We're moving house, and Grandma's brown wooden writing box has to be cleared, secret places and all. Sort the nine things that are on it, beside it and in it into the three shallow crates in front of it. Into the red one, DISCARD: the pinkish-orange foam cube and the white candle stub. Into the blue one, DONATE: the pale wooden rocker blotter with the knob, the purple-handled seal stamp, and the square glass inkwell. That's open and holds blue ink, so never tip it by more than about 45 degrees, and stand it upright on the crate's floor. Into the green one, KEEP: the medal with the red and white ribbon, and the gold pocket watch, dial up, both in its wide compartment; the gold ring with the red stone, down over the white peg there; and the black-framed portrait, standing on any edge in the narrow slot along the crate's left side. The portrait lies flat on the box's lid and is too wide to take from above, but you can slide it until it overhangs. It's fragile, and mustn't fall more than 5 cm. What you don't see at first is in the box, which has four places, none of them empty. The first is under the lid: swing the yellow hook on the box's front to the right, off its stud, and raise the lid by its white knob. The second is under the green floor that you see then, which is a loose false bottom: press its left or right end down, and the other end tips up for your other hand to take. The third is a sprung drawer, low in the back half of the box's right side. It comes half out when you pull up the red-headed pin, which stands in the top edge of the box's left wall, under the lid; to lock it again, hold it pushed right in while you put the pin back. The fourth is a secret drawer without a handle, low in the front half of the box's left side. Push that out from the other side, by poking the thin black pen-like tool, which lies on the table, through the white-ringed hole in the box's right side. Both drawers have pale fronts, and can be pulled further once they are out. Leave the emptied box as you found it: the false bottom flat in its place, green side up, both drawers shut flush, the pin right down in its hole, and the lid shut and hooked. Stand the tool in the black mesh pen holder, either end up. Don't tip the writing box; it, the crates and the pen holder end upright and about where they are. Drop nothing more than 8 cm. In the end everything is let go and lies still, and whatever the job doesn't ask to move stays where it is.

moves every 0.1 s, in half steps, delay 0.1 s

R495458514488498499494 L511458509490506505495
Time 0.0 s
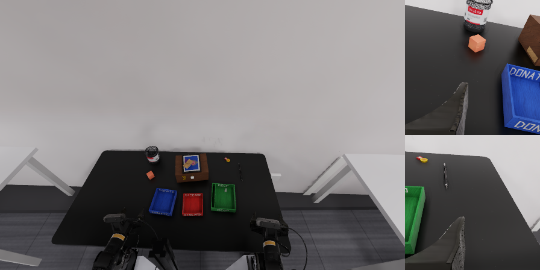C546 R572701316523535591597484482100 L414705322507535593598482500100

R489416529478496497494 L519418517479514511495
R485388557472492497491 L532388538473520513491
R480390575468488496494 L541386552473524515493
R479412593466486498491 L548404570471524516491
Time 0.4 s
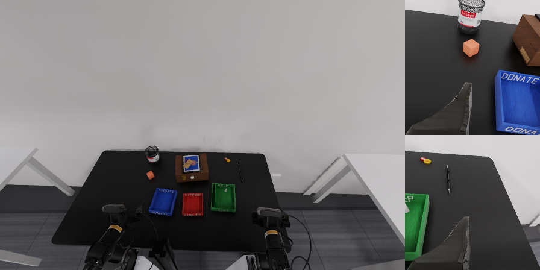C546 R570688322521545587597482486090 L417691326511545588599487495091

R477426603468486498494 L552418579471524516494
R472482610472482499492 L569462588471526516491
R472528612474482501495 L585504594473528515494
R468560614476480501493 L595532597473528515492
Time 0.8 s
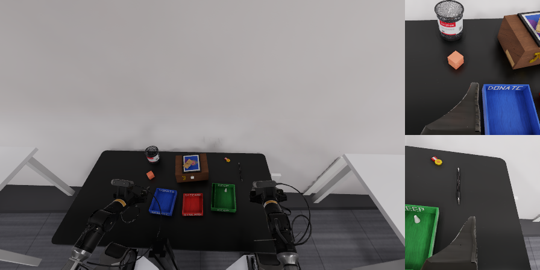C546 R567679339514560579598480498080 L426679339518560578598494482080

R464562618480478503495 L595536601477526515494
R462558620484478503492 L598530603479526513491
R462560622484478503494 L600528605481528513494
R462556622484478503493 L600530603479528515492
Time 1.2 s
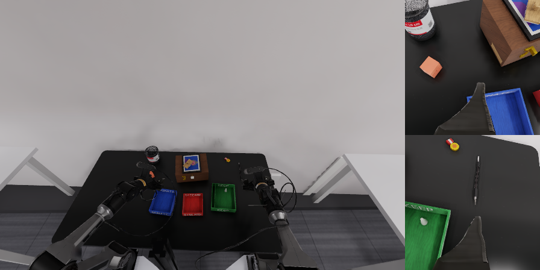C546 R562692357504573569598483511070 L441686355522574563595499468070

R464556622484478503495 L599534599477528515494
R464558620482476503492 L599538595475528515492
R462562618482476503494 L599538593475528513494
R460564614478476503493 L599538591475528513491
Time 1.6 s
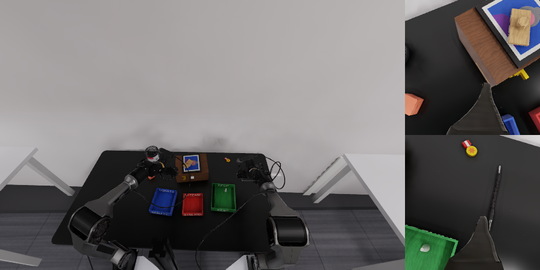C546 R556703378495579561596487524061 L457691373524583550589502454060

R460566610478478503495 L599538589473530515494
R462566608478478503493 L567528555481520511500
R462566608478478503495 L533518520488512505500
R460566608476476505493 L512508499494504500500
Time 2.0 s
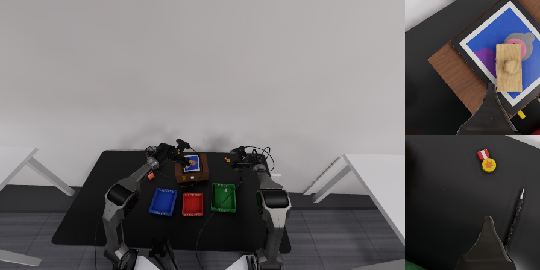C546 R550715397487586550593493537052 L470697387523590536582502443053

R462564606476476505494 L508502498
R471542566482484503500 L506500498
R483520525490490501500 L506502498
R490504503 L506502500
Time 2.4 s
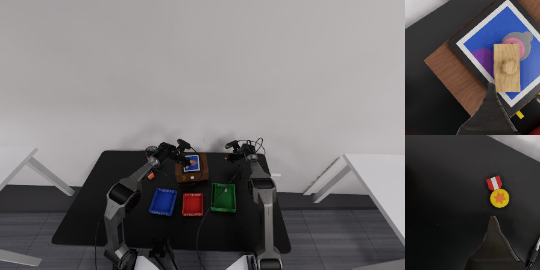C546 R545725413480590538588500547045 L471697387524591535582501442053

R496494500 L504502500
R498496500
hold
R498496500
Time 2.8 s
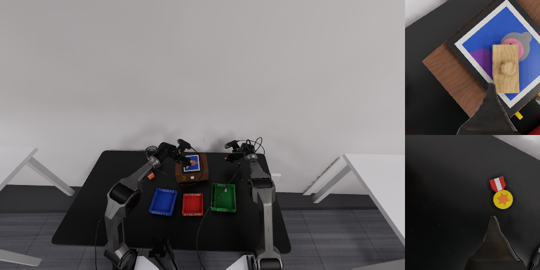C546 R545725413479591537588501548045 L471697387524591534581500442053

hold
hold
hold
hold
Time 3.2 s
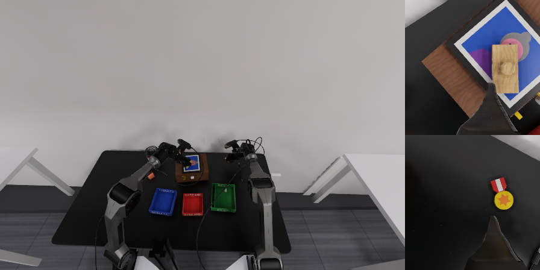C546 R544725413479591537588501548045 L471697387524591534581500442053

R487542521 L511542519
R476584543 L522586537502502502500
R476588541 L524588539
R482572531 L520568533
R491532519 L509532520
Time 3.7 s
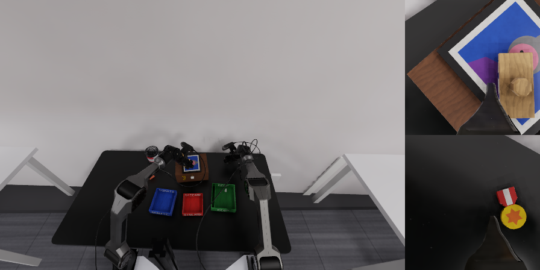C546 R541736417479591535587501549045 L474709390523592533581501441053

R499508514504504502500 L505508512
R502508506 L502498508
R502506506 L500498506
R504506504502502500460 L500498506502500498460
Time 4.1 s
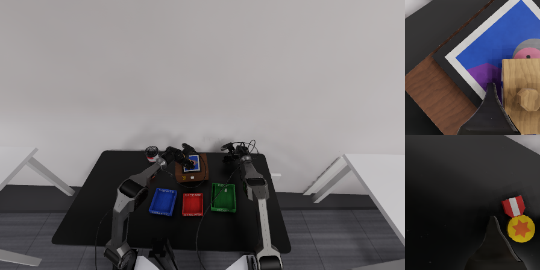C546 R540738419479591536587501549045 L475712391523591533581501441053

R504508504502502500460 L500498506502500498460
R502508502500502500470 L500498504502500500462
R502506498500502500477 L500498504502498500470
R502506498500500500477 L498498504502498500470
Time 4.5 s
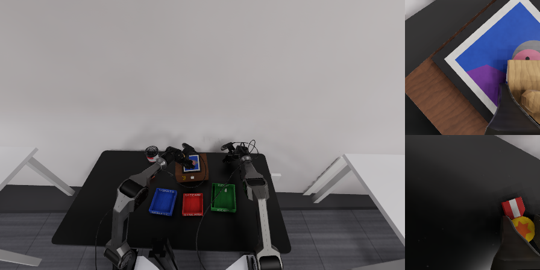C546 R540738420479590538588500548024 L475712392524591533580501441031

R502506498498500500477 L498498502502498500470
R502506496
R502506496
R502506496
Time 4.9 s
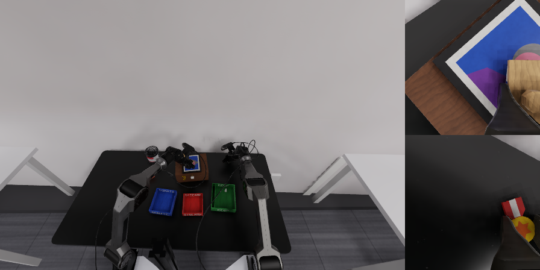C546 R540738420479590538588500548024 L475711392524591534581501441031

R502506496
R502462494 L498456498
R502418494 L498412496
R502422496 L498420496
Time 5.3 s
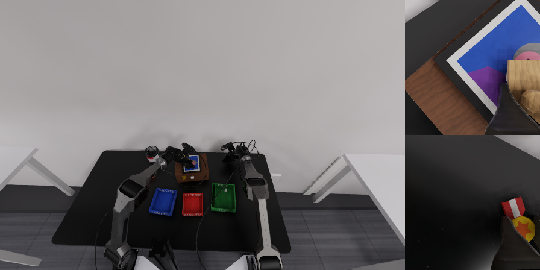C546 R540737419479591536588501548024 L475710392524591534581501441031

R502432506 L500444496
R501448512510502499490 L500478496
R501458512510500499490 L500494494
R501460510508500502490 L500494496
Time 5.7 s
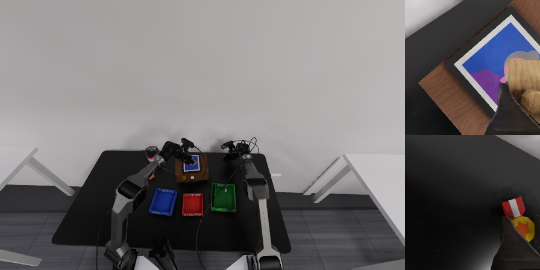C546 R540733418479592533588502548023 L475701393524591535581501442031

R501462510508500502490 L500494496
R500468508508500500490 L502494498
R500476506 L502496498
R498488504
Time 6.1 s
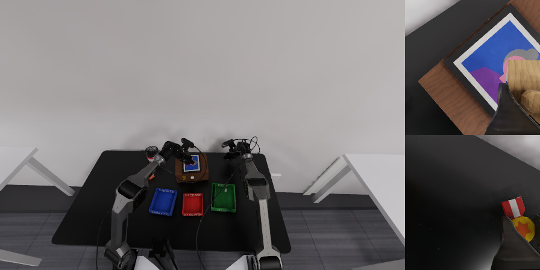C546 R541729419479591536588501548023 L475701392524591534581501441031

hold
R500504502
R500504500
R498506500
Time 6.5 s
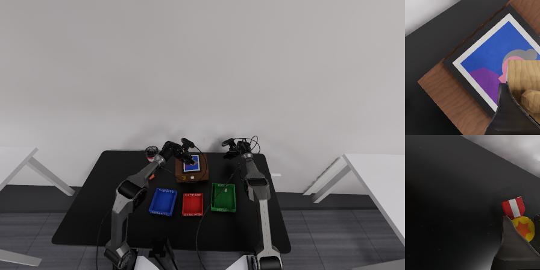C546 R541728419479590537588500548023 L475701392524591534581501441031

R498504500
R500504500
R498504498
R498504498
R500504498
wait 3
R488500457498504502490 L474502461498494500490
R477498413498508502490 L450504425498486500490
R470490385502510500490 L433506399500480498490
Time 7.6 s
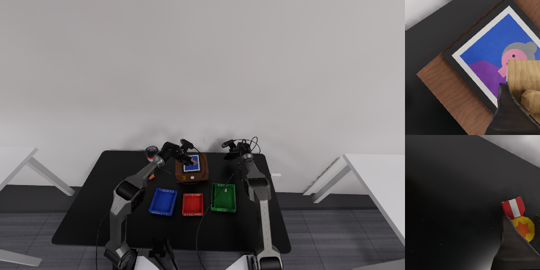C546 R541729415480591535588501547023 L473701388523592533582501443031

R462478382506510502490 L430506398504476498490
R460474382506510504490 L435520401504476498490
R464476380506510504490 L437534405504476498490
R468480380504512504490 L441556411502476498490
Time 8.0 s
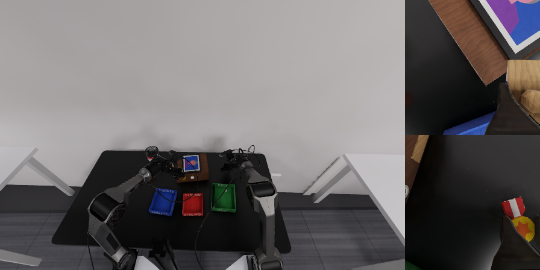C546 R535727393482592536590500543023 L460703369518592536589501454031

R468482380504512502490 L443570415502476498490
R466482380502512502490 L446576417504476498490
R467484378502512502490 L446578419504476496490
R468486380502512502490 L463576444504484496490
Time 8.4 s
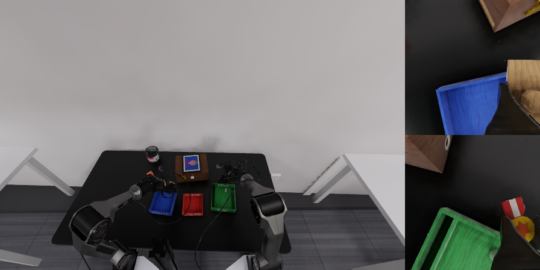C546 R530725371484591538593501537024 L450715353512592538594502467031

R470488381502512502490 L480574469504490496490
R480512419502508502490 L497570490
R490536454 L504574498
R497554484 L504566500498502500490
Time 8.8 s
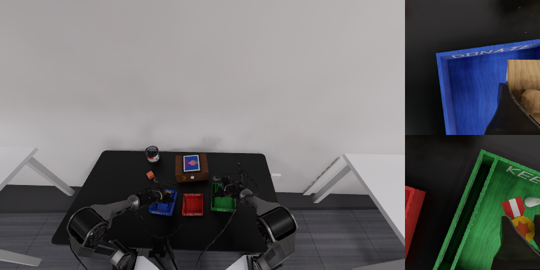C546 R525725353486591539595501532024 L445726347510591541596501473031

R500564496 L504558500
R500562498 L504536500
R500554500 L502522500
R498532500 L500512498
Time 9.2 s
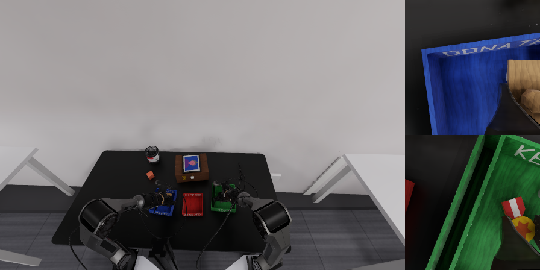C546 R525734352486591540595500532024 L446733347511591541596501473031

R498516500 L498512498
R500508498 L498512496
R502508498 L498510496
R502508496498500498507 L498508498498500500514
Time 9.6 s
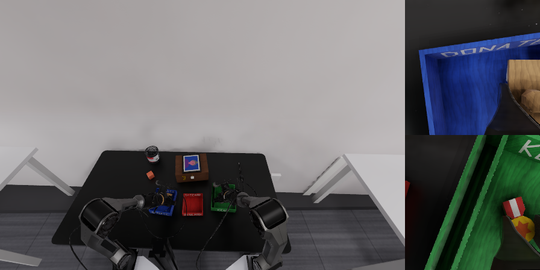C546 R525736352486590541595500532024 L446734347511591541596501472031

R502506496 L498506498
R502506496498500500516 L500502500500500500512
R502504498498500500516
R502502498500500500509
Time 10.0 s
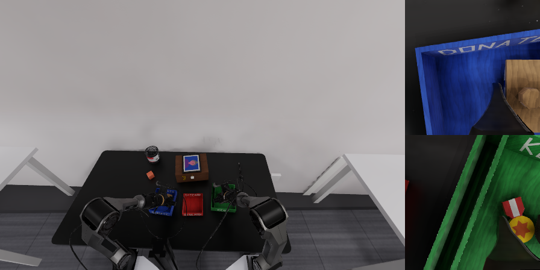C546 R525737352486591540595500532034 L446735347511591540596501472044

R500498500 L498498500
hold
hold
hold
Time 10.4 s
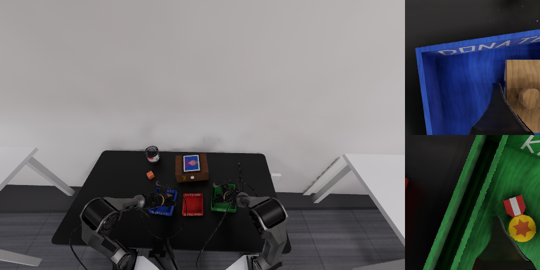C546 R525737352486591540595500532039 L446735347511591540596501472044

hold
R500482500 L500482500
R500466502 L500466502
R498432502 L500434504
R496404506 L503408510
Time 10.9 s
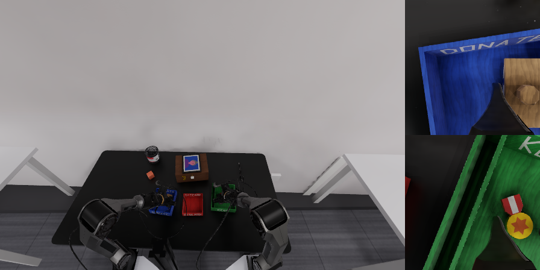C546 R525735352487591540595500532039 L446732346511591540596501472044

R478400537502496500494 L478424535498510502500
R461412564504490502494 L453450557492522506500
R447426587504486502488 L430476576488534509505
R439438595504482504491 L422490584485542511505
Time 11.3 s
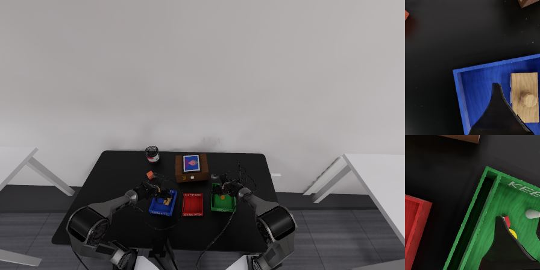C546 R521720359485590542594500535031 L441721353511592537594503466045

R437452601502482502488 L421498588485544511500
R437460603502482502491 L421498588485546511500
R438472607502482502488 L418498586484544509500
R438482609504482504492 L418498586482544509500
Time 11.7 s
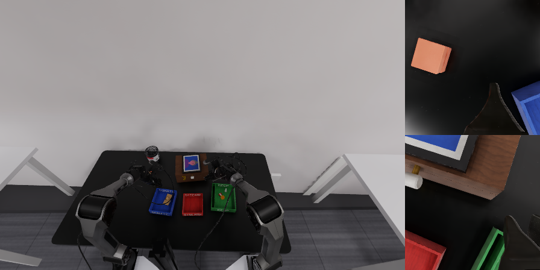C546 R510712377479588542590500544015 L427721368513596526583504445048

R436490612504482504488 L418498586482544509506
R436492612504482504491 L418498584483544511506
R458492572502488502500 L447498553488530507500
R482494533500494502500 L475498521492518504500
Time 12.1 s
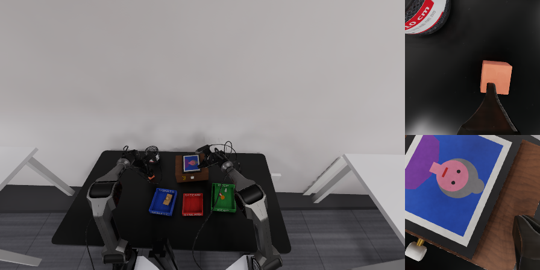C546 R499712395474587543585500553000 L413721384513598516569502428053

R496494508 L494498500496508502500
R500492502
R500492502
R500492504
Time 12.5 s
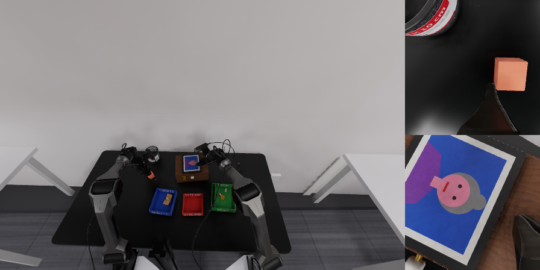C546 R497712397473587542584500554000 L410721385512598513566501425053

R500492504
R500494502
hold
hold
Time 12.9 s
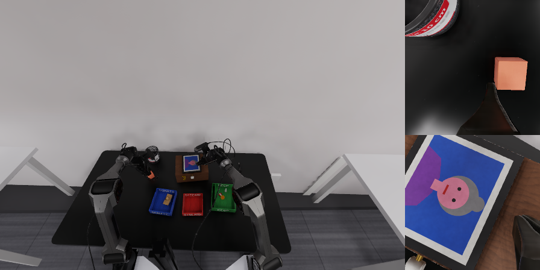C546 R498711398473586542584500554000 L410721385512598513566502425053

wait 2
L506548504
L510594507
L510598507
L510580507
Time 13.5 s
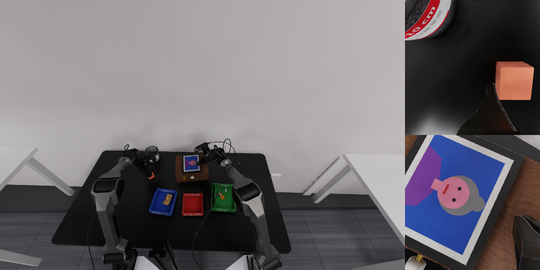C546 R497711398472587542584500554000 L411729385512599511565501424053

L506538506
L504512508
L504504504
L504504502
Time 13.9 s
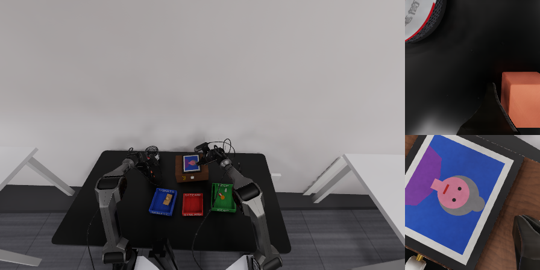C546 R497711398472587542584500554000 L412736386511599511564501423053

L504504502502496496460
L504504502502496496460
L504502500500498498461
L500502500500498498470
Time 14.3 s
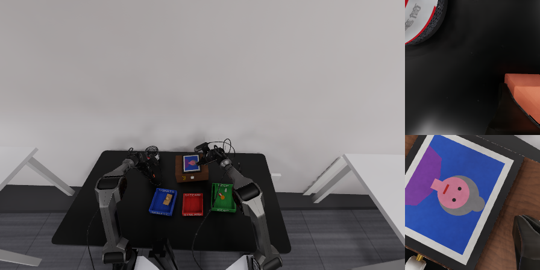C546 R497711398472587542584500554000 L412736386512599512565501424031

L500502498500498500470
L500502498500500500470
L498458498
L498414496
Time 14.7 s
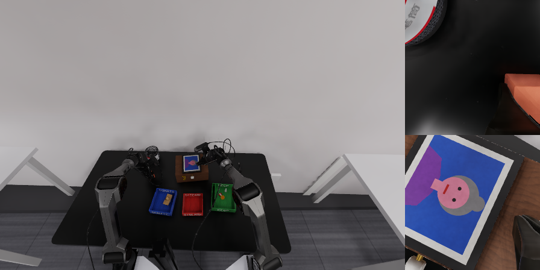C546 R497711398472587542584500554000 L412736386512598512565501424031

L498418498
L496442502
L496472500
L494486498
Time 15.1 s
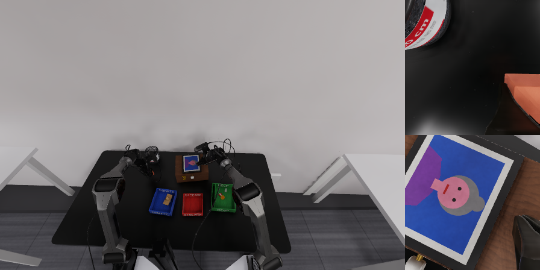C546 R497711398472587542584500554000 L413727386514598512565500424031

L494488500
L494488500
L494488502
L496490502
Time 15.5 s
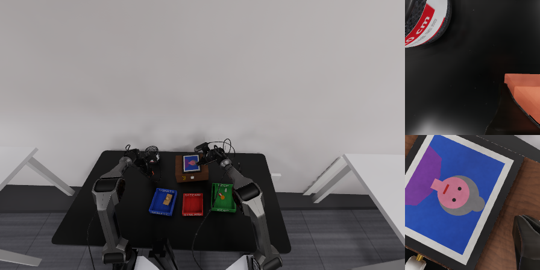C546 R497711398472587542584500554000 L413726386513598512565501424031

L498494502
hold
hold
hold
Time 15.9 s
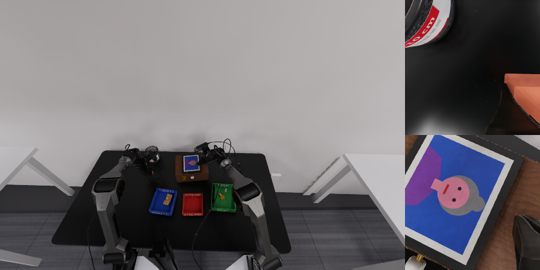C546 R497711398472587542584500554000 L412725386513598512565501424031

L537498476500510500490
L573494450500522500490
L604494428498532500490
L616496424500536500490
L616498426502536500490
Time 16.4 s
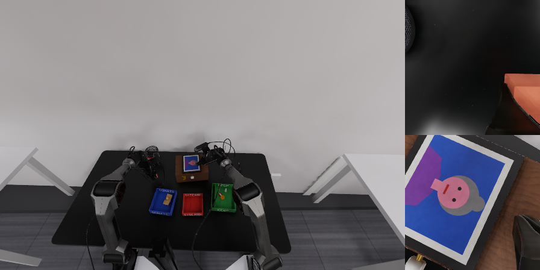C546 R497711398472587542584500554000 L423724378514599509557500418031

L614498426502536500490
L614496426502536498490
L612496424502536498490
L612496424502536498490
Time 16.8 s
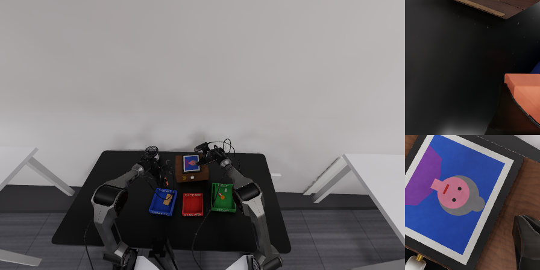C546 R497711398472587542584500554000 L442722365515599507538500408031

L614496424500534498490
L612496424500534500490
L612496422500532500490
L608498420500532500490
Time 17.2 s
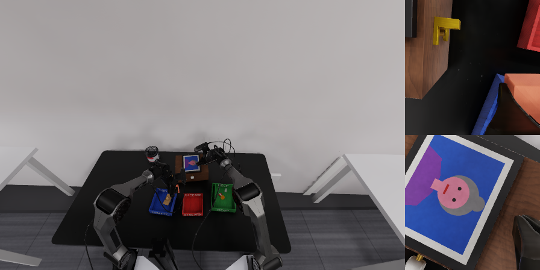C546 R497711398472587542584500554000 L461720353517598504518501402031

L602500420498534500490
L569524446500522500490
L538546470500512500490
L513570487
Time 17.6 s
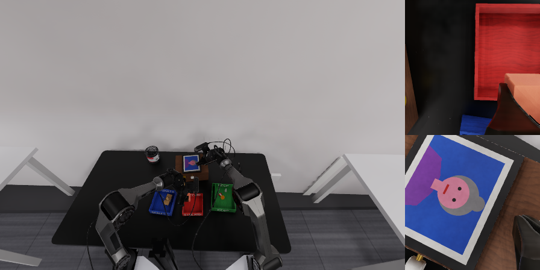C546 R497711398472587542584500554000 L476720342518598502502502400031

L504582494
L502574496
L502562496
L504540496
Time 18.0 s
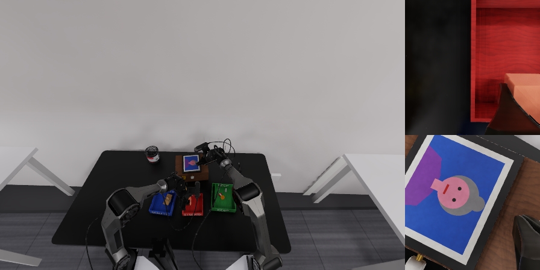C546 R497711398472587542584500554000 L476730342517599502502502400031

L504526496
L502516496
L502514494
L502514494
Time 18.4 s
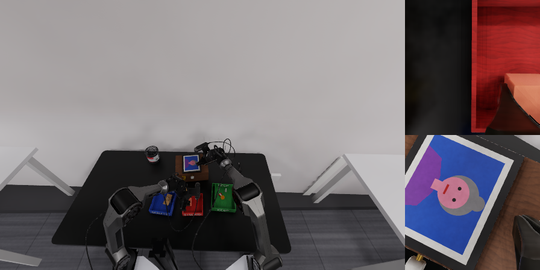C546 R497711398472587542584500554000 L476732342517598502502502400031

L502514494
L500512494498500500514
L500508496
L500504498500500500516
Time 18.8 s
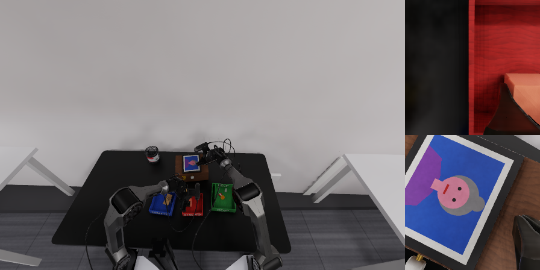C546 R497711398472587542584500554000 L476734341517598501502501400038

L500500498500500500506
hold
L500498500
hold
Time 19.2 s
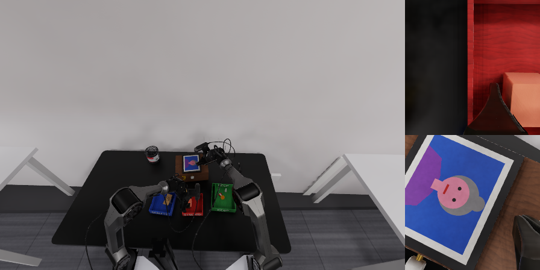C546 R497711398472587542584500554000 L476734341517598501502501400048

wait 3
L502482500
L502466500
L500432504
L496402508504498498500
L462400536538502490500
L429412562569508482500
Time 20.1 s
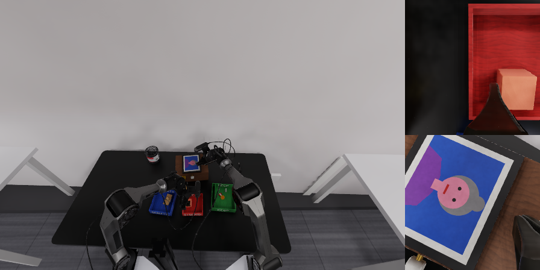C546 R497711398472587542584500554000 L476724341519598503501502400048

L406426583591510481500
L401432593599512483500
L403428595599512487500
L405426593598512493500
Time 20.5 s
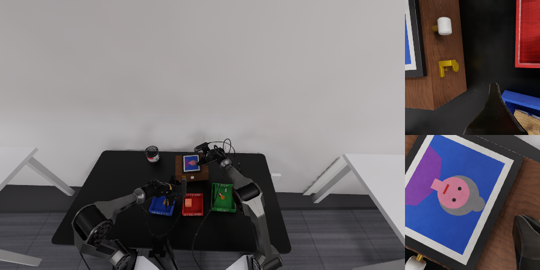C546 R497711398472587542584500554000 L461714352529585543500545411048

L423440598590514499495
L441454599582514504495
L472486608572520504495
L494516614564524507500
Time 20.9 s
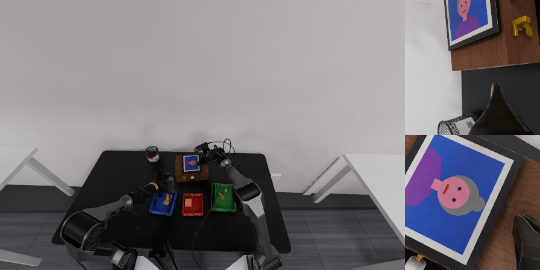C546 R497711398472587542584500554000 L448707368534556576495581442044

L514538617560528503500
L522540619562530499500
L518518583546522496500
L512496541528514495500
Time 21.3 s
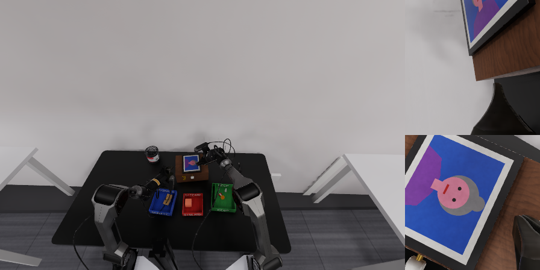C546 R497711398472587542584500554000 L449716386544533584487594469042

L507486514514506497500
L504486506508504498500
L502490504
L502490504
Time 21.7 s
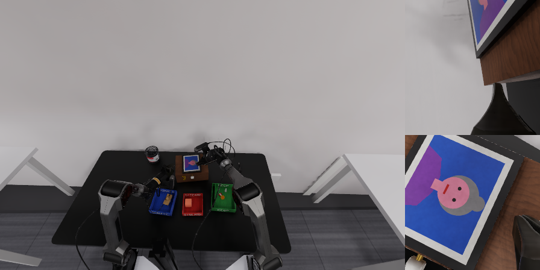C546 R497711398472587542584500554000 L450716389547526584487596477042

L502492504
L500496502
hold
hold
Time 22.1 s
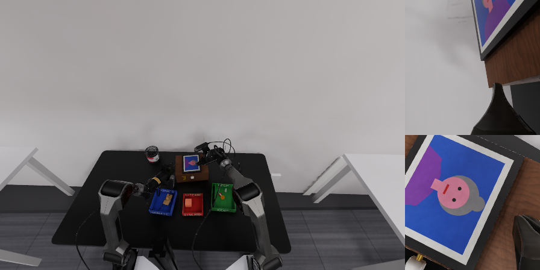C546 R497711398472587542584500554000 L450715390548525584487597479042

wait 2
R496520500
R492540500
R492536500
R492526500
R480510497
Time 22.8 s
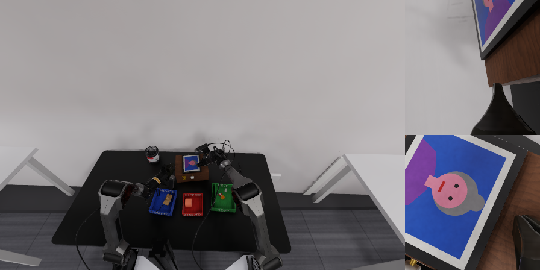C546 R498714398473586542584500554000 L450715390548525584487597479042

R468508496
R450508495
R435508491
R433508490
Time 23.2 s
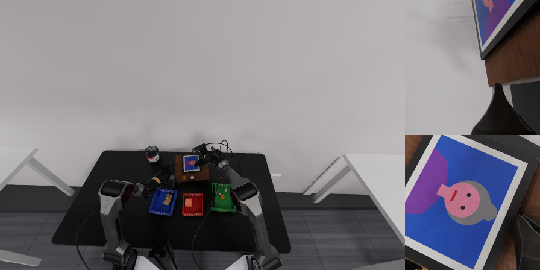C546 R493714398472586543585501553000 L450715390548525584488597479042

R431512486
R429512486
R429512486
R439512487
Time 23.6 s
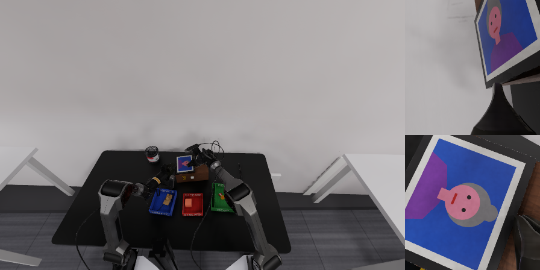C546 R482714397472586543584501554000 L450715390548525584488597479042

R447510489
R467510490
R484510493
R492510494
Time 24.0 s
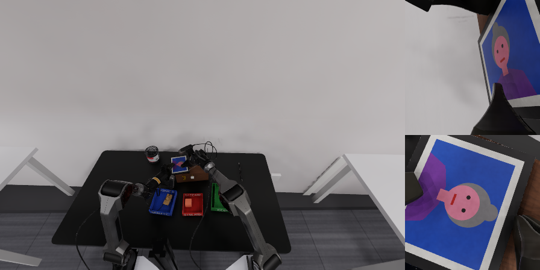C546 R475714396472586543584501554000 L450715390548525584487597479042

R494512494
R494510494
R494510494
R494510496
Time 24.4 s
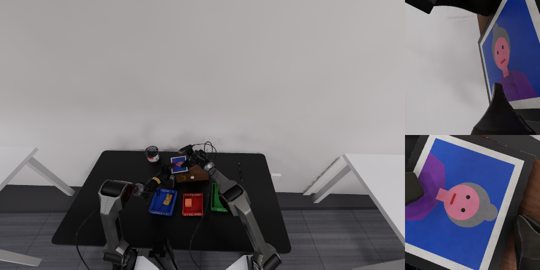C546 R475714396472586543584500554000 L450715390548525584487597479042

R496508496
R498508496
R500508496
R500506496
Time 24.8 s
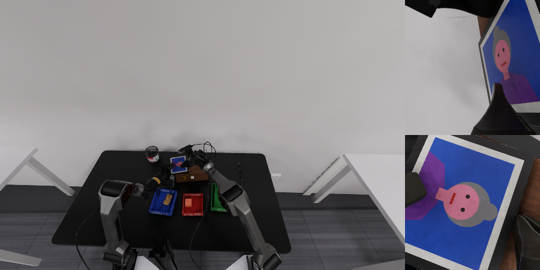C546 R474714396473586543584500554000 L450715390548525584487597479042

R500506496
R500506496
R500506498
R500506498
R500506498
R500504498
R500504498
R500504498
R500504498
R500504498
R500504498
R500504498
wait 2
R526480499 L500500496500490500500
R552456499 L500500492498480498500
R575444478 L498486492500482500484
R586432463 L498468496500488500484
R590422459506502504500 L496454500502494502482
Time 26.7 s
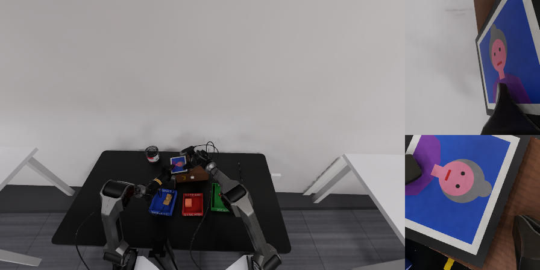C546 R480714391475589537583500555000 L450715389542525587490597477031

R580408462512502507500 L498454498500498502489
R551416485517502509500 L500460498500498500489
R528432507517502509500 L500466500500498500493
R511446519517502509500 L502476500502500500486
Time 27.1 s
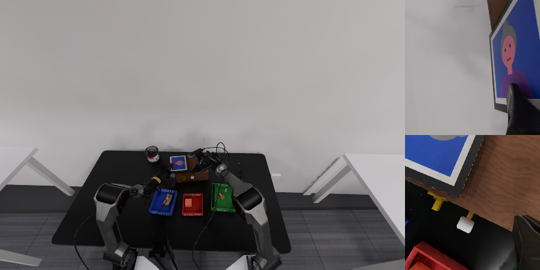C546 R491708382476590535583501555000 L449710389541526588489597477013

R507452522514502507500 L502484500502500500489
R507452524514504507500 L502496500498500500494
R507450524514504507500 L502502498498500502494
R505456522514502507500 L502502498498500502494
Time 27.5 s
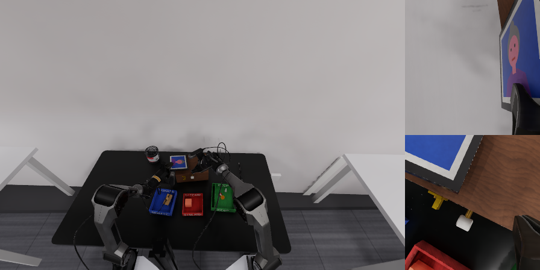C546 R492707382475590537583501555000 L450707389541523588490597479007

R503468516510502505500 L502476496
R501484510506500504500 L502448496
R500496504 L502454498
L504462502
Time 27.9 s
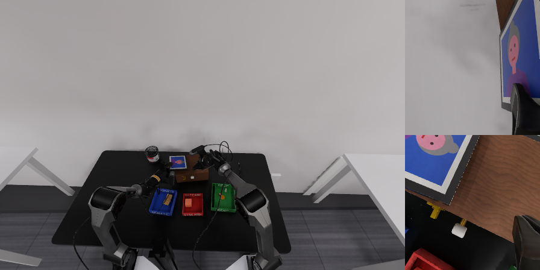C546 R492702384473587542584500554000 L449705388540527588488596475007

L506470506506502496494
L506472506506500496494
L506470506508500496494
L504474506508500496494
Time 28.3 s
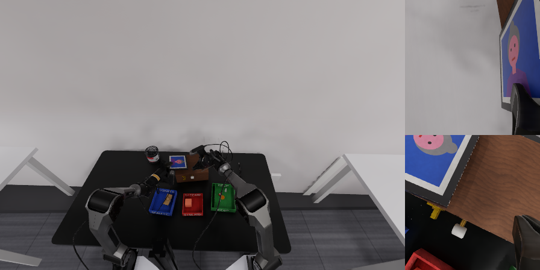C546 R492702385473587542584500555000 L449703388540528587488596475007

L502484504
L500490502
L500494502
L500496502
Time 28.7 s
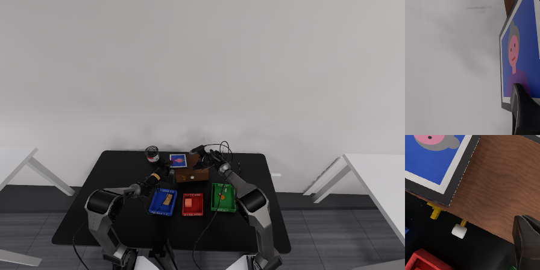C546 R492702385472587542584500555000 L450701389541526588489597477007

hold
hold
hold
hold
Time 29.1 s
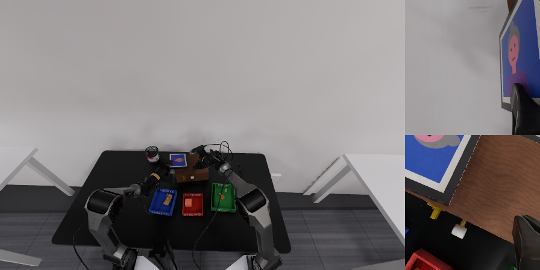C546 R492702385472587542584500555000 L450701389541525588490597477007

hold
R541494480500506498500
R582490462500512498500
R614486450498516498500 L531488474475500477494
R621484450500518500500 L561476451449498453494
R621486448500518500500 L584468429431494438494
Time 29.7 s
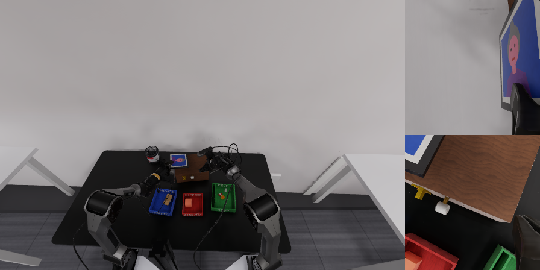C546 R506699379476587543587500549000 L452699387542527587497596471007

R619488446500516500500 L592468423425490436494
R617488444498516498500 L590474421423484442494
R619488444498516498500 L586474421421478448494
R619488442498516498500 L582484422421470454494
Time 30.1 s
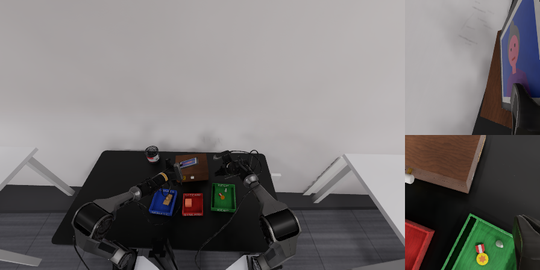C546 R526695371480586547592500539000 L469692375550542576532572438007

R619490440496516498500 L580490422424464460494
R617494436494514498500 L578510424424456470494
R617494436494514500500 L574526426425446476494
R576500452494508500500 L572542428431438486494
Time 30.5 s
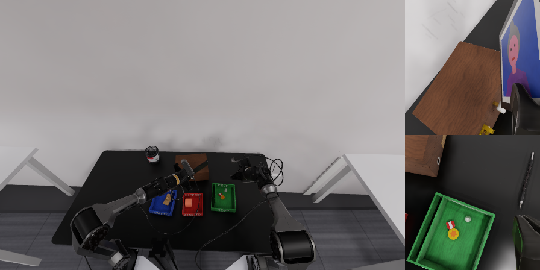C546 R547691362486585550596499529000 L485689362549560564560531426007

R532506470494502500500 L568560430436432493494
R503510484494498500500 L567564432446422497494
R495512488492498500500 L565564434456416500494
R495512490492500502500 L561560437472410499494
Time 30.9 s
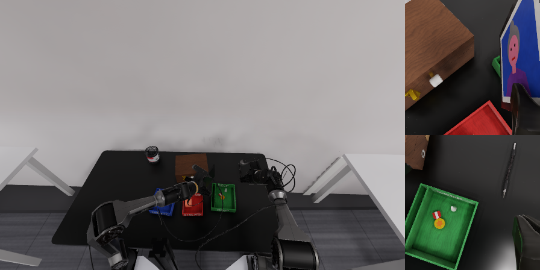C546 R554690359487585550596499527000 L501695349533577555586501448007

R495512490494500502500 L555556443484406499494
R498510492 L528558466494434502494
R498508494 L501558488502464508494
R498504498 L484540505505488512494
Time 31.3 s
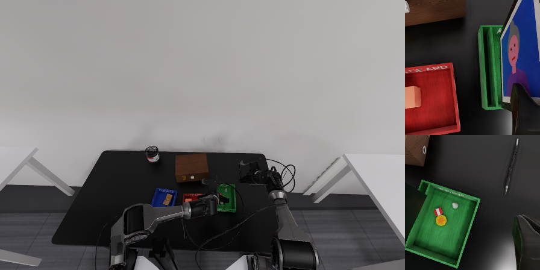C546 R554691358487586549596500527000 L513704338513583554599492489007

L479520513507494512494
L477510515505498512494
L479508513505498512494
L479508513505498512494
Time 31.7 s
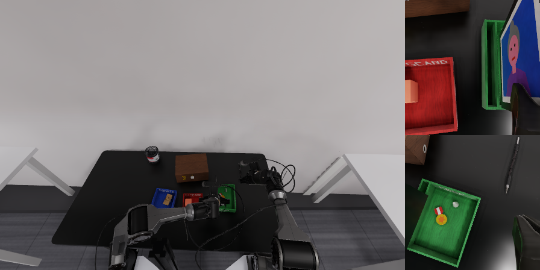C546 R554691358487587548596500527000 L513707338511583555599492492007

L479508513505498512494
L481508511505498510494
L484506507502500508494
L490504505
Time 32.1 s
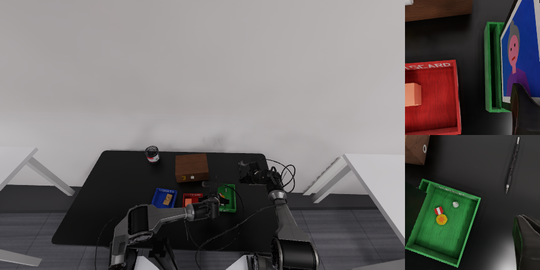C546 R554691358487587548596500527000 L512708339509582556600495492007

L496502502
hold
hold
hold
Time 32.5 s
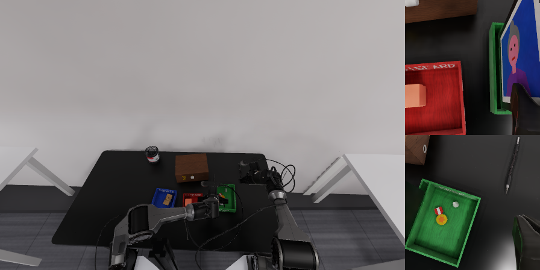C546 R554691358487587548596500527000 L511708340507582556600496492007

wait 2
L500504500
L500510500
L500516502498500500494
L500518502
L502518500
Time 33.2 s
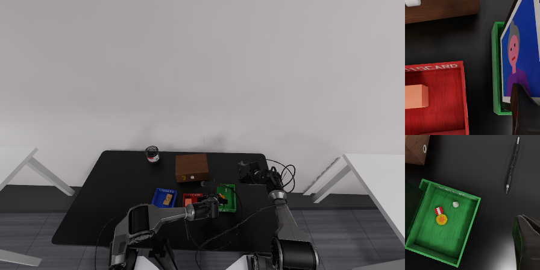C546 R554691358487587548596500527000 L510709340506582556600498492007

L504520498498500498494
L504514500
L504508500
L502504500
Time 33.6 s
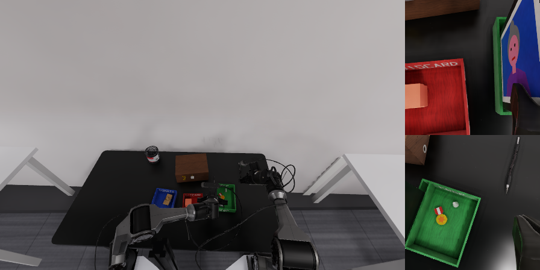C546 R554691358487587548596500527000 L510712340506583556600499491007

hold
hold
hold
L504512500
L504522500
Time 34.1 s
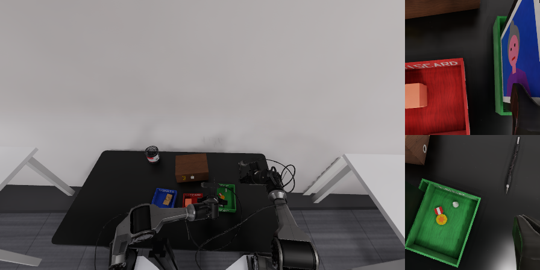C546 R554691358487587548596500527000 L510712340506583556600498492007

L500524500500500494494
L496520500497500490494
L496516500497500486494
L494508500499500484494
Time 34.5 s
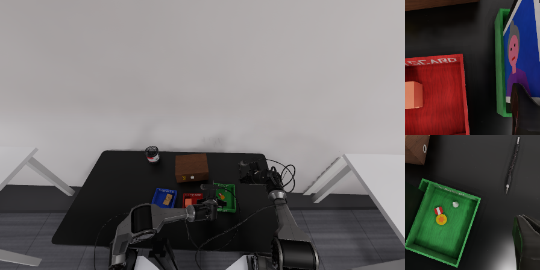C546 R554691358487587548596500527000 L510717340508583555600496492007

L496504500499500488494
L498502500500500492494
L500502498498500496516
L498500498498500498516
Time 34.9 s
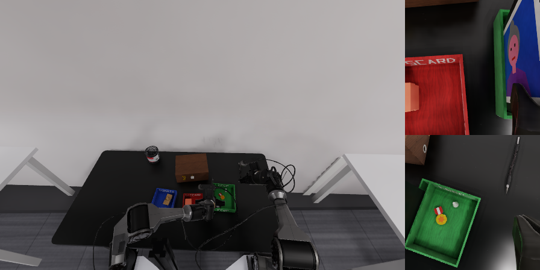C546 R554691358487587548596500527000 L509717340513582556599490492008

L492500498498500498522
L486500497498500500512
L483474483498500500505
L484446471
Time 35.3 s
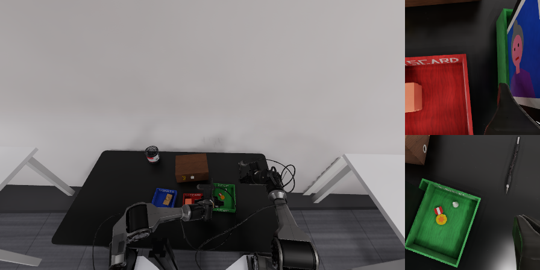C546 R554691358487587548596500527000 L508717340513582555599490492032

L482426461
L481422453
L488448463
L493474478
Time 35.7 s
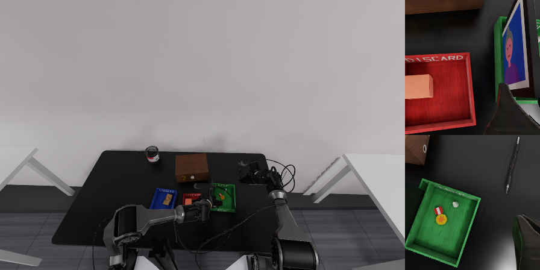C546 R554691358487587548596500527000 L505706336514582556599489492032

L497492488
L499498490
L500498492
L500498492
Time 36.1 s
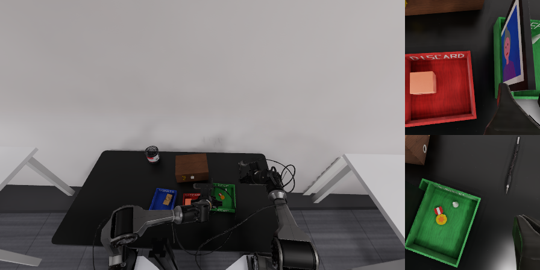C546 R554691358487587548596500527000 L505704335514582556599489492032

L502496492
L502496494
L502496498
hold
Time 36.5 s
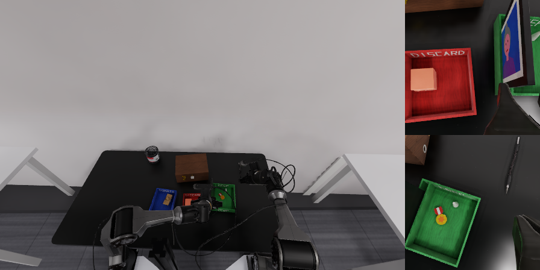C546 R554691358487587548596500527000 L505704334513583555599489492032

hold
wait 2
L473478523502496502495
L446456545504492504495
L419460566506488506492
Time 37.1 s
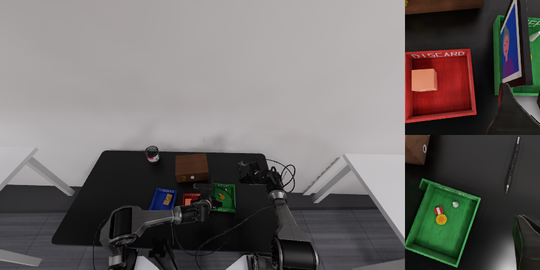C546 R554691358487587548596500527000 L503702335513582555599489492029

L404476579506486508494
L398498582507488510491
L398506583507490512494
L404508583509492512492
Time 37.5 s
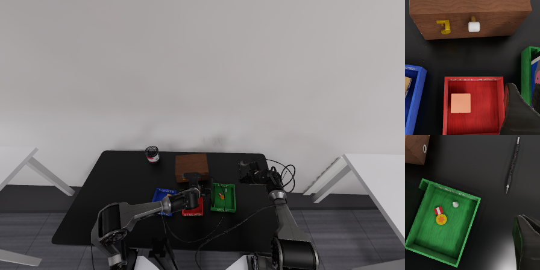C546 R554691358487587548596500527000 L488697347505581558600493501018

L408510583509494510494
L420532572508494508493
L431554564508494508500
L447584553508494508492
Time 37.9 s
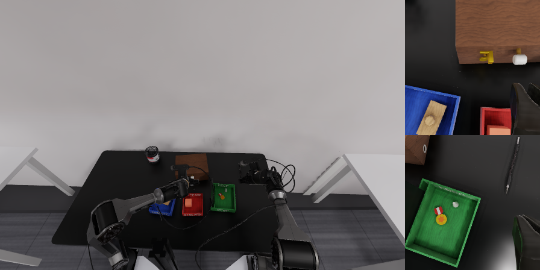C546 R554691358487587548596500527000 L473700360498579561600498507007

L458606544506492508495
L475582527502494506500
L489548515
L498518506
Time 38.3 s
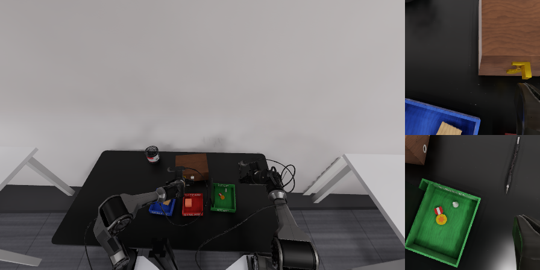C546 R554691358487587548596500527000 L466712366492577563599501511000

L498512502
L498512502
L498512502
L498512500
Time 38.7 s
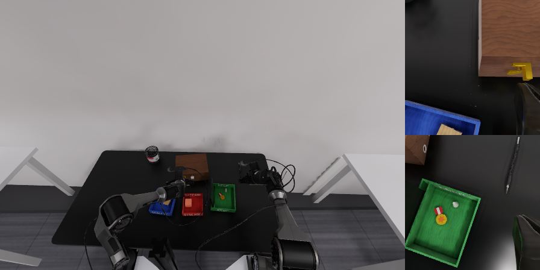C546 R554691358486587548596500527000 L466713366492577564599501511000

L500510500
L500506500
hold
hold
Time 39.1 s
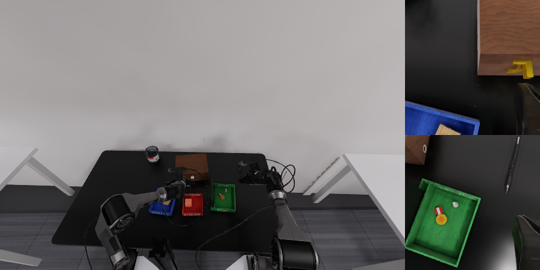C546 R554691358486587548596500527000 L466714366492577563599501510000

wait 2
L497518516
L494536532
L496538534
L500530530
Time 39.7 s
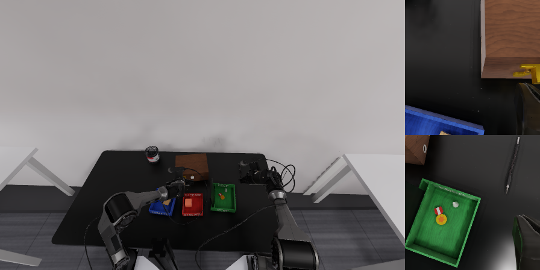C546 R554691358486587548596500527000 L465718369491577563599503511000

L519512519
L535502514
L537498510
L532498506
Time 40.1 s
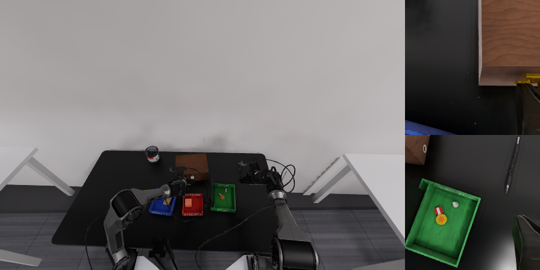C546 R554691358486587548596500527000 L467722372492577563599502510000

L524500505
L524502507
L518498505
L512494503
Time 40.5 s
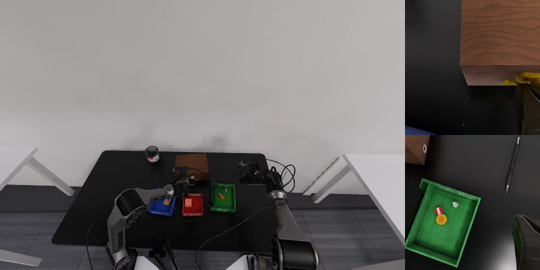C546 R554691358486587548596500527000 L470723373492577563599503510000

L513468483502498496514
L518444465500498496507
L534436468496500496516
L547440479492500496512
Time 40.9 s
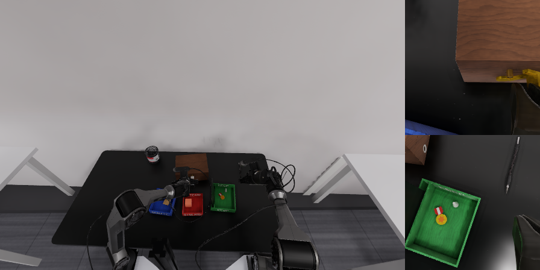C546 R554691358486587548596500527000 L472720370492578563599502511010

L552448491488500499524
L552454493486500499517
L534474492490500501508
L518488491492500500500
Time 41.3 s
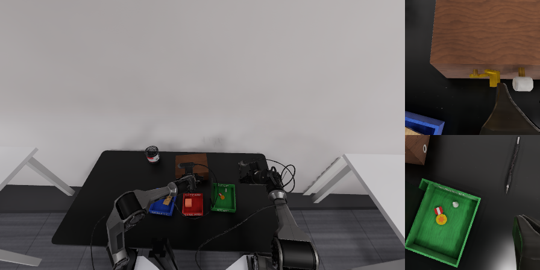C546 R554691358486587548596500527000 L480711370494581559599500511035

L506496492
L504498494
L504496496
L504496496
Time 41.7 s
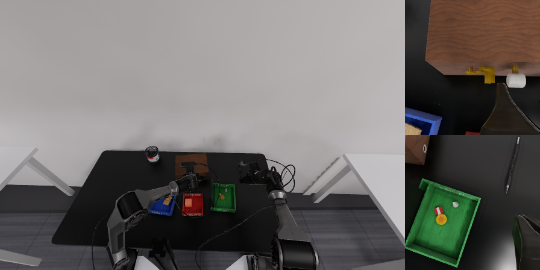C546 R554691358486587548596500527000 L481711369493582557599500511035

L504496496
L504498496
hold
hold
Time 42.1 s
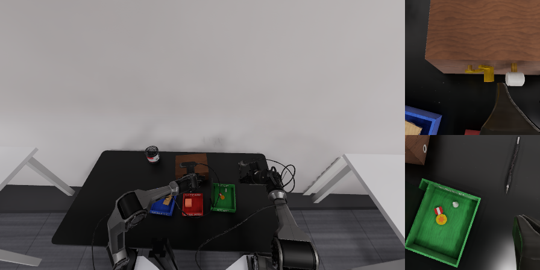C546 R554691358486587548596500527000 L481711369493582557599501511035

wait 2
L499522516
L498546534
L498552540
L498546540
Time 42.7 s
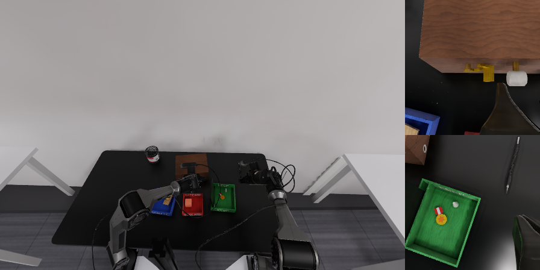C546 R554691358486587548596500527000 L481715370492583555599502511035

L499524528
L501506520
L503498512
L501496510
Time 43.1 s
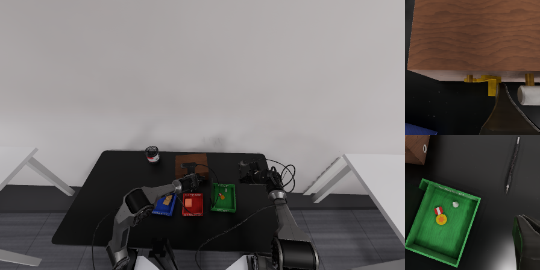C546 R554691358486587548596500527000 L480720374492583555599503511035

L501498510504500498477
L501498510504500498477
L500498506504500498488
L500500504502500500495
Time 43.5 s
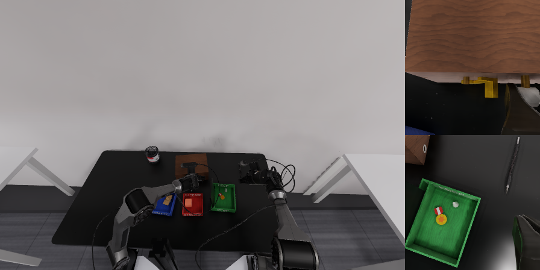C546 R554691358486587548596500527000 L481720374492583556599502511018

L500500504502500500495
L500500504502502500495
L499468510508500500505
L497436516514500501500
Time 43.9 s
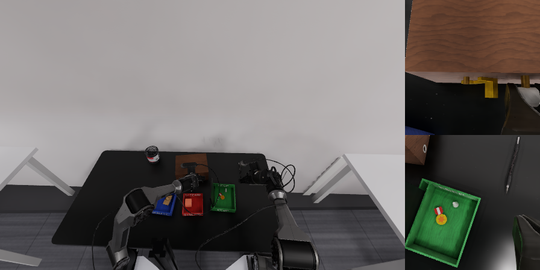C546 R554691358486587548596500527000 L481720374492582556599502511018

L495410528518500501500
L494386540524502503500
L493376554526502503500
L489380565528502503500
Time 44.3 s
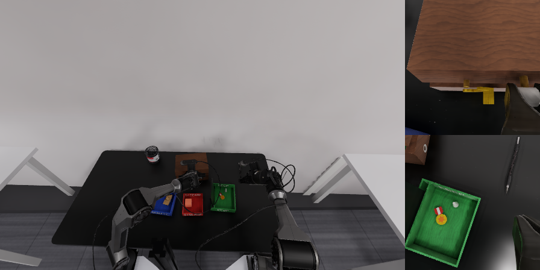C546 R554691358486587548596500527000 L481711376491579561599502512018

L488390575528502503500
L486402581526502503500
L487416587524502503500
L487430587522502503500
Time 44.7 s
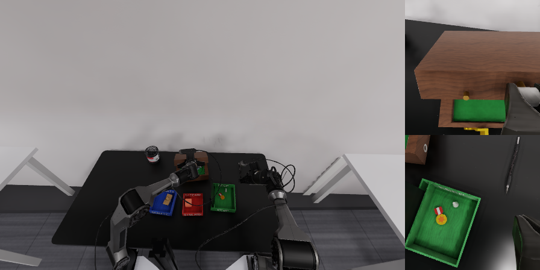C546 R554691358486587548596500527000 L480694388491569572599501512018

L489446587522502505500
L489454589522502505500
L489464593524502505500
L489474595524502505500
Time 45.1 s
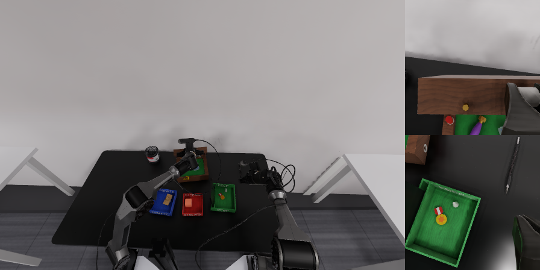C546 R554691358486587548596500527000 L478686402490559580599501512018

L489484595524502505500
L491492597524502505500
L491502597524502505500
L491510595524502505500
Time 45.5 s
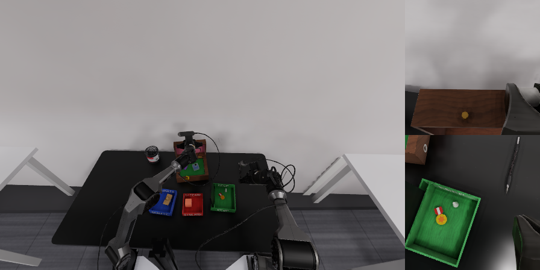C546 R554691358486587548596500527000 L476684419489547588599500512018

L495508560516502503500
L499504528508502504500
L500498508
hold
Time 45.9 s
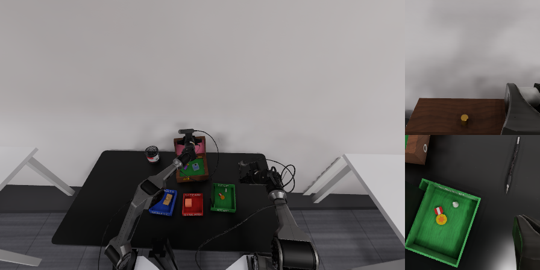C546 R554691358486587548596500527000 L475686429489539591599500512018

hold
L502496500
L502496498
L502496498
hold
L500498500500500500514
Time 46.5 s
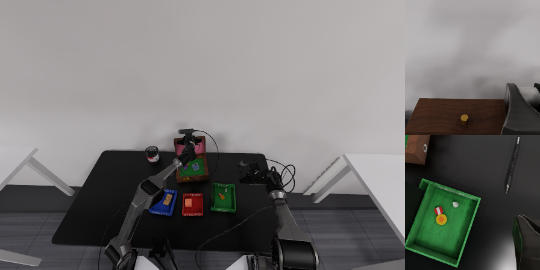C546 R554691358486587548596500527000 L475686429489539591599500512018

L500498500500500500512
L500498498500500500523
L498502498500498498517
L498502498500498498509
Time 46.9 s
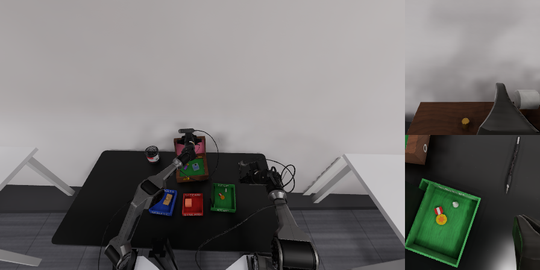C546 R554691358486587548596500527000 L475686429489539592599502511041

L500500496
L502490460
L504478426
L501502408476508495500
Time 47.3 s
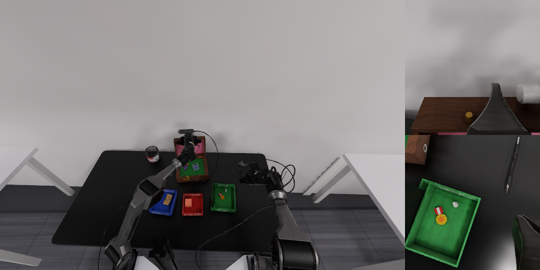C546 R554691358486587548596500527000 L474686426489540591599502511046

L495528406453518490500
L485562411433526490494
L479588415421530488494
L473600415417532488494
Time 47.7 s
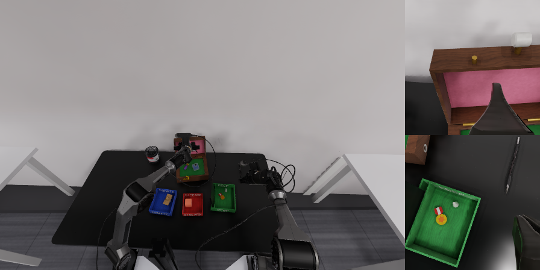C546 R554691358486587548596500527000 L474689411499561579600499502042

L473602411415534488500
L477600405415534488495
L479596403413534489500
L490566432441524491500
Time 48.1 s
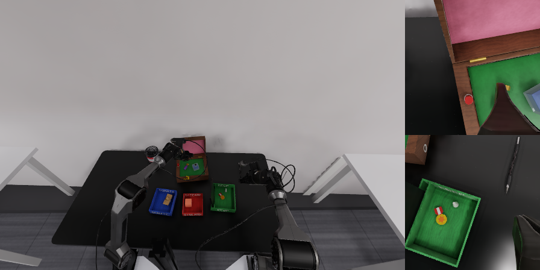C546 R554691358486587548596500527000 L468704398514589542599490488036

L500538460468514494500
L509516481488506497500
L507506490494504498500
L508506492
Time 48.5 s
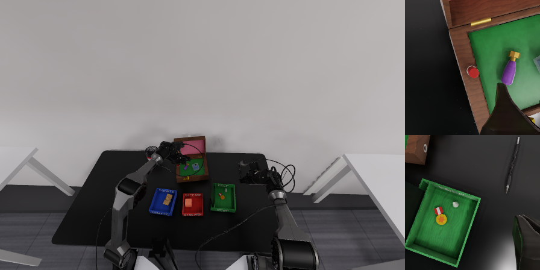C546 R554691358486587548596500527000 L466709392519595524597484483035

L506506494
L506506496
L504504496
L502504498
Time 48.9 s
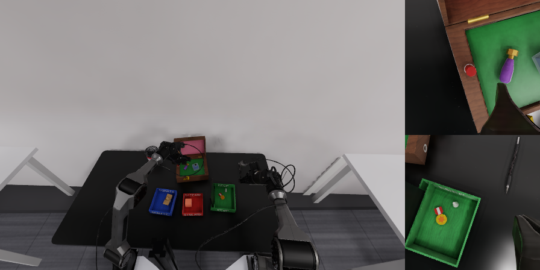C546 R554691358486587548596500527000 L466710392520595523597484483035

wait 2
L511546509500510500500
L519588519500520500500
L519592521502516500500
L515574517502508500500
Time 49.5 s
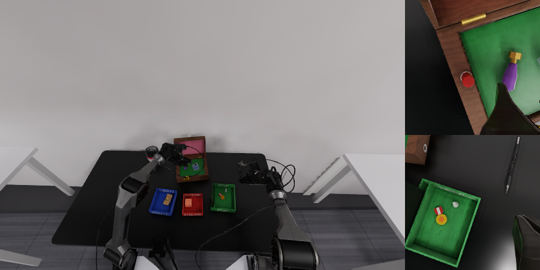C546 R554691358486587548596500527000 L468717393522596520596483477035

L507536512
L505510510
L502504506
L502504506
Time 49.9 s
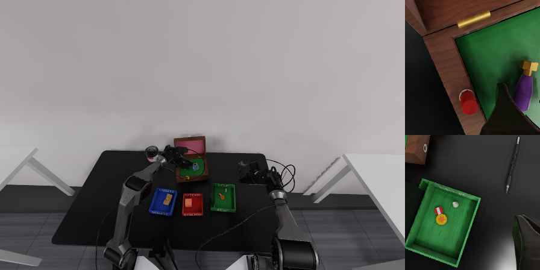C546 R554691358486587548596500527000 L469724394522596519595483475035

L502504506502500500465
L502504506502500500465
L502506502500500500481
L502504500500500500487
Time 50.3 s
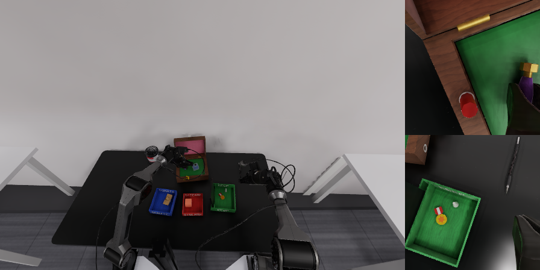C546 R554691358486587548596500527000 L469724394522595520595483474014

L500504500500500500487
L500504500500500500487
L500460498
L500418496
L498424494
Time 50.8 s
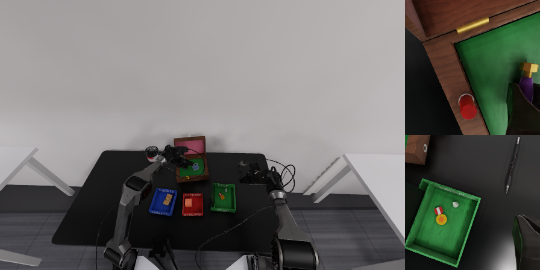C546 R554691358486587548596500527000 L470722395522595520595483474014

L496442496
L494464496
L494476496
L494476498
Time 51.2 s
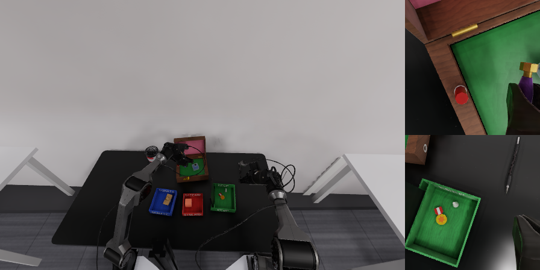C546 R554691358486587548596500527000 L470717395523595519595483474014

L494476498
L496480498
L496486500
L498492502
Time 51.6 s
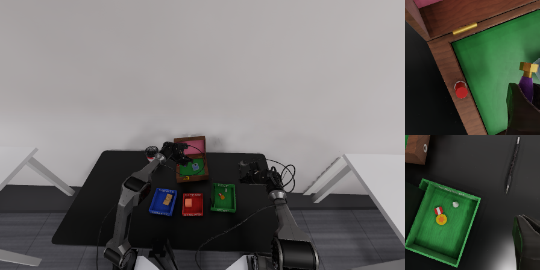C546 R554691358486587548596500527000 L470714394523595520595483474014

hold
hold
hold
hold
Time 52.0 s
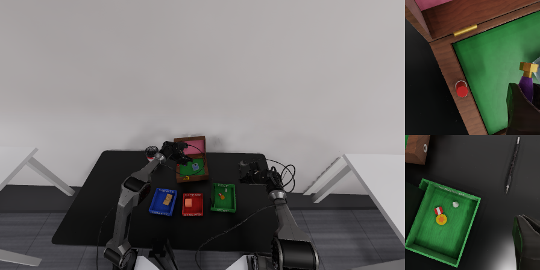C546 R554691358486587548596500527000 L470714394522595520595483474014

R461512518500498500514 L470510466498470500490
R424522536500498500509 L440518429498440500490
R397528552500498500512 L421524406500418498490
R393524560504500500506 L417524404502412498490
R393522562504502500512 L417522406504410496490
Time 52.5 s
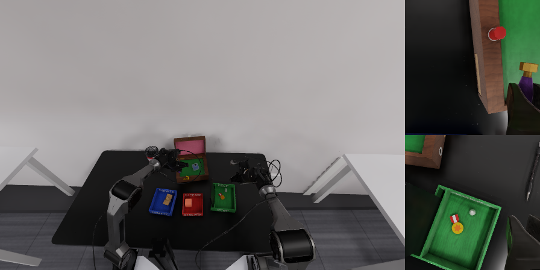C546 R541696362485588546596502529014 L460716382513596524599485506014

R393522562506502500509 L415520404504410498490
R391522562506500500512 L415522402504408498490
R391522562506500500508 L415522400504410498490
R389522562504500500512 L423526410502418498490
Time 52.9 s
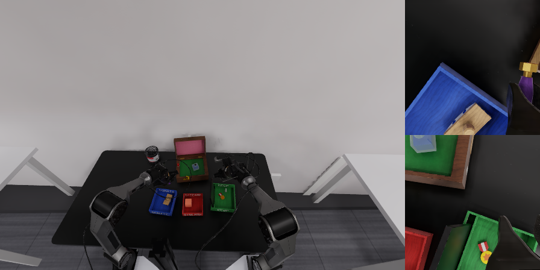C546 R522702371485588546596501529029 L445719365498596528583486554014

R389522562504500500509 L432528420502428498490
R391520560504500500512 L459534452502456498490
R393522556502500498509 L483538477502480498490
R393524554502500498512 L498556492
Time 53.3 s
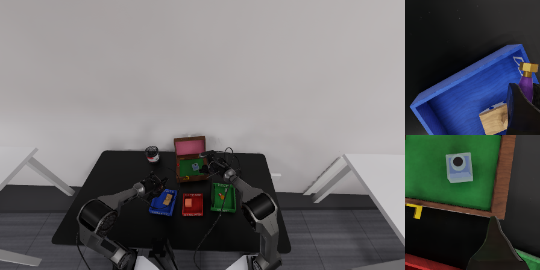C546 R503707381484587547595501530045 L435722353488596527557485581014

R393524554502500498509 L500574494
R432514534 L500578492
R473504515 L500570492
R498494506 L500546494
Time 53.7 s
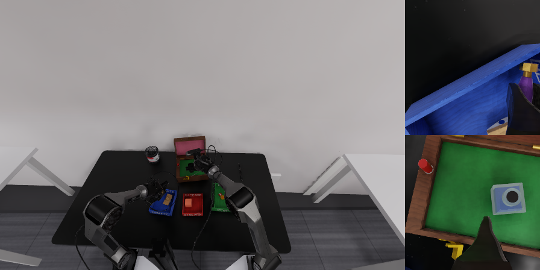C546 R486713388484587546595501531056 L435731353488595528556483581014

R506488508 L500528494
R506488508 L498516494
R508492506 L498514492
R506494506 L498514492496500502514
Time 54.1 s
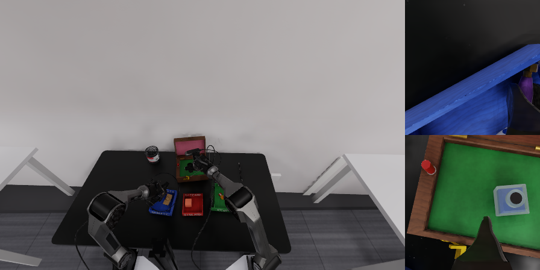C546 R486712388484587546595500531056 L435734353489595529556482581014

R506494504 L498514492
R504496502 L498512492496500502512
L498508494
L500502496
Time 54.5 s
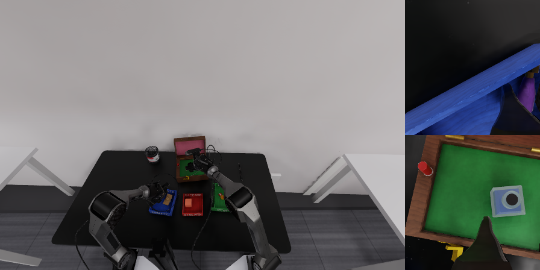C546 R487712389485587547595500531056 L435735353488595528556483581027

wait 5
R493534524500494500500
R484572547502488500500
R483578551502488500500
R482570537500492502500
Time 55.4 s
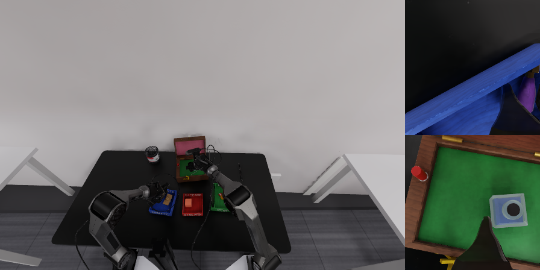C546 R486717393485587547595499533056 L435735353488595528556484581027

R485536519
R487510511
R488500507
R490500507
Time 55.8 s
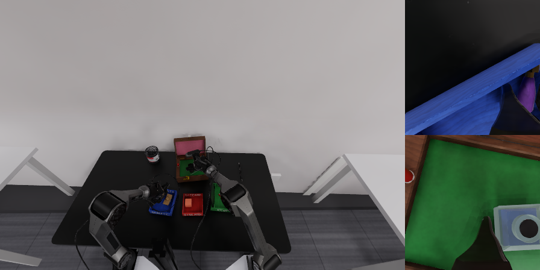C546 R485724396484587546594499534056 L435735353488595528556484581027

R492502504502498502460
R492504504500498502460
R494504502500498502460
R496506500500498500465
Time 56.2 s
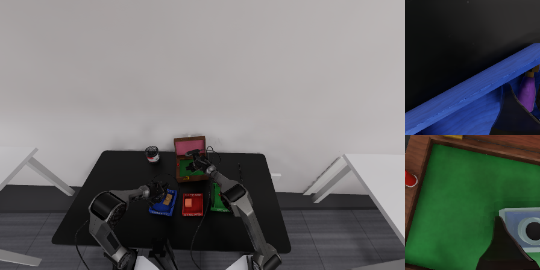C546 R485723396483587547594499535036 L435735353488595528556484581027

R498504500500498500465
R498504500500500500465
R500462496
R502418496
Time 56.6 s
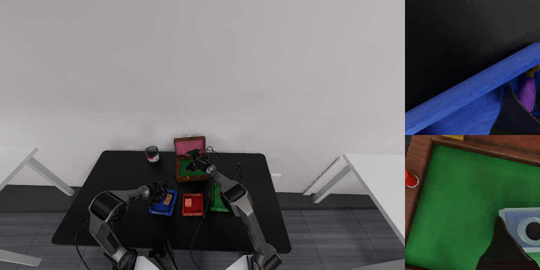C546 R485723396483587547593499536036 L435735353488595528556484581027

R502424496
R502438496
R502460498
R502476496
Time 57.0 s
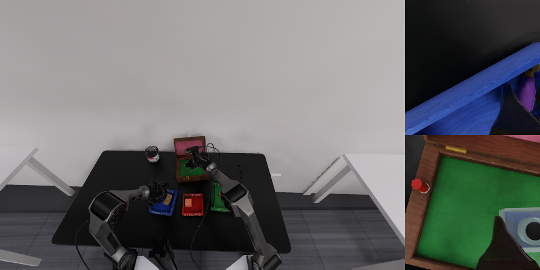C546 R484717396483587546594500535036 L435735353488595528557484581027

R502478498
R502476498
R500478498
R500482500
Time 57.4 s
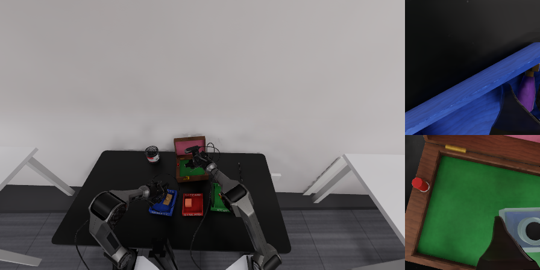C546 R484716396483587546594500535036 L435735353488595528557484581027

R500490500
hold
hold
hold
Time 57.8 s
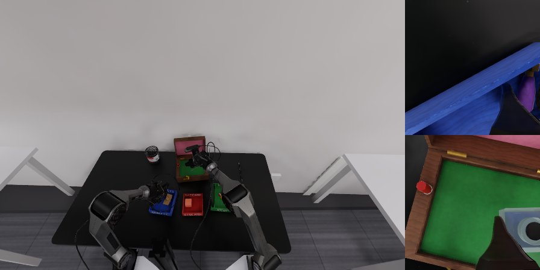C546 R484713396483587547594500535036 L435735353488595528557484581027

hold
L498484500
L500468502
L500432504
L501396510
L511402521512532499500
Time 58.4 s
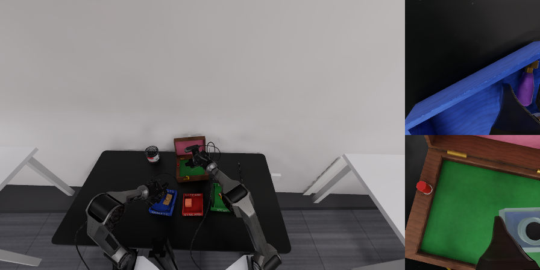C546 R484713396483587547594500535036 L435731352487596526556485581027

L517428525518562499500
L524454533526586505500
L528464537534596508500
L530468538539598514500
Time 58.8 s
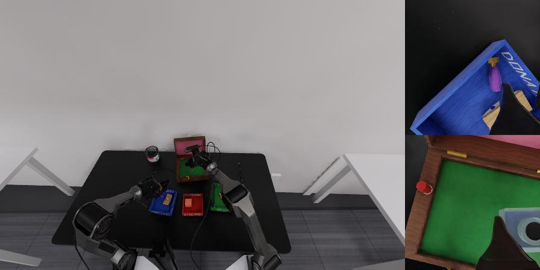C546 R484713396483587547594500535036 L438721354497594535580481557027

L532466542543596516500
L532464542547594522500
L530462542551592525500
L530462542554588529500
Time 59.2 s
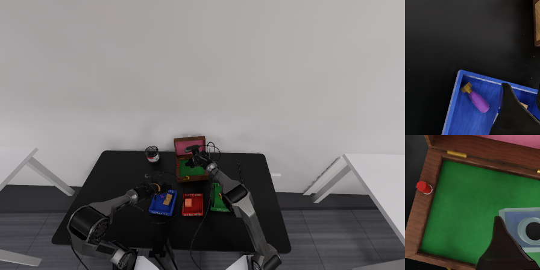C546 R484713396483587547594500535036 L442720358512586549599483504027

L530460542558586533500
L530458542560582537500
L532460540562580539500
L532464540566576545500
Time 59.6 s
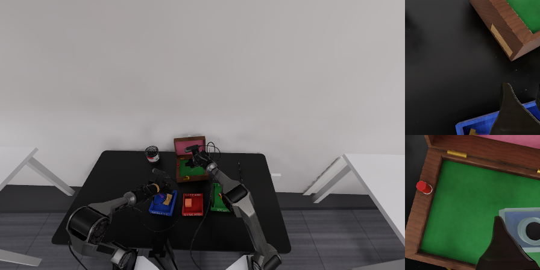C546 R484714396483587547594500535036 L447716363526574562589506456027

L530466540567570547500
L526466541569564548500
L526464541571560548500
L526466539573558550500
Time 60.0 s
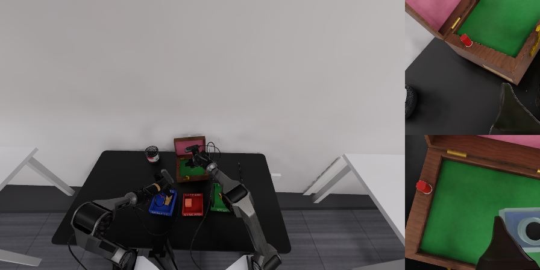C546 R484714396483587546594500535036 L451714367537560571558545432027

L526466539575554552500
L524472537575550554500
L524478533575546556500
L522488531573542558500
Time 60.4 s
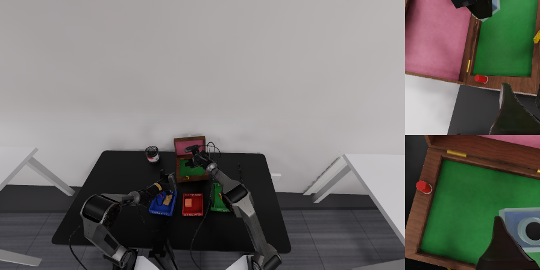C546 R484714396483587546594500535036 L456713373546544577518581444027

L520496529573538560500
L518502529573534560500
L518504529575530560500
L511494525554518539500
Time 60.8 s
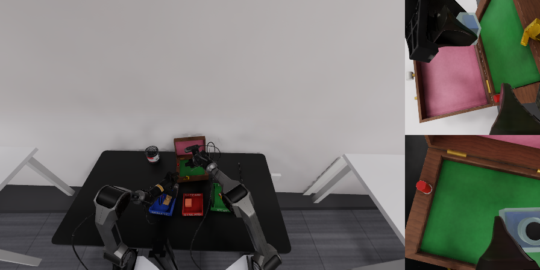C546 R484714396483587546594500535036 L459716375552532579476594477027

L505482522533508518500
L499484516514500505500
L497486514508498500500
L497486512506498498500
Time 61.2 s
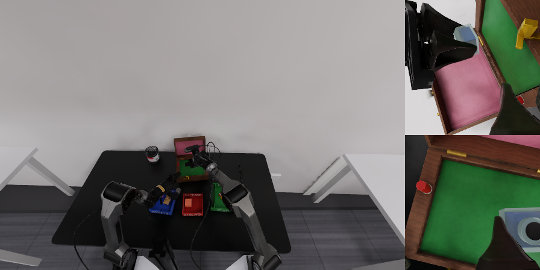C546 R484714396483587546594500535036 L460716377554526580463593495027

L497486512
L499486510
L498488508
L500492504
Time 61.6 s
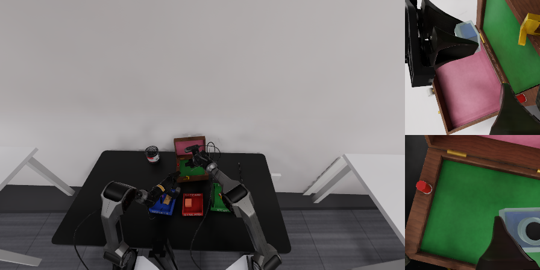C546 R484714396483587546594500535036 L460716378554525581463593496027

L500494502
hold
hold
L470488494482486493500
L439478485465470486500
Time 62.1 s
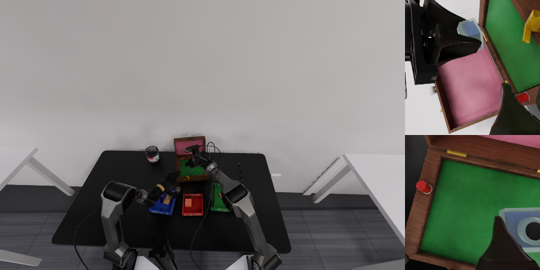C546 R484714396483587546594500535036 L460715379554524581464593497027

L413474479451456477500
L404482473446450471500
L402484471446446465500
L402486469448444461500
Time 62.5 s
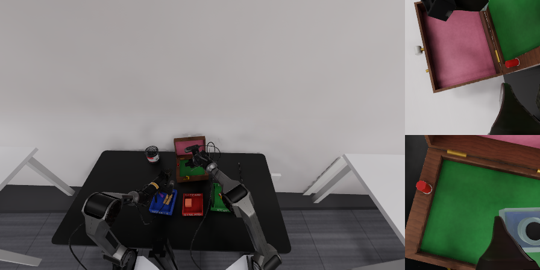C546 R484714396483587546594500535036 L447708377538536585480593470027

R466500466500476500490 L402484467450440457500
R436502431500452500490 L402484467452438455500
R409500407502434500490 L404482467453434450500
R390496398502426504490 L406478469457432448500
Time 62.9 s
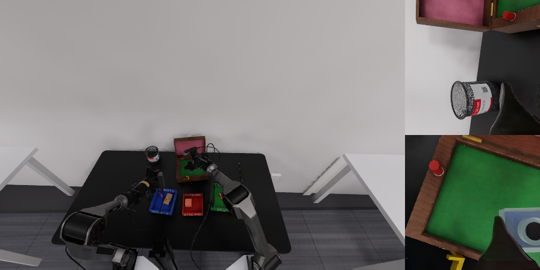C546 R481714390478588543587498549036 L431704372519551584515583446027

R392494398502426504490 L408474469459428444500
R397496399500428504490 L410474469461428442500
R401502399500428504490 L412474469461426440500
R402508397500428502490 L412474467461424440500
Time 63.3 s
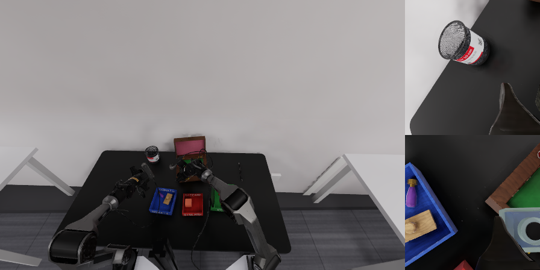C546 R463714373461587530559499581036 L416699369504565576560559446027

R406516393500428500490 L414474466463422440500
R404524391498428500490 L414472465463420438500
R402528393498428500490 L416472464465420438500
R404530393496428500490 L420474464463420436500
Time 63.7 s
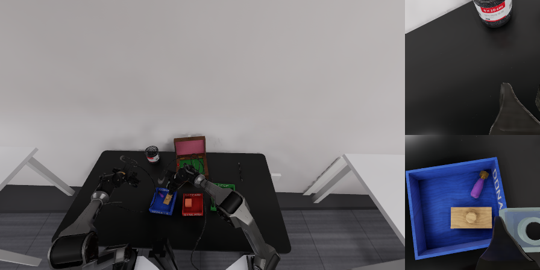C546 R448716356452587512522498598036 L400693365496578562593526474027

R417532406496436500490 L452490472472448455500
R428532418496444500490 L483502481483474475500
R455536448496466500490 L503508488491494488500
R479538473496484500490 L506508492494498494500
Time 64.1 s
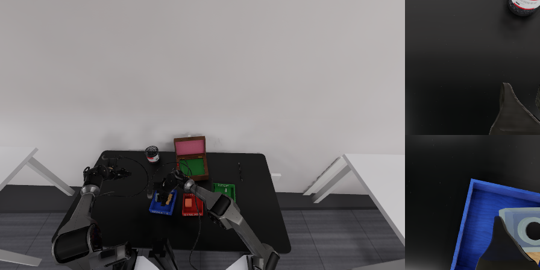C546 R434720341451587495486498599036 L392689362497585552600503501027

R493556488 L506508494494500496500
R498572496 L506506494
R498576500 L504506496
R498572500 L502502496
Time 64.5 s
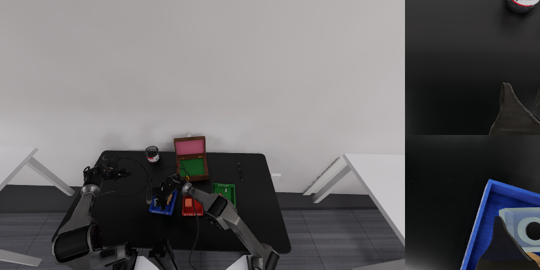C546 R433728338452587492480498598036 L392690362498586550600501501027

R498546500 L500502498
R496524502
R496510502
R498508502
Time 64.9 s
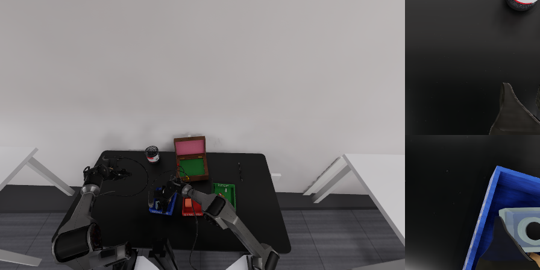C546 R433734338452587491480499598036 L393690361499587550600501501027

R498508502
R498508500
R498508502496504500507
R500506502
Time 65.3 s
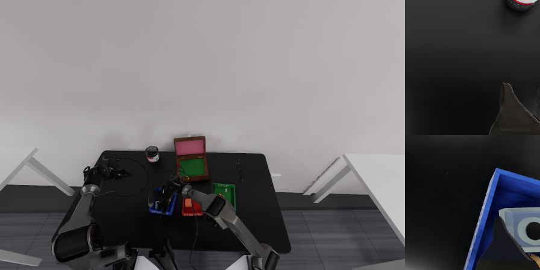C546 R433735338451587491481499598036 L393690361499587550600501502027

R500502502498502500514
R500498502500500500512
R500496500500500500506
hold
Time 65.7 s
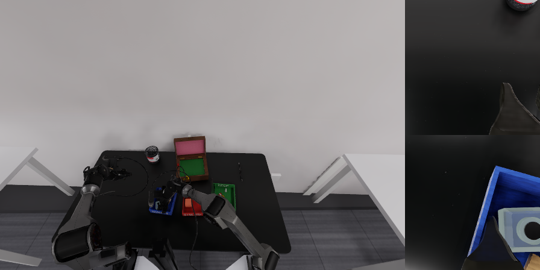C546 R433735338451587491481500598047 L393690361499587550600501502027

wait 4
R500482498
R500468498
R502434502
R504404504
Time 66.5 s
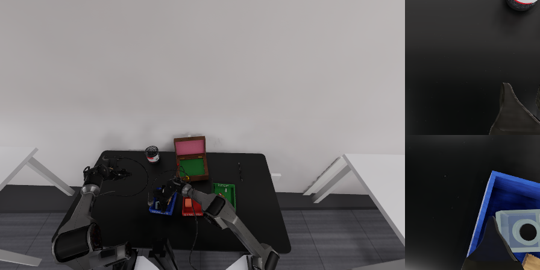C546 R433733338451587491482500598047 L393690361499587550600501502027

R536410534500526500493
R570428566500554498493
R595454595498574496490
R606468607498582496493
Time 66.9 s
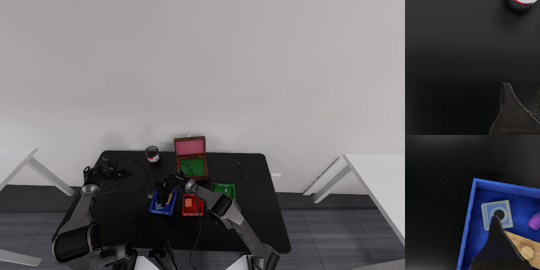C546 R438719344450587497498502600039 L393690361499587550600501502027

R606472609498582496489
R604470605498580498492
R604476603500580498490
R606484603500580498493
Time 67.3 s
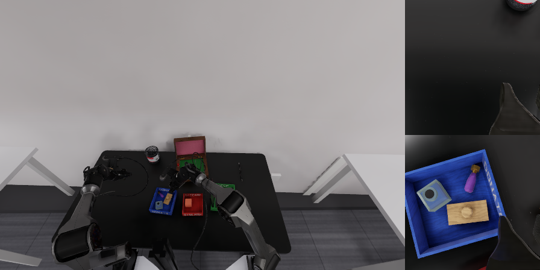C546 R455714361457589517543503590026 L393690361499587550600501502027

R608498602500580496489
R610508602500580496492
R610514604500582496491
R608518604500580498495
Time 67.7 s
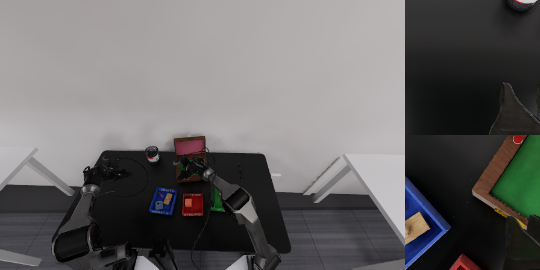C546 R473714378471590533579502562012 L393690361499587550600501502027

R607526600498580496490
R607532594496580494493
R577548564496554496500
R552564533498526496500
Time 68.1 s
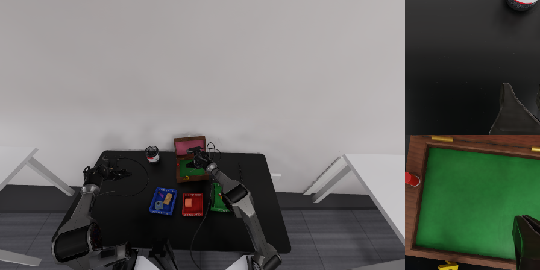C546 R489717394489590542598502521000 L393690361499587550600501502027

R523562513500506496500
R506554506
R502544504
R502542502
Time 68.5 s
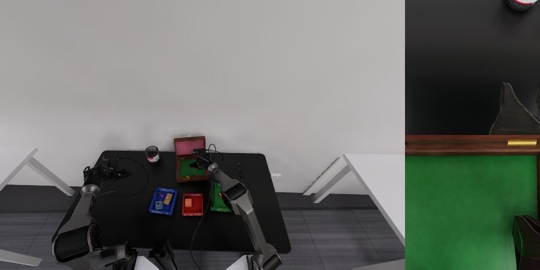C546 R493725397493591541599501514000 L393690361499587550600501502028

R502532502
R502526500
R504520498
R504518498
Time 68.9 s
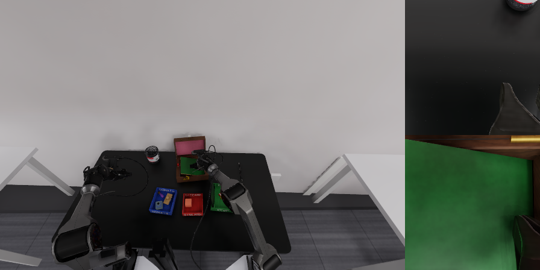C546 R493728397493590542599501513000 L393690361499587550600501502028

R504518498
R502516496
R502516496
R502516494
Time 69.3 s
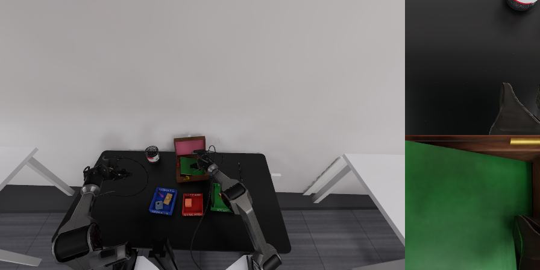C546 R494728398493590543599500514000 L393690361499587550600501502028

R502514494 L530510508511526519500
R502514494 L559522517522554539500
R502514494 L581528522531574554500
R502514494 L587524525537582562500
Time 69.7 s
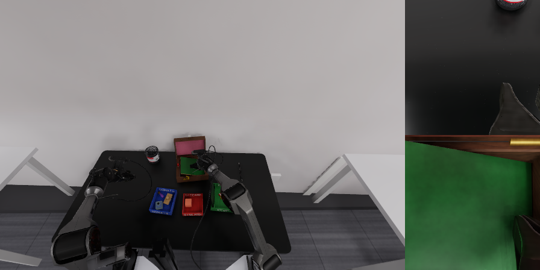C546 R494728398493590544599500514000 L398694362498584554598512486027

R502514494 L590518527539582562500
R502514494 L590516529541582560500
R502514494 L592516529541578558500
R502514494 L592518527541576558500
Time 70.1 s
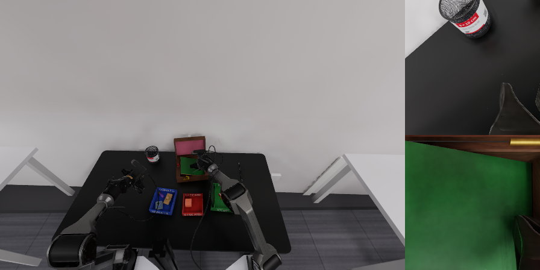C546 R494728398493590544599500514000 L412699366502571570573547450028

R502514494 L594522527541572554500
R502514494 L593524525541572554500
R502514494 L595524525543570550500
R502514494 L597524523543566548500
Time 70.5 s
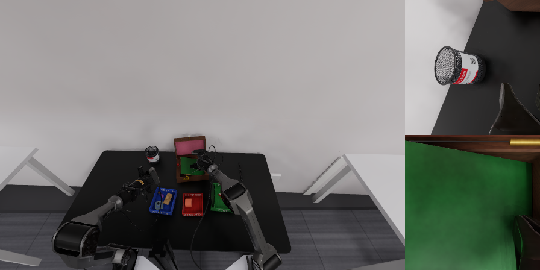C546 R494728398493590544599500514000 L427704370514558581530575441028

R502514494 L599524521544564546500
R502514494 L597522521546562544500
R502514494 L595522521550558537500
R502514494 L597522519552556535500
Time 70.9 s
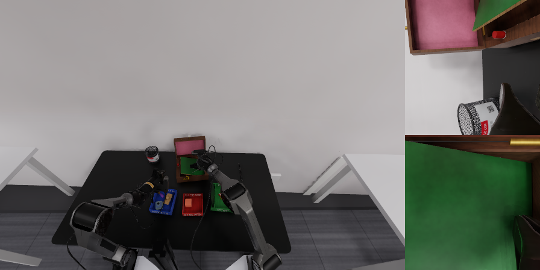C546 R494728398493590544599500514000 L441710375531544584490590457028

R502514494 L599520517554552529500
R502514494 L599516519557550525500
R502514494 L569502514541534516500
R502514494 L538492506524518507500
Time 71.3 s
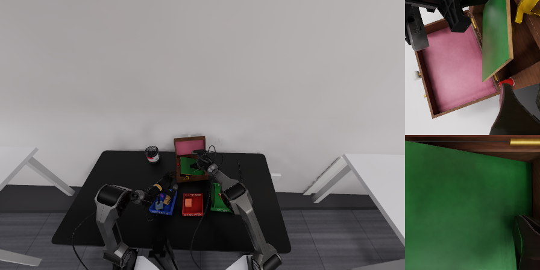C546 R494728398493590544599500514000 L456716378549529582466593487028

R502514494 L516488501512508501500
R502514494 L508490500506502500500
R502514494 L506490500
R502514494 L506492500
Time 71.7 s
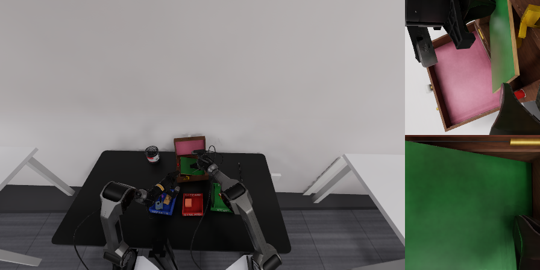C546 R494728398493590544599500514000 L459716379553525581463593495028

R502514494 L504492500
R502514494 L502492502
R502514494 L500494502
R502514494 L500496502
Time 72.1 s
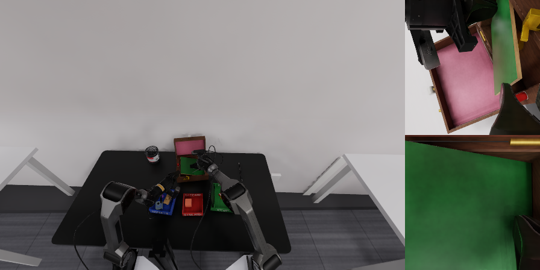C546 R494728398493590544599500514000 L459715379553525581463593496028

R502514494
R502514494
R502514494
R502514494
R502514494 L518506529
R502514494 L537514558
R502514494 L539522562500500500490
R502514494 L531532550494500500490
R502514494 L515530525492500500494
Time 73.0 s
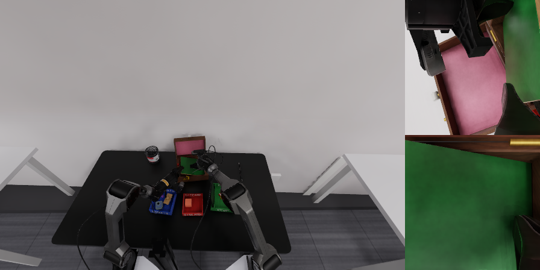C546 R494728398493590544599500514000 L465715387554521582464593500021

R502514494 L509520512
R502512494 L500516500494500500491
R502512494 L498516496494500500491
R502512494 L498512494496500500487
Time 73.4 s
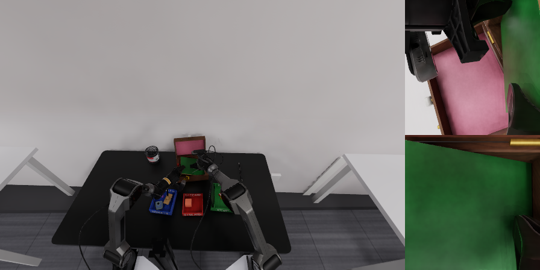C546 R494728398493590544599500514000 L466717390553522582464593498011

R502512494 L500508492496500500491
R509456483 L500508492
R517398473 L500508492
R520392469496498498514 L500506494
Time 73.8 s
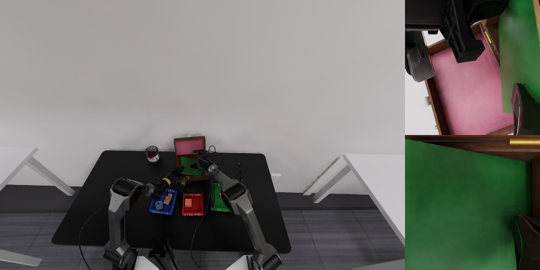C546 R494727397494590542599500514000 L466717390553523582464593498005

R517392479504494502511 L500506494
R512410491510490505517 L498486494
R516430491508490506510 L494466494
R516436493508490506517 L492448494
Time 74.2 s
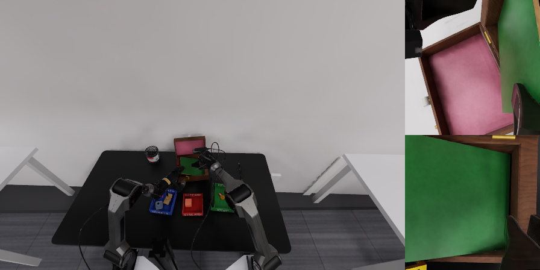C546 R497717392495592539599498517018 L465717389553524582463593497005

R514434495510490505512 L492438496
R512432497512490505517 L466436492
R512430497512488505512 L437434489
R488450501512488505506 L409438485
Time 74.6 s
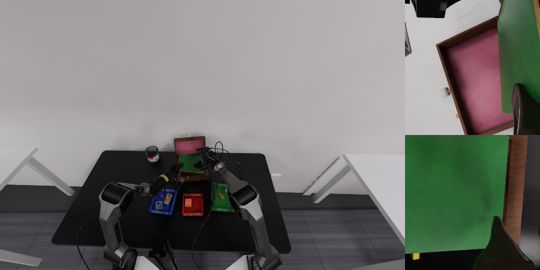C546 R500713389493592539598498522041 L463706388554523581464593497005

R462468506510488507500 L395444484
R442482509510490507500 L387464480
R432492510510488507500 L383480478
R428494510510488507500 L377492476
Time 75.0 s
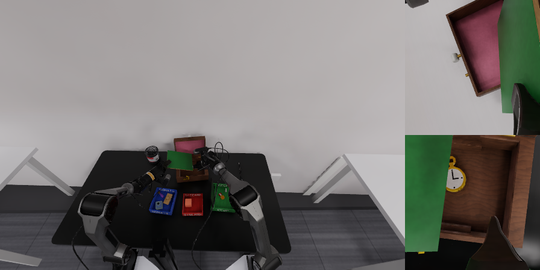C546 R497714389490591540596499527044 L445697386553523582464593497005

R431492514512488507500 L378492474500504500496
R431490516512490507500 L380490474
R431488516512490505500 L380488472
R451478515510494505500 L423490482
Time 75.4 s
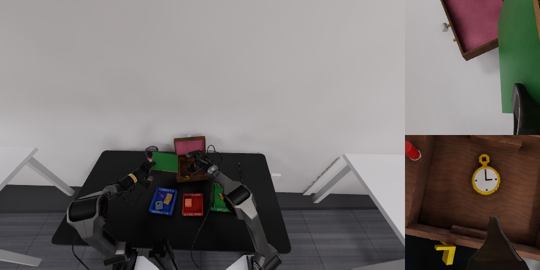C546 R487719388487591540594499533044 L424696382553524582464593496005

R471470514510496505500 L464490492
R487462513510498505500 L492494498
R493460516510500505500 L498494500
R493460516508500506500 L496496502
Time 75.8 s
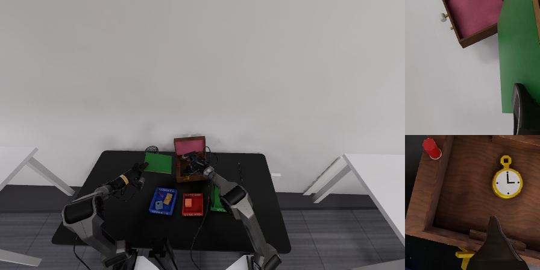C546 R482721388485590540593499536044 L417695381554523581464593497005

R495460514508500506500 L496496502
R497466512508500504500 L496496502
R498476508
R500480506
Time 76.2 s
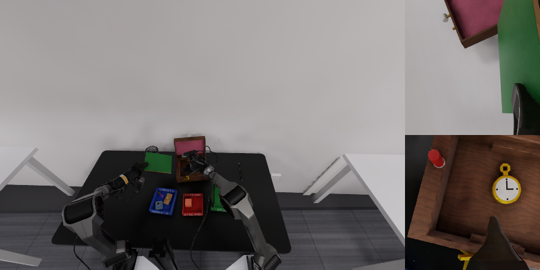C546 R481719389484589542593499536044 L417694381554523581464593498005

R500486504
R500492502
hold
hold
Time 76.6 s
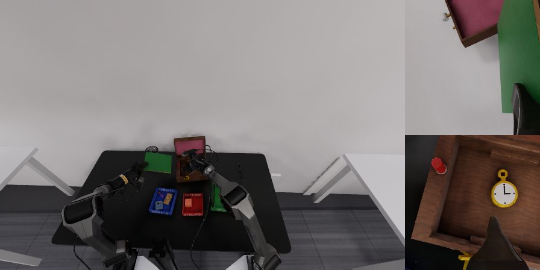C546 R481716390484588544593499536044 L417694381554523581464593498005

hold
hold
R495524518502500502512
R488546539506500504512
R482570547506500504506
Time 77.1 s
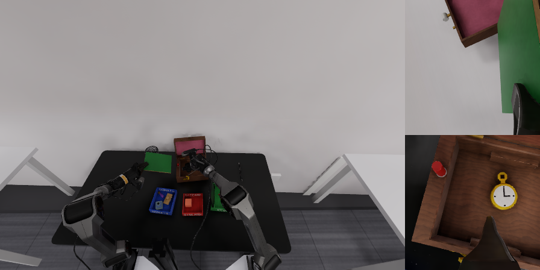C546 R481717391483588545593500536052 L417694381554523581464593498005

R484588547
R488580535
R489564527
R493538514
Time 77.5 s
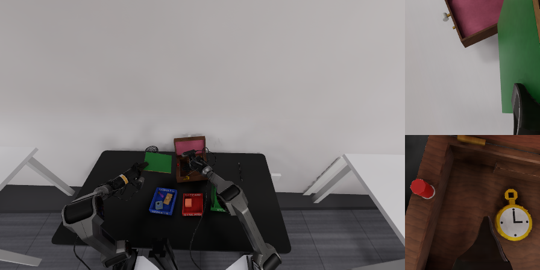C546 R479727398482586547593500536055 L417694381554523581464593498005

R494520506
R498512502
R498512500
R500514500498500498460
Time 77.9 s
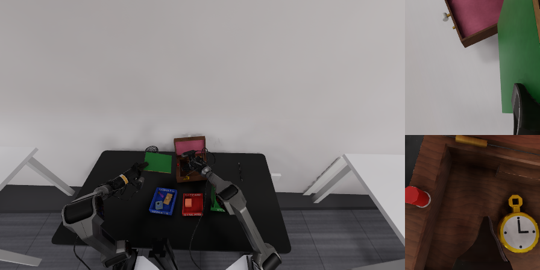C546 R478730400482586547594500535055 L417694381554523581464593498005

R500514498498500498460
R500514498498500498460
R502512496498500498466
R502512496498500498466
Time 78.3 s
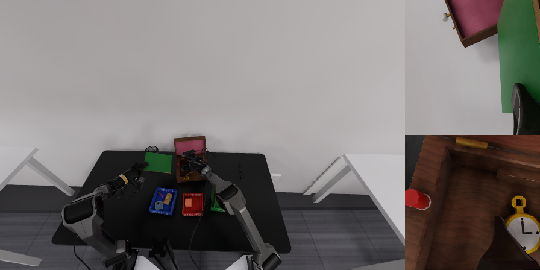C546 R478730400482586548594500535035 L417694381554523581464593498005

R502510496498500498466
R502462494
R504414492
R504418494
R498434496
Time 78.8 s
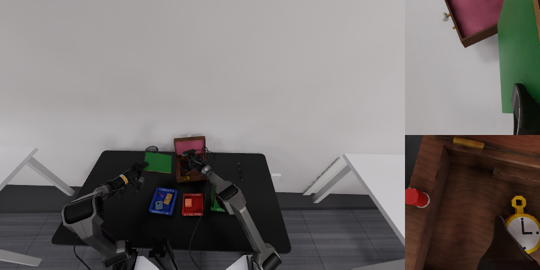C546 R479727400484587546594499535035 L417694381554523581464593498005

R494454498
R496470498
R494472498
R494470498
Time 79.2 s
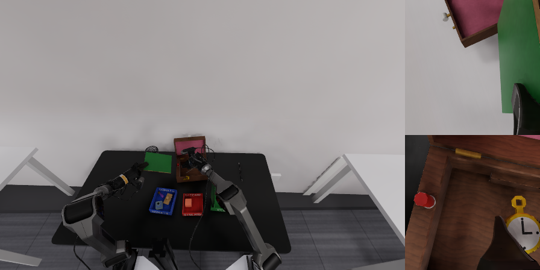C546 R479723400484588546594499535035 L417694381554523581464593498005

R496474500
R496480500
R498488500
hold
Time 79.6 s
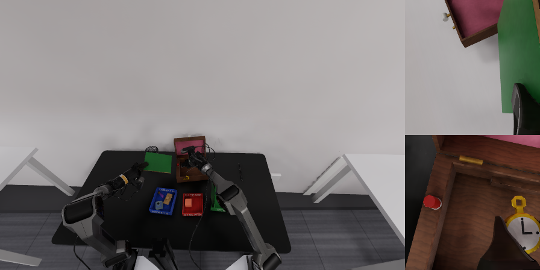C546 R478720400483587547594500535035 L417694381554523581464593498005

hold
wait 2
R537486476496506500490
R574470452494514500490
R601454439494520500490 L549512509504500502496
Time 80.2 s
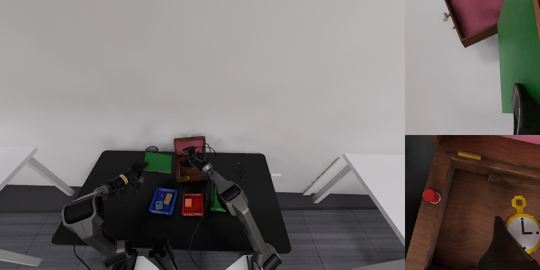C546 R481719397484588545594500535035 L417694381554523581464593498005

R609448438496524502490 L595524517506502502496
R611450438496526500490 L627534523510502501496
R613454436496524500490 L634540525510500503496
R613454436494524498490 L632540525510498503496
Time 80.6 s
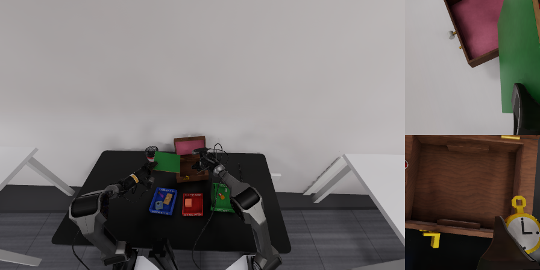C546 R498709385489589543597501523035 L432697384557519580464593503005

R615456434494524498490 L632540525510498503496
R606472428492524498490 L632538525510500503496
R598490421490524499490 L632530529512500503496
R577526412490524499490 L585514522510498501496
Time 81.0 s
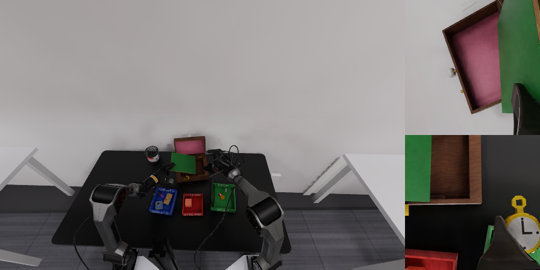C546 R515700374494590543599502511035 L455705387558517580463593507005

R563554407490524499490 L541500512508498500496
R549578403490524499490 L508494504
R539588404492524498490 L500492504
R531592402494522498490 L498492502
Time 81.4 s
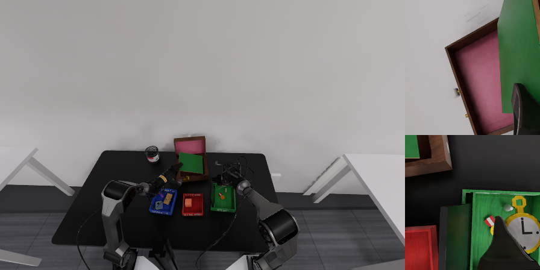C546 R527707357500593537600501497035 L464707389558515580463592510005

R529594402494522498490 L498494502
R522590429496516500490 L498494502
R514586455498510500490 L498496502
R505580482
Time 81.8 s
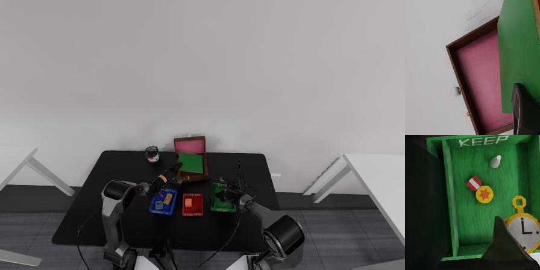C546 R531721342505594533599500485035 L464707389558514581463592511005

R502584492
R500576494
R500566494
R502544494
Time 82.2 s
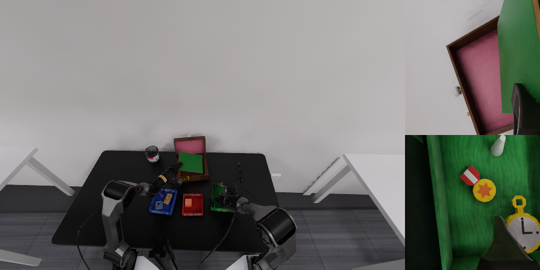C546 R532732342505594535599501484035 L464706389558514581463592511005

R502528492
R503520490
R505518490
R505518488
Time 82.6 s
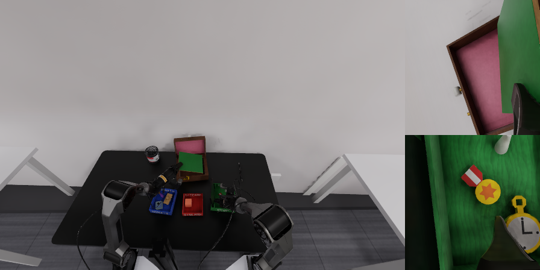C546 R531734342505593535599501484035 L464706389558514581463592511005

R505518488
R503514490496500498508
R502508496
R502504498
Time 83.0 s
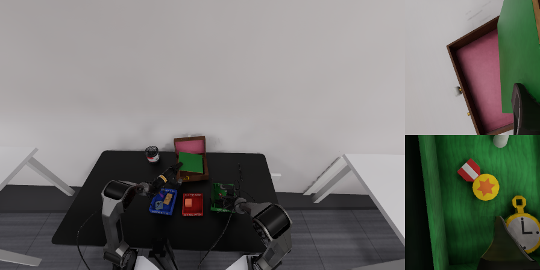C546 R532736341505594534599500484035 L464706389558514581463592511005

R502504498
R500504498
R500504498500500500514
R500502498500500500512
R502498500500500500506
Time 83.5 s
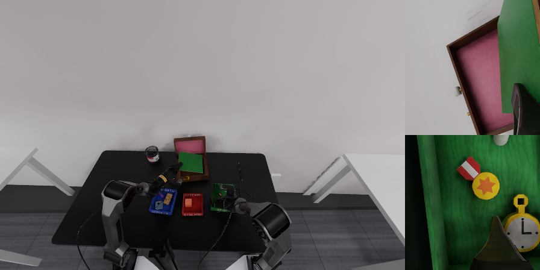C546 R532737341505594533599500484044 L464706389558514581463592511005

R500492502
R500492502
R498494502
R500494502
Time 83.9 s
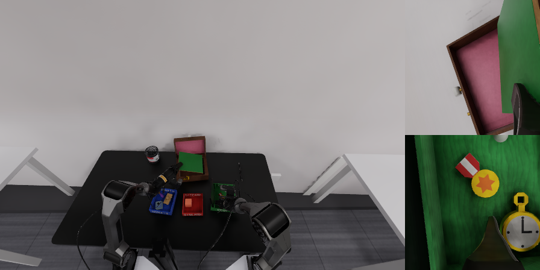C546 R532737340505594533599500484047 L464706389558514581463592511005

R500492502
R500494502
R500494502
R498494504
R498496502
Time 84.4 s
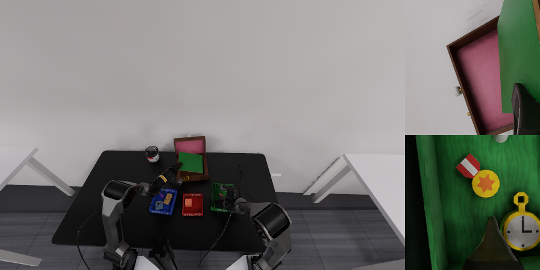C546 R532737340505594533599500484047 L464706389558514581463592511005

R498498502
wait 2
L500504500
L500506502
L500518502
L500528502
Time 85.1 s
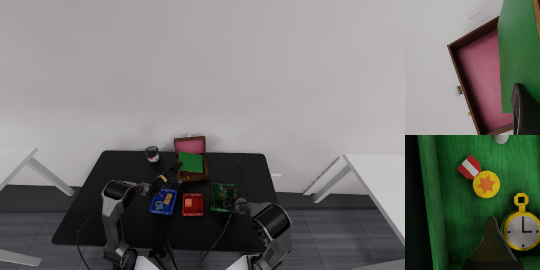C546 R532736341505594534599501484047 L464706390558513581463592511005

L500526492
L501518484
L499510486
L497510490
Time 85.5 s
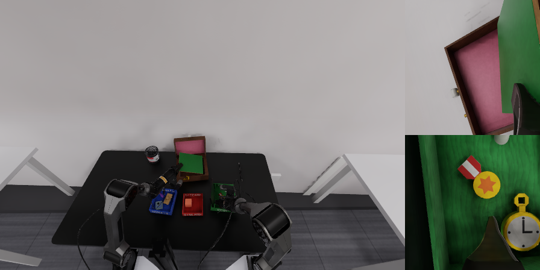C546 R532736341505594534599501484047 L464709389558513581463592512005

L500516494492498500496
L502524494488498501496
L502526494484496501496
L504526496482496499496
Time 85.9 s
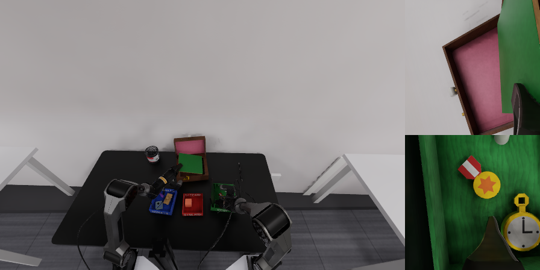C546 R532736341505594534599501484047 L463710389557514581463592510005

L504526496480494499496
L504522498480494499496
L504522498486496497496
L502524498490498495496
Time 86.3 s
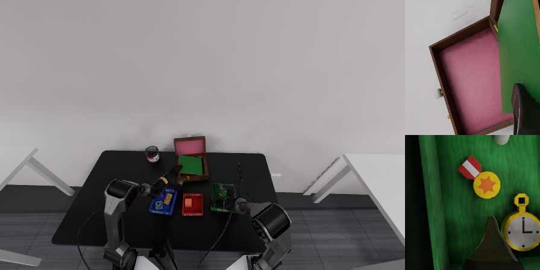C546 R532736341505594534599501484047 L463713389554521581463593501005

L502526498493500490496
L500532500493500490496
L500524498496500492496
L502514498
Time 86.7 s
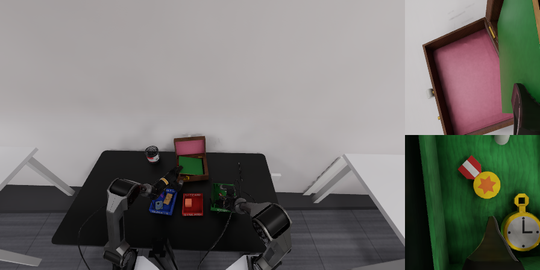C546 R532736341505594534599501484047 L463716389554521581467594498005

L502508498
L502508498
L502508498
L502506496
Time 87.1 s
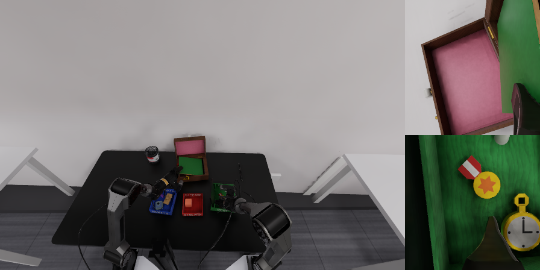C546 R532736341505594534599501484047 L463717389555520581468595498005

L502506498
L502504498
hold
hold
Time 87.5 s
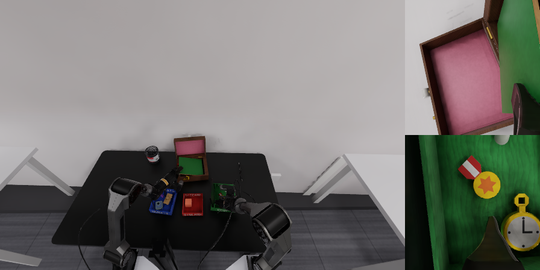C546 R532736341505594534599501484047 L463717389555520581469595497005

hold
L502498498500500500514
L502496500500500500510
L491492484500500500507
L480490469
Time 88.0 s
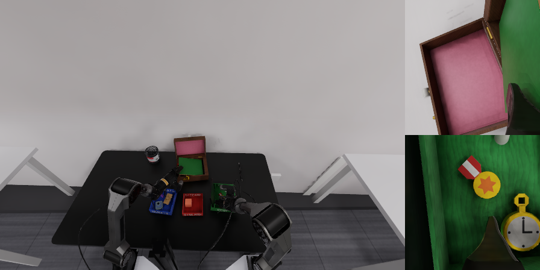C546 R532736341505594534599501484047 L463717389555520581469595497015

L472488455
L467488452
L471502486479500517494
L475518519458500532494
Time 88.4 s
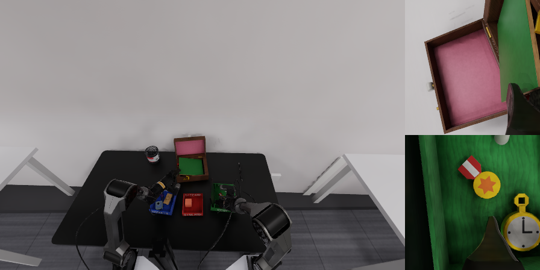C546 R532736341505594534599501484047 L459715383555521581469595496013

L474534541440500543489
L472542544434500546492
L472534530452496535500
L473532513473494523500
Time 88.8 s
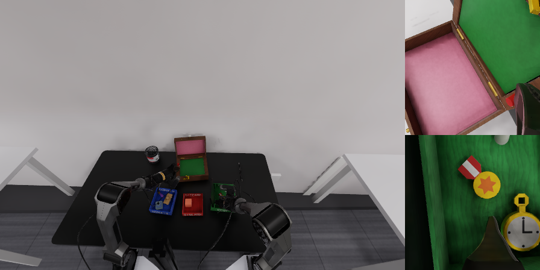C546 R532736341505594534599501484047 L457718389550552569452583472000

L482532501489496513500
L498524500496496506500
L512518501496496506500
L522512503
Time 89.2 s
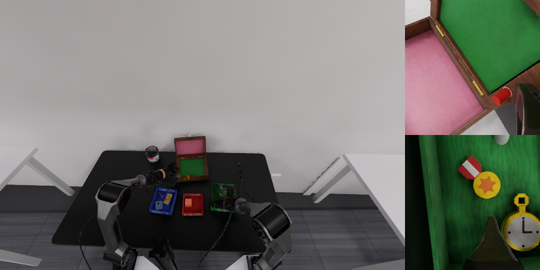C546 R532736341505594534599501484047 L456721390546560566447578466000

L526510503
L516510501
L504510500
L496510498
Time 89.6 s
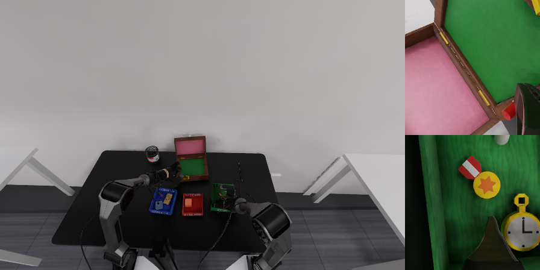C546 R532736341505594534599501484047 L460721391546560566447578466000

L496510498
L496510498
L496510498
L496508498
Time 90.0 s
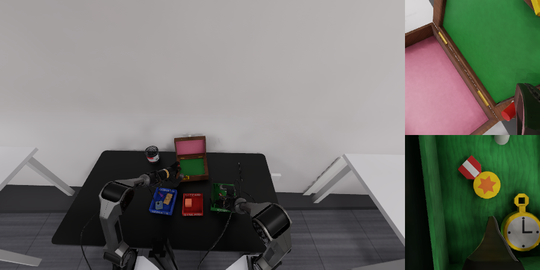C546 R532736341505594534599501484047 L460722391545561566447577465000

L498504498
hold
hold
hold
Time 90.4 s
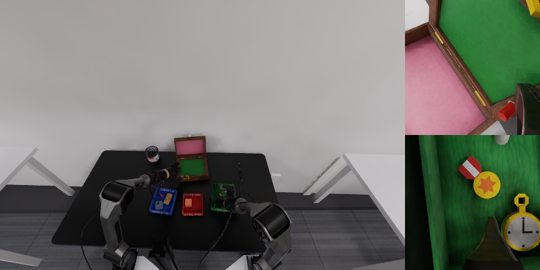C546 R532736341505594534599501484047 L459723391544562565446576464000

R500482502 L500476500498494496514
R500466502 L498450500494488494505
R500432504 L496452502485468487500
R502406506 L492464504477450479500
R515426547504492500500 L494478504473438473508
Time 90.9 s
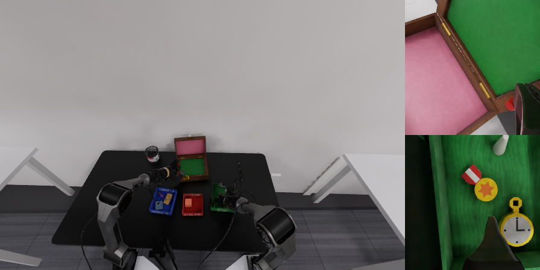C546 R531729342505594535599500485047 L459718391539564566453576455001

R529456587508482502500 L492482506470432468508
R538484618514474501500 L490482507472430465508
R537496634516470501500 L490480507472428463505
R517500637516468501500 L490480507472426461506
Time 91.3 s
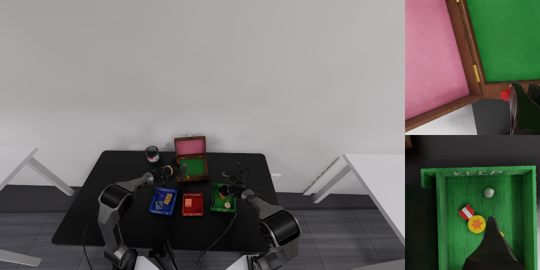C546 R536721355502592539600500494047 L458717391524570567485571431010

R501502638518468501500 L492482506472426461500
R467504632518468503500 L492486506472424461506
R443506625518470503500 L492492504472424459500
R422506620518470505495 L492494502472424459505
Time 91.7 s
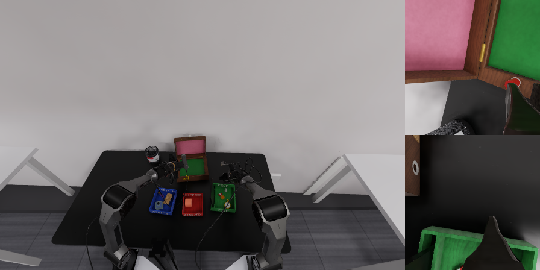C546 R535722377494589545599501512047 L458713393511576564529559425017

R412506619518472505495 L492494502472422459500
R404506617518470505500 L492494502472422459506
R402506615518472503500 L494492502472422457505
R434506576512480503500 L494492502470422458506
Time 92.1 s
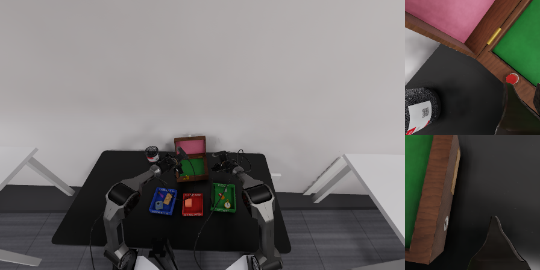C546 R521724397484584552596500528043 L457712393502584554570538439024

R468506534506490502500 L492492502470420458500
R490504509 L490492503468422460506
R500502504 L486494505468422460500
R500500504 L488496503479446473500
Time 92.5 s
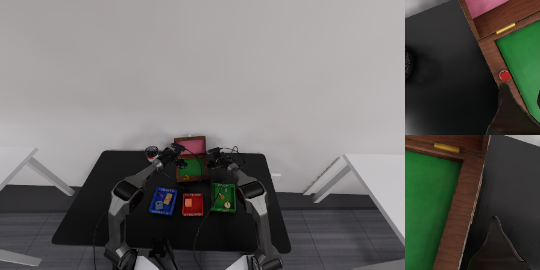C546 R515725404480582553594499535043 L458711394502592540595511472031

R500502504 L490498501487470487500
R500502504 L490500501496488496500
L494498502
R502498504 L494498504
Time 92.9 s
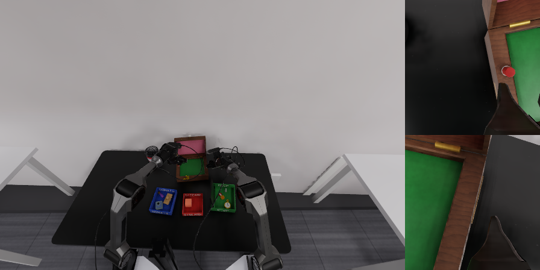C546 R514725403480582553593500535043 L457710394503594533599501488032

R502496504 L494498504
R502496504 L494498504
R502498504 L496498502
R500498502
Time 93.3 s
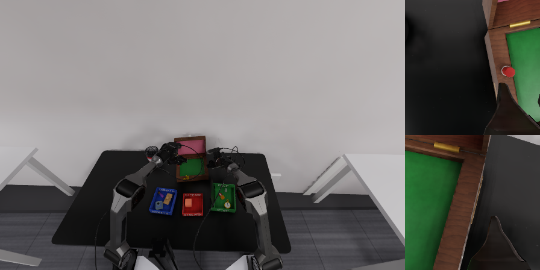C546 R515725404480582553594500535043 L457710394503594533599501489032

hold
hold
hold
L501532516
L502566530
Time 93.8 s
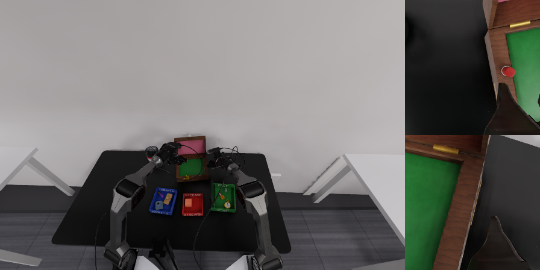C546 R515725404480582554594500535043 L457711394503594533599501489032

L502572532
L503562528
L503532516
L503510510
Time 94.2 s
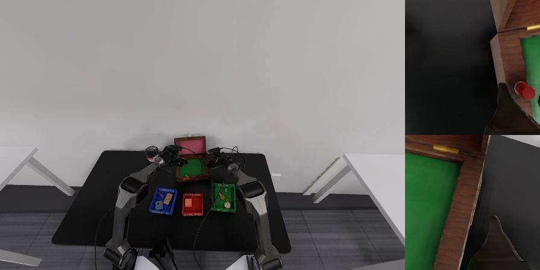C546 R515725404480582554594500535043 L457722398502595532600501490032

L504500508
L502500506
L502500504502502500468
L502498504502502500468
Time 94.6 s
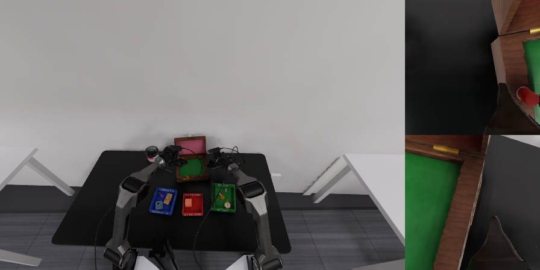C546 R515725404480582554594500535043 L457722398502594533600501490025

L502500502502500500483
L500500502500500500490
L500500502500500500491
L498500502500500500491
L498488500
L500476500
L500466498
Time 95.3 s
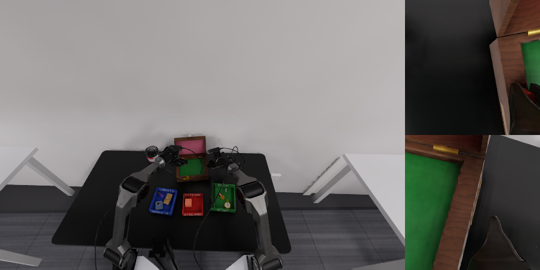C546 R515725404480582554594500535043 L457722399503594533600501490011

L500458498
L498466498
L500472498
L500478498
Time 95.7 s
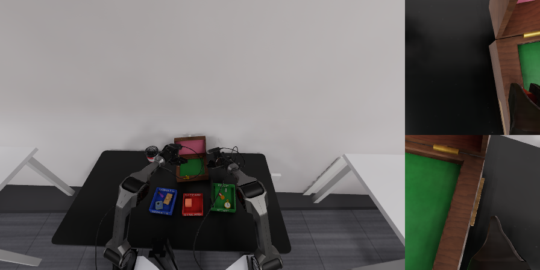C546 R515725404480582554594500535043 L457719399502595532600501491011

L500482498
L500482498
L500482498
L500486498
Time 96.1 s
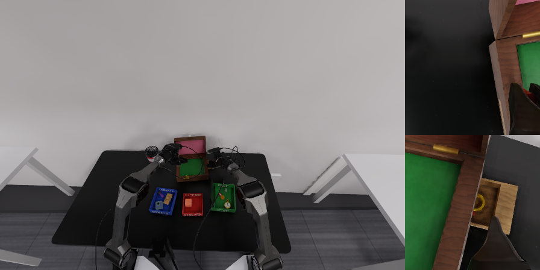C546 R515725404480582554594500535043 L457718399502594533600501491011

L500492498
hold
hold
hold
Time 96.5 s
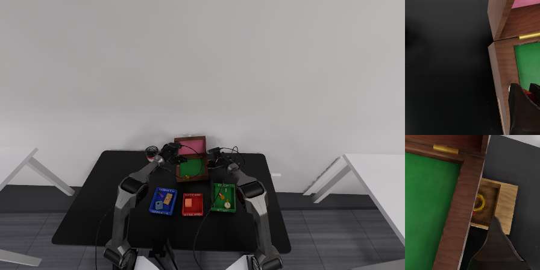C546 R515725404480582554594500535043 L457717399503594533600501490011

hold
R495522516490500497500
R490542535482502493500
R488554535482502493500
R493556522486500495500
R498538508492500496500
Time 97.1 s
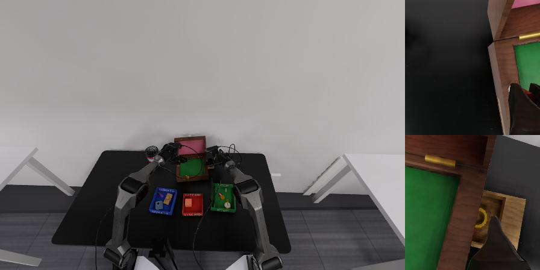C546 R512730409481585549594501535043 L457717399503594533600501490011

R502518504
R518506501
R536500502
R550502503
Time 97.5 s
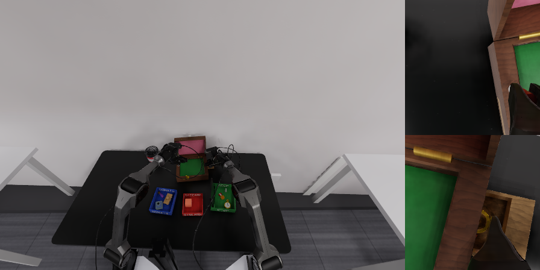C546 R513734410482586547594500535043 L457717399503594533600501490011

R560500505
R562498505
R562496505
R540494504
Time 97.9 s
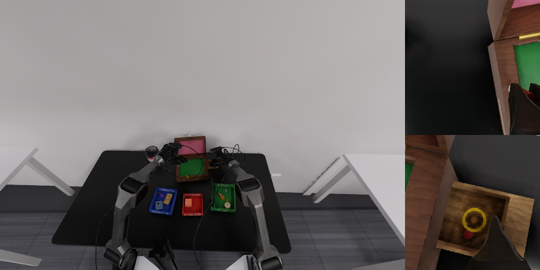C546 R521735411482587546594501535043 L457717399503594533600501490011

R518492501
R491464490
R475438479
R456430456
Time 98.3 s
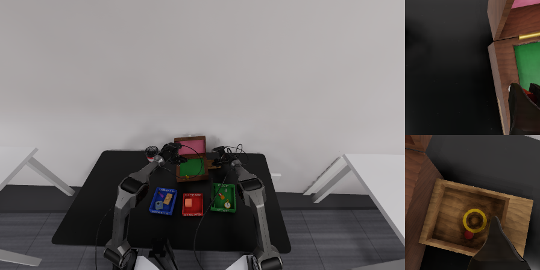C546 R523733411482587547594501534043 L457717399503594533600501490011

R441440437
R457468448
R482488469
R501496488
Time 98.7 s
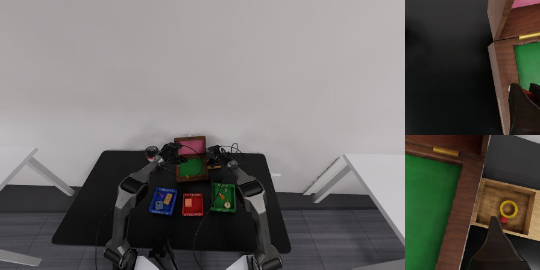C546 R514724404481586547594501535043 L457717399503594533600501490011

R512498495
R510496497
R510496497
R510496499
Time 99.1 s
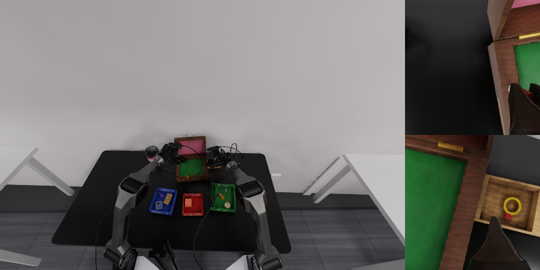C546 R514724403482586547594501535043 L457717399503594533600501490011

R508498498
R504500498
hold
hold
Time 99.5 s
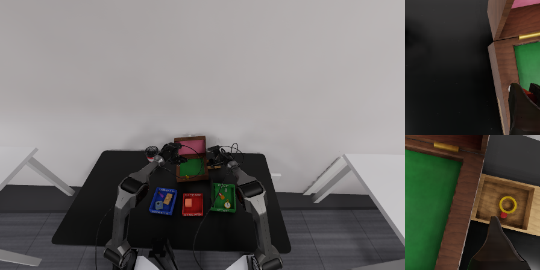C546 R515723403482587547594500535043 L457717399503594533600501490011

hold
hold
R496510508494522500492
R495522516486546499492
R492550530486548499495
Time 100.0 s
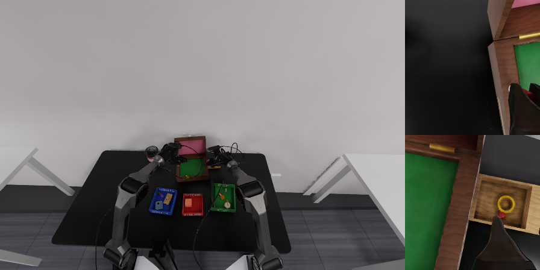C546 R516723404486587546596501528037 L457717399503594533600501490011

R490578537486538499500
R492580530492520498500
R495568524494508498500
R495538514
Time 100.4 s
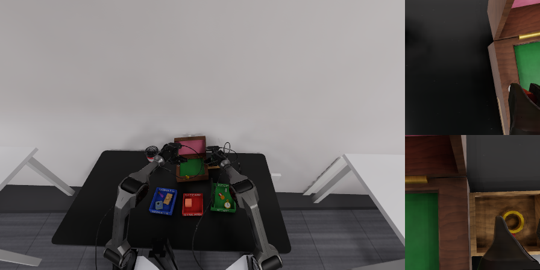C546 R514733409496590543600501508034 L457717399503594533600501490011

R494516508
R496508504
R496510502
R498510500500500498466
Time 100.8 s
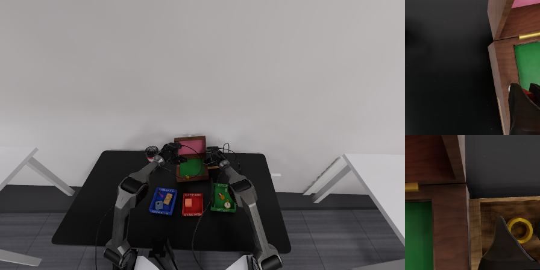C546 R514736410496590542600501508034 L457717399503594533600501490011

R498508500500500498466
R496506500500500500479
R496508500500500500479
R496506500500500500479
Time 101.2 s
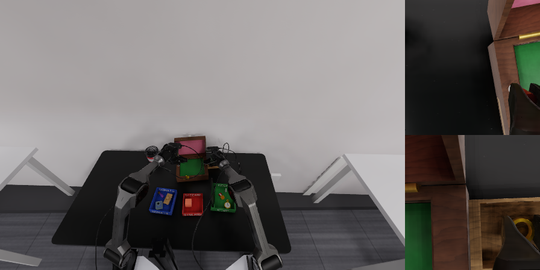C546 R514736410496590543600500508022 L457717399503594533600501490011

R498462496
R500420496
R500426496
R498438500
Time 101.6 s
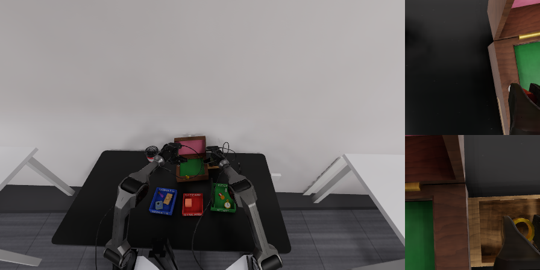C546 R515733410498591541600499507022 L457717399503594533600501490011

R496462500
R496478500
R496480500
R496480500
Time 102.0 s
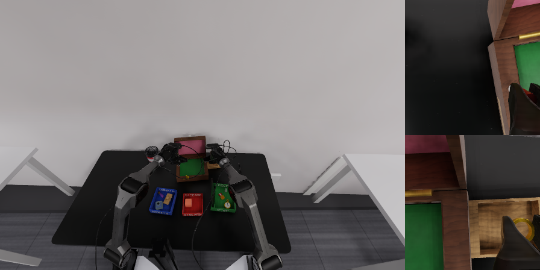C546 R514729410498591542600499507022 L457717399503594533600501490011

R498480500
R498484502
R500490502
hold
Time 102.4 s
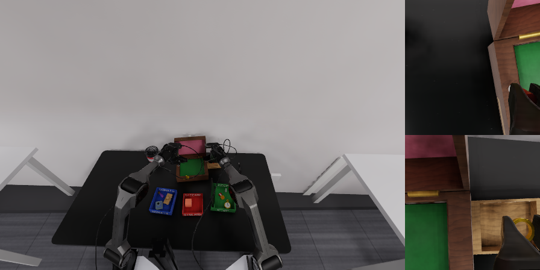C546 R514726410497590542600500508022 L457717399503594533600501490011

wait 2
R528500501500486506490
R552498503503472514490
R574496506505462520490
R583496510507460522490
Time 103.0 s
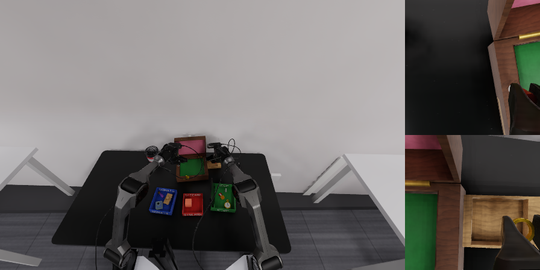C546 R518726409488590541598505517022 L457717399503594533600501490011

R575502508509460520490
R566508504507460520490
R540540504505472514490
R520574501502486506490
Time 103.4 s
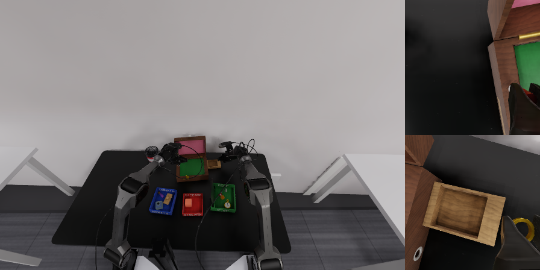C546 R531724412469586541591515538022 L457717399503594533600501490011

R496584494496496502490
R482574493
R460544492494500506490
R442524493495500510490
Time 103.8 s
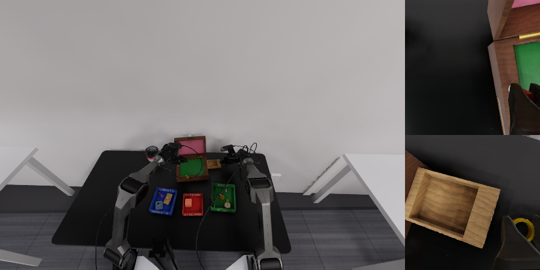C546 R532733411465585539589517542022 L457717399503594533600501490011

R429516492493500514490
R423514492491500515490
R421514492489502517490
R421516490489502517490
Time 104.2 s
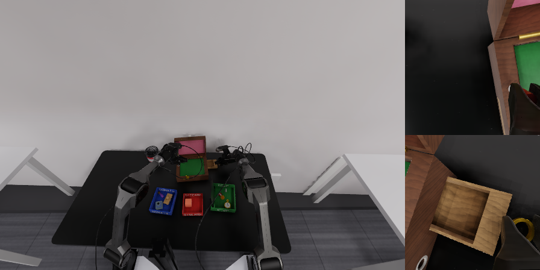C546 R522733411460583538588523542022 L457717399503594533600501490011

R427516488491502513490
R433516488492500508490
R445516489494500504490
R453516490494500502490
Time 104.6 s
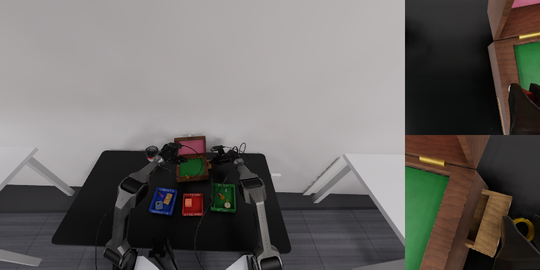C546 R512734410455582536586529541022 L457717399503594533600501490011

R461516490
R468516492
R476516491
R482516493
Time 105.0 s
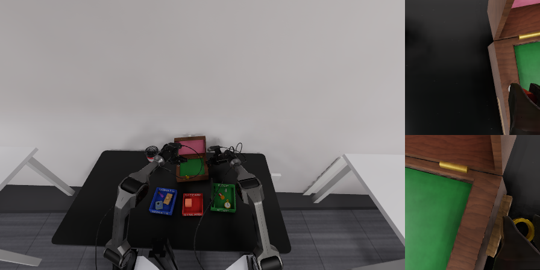C546 R508733410455582535586531540022 L457717399503594533600501490011

R486516493
R488516495
R488516495
R490518495
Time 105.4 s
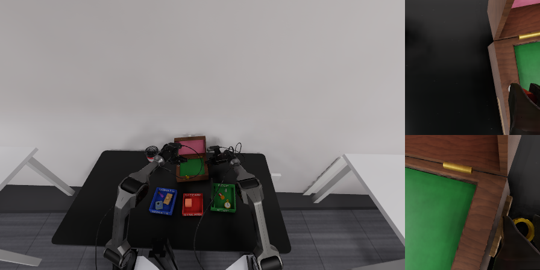C546 R507733410455582535586531540022 L457717399503594533600501490011

R492516494
R494514494
R496510494
R496506496
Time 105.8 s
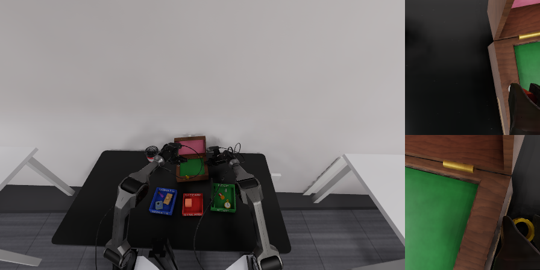C546 R506735410455582535586531540022 L457717399503594533600501490011

R496504496
R496504496
R496504496
R498504496
R496504496
R498504496
R498504496
R498504496
R498502496
R498502496
R498502498 L500512502
L500526502
R498496498 L502536502
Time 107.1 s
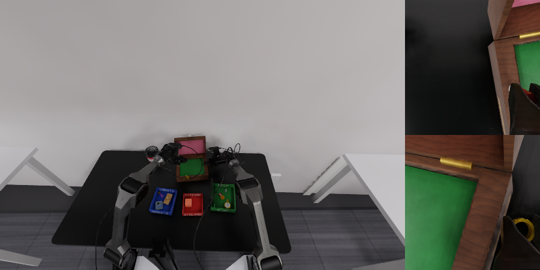C546 R506736409455582534587531540022 L457717398503594533600501490011

R498496498 L502544502
R498496500 L502536502
L500526504
L500514504500500500514
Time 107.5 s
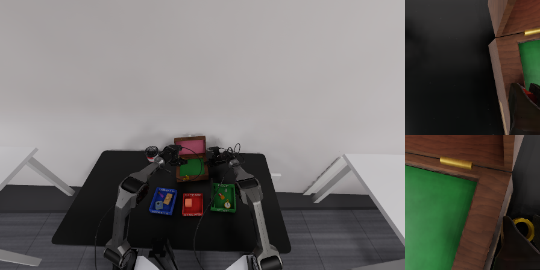C546 R506736409455582534587531540022 L457721398503594533599500490011

L500510502500500500505
L500510502500500500515
L500510502500500502510
R534476504 L500508502500500502507
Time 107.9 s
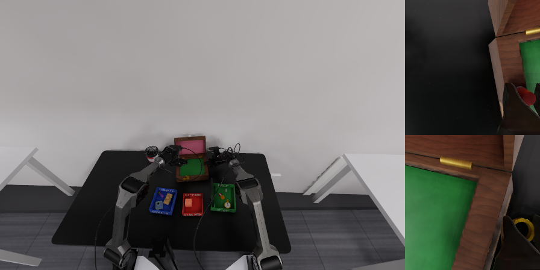C546 R506736409455582534587531540022 L457722398503594533599500489024

R568454506 L500504502
R564458507 L497466488
R555462511502506502490 L497430474
R545476518506508500490 L497436476
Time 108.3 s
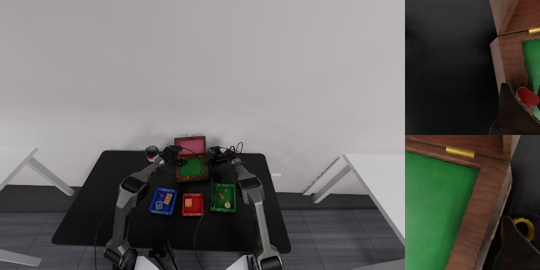C546 R508733407453583530584532543022 L457721398503594533599501490028

R537482516504508500490 L499456482
R535484518504508500490 L503482490
R535484518504510500490 L504492492
R531484516504508500490 L504492492
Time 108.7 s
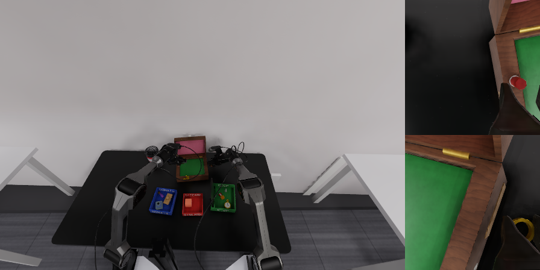C546 R510732408453583531585532543022 L456715397503594534600501490028

R521488513504506500490 L504492492
R510494507 L504492494
R502500504 L502492496
L500494500
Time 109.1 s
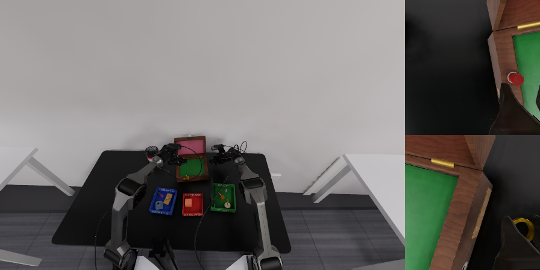C546 R513730409454582533586531541022 L457715395502594533599501490028

hold
hold
hold
hold
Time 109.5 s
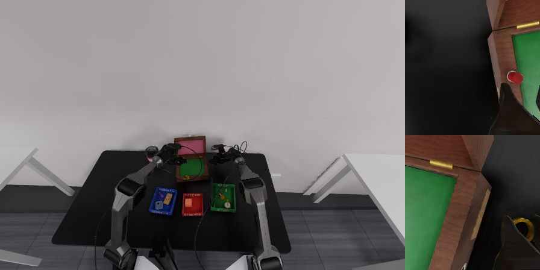C546 R513730410454582534586531541022 L457714395502594533599501490028

R509462476500508494490 L473476477504502498500
R518424453499516486490 L446456455506504498500
R526416427499522482490 L417446436510508497500
R533426412503522478490 L400446433514510497500
R540468394501522478490 L398452429514512497500
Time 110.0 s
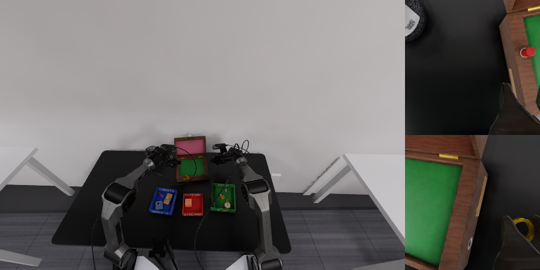C546 R517719401464586537591525532022 L447707387503593536599502487028

R544496380499522478490 L398452427514512497500
R547508375499524478490 L400452429514512495500
R547508375501524478490 L400452429514512495500
R546524385503524478490 L402452427516512495500
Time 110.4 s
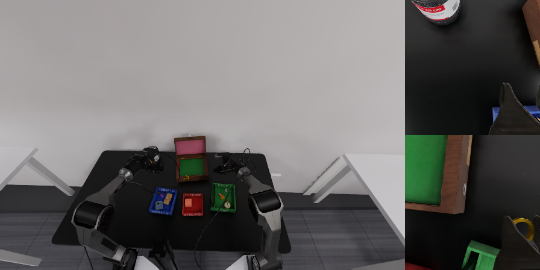C546 R524717380480590539597513520022 L429698374507590542598501482028

R541546396503522478490 L402452427514512497500
R526562433501516486490 L437470453510510497500
R514566465502508492490 L473488477504506498500
R504542492 L500504492
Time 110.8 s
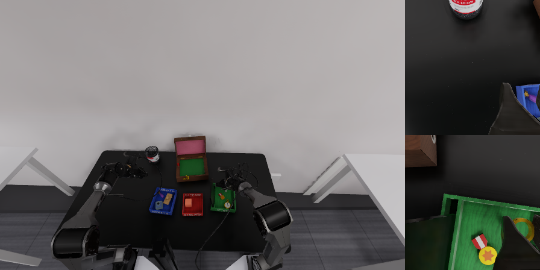C546 R531723363495591541600501508022 L414689364510587549597502477028

R500526500 L504508496
R498516500 L502508496
R500512498 L502508498
R500514498 L502506498
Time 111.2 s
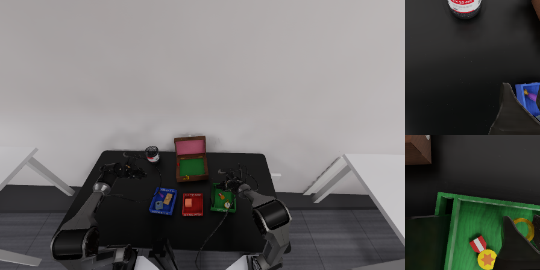C546 R531726363496590544600501507022 L415690364511587549597502476028

R500514498
R500510498
R500506498
hold
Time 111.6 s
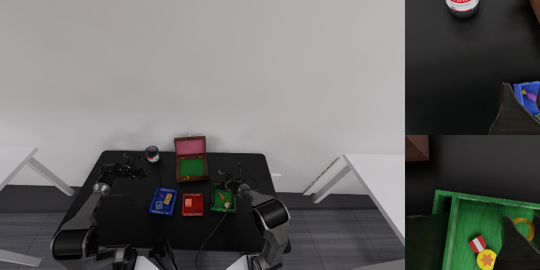C546 R532727363496590542600500508022 L415690363512587548597501476028

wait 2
R498512498
R498524498
R498534500
R500538500
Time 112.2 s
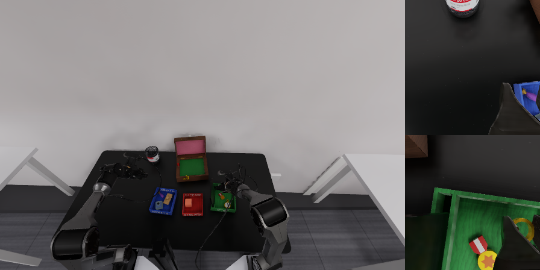C546 R531730363497591542600500508022 L415690363512587548597501476028

R500540502
R498540500
R498526500
R500510500
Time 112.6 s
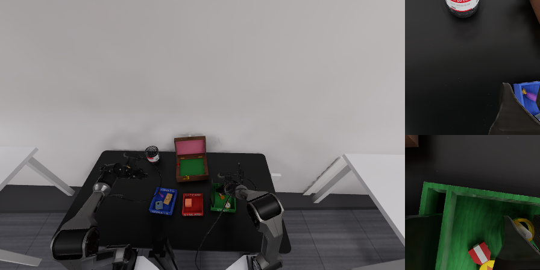C546 R531736363497591542600500508022 L415690363512587548597501476028

hold
R502504498
R502504498498500500506
hold
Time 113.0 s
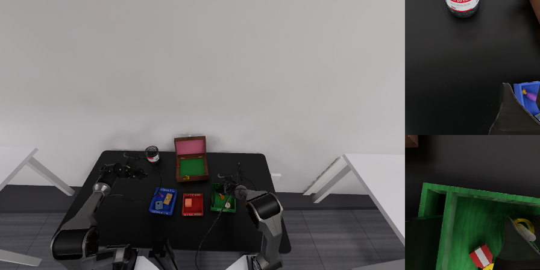C546 R531737363496590543600500508022 L415690363512587548597501476028

R500502498498500500514
R500502498498500500511
R502500498500502500506
R504500498
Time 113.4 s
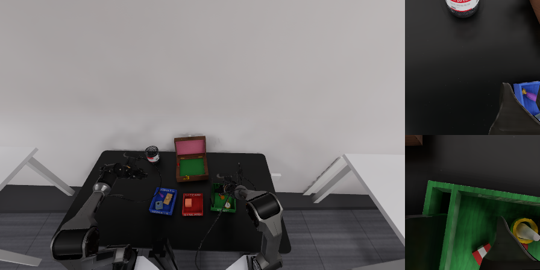C546 R530737363495590543600501509033 L415690363512587548597501476028

R504500498
R504500498
hold
hold
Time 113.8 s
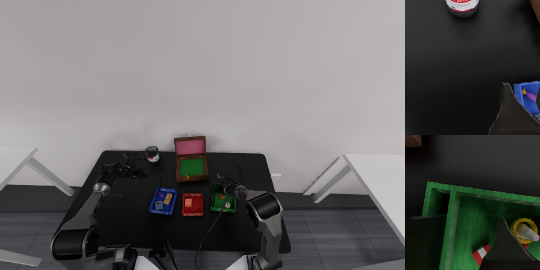C546 R530737363496590543600501508033 L415690363512587548597501476028

hold
hold
R504484498
R504468498
R502430500
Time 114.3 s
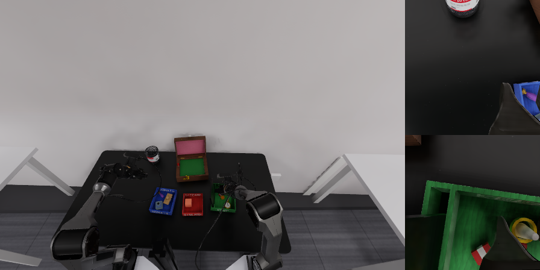C546 R531737363496591542600500509033 L415690363512587548597501476028

R500396506
R530406536496502502500
R563434559488506503500
R594466575480506501510
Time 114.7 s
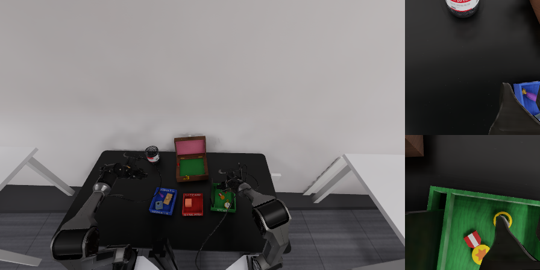C546 R535725364498592539600499507033 L415690363512587548597501476028

R604488581474508501510
R609498584472506499510
R611498584472506499506
R571494556482504501500
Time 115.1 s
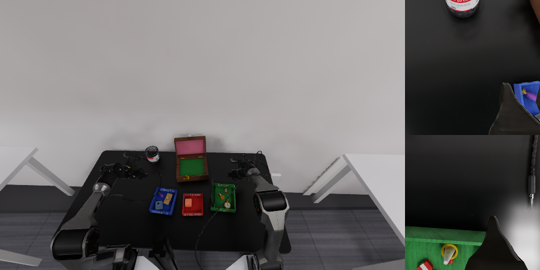C546 R552724376501597524600499501046 L415690363512587548597501476028

R534492528492502502500
R505492512
R495490512
R493488514504498504500
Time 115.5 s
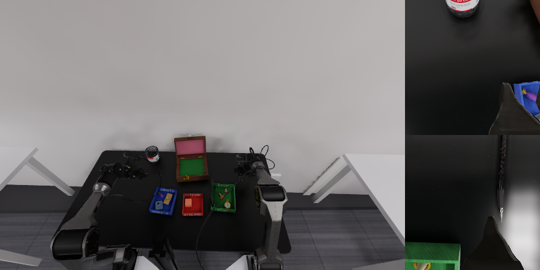C546 R560725380502599516600499499047 L415690363512587548597501476028

R493488514504498502500
R495490512
R496494506
hold
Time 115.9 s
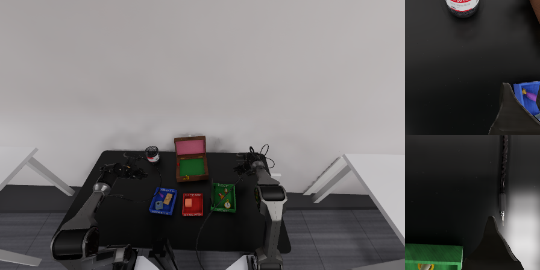C546 R559724382501598517600499499048 L415690363512587548597501476028

hold
hold
hold
R501546510500500500480
R501592518500500502480
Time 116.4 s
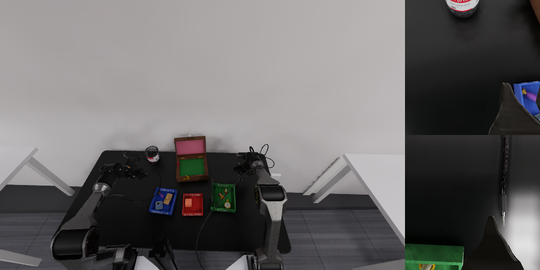C546 R559724382501598517600500500043 L415690363512587548597501476028

R501594520502500502491
R501576514
R500538508
R500514506
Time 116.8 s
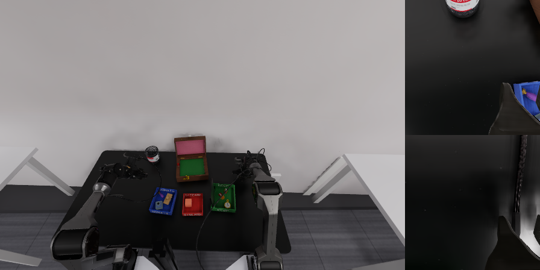C546 R559738384500599517600500500028 L415690363512587548597501476028

R500506502
R500506500
R500506498500500500472
R500506498500500498472
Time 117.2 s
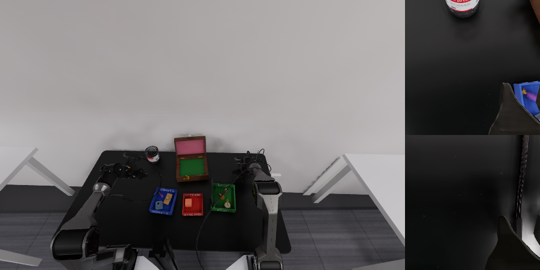C546 R559738385500598518600500500021 L415690363512587548597501476028

R500504496498500500486
R500504494498500500493
R500504494498500500493
R500504496498500500493
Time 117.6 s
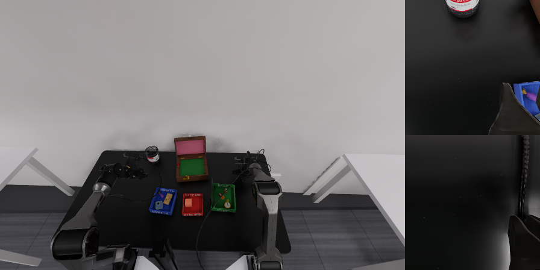C546 R559738385500598519600500500008 L415690363512587548597501476028

R500470494
R500436494
R500440494
R500448504
R501462514508500500493
R503468516508500500493
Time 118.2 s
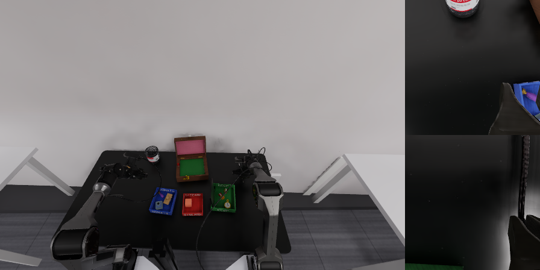C546 R559735382499599514600501500008 L415690363512587548597501476028

R503470516508500500493
R501470516508500500493
R503474512506500500493
R502484508
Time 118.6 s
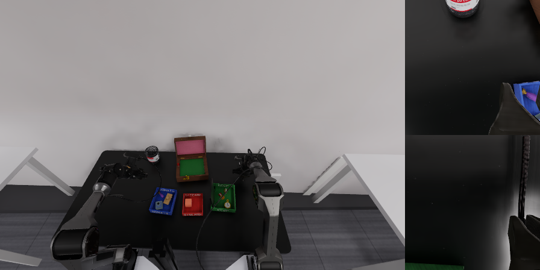C546 R559732384499599517600501500008 L415690363512587548597501476028

R502492502
hold
hold
hold
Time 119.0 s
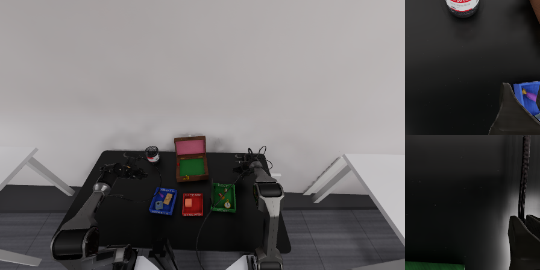C546 R559731384499598518600501500008 L415690363512587548597501476028

R496488502502482498493
R488474507504462496493
R477478511506436492493
R469486514508422492493
R463496514508412492493
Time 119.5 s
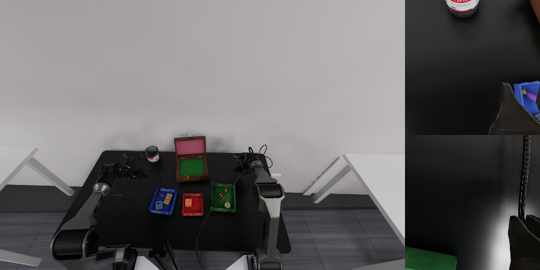C546 R558728385498598519597498522008 L415690363512587548597501476028

R459502514508410492493
R457504514507408490493
R457508514507408490493
R458514510505408490493
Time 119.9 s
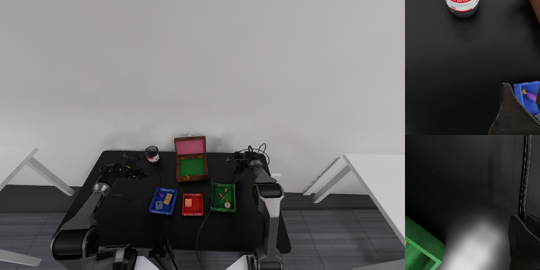C546 R552726388492597522575491566008 L415690363512587548597501476028

R458516510506408492493
R458514508504408492493
R456514508503408490493
R456522506504414492493
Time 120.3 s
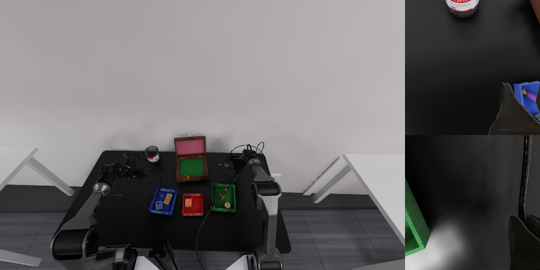C546 R547726391485597522532484593008 L415690363512587548597501476028

R456532504504420492493
R456552500500448496493
R456564498498472498493
R466552498498492500493
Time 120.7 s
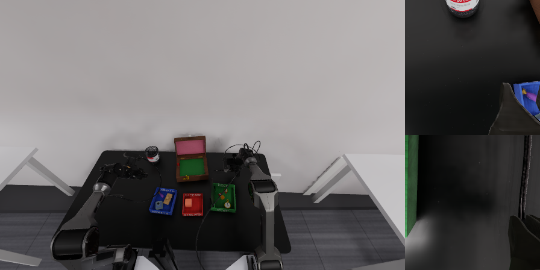C546 R541729392482597518493481598008 L415690363512587548597501476028

R478534499
R490522499
R494518496
R494518494
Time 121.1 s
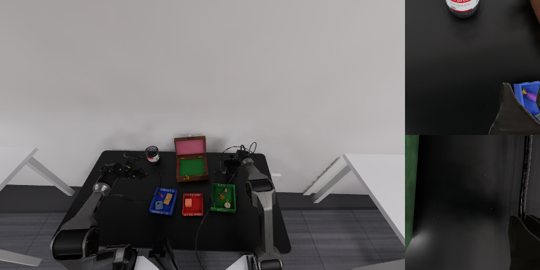C546 R538733392482597518491480598008 L415690363512587548597501476028

R494516494
R496512496
R498506498
hold
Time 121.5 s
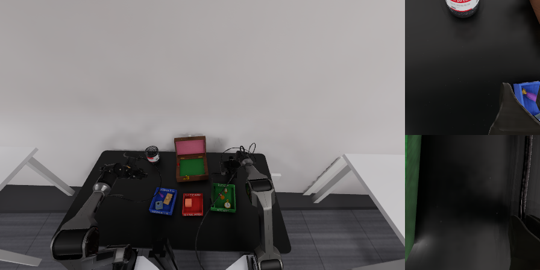C546 R537735392481597516491482598008 L415690363512587548597501476028

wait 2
R494500502
R490500507
R488498505
R488496505
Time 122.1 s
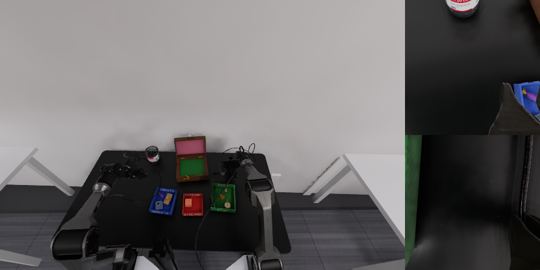C546 R537736392481597516491482598008 L415690363512587548597501476028

R486494505
R486492505
R484494505
R490494505
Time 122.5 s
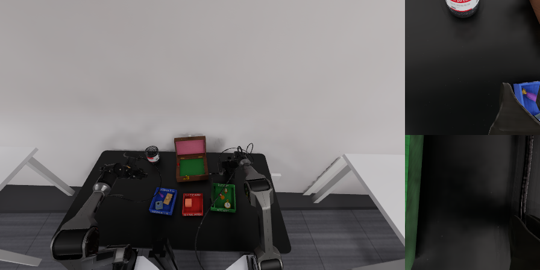C546 R534736391481597516491482598008 L415690363512587548597501476028

R490494505
R490492505
R488492505
R488492505
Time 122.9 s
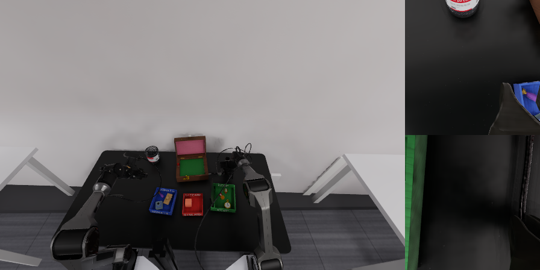C546 R531736391480597515492483598008 L415690363512587548597501476028

R486492505
R488490505
R486490507
R486492507
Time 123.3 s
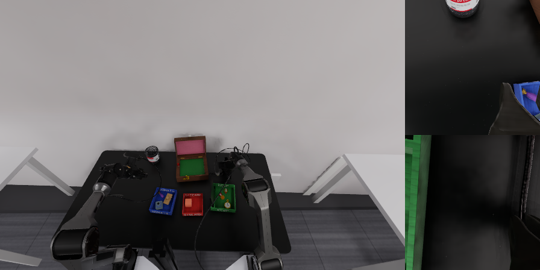C546 R529736390480597515492483598008 L415690363512587548597501476028

R488492507
R488494507
R488494507502498500493
R488494507
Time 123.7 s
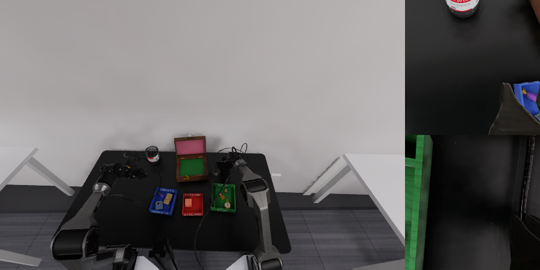C546 R527735390480597515492483598008 L415690363512587548597501476028

R492494506
R494494506
R494492504
R494492504
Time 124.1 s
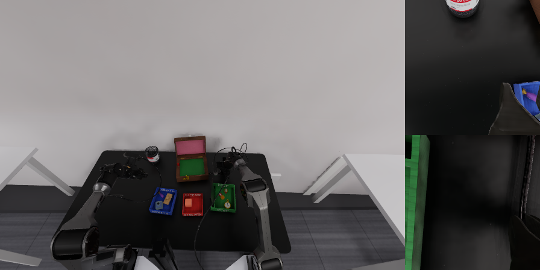C546 R526736391481597515492483598008 L415690363512587548597501476028

R494492504
R494492504
R496494502
R498496500
hold
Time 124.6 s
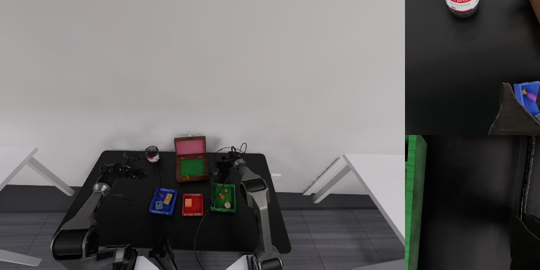C546 R526735391481597516491482598008 L415690363512587548597501476028

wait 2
R484498499
R468498498
R454498496
R446500495
R450500495
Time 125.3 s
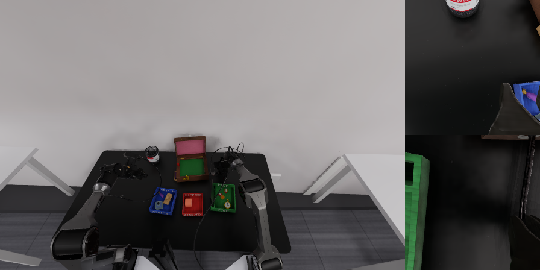C546 R521735391481597516491482598008 L415690363512587548597501476028

R456502496
R460502498
R464502498
R478502497
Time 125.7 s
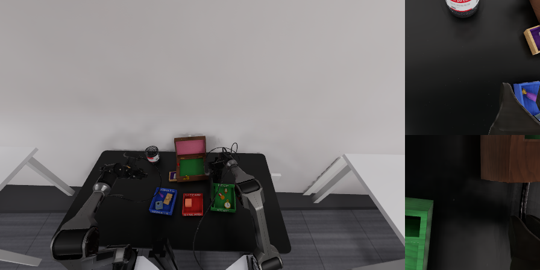C546 R513735390481597516491482598008 L415690363512587548597501476028

R490502499
R526502503
R554504505
R574504506
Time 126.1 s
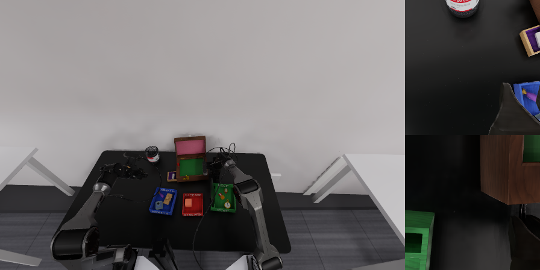C546 R512735390481597516491482598008 L415690363512587548597501476028

R593502507
R597498511
R595496511
R593498509
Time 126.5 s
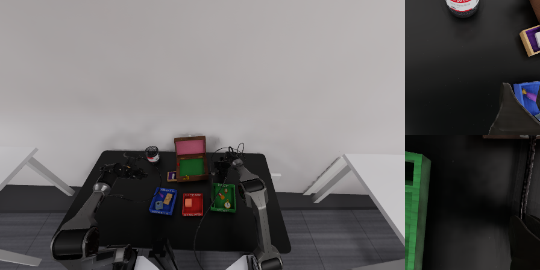C546 R524736391481597515491483598008 L415690363512587548597501476028

R593498507
R566498502
R538498500
R516498497
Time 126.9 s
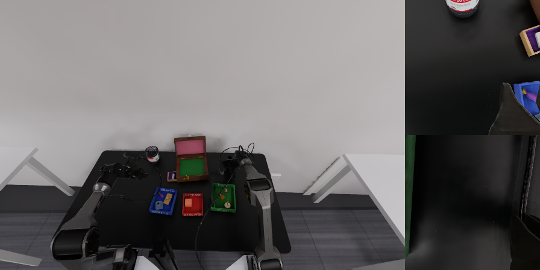C546 R536736393480597516491482598008 L415690363512587548597501476028

R508498496
R510498495
R510498495
R510498495
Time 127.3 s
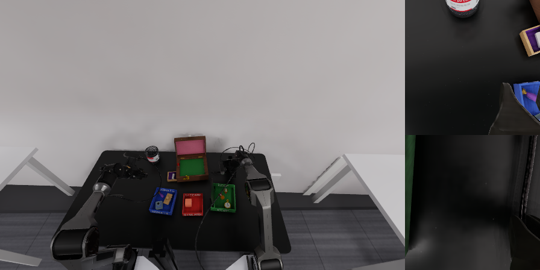C546 R536735393480597516491482598008 L415690363512587548597501476028

R508500498
R506500500
hold
hold
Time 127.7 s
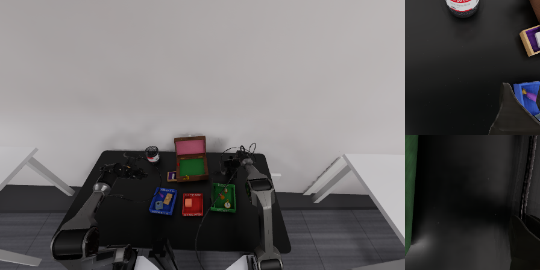C546 R537735392480597516491482598008 L415690363512587548597501476028

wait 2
R502462496 L524496507518490495500
R506424494500502500493 L549492511538480490500
R493390484504506508493 L567486516551474479500
R477372481507510514493 L571476520557476471500
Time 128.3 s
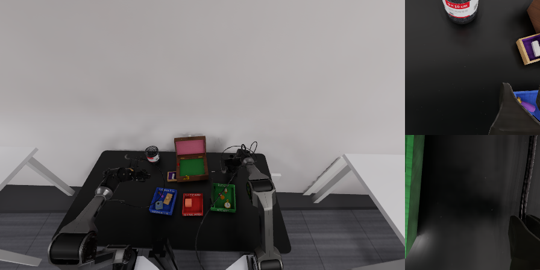C546 R537729392479596516491482598008 L419691364511581558598499482028

R465370476509512518493 L571472522554482461500
R456374470507514522493 L575470522552486453500
R446390469505512522493 L575468520545492444500
R434404469505512524493 L577468520539496438500
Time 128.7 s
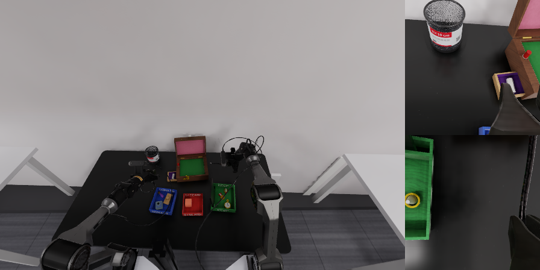C546 R533706389472593524499474597008 L431690367517559579598483491028

R412432471505512524493 L579468518530502428500
R392456472505512524493 L583476516524510423500
R375478477505512524493 L587478511516518419500
R365490483507514524493 L587478511510522415500
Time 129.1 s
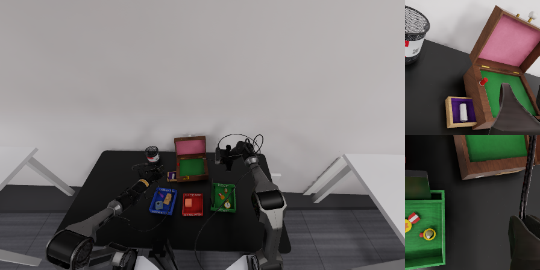C546 R522695384464589528507472596008 L440687370531538587588453489028

R361494487509516524493 L587478509501528412500
R361494487511516523493 L583478508495534408500
R363492487511516523493 L556484503495526436500
R363492487511516525493 L532484500498516466500
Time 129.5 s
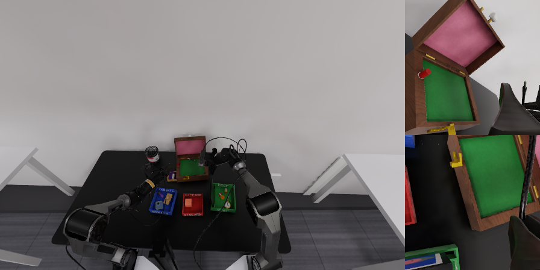C546 R497695380455582535518470594008 L455685373556513582549415480028

R408492495509512518493 L512484499501506490500
R454496502507508510493 L506488502
R488504509 L504492502
R501506510 L504492502
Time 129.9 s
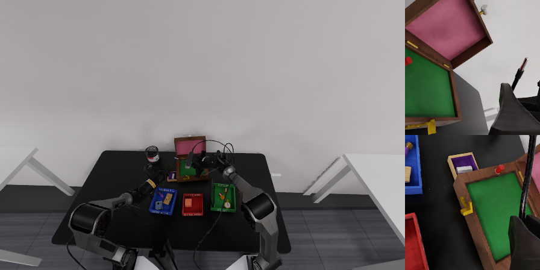C546 R482693378449576540525468592008 L457684373560508580540411479028

R500506508 L502494500
R500506508 L502496500
R500506506
R498506504
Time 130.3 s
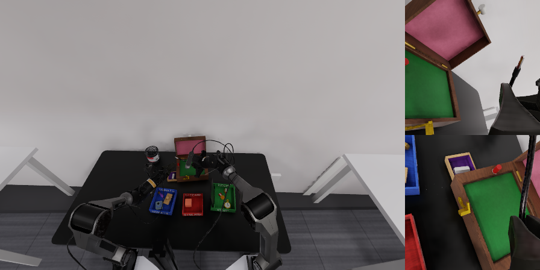C546 R482693378449576541526468591008 L458684373561508579540411478028

R498506502
hold
hold
hold
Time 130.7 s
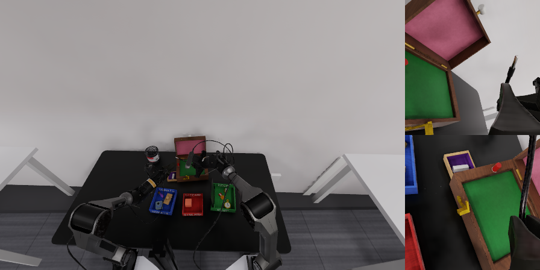C546 R483694379450576541526468591008 L458684373561508579540411478028

hold
L522498533502502498500
L546496568
L548500572
L539508554
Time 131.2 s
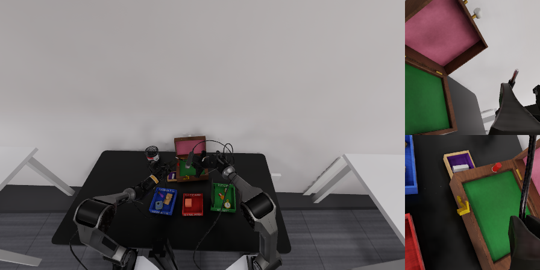C546 R483694379450576541526468591008 L461682379562505579539411476028

L521512527
L511514511
L504512504
L502510504
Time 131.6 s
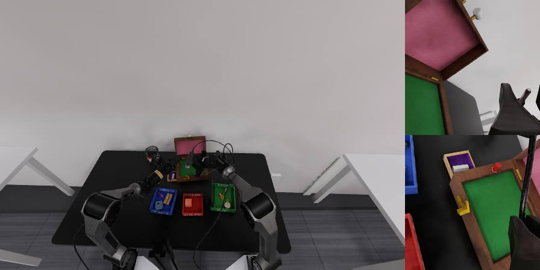C546 R483694379450576541526468591008 L465682384562506579538411476028

L502510502498498502472
L502510502498498502472
L502508502498500502486
L504502500500502500495
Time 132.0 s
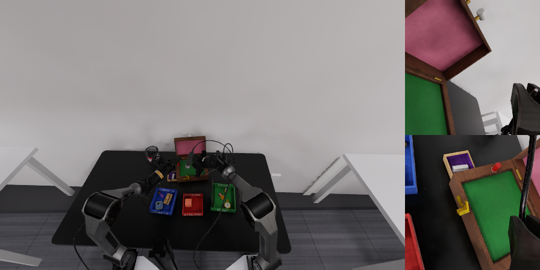C546 R483694379450576542526467591008 L465683385561507579539411477006

L504502500500500500495
L502502498500500500495
hold
hold
hold
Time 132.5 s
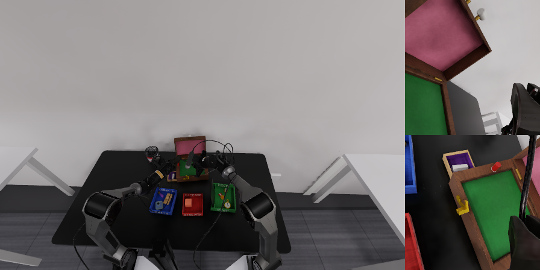C546 R483694379450576542526467591008 L465683385561507579539411477006

hold
R500498498500500500514
R500498500500500500505
R500498500498500500513
R500498498498500500509
R502500496498500500506 L496498502
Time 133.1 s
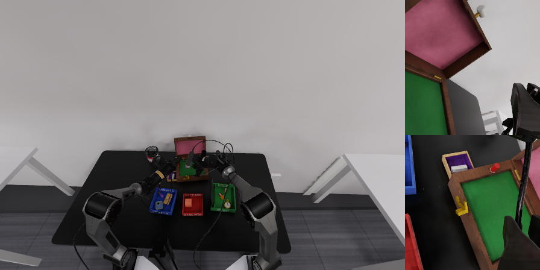C546 R483693379450576542526467591021 L466684384561507579539411477006

R502504494 L496498502
R521476479 L496498502
R540446462 L496498502
R536450466 L496498502
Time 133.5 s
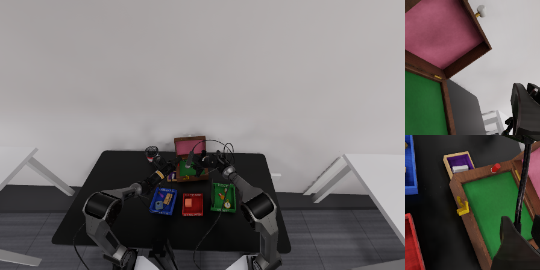C546 R483692378450576541526468591024 L466684384561507579539411477006

R525468483
R514494495
R510506497
R510506499
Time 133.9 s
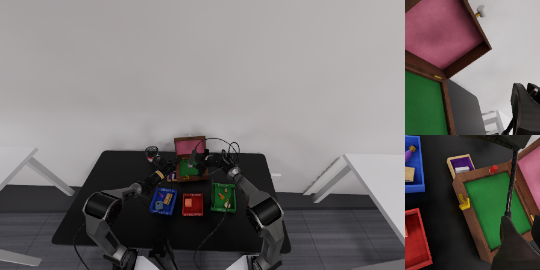C546 R486686375449575541526468591024 L466684384561507579539411477006

R508504500
R508502500
R504500500
hold
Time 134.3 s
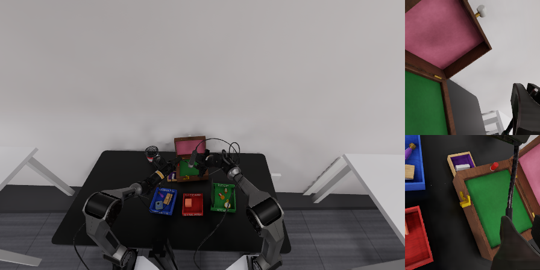C546 R487686375450576541526468591024 L466684384561507579539411477006

hold
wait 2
R543504488494518502500 L477484513503492522495
R589508477488538507500 L451466527506484542495
R621508474484554509500 L416470546509478560495
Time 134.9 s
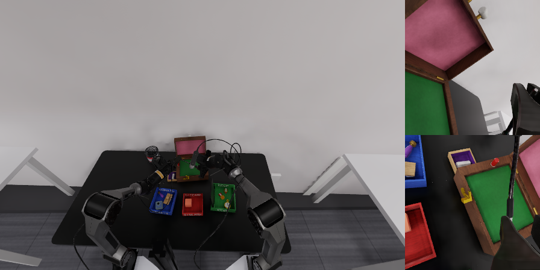C546 R491687373451577541530471591024 L464683385559510580544413478006

R629506477485560511500 L395480558512476567495
R627506477485560511500 L383496562510474570495
R627508475485560511500 L381502562510474572495
R627508475485560511500 L379498564510474570495
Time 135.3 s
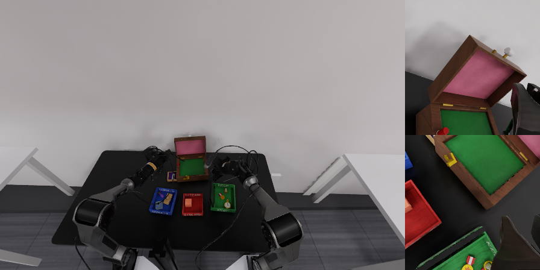C546 R513688367463580547560482578024 L447680395542523588574435482006

R629508473485560511500 L379496564510474570495
R629510471485558511500 L377500567510474570495
R628512467483558511500 L375504567508472568495
R628514467481558511500 L379508562507472566495
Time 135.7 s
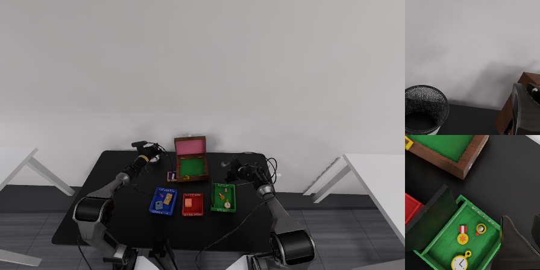C546 R535689363475582551584492554024 L428679405520528594595469489006

R628514465481558511500 L385512558505474562495
R583510476486538507500 L426540538502484540495
R539506488492518502500 L463566520499492520495
R508502498 L490582509
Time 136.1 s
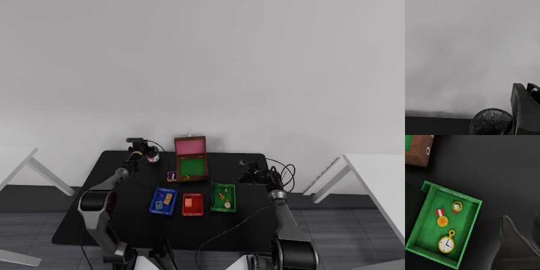C546 R553690358486586549596500528024 L411683414499528596600499501006

R500502500 L502588504
L502588502
L502586502
L502574502
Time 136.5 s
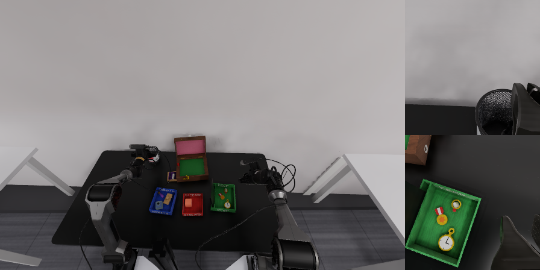C546 R554691358486587548596500527024 L410698415499529596600501501006

L502564500
L502538500
L502518500
L502516496
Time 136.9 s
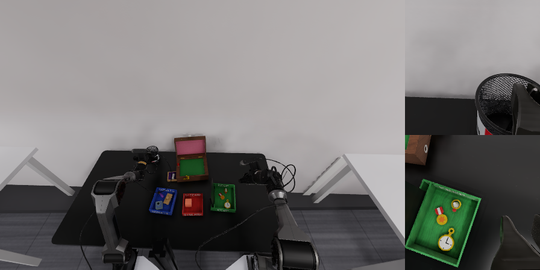C546 R554691358486587548596500527024 L410706415499526597600501501006

L502518496
L502516496496500500517
L502514496496500500517
L502512496496500500512
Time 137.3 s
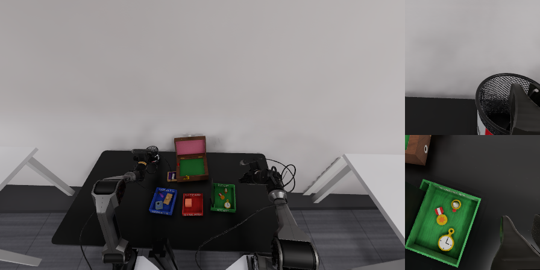C546 R554691358486586548596500527024 L410707415498526596600501501015

hold
L502492502
L502492502
L502492502
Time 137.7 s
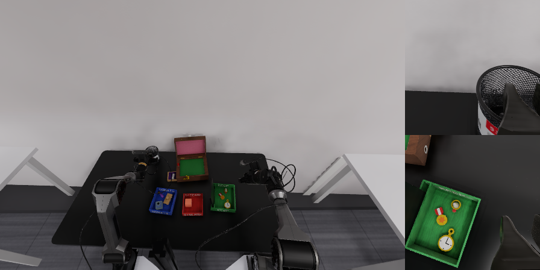C546 R554691358486586548596500527024 L410709414498528596600501502021

L502492502
L502492502
L502492502
L502492502
L500492502
L500492502
L500494502
L500494502
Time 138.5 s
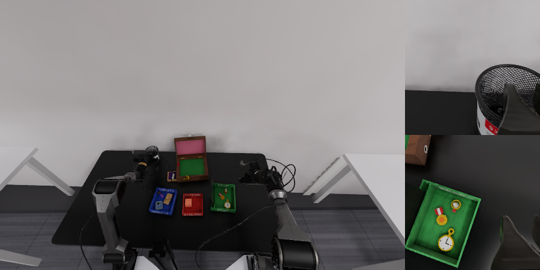C546 R554691358486587548596500527024 L410709414498528596600501501021

L500496500
hold
hold
hold
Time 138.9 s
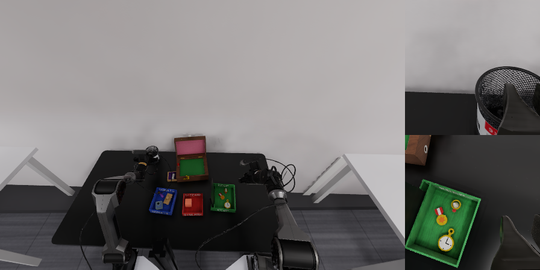C546 R554691358486587548596500527024 L410708414498528596600501501021

hold
L499492486
L501486472
L501472442
L502462420
L528454418489508485505
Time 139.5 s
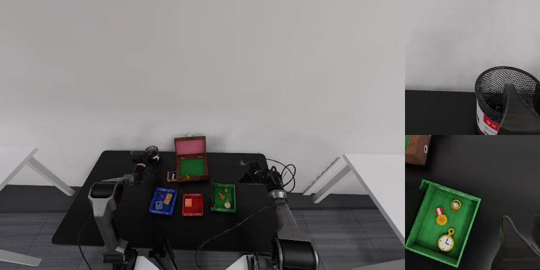C546 R554691358486587548596500527024 L410704409499528596600501501021

L552450427478514469505
L577500434456516462507
L591550433440514467505
L592590431429508482507
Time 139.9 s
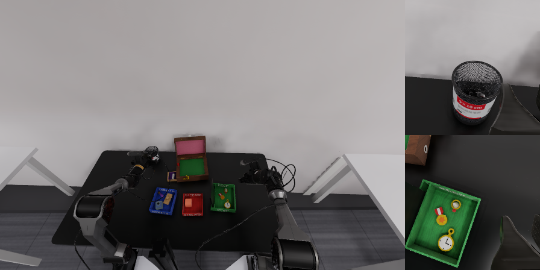C546 R554691358486587548596500527024 L419696397509538592599485496029

L588598431427502492506
L584594431436496505508
L580592432443490517505
L577594434454486531507
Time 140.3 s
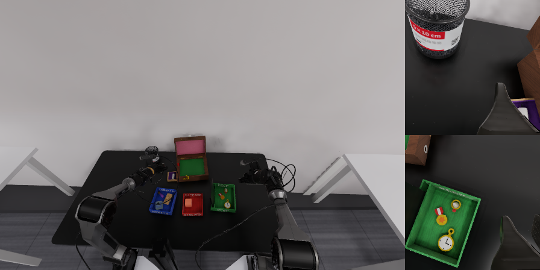C546 R554691358486587548596500527024 L435709386514569571598480500038

L573596436464482544505
L542566458480486535500
L509536479491490521500
L490516497497494510500
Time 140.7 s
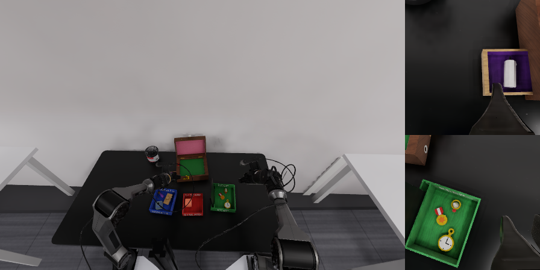C546 R554691358486587548596500527024 L448721377498582558600497507043

L486510503498496506500
L486510503498496506500
L486512501498496506500
L490510501
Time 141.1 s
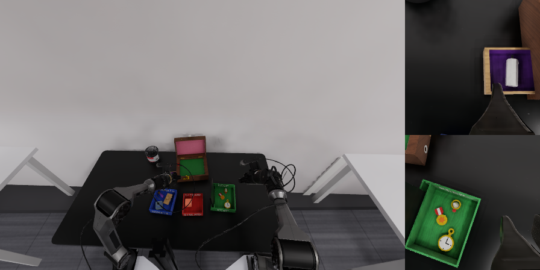C546 R554691358486587548596500527024 L448722377496582558600499508043

L494506500
L496502500
hold
hold
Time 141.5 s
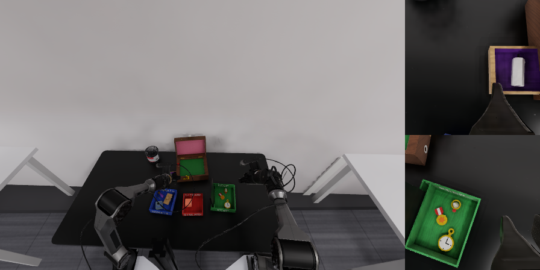C546 R554691358486587548596500527024 L447723377494582557600501509043

L490508509484500497493
L481516519466500496493
L475524521454502496488
L475530517448502495491
L477532515448504493488
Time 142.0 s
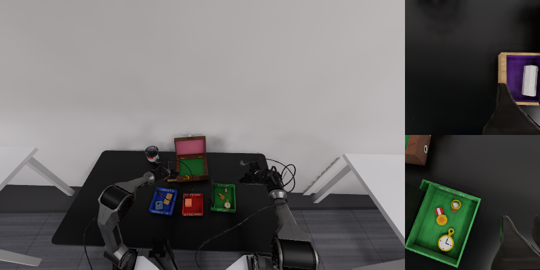C546 R554691358486587548596500527024 L443725381494590543599501511031

L477530515448504493491
L489536511464504494500
L498542504480504495500
L504530498492502496500
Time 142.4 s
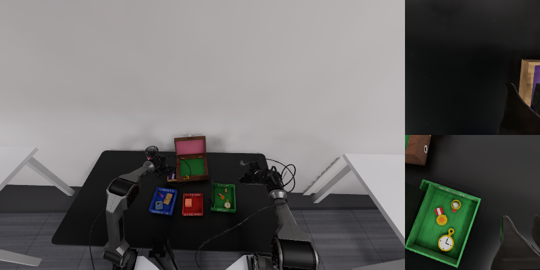C546 R554691358486587548596500527024 L438730384496598519599502510021

L508516498
L490514495
L472514493
L459514490
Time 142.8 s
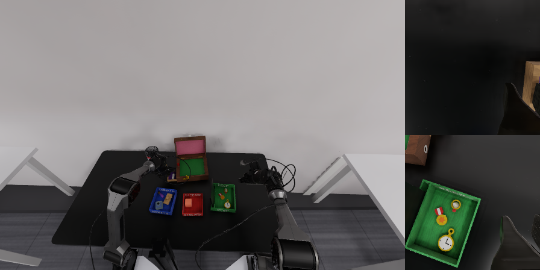C546 R554691358486587548596500527024 L438731385497598518600502510021

L445514489
L461512490
L486506493
L520466497504502498505
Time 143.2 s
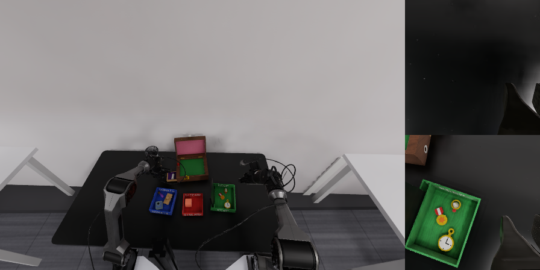C546 R554691358486587548596500527024 L430733383496599515599502511021

L538436496504502498505
L564422491502502498518
L579420486502502496515
L559446487502502498507
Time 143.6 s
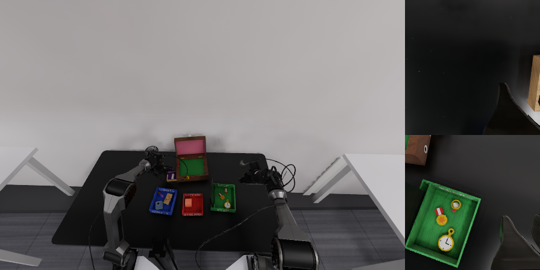C546 R554691358486587548596500527024 L435726383497599516600502510036

L534470492
L512486497
L504490500
L504490500
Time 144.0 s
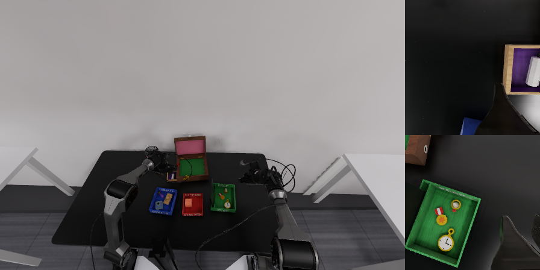C546 R554691358486587548596500527024 L441722381497599515600502509039

L504490502
L504492502
L504494500
L504496500
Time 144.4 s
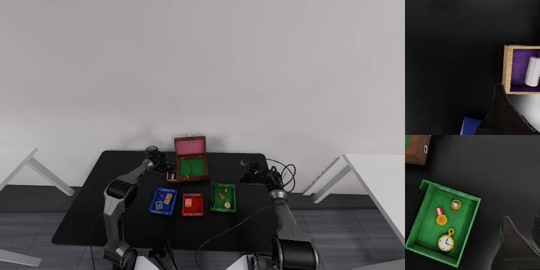C546 R554691358486587548596500527024 L441721381497599516600501509039

hold
hold
hold
hold
L488536507500498498481
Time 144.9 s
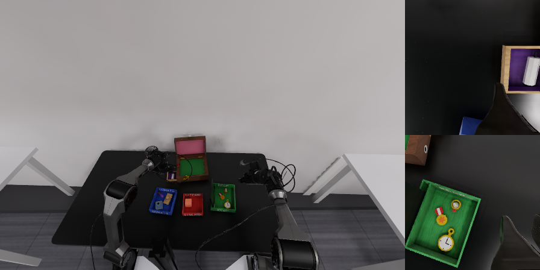C546 R554691358486587548596500527024 L441720381497599516600501509039

L477572515500498498481
L479582517500500500490
L483580513
L490550507
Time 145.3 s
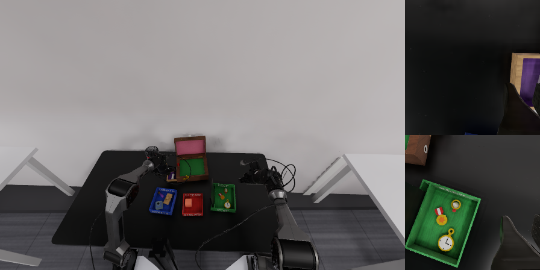C546 R554691358486587548596500527024 L439728383498599517599501510021

L496528504
L480516501
L462514498
L452514495
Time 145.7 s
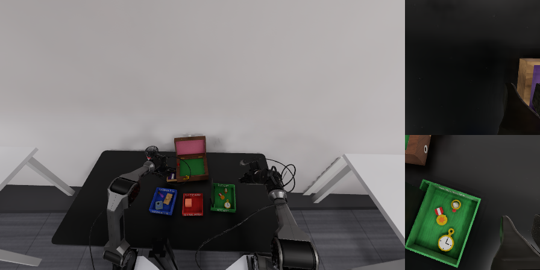C546 R554691358486587548596500527024 L438732384498599517600501510021

L446510495
L462506496
L480502499
L504474498500500498505
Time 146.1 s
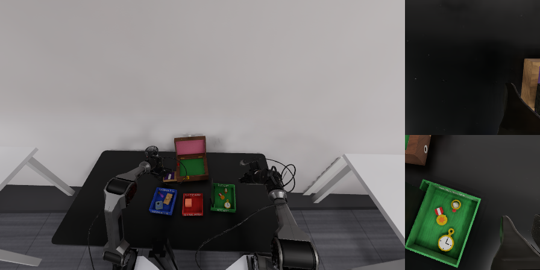C546 R554691358486587548596500527024 L432732383497599517600501509021

L520444495500498498505
L546430490500498498517
L569430484500498498515
L555458487498500498508
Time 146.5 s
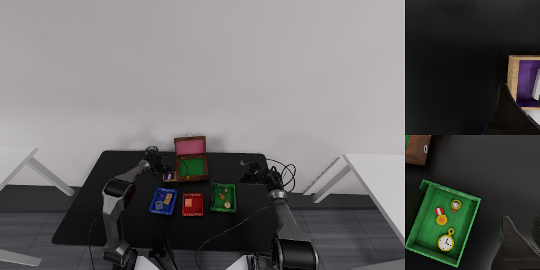C546 R554691358486587548596500527024 L436724383498598518600501509036

L528482493
L504496496
hold
L496502500
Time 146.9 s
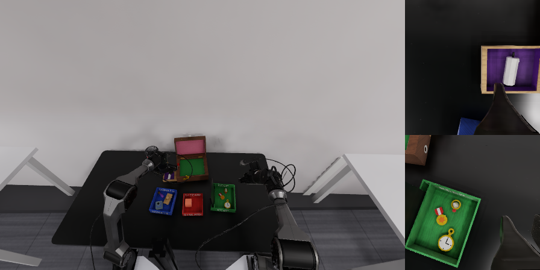C546 R554691358486587548596500527024 L442720381498598517600500508040

L496502500
hold
L502518496516508501492
L506534492532516502492
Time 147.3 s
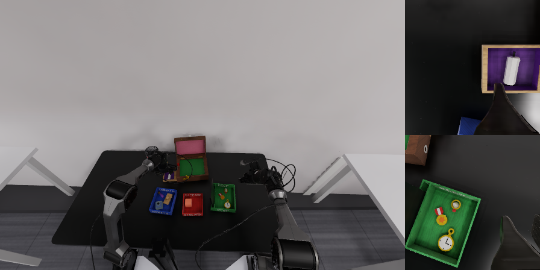C546 R554691358486587548596500527024 L442721381498598518600500508038

L504560506534516502494
L511574521526514501500
L512564529516510499500
L509558524508506500500
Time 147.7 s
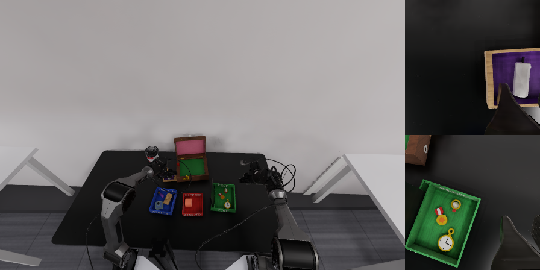C546 R554691358486587548596500527024 L441729382499595532600501503031

L505538512
L502522504
L500514500
L500512500
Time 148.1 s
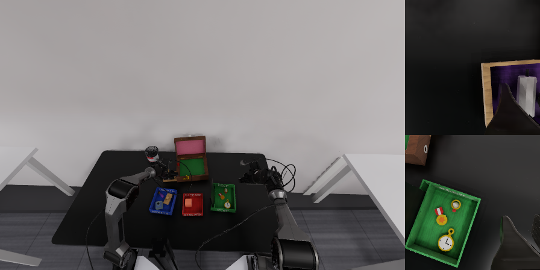C546 R554691358486587548596500527024 L442734384499594534600500501031

L500512498500502502469
L500512498500502502469
L500510498500502502484
L500508496498502500487
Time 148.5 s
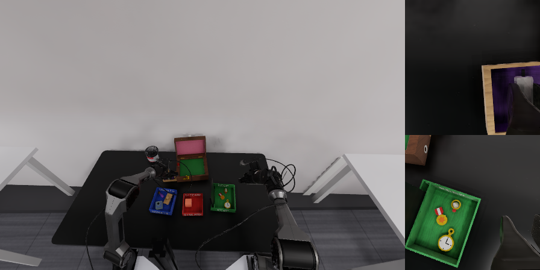C546 R554691358486587548596500527024 L442734384499594535600500501014

L500508496498502500487
L500508496498500500487
L500464494
L500420492
L500426494
L504438502
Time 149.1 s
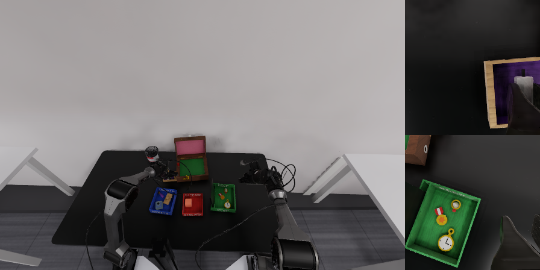C546 R554691358486587548596500527024 L441731383498594533600502501014

L506460508
L506474506
L506474506
L506474508
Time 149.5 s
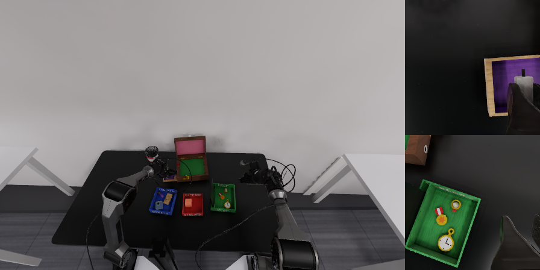C546 R554691358486587548596500527024 L441728383498595532600502501014

L506476506
L504484504
L502494502
hold
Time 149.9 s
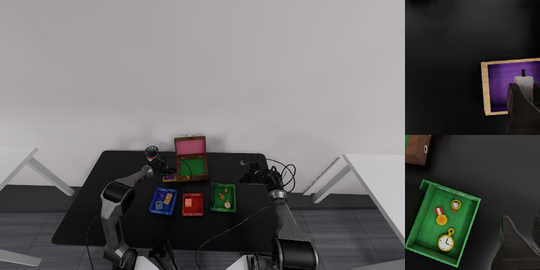C546 R554691358486587548596500527024 L442725384499594534600501501014

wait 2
L524492459498508500490
L546484419498514500490
L562478389498518500490
L566478378498518500490
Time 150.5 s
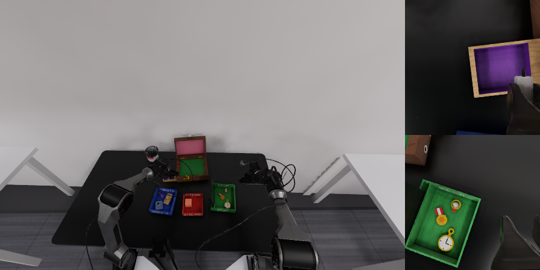C546 R554691358486587548596500527024 L447722376501594534600500495014

L564478378500518502490
L560478381500518502490
L562482387500518502490
L564488392500516502490
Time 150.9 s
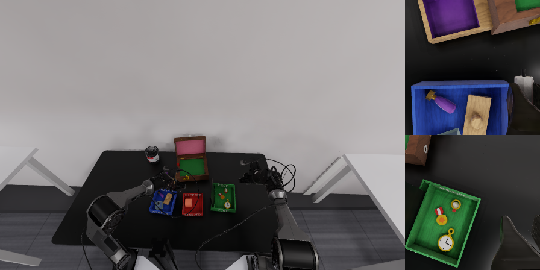C546 R554691358486587548596500527024 L459717356506594533599500483014

L579500412500516502490
L590512427500516504490
L605526446500516504490
L614536462500516504490
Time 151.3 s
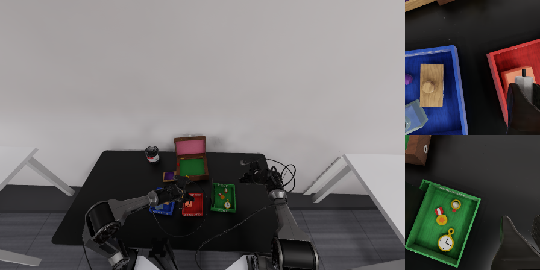C546 R554691358486587548596500527024 L474716341510594533596500473014

L583554478500512502490
L549566487500508502490
L518576497
L504580500
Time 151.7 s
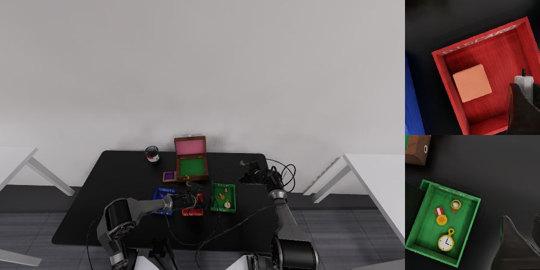C546 R554691358486587548596500527024 L487724337511594532594500466014

L498574500
L498564500
L498542500
L498526500
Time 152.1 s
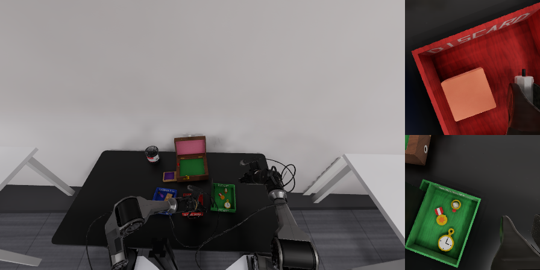C546 R554691358486587548596500527024 L488733337511594532594501466014

L496516500
L496514498
L496514498498500502514
L496514498
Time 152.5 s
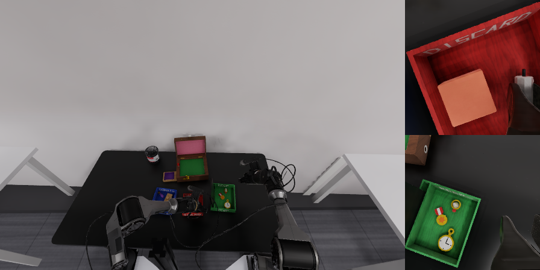C546 R554691358486587548596500527024 L488734337511594532594500466015

L496510498500500502511
L496506500
L498502500
L500498500
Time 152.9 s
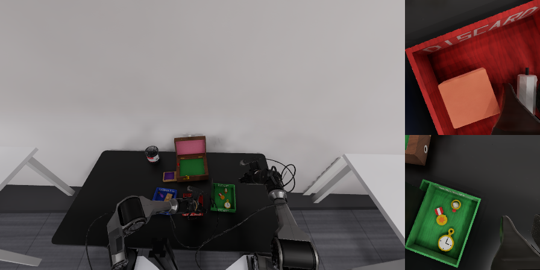C546 R554691358486587548596500527024 L487736337511594532594501466026

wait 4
L500482500
L500466500
L500430502
L502398502
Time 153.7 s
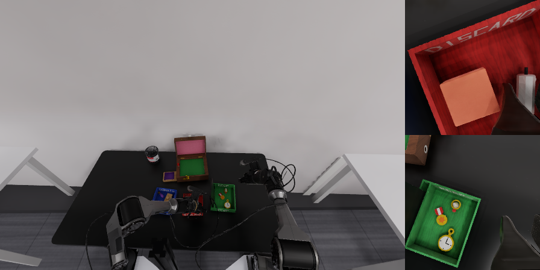C546 R554691358486587548596500527024 L487734337510594532594501466026

L462414510500494492500
L421444516497488486500
L383476524495480482494
L369492529495478478494
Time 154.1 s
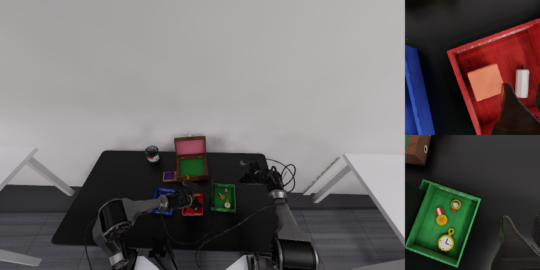C546 R554691358486587548596500527024 L480722338513594532595498469025

L376496541497478476492
L387496554501480474495
L400496577501480474493
L411494593503480474495
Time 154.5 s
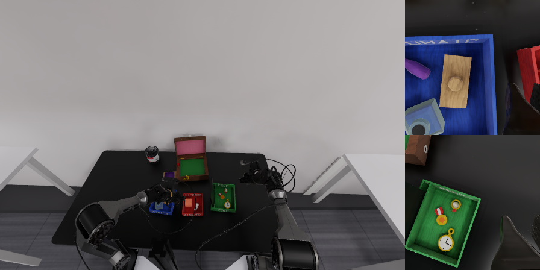C546 R554691358486587548596500527024 L458722345519593531597485483016

L418494607503480474495
L420498616503480476500
L422498620503480476500
L422500616501480476500
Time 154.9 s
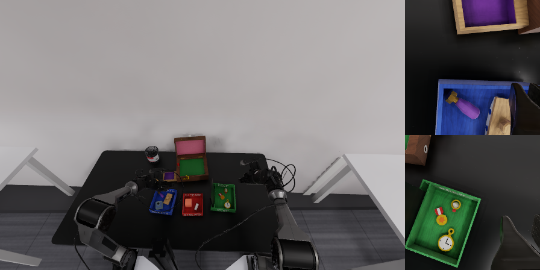C546 R554691358486587548596500527024 L444722362528590534596472495010

L424504610499480474491
L426506608497480474491
L452536573499488482500
L476566541499496490500
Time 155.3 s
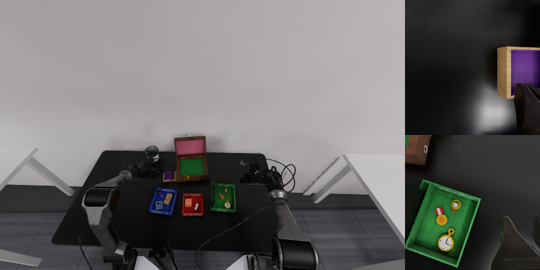C546 R554691358486587548596500527024 L431725381534586537591460508000

L503564516
L517544511
L534518508
L552504507
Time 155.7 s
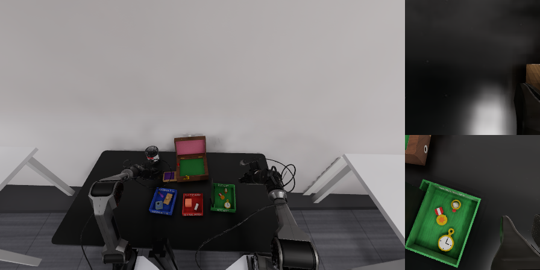C546 R554691358486587548596500527024 L430734384537585537590458509000

L562500507
L569498508
L571498508
L573496508
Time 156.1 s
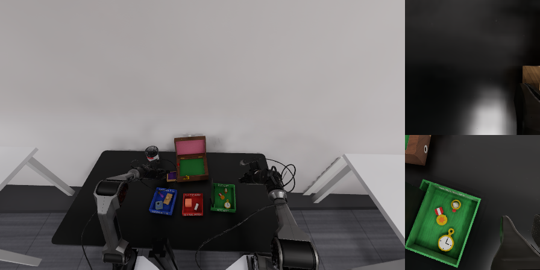C546 R554691358486587548596500527024 L439735385536585538590458509000

L567496508
L562496507
L554496505
L548496505500500496500
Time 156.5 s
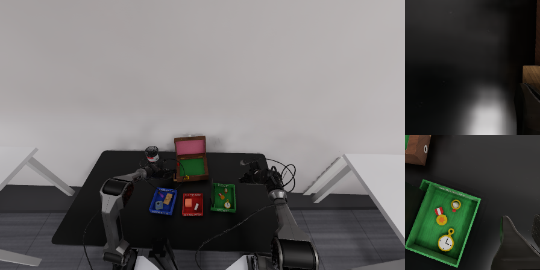C546 R554691358486587548596500527024 L449735386536585537590458509000

L534496504
L520496503
L512496503
L510496501
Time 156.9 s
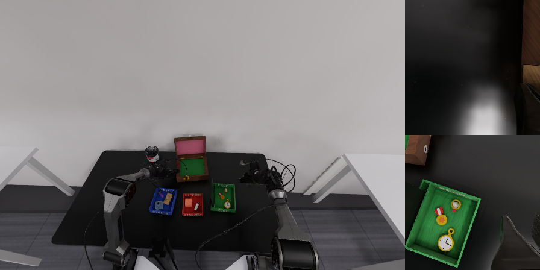C546 R554691358486587548596500527024 L453735386537585537590457509000

L510496501
L508496502
L508496502
L506496502
L504496502
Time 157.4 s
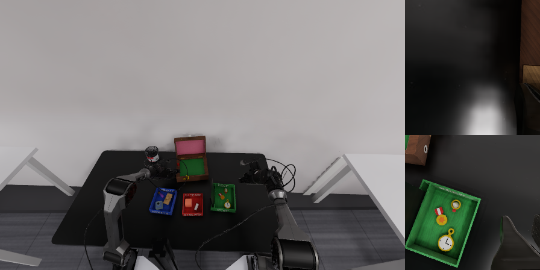C546 R554691358486587548596500527024 L453735386537585537590457509000

L504496502
L504496502
L504496502
L474476499
L444456497
L454422508512496507514
L473400523525492517509
L500388534535488524512
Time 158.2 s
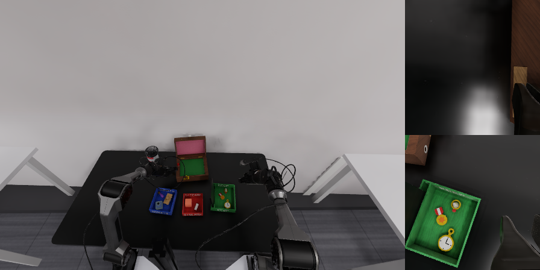C546 R554691358486587548596500527024 L450727387537584539590457508007

L516382541539488526506
L518378545541488526512
L517376547543488526509
L515374549543486526513
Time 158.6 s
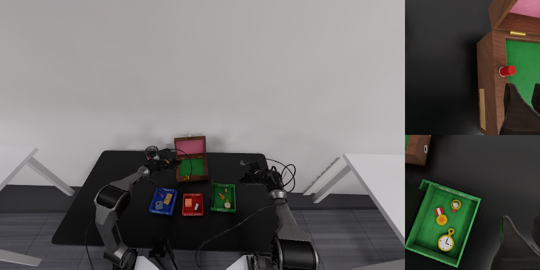C546 R554691358486587548596500527024 L455709392523579557595469505021

L515374547544486528510
L519386551542486528513
L523398555542486528509
L536430570542486528513
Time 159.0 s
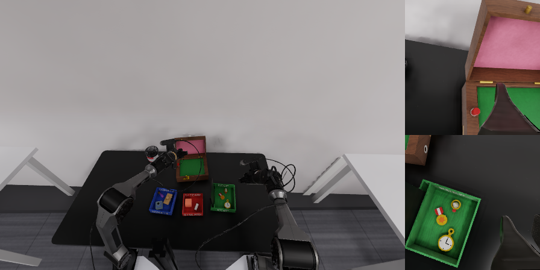C546 R554691358486587548596500527024 L462689401509565575598481504038

L546460580540486528510
L555482589540486528513
L559490595540486530509
L534496566527488523505
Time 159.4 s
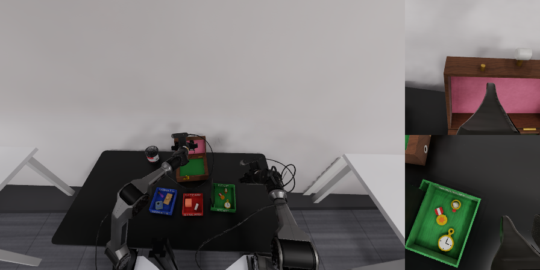C546 R554691358486587548596500527024 L474682414497547588600493507055

L504496534515492513500
L483496513506494508500
L477492511504494504500
L478494509502496504500
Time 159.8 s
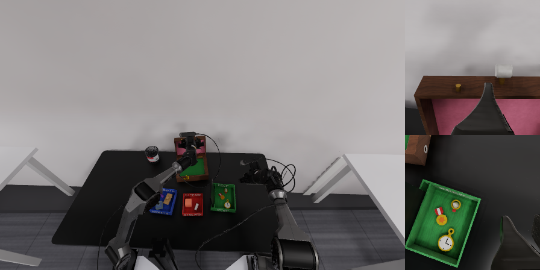C546 R554691358486587548596500527024 L479682419493539592600499509058

L478496509
L480500507
L486500505
L490500503
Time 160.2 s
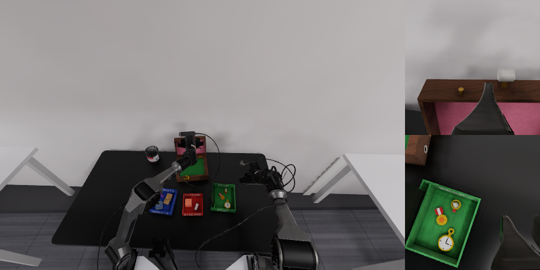C546 R554691358486587548596500527024 L478682420492538592600500509058

L496502500
hold
hold
hold
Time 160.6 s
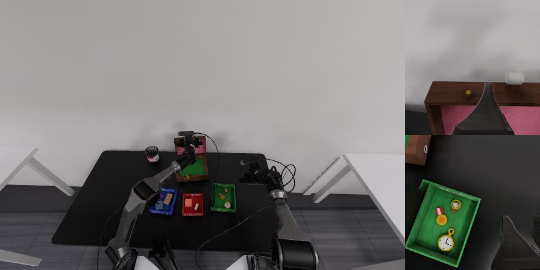C546 R554691358486587548596500527024 L476682420490538592599500510058

L499510528
L497520558
L497524564
L493528556
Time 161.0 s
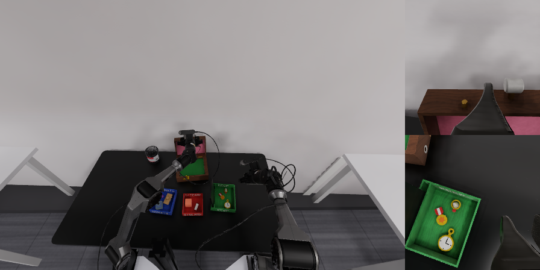C546 R554691358486587548596500527024 L476683425490537592599501511058

L500518532500502498488
L507508514500502498488
L514500503502504496482
L514498501502504496487
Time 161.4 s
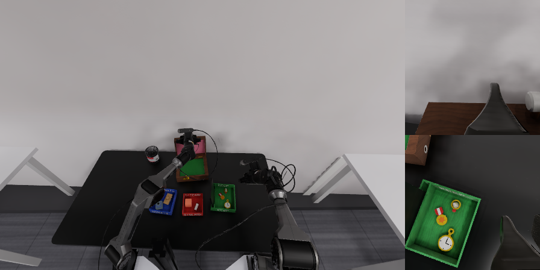C546 R554691358486587548596500527024 L473686431488538592599503512044

L512498501502504496472
L512498501502504496478
L504500500500500498489
L498500502500498498495
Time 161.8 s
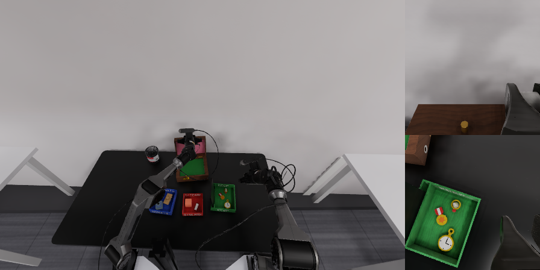C546 R554691358486587548596500527024 L476686431491538592600502509018

L496500500500498498495
L498498500500500498495
L501492472492500498505
L503486442484498497500
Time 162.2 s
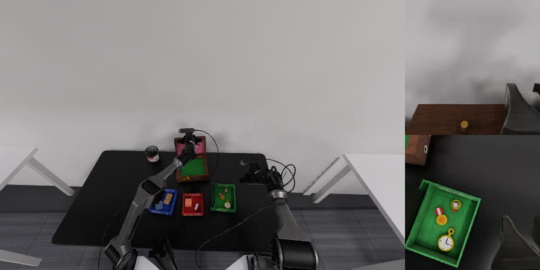C546 R554691358486587548596500527024 L476686430491538592600501510018

L506486418478500497500
L507490407476498497500
L507498403476500497500
L507506403476500499500
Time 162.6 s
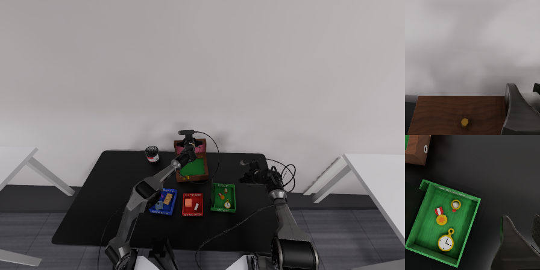C546 R554691358486587548596500527024 L477684419491548588600501510018

L507516403476500499500
L507522405476500499500
L509532407476500499500
L507538409476500499500
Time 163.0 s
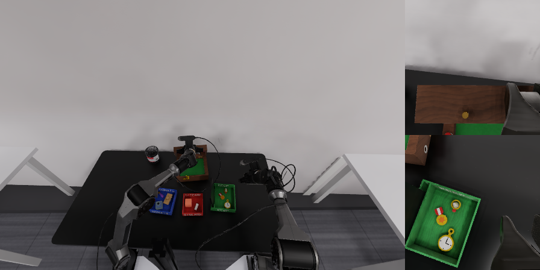C546 R554691358486587548596500527024 L478686404492558581600501510018

L507546413478500499500
L508554415478500499500
L508562421480500499500
L506568426480500499500
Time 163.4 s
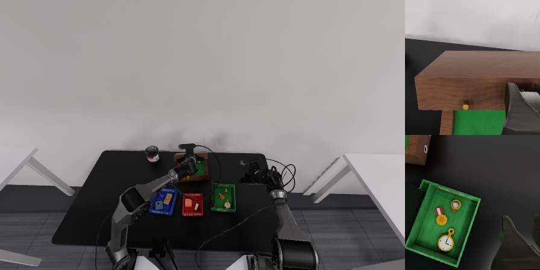C546 R554691358486587548596500527024 L480693391492567574600501510018

L506574434480500499500
L507578440480500499500
L505582448480502499500
L506588454478502497500
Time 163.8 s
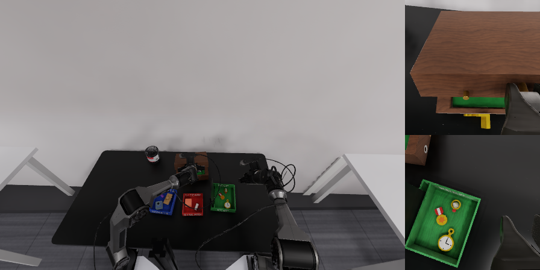C546 R554691358486587548596500527024 L480704381493574567600501510018

L504580464480502499500
L503570472484500499500
L501564480488500501500
L501562484490500501500
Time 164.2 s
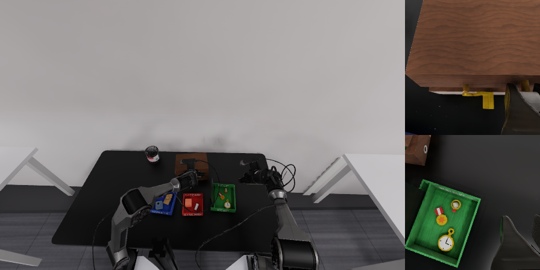C546 R554691358486587548596500527024 L481713377494580560600501510018

L499548486492500500500
L499532490494500500500
L500520494
L498516494
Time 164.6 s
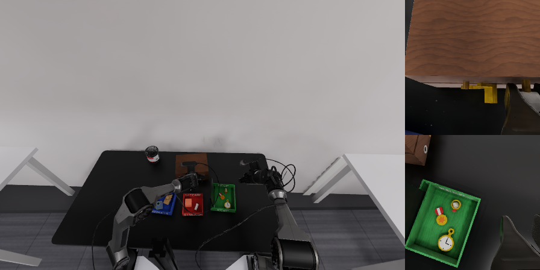C546 R554691358486587548596500527024 L481718376494581558600501510018

L498516494
L500516494
L498514494
L498510496
L498506496
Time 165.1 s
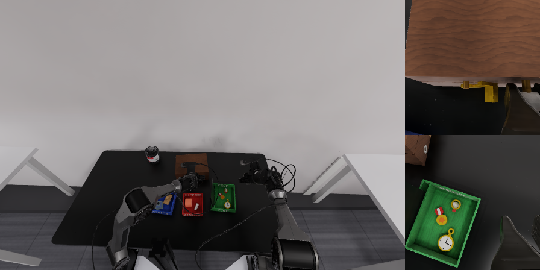C546 R554691358486587548596500527024 L481720375494582557600501510018

L498502496
L500502496
L498502498
L498502498
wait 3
L500500498500500500514
L502498498500500500506
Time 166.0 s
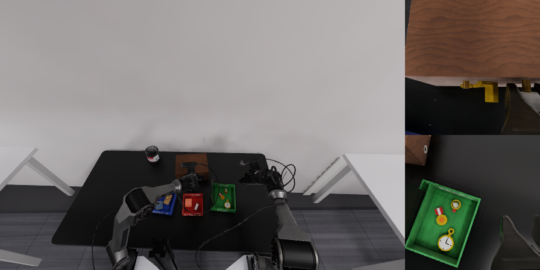C546 R554691358486587548596500527024 L481720375494582557600501510020

L504504500
L506506506
L508510508
L509514510
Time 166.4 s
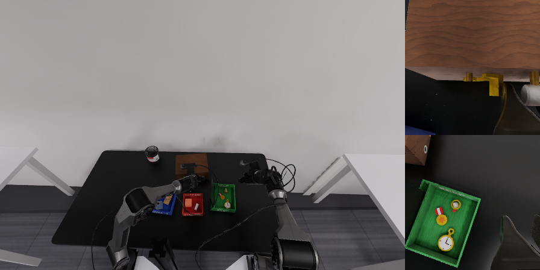C546 R554691358486587548596500527024 L480723374493583555599501510024

L507508510
L507500512
L503490512504502500507
L501486510504502500507
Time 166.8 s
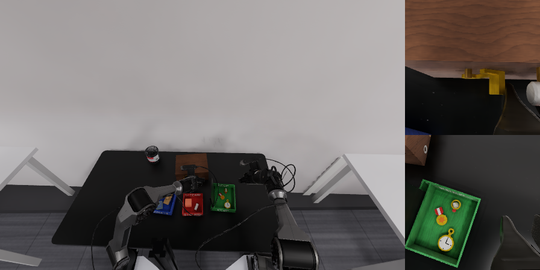C546 R554691358486587548596500527024 L481725374493583555599501510025

L497484510504502500512
L492482508504500500508
L490480509504500500513
L489476511506500500510
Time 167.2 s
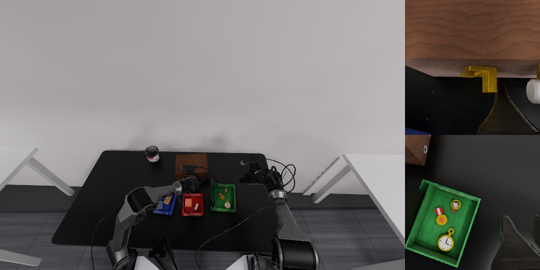C546 R554691358486587548596500527024 L480726373494583555600501510040

L487472513506500500514
L487470515506502498510
L491472515506502498505
L489476517
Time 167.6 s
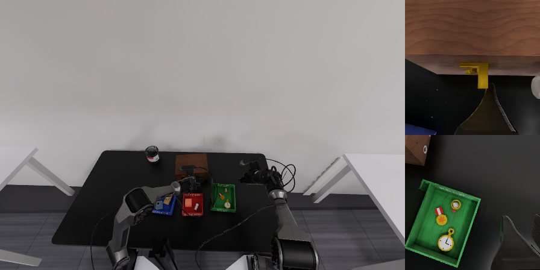C546 R554691358486587548596500527024 L479725372495584555600501509055

L498440492506498500500
L506404466506498502500
L505412472506498502500
L505442486
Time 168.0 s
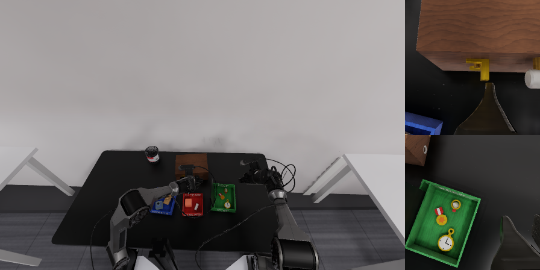C546 R554691358486587548596500527024 L478719369493583555599501510055

L508468502
L508476508
L508474508
L508474508
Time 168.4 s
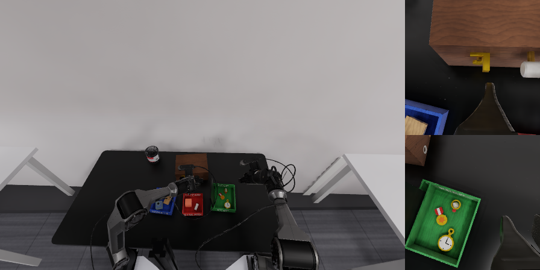C546 R554691358486587548596500527024 L478716368492583555599502511055

L508478508
L506484506
L504492504
L502496502
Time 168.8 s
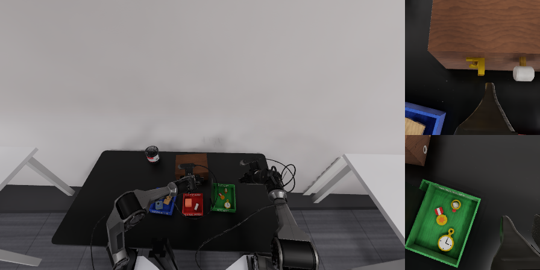C546 R554691358486587548596500527024 L479713368494582556599501510055

hold
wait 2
L456486498498506500500
L412472495496514502500
L379464492496518502500
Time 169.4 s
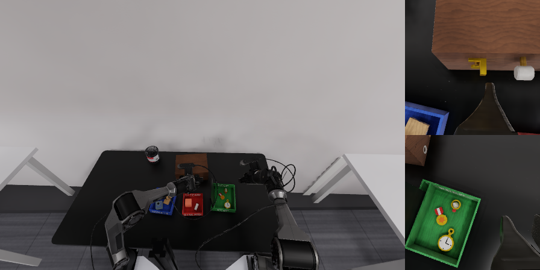C546 R554691358486587548596500527024 L476711368494582557600502508055

L371464493494518500500
L375466491494520498500
L377466488494522498500
L379466488494522498500
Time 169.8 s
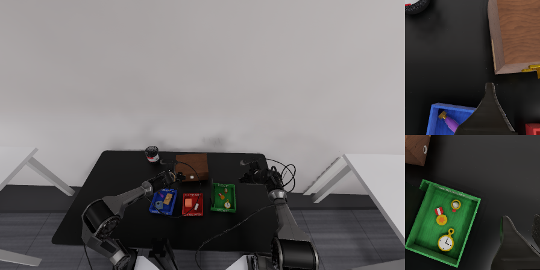C546 R554691358486587548596500527024 L454703367498584555600503498055

L379466488494522498500
L381464488494522498500
L381462488496522498500
L381464486494522498500
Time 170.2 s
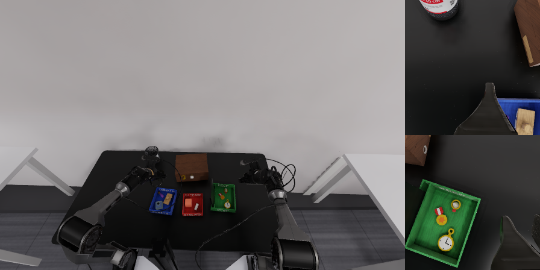C546 R554691358486587548596500527024 L432696366505585552599503486055

L381464484494522498500
L425474490496514496500
L468486496500508496500
L498496500
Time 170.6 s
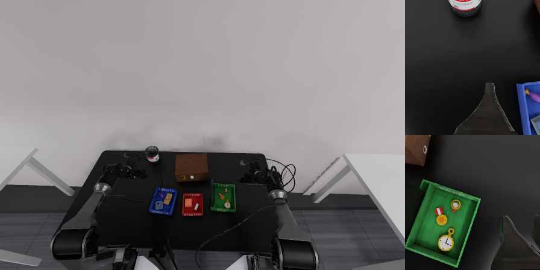C546 R554691358486587548596500527024 L414690363509587548597503476055

hold
L502500504
L502500504
hold
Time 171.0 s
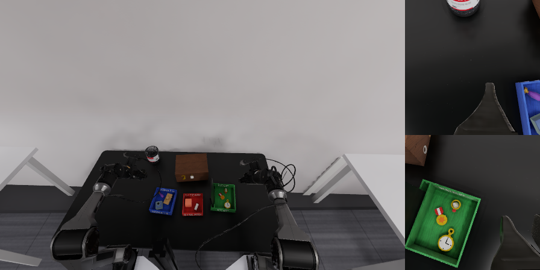C546 R554691358486587548596500527024 L415690363511587548597502475055

hold
hold
hold
hold
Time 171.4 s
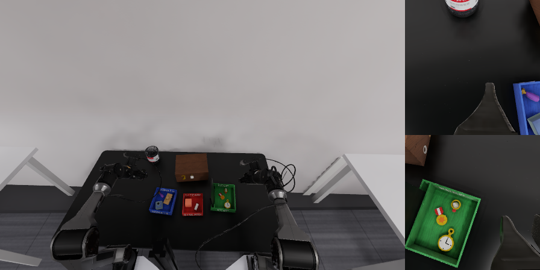C546 R554691358486587548596500527024 L415690363512587548597501476055

hold
hold
hold
hold
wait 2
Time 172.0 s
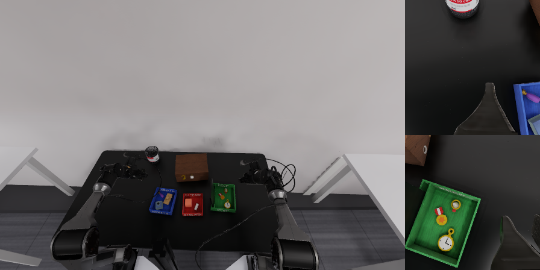C546 R554691358486587548596500527024 L415690363512586549597501476055

hold
hold
hold
hold
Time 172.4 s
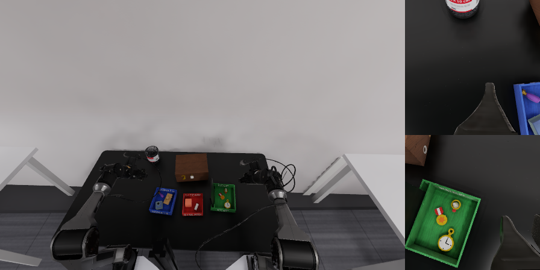C546 R554691358486587548596500527024 L415690363512586549597501476055

done
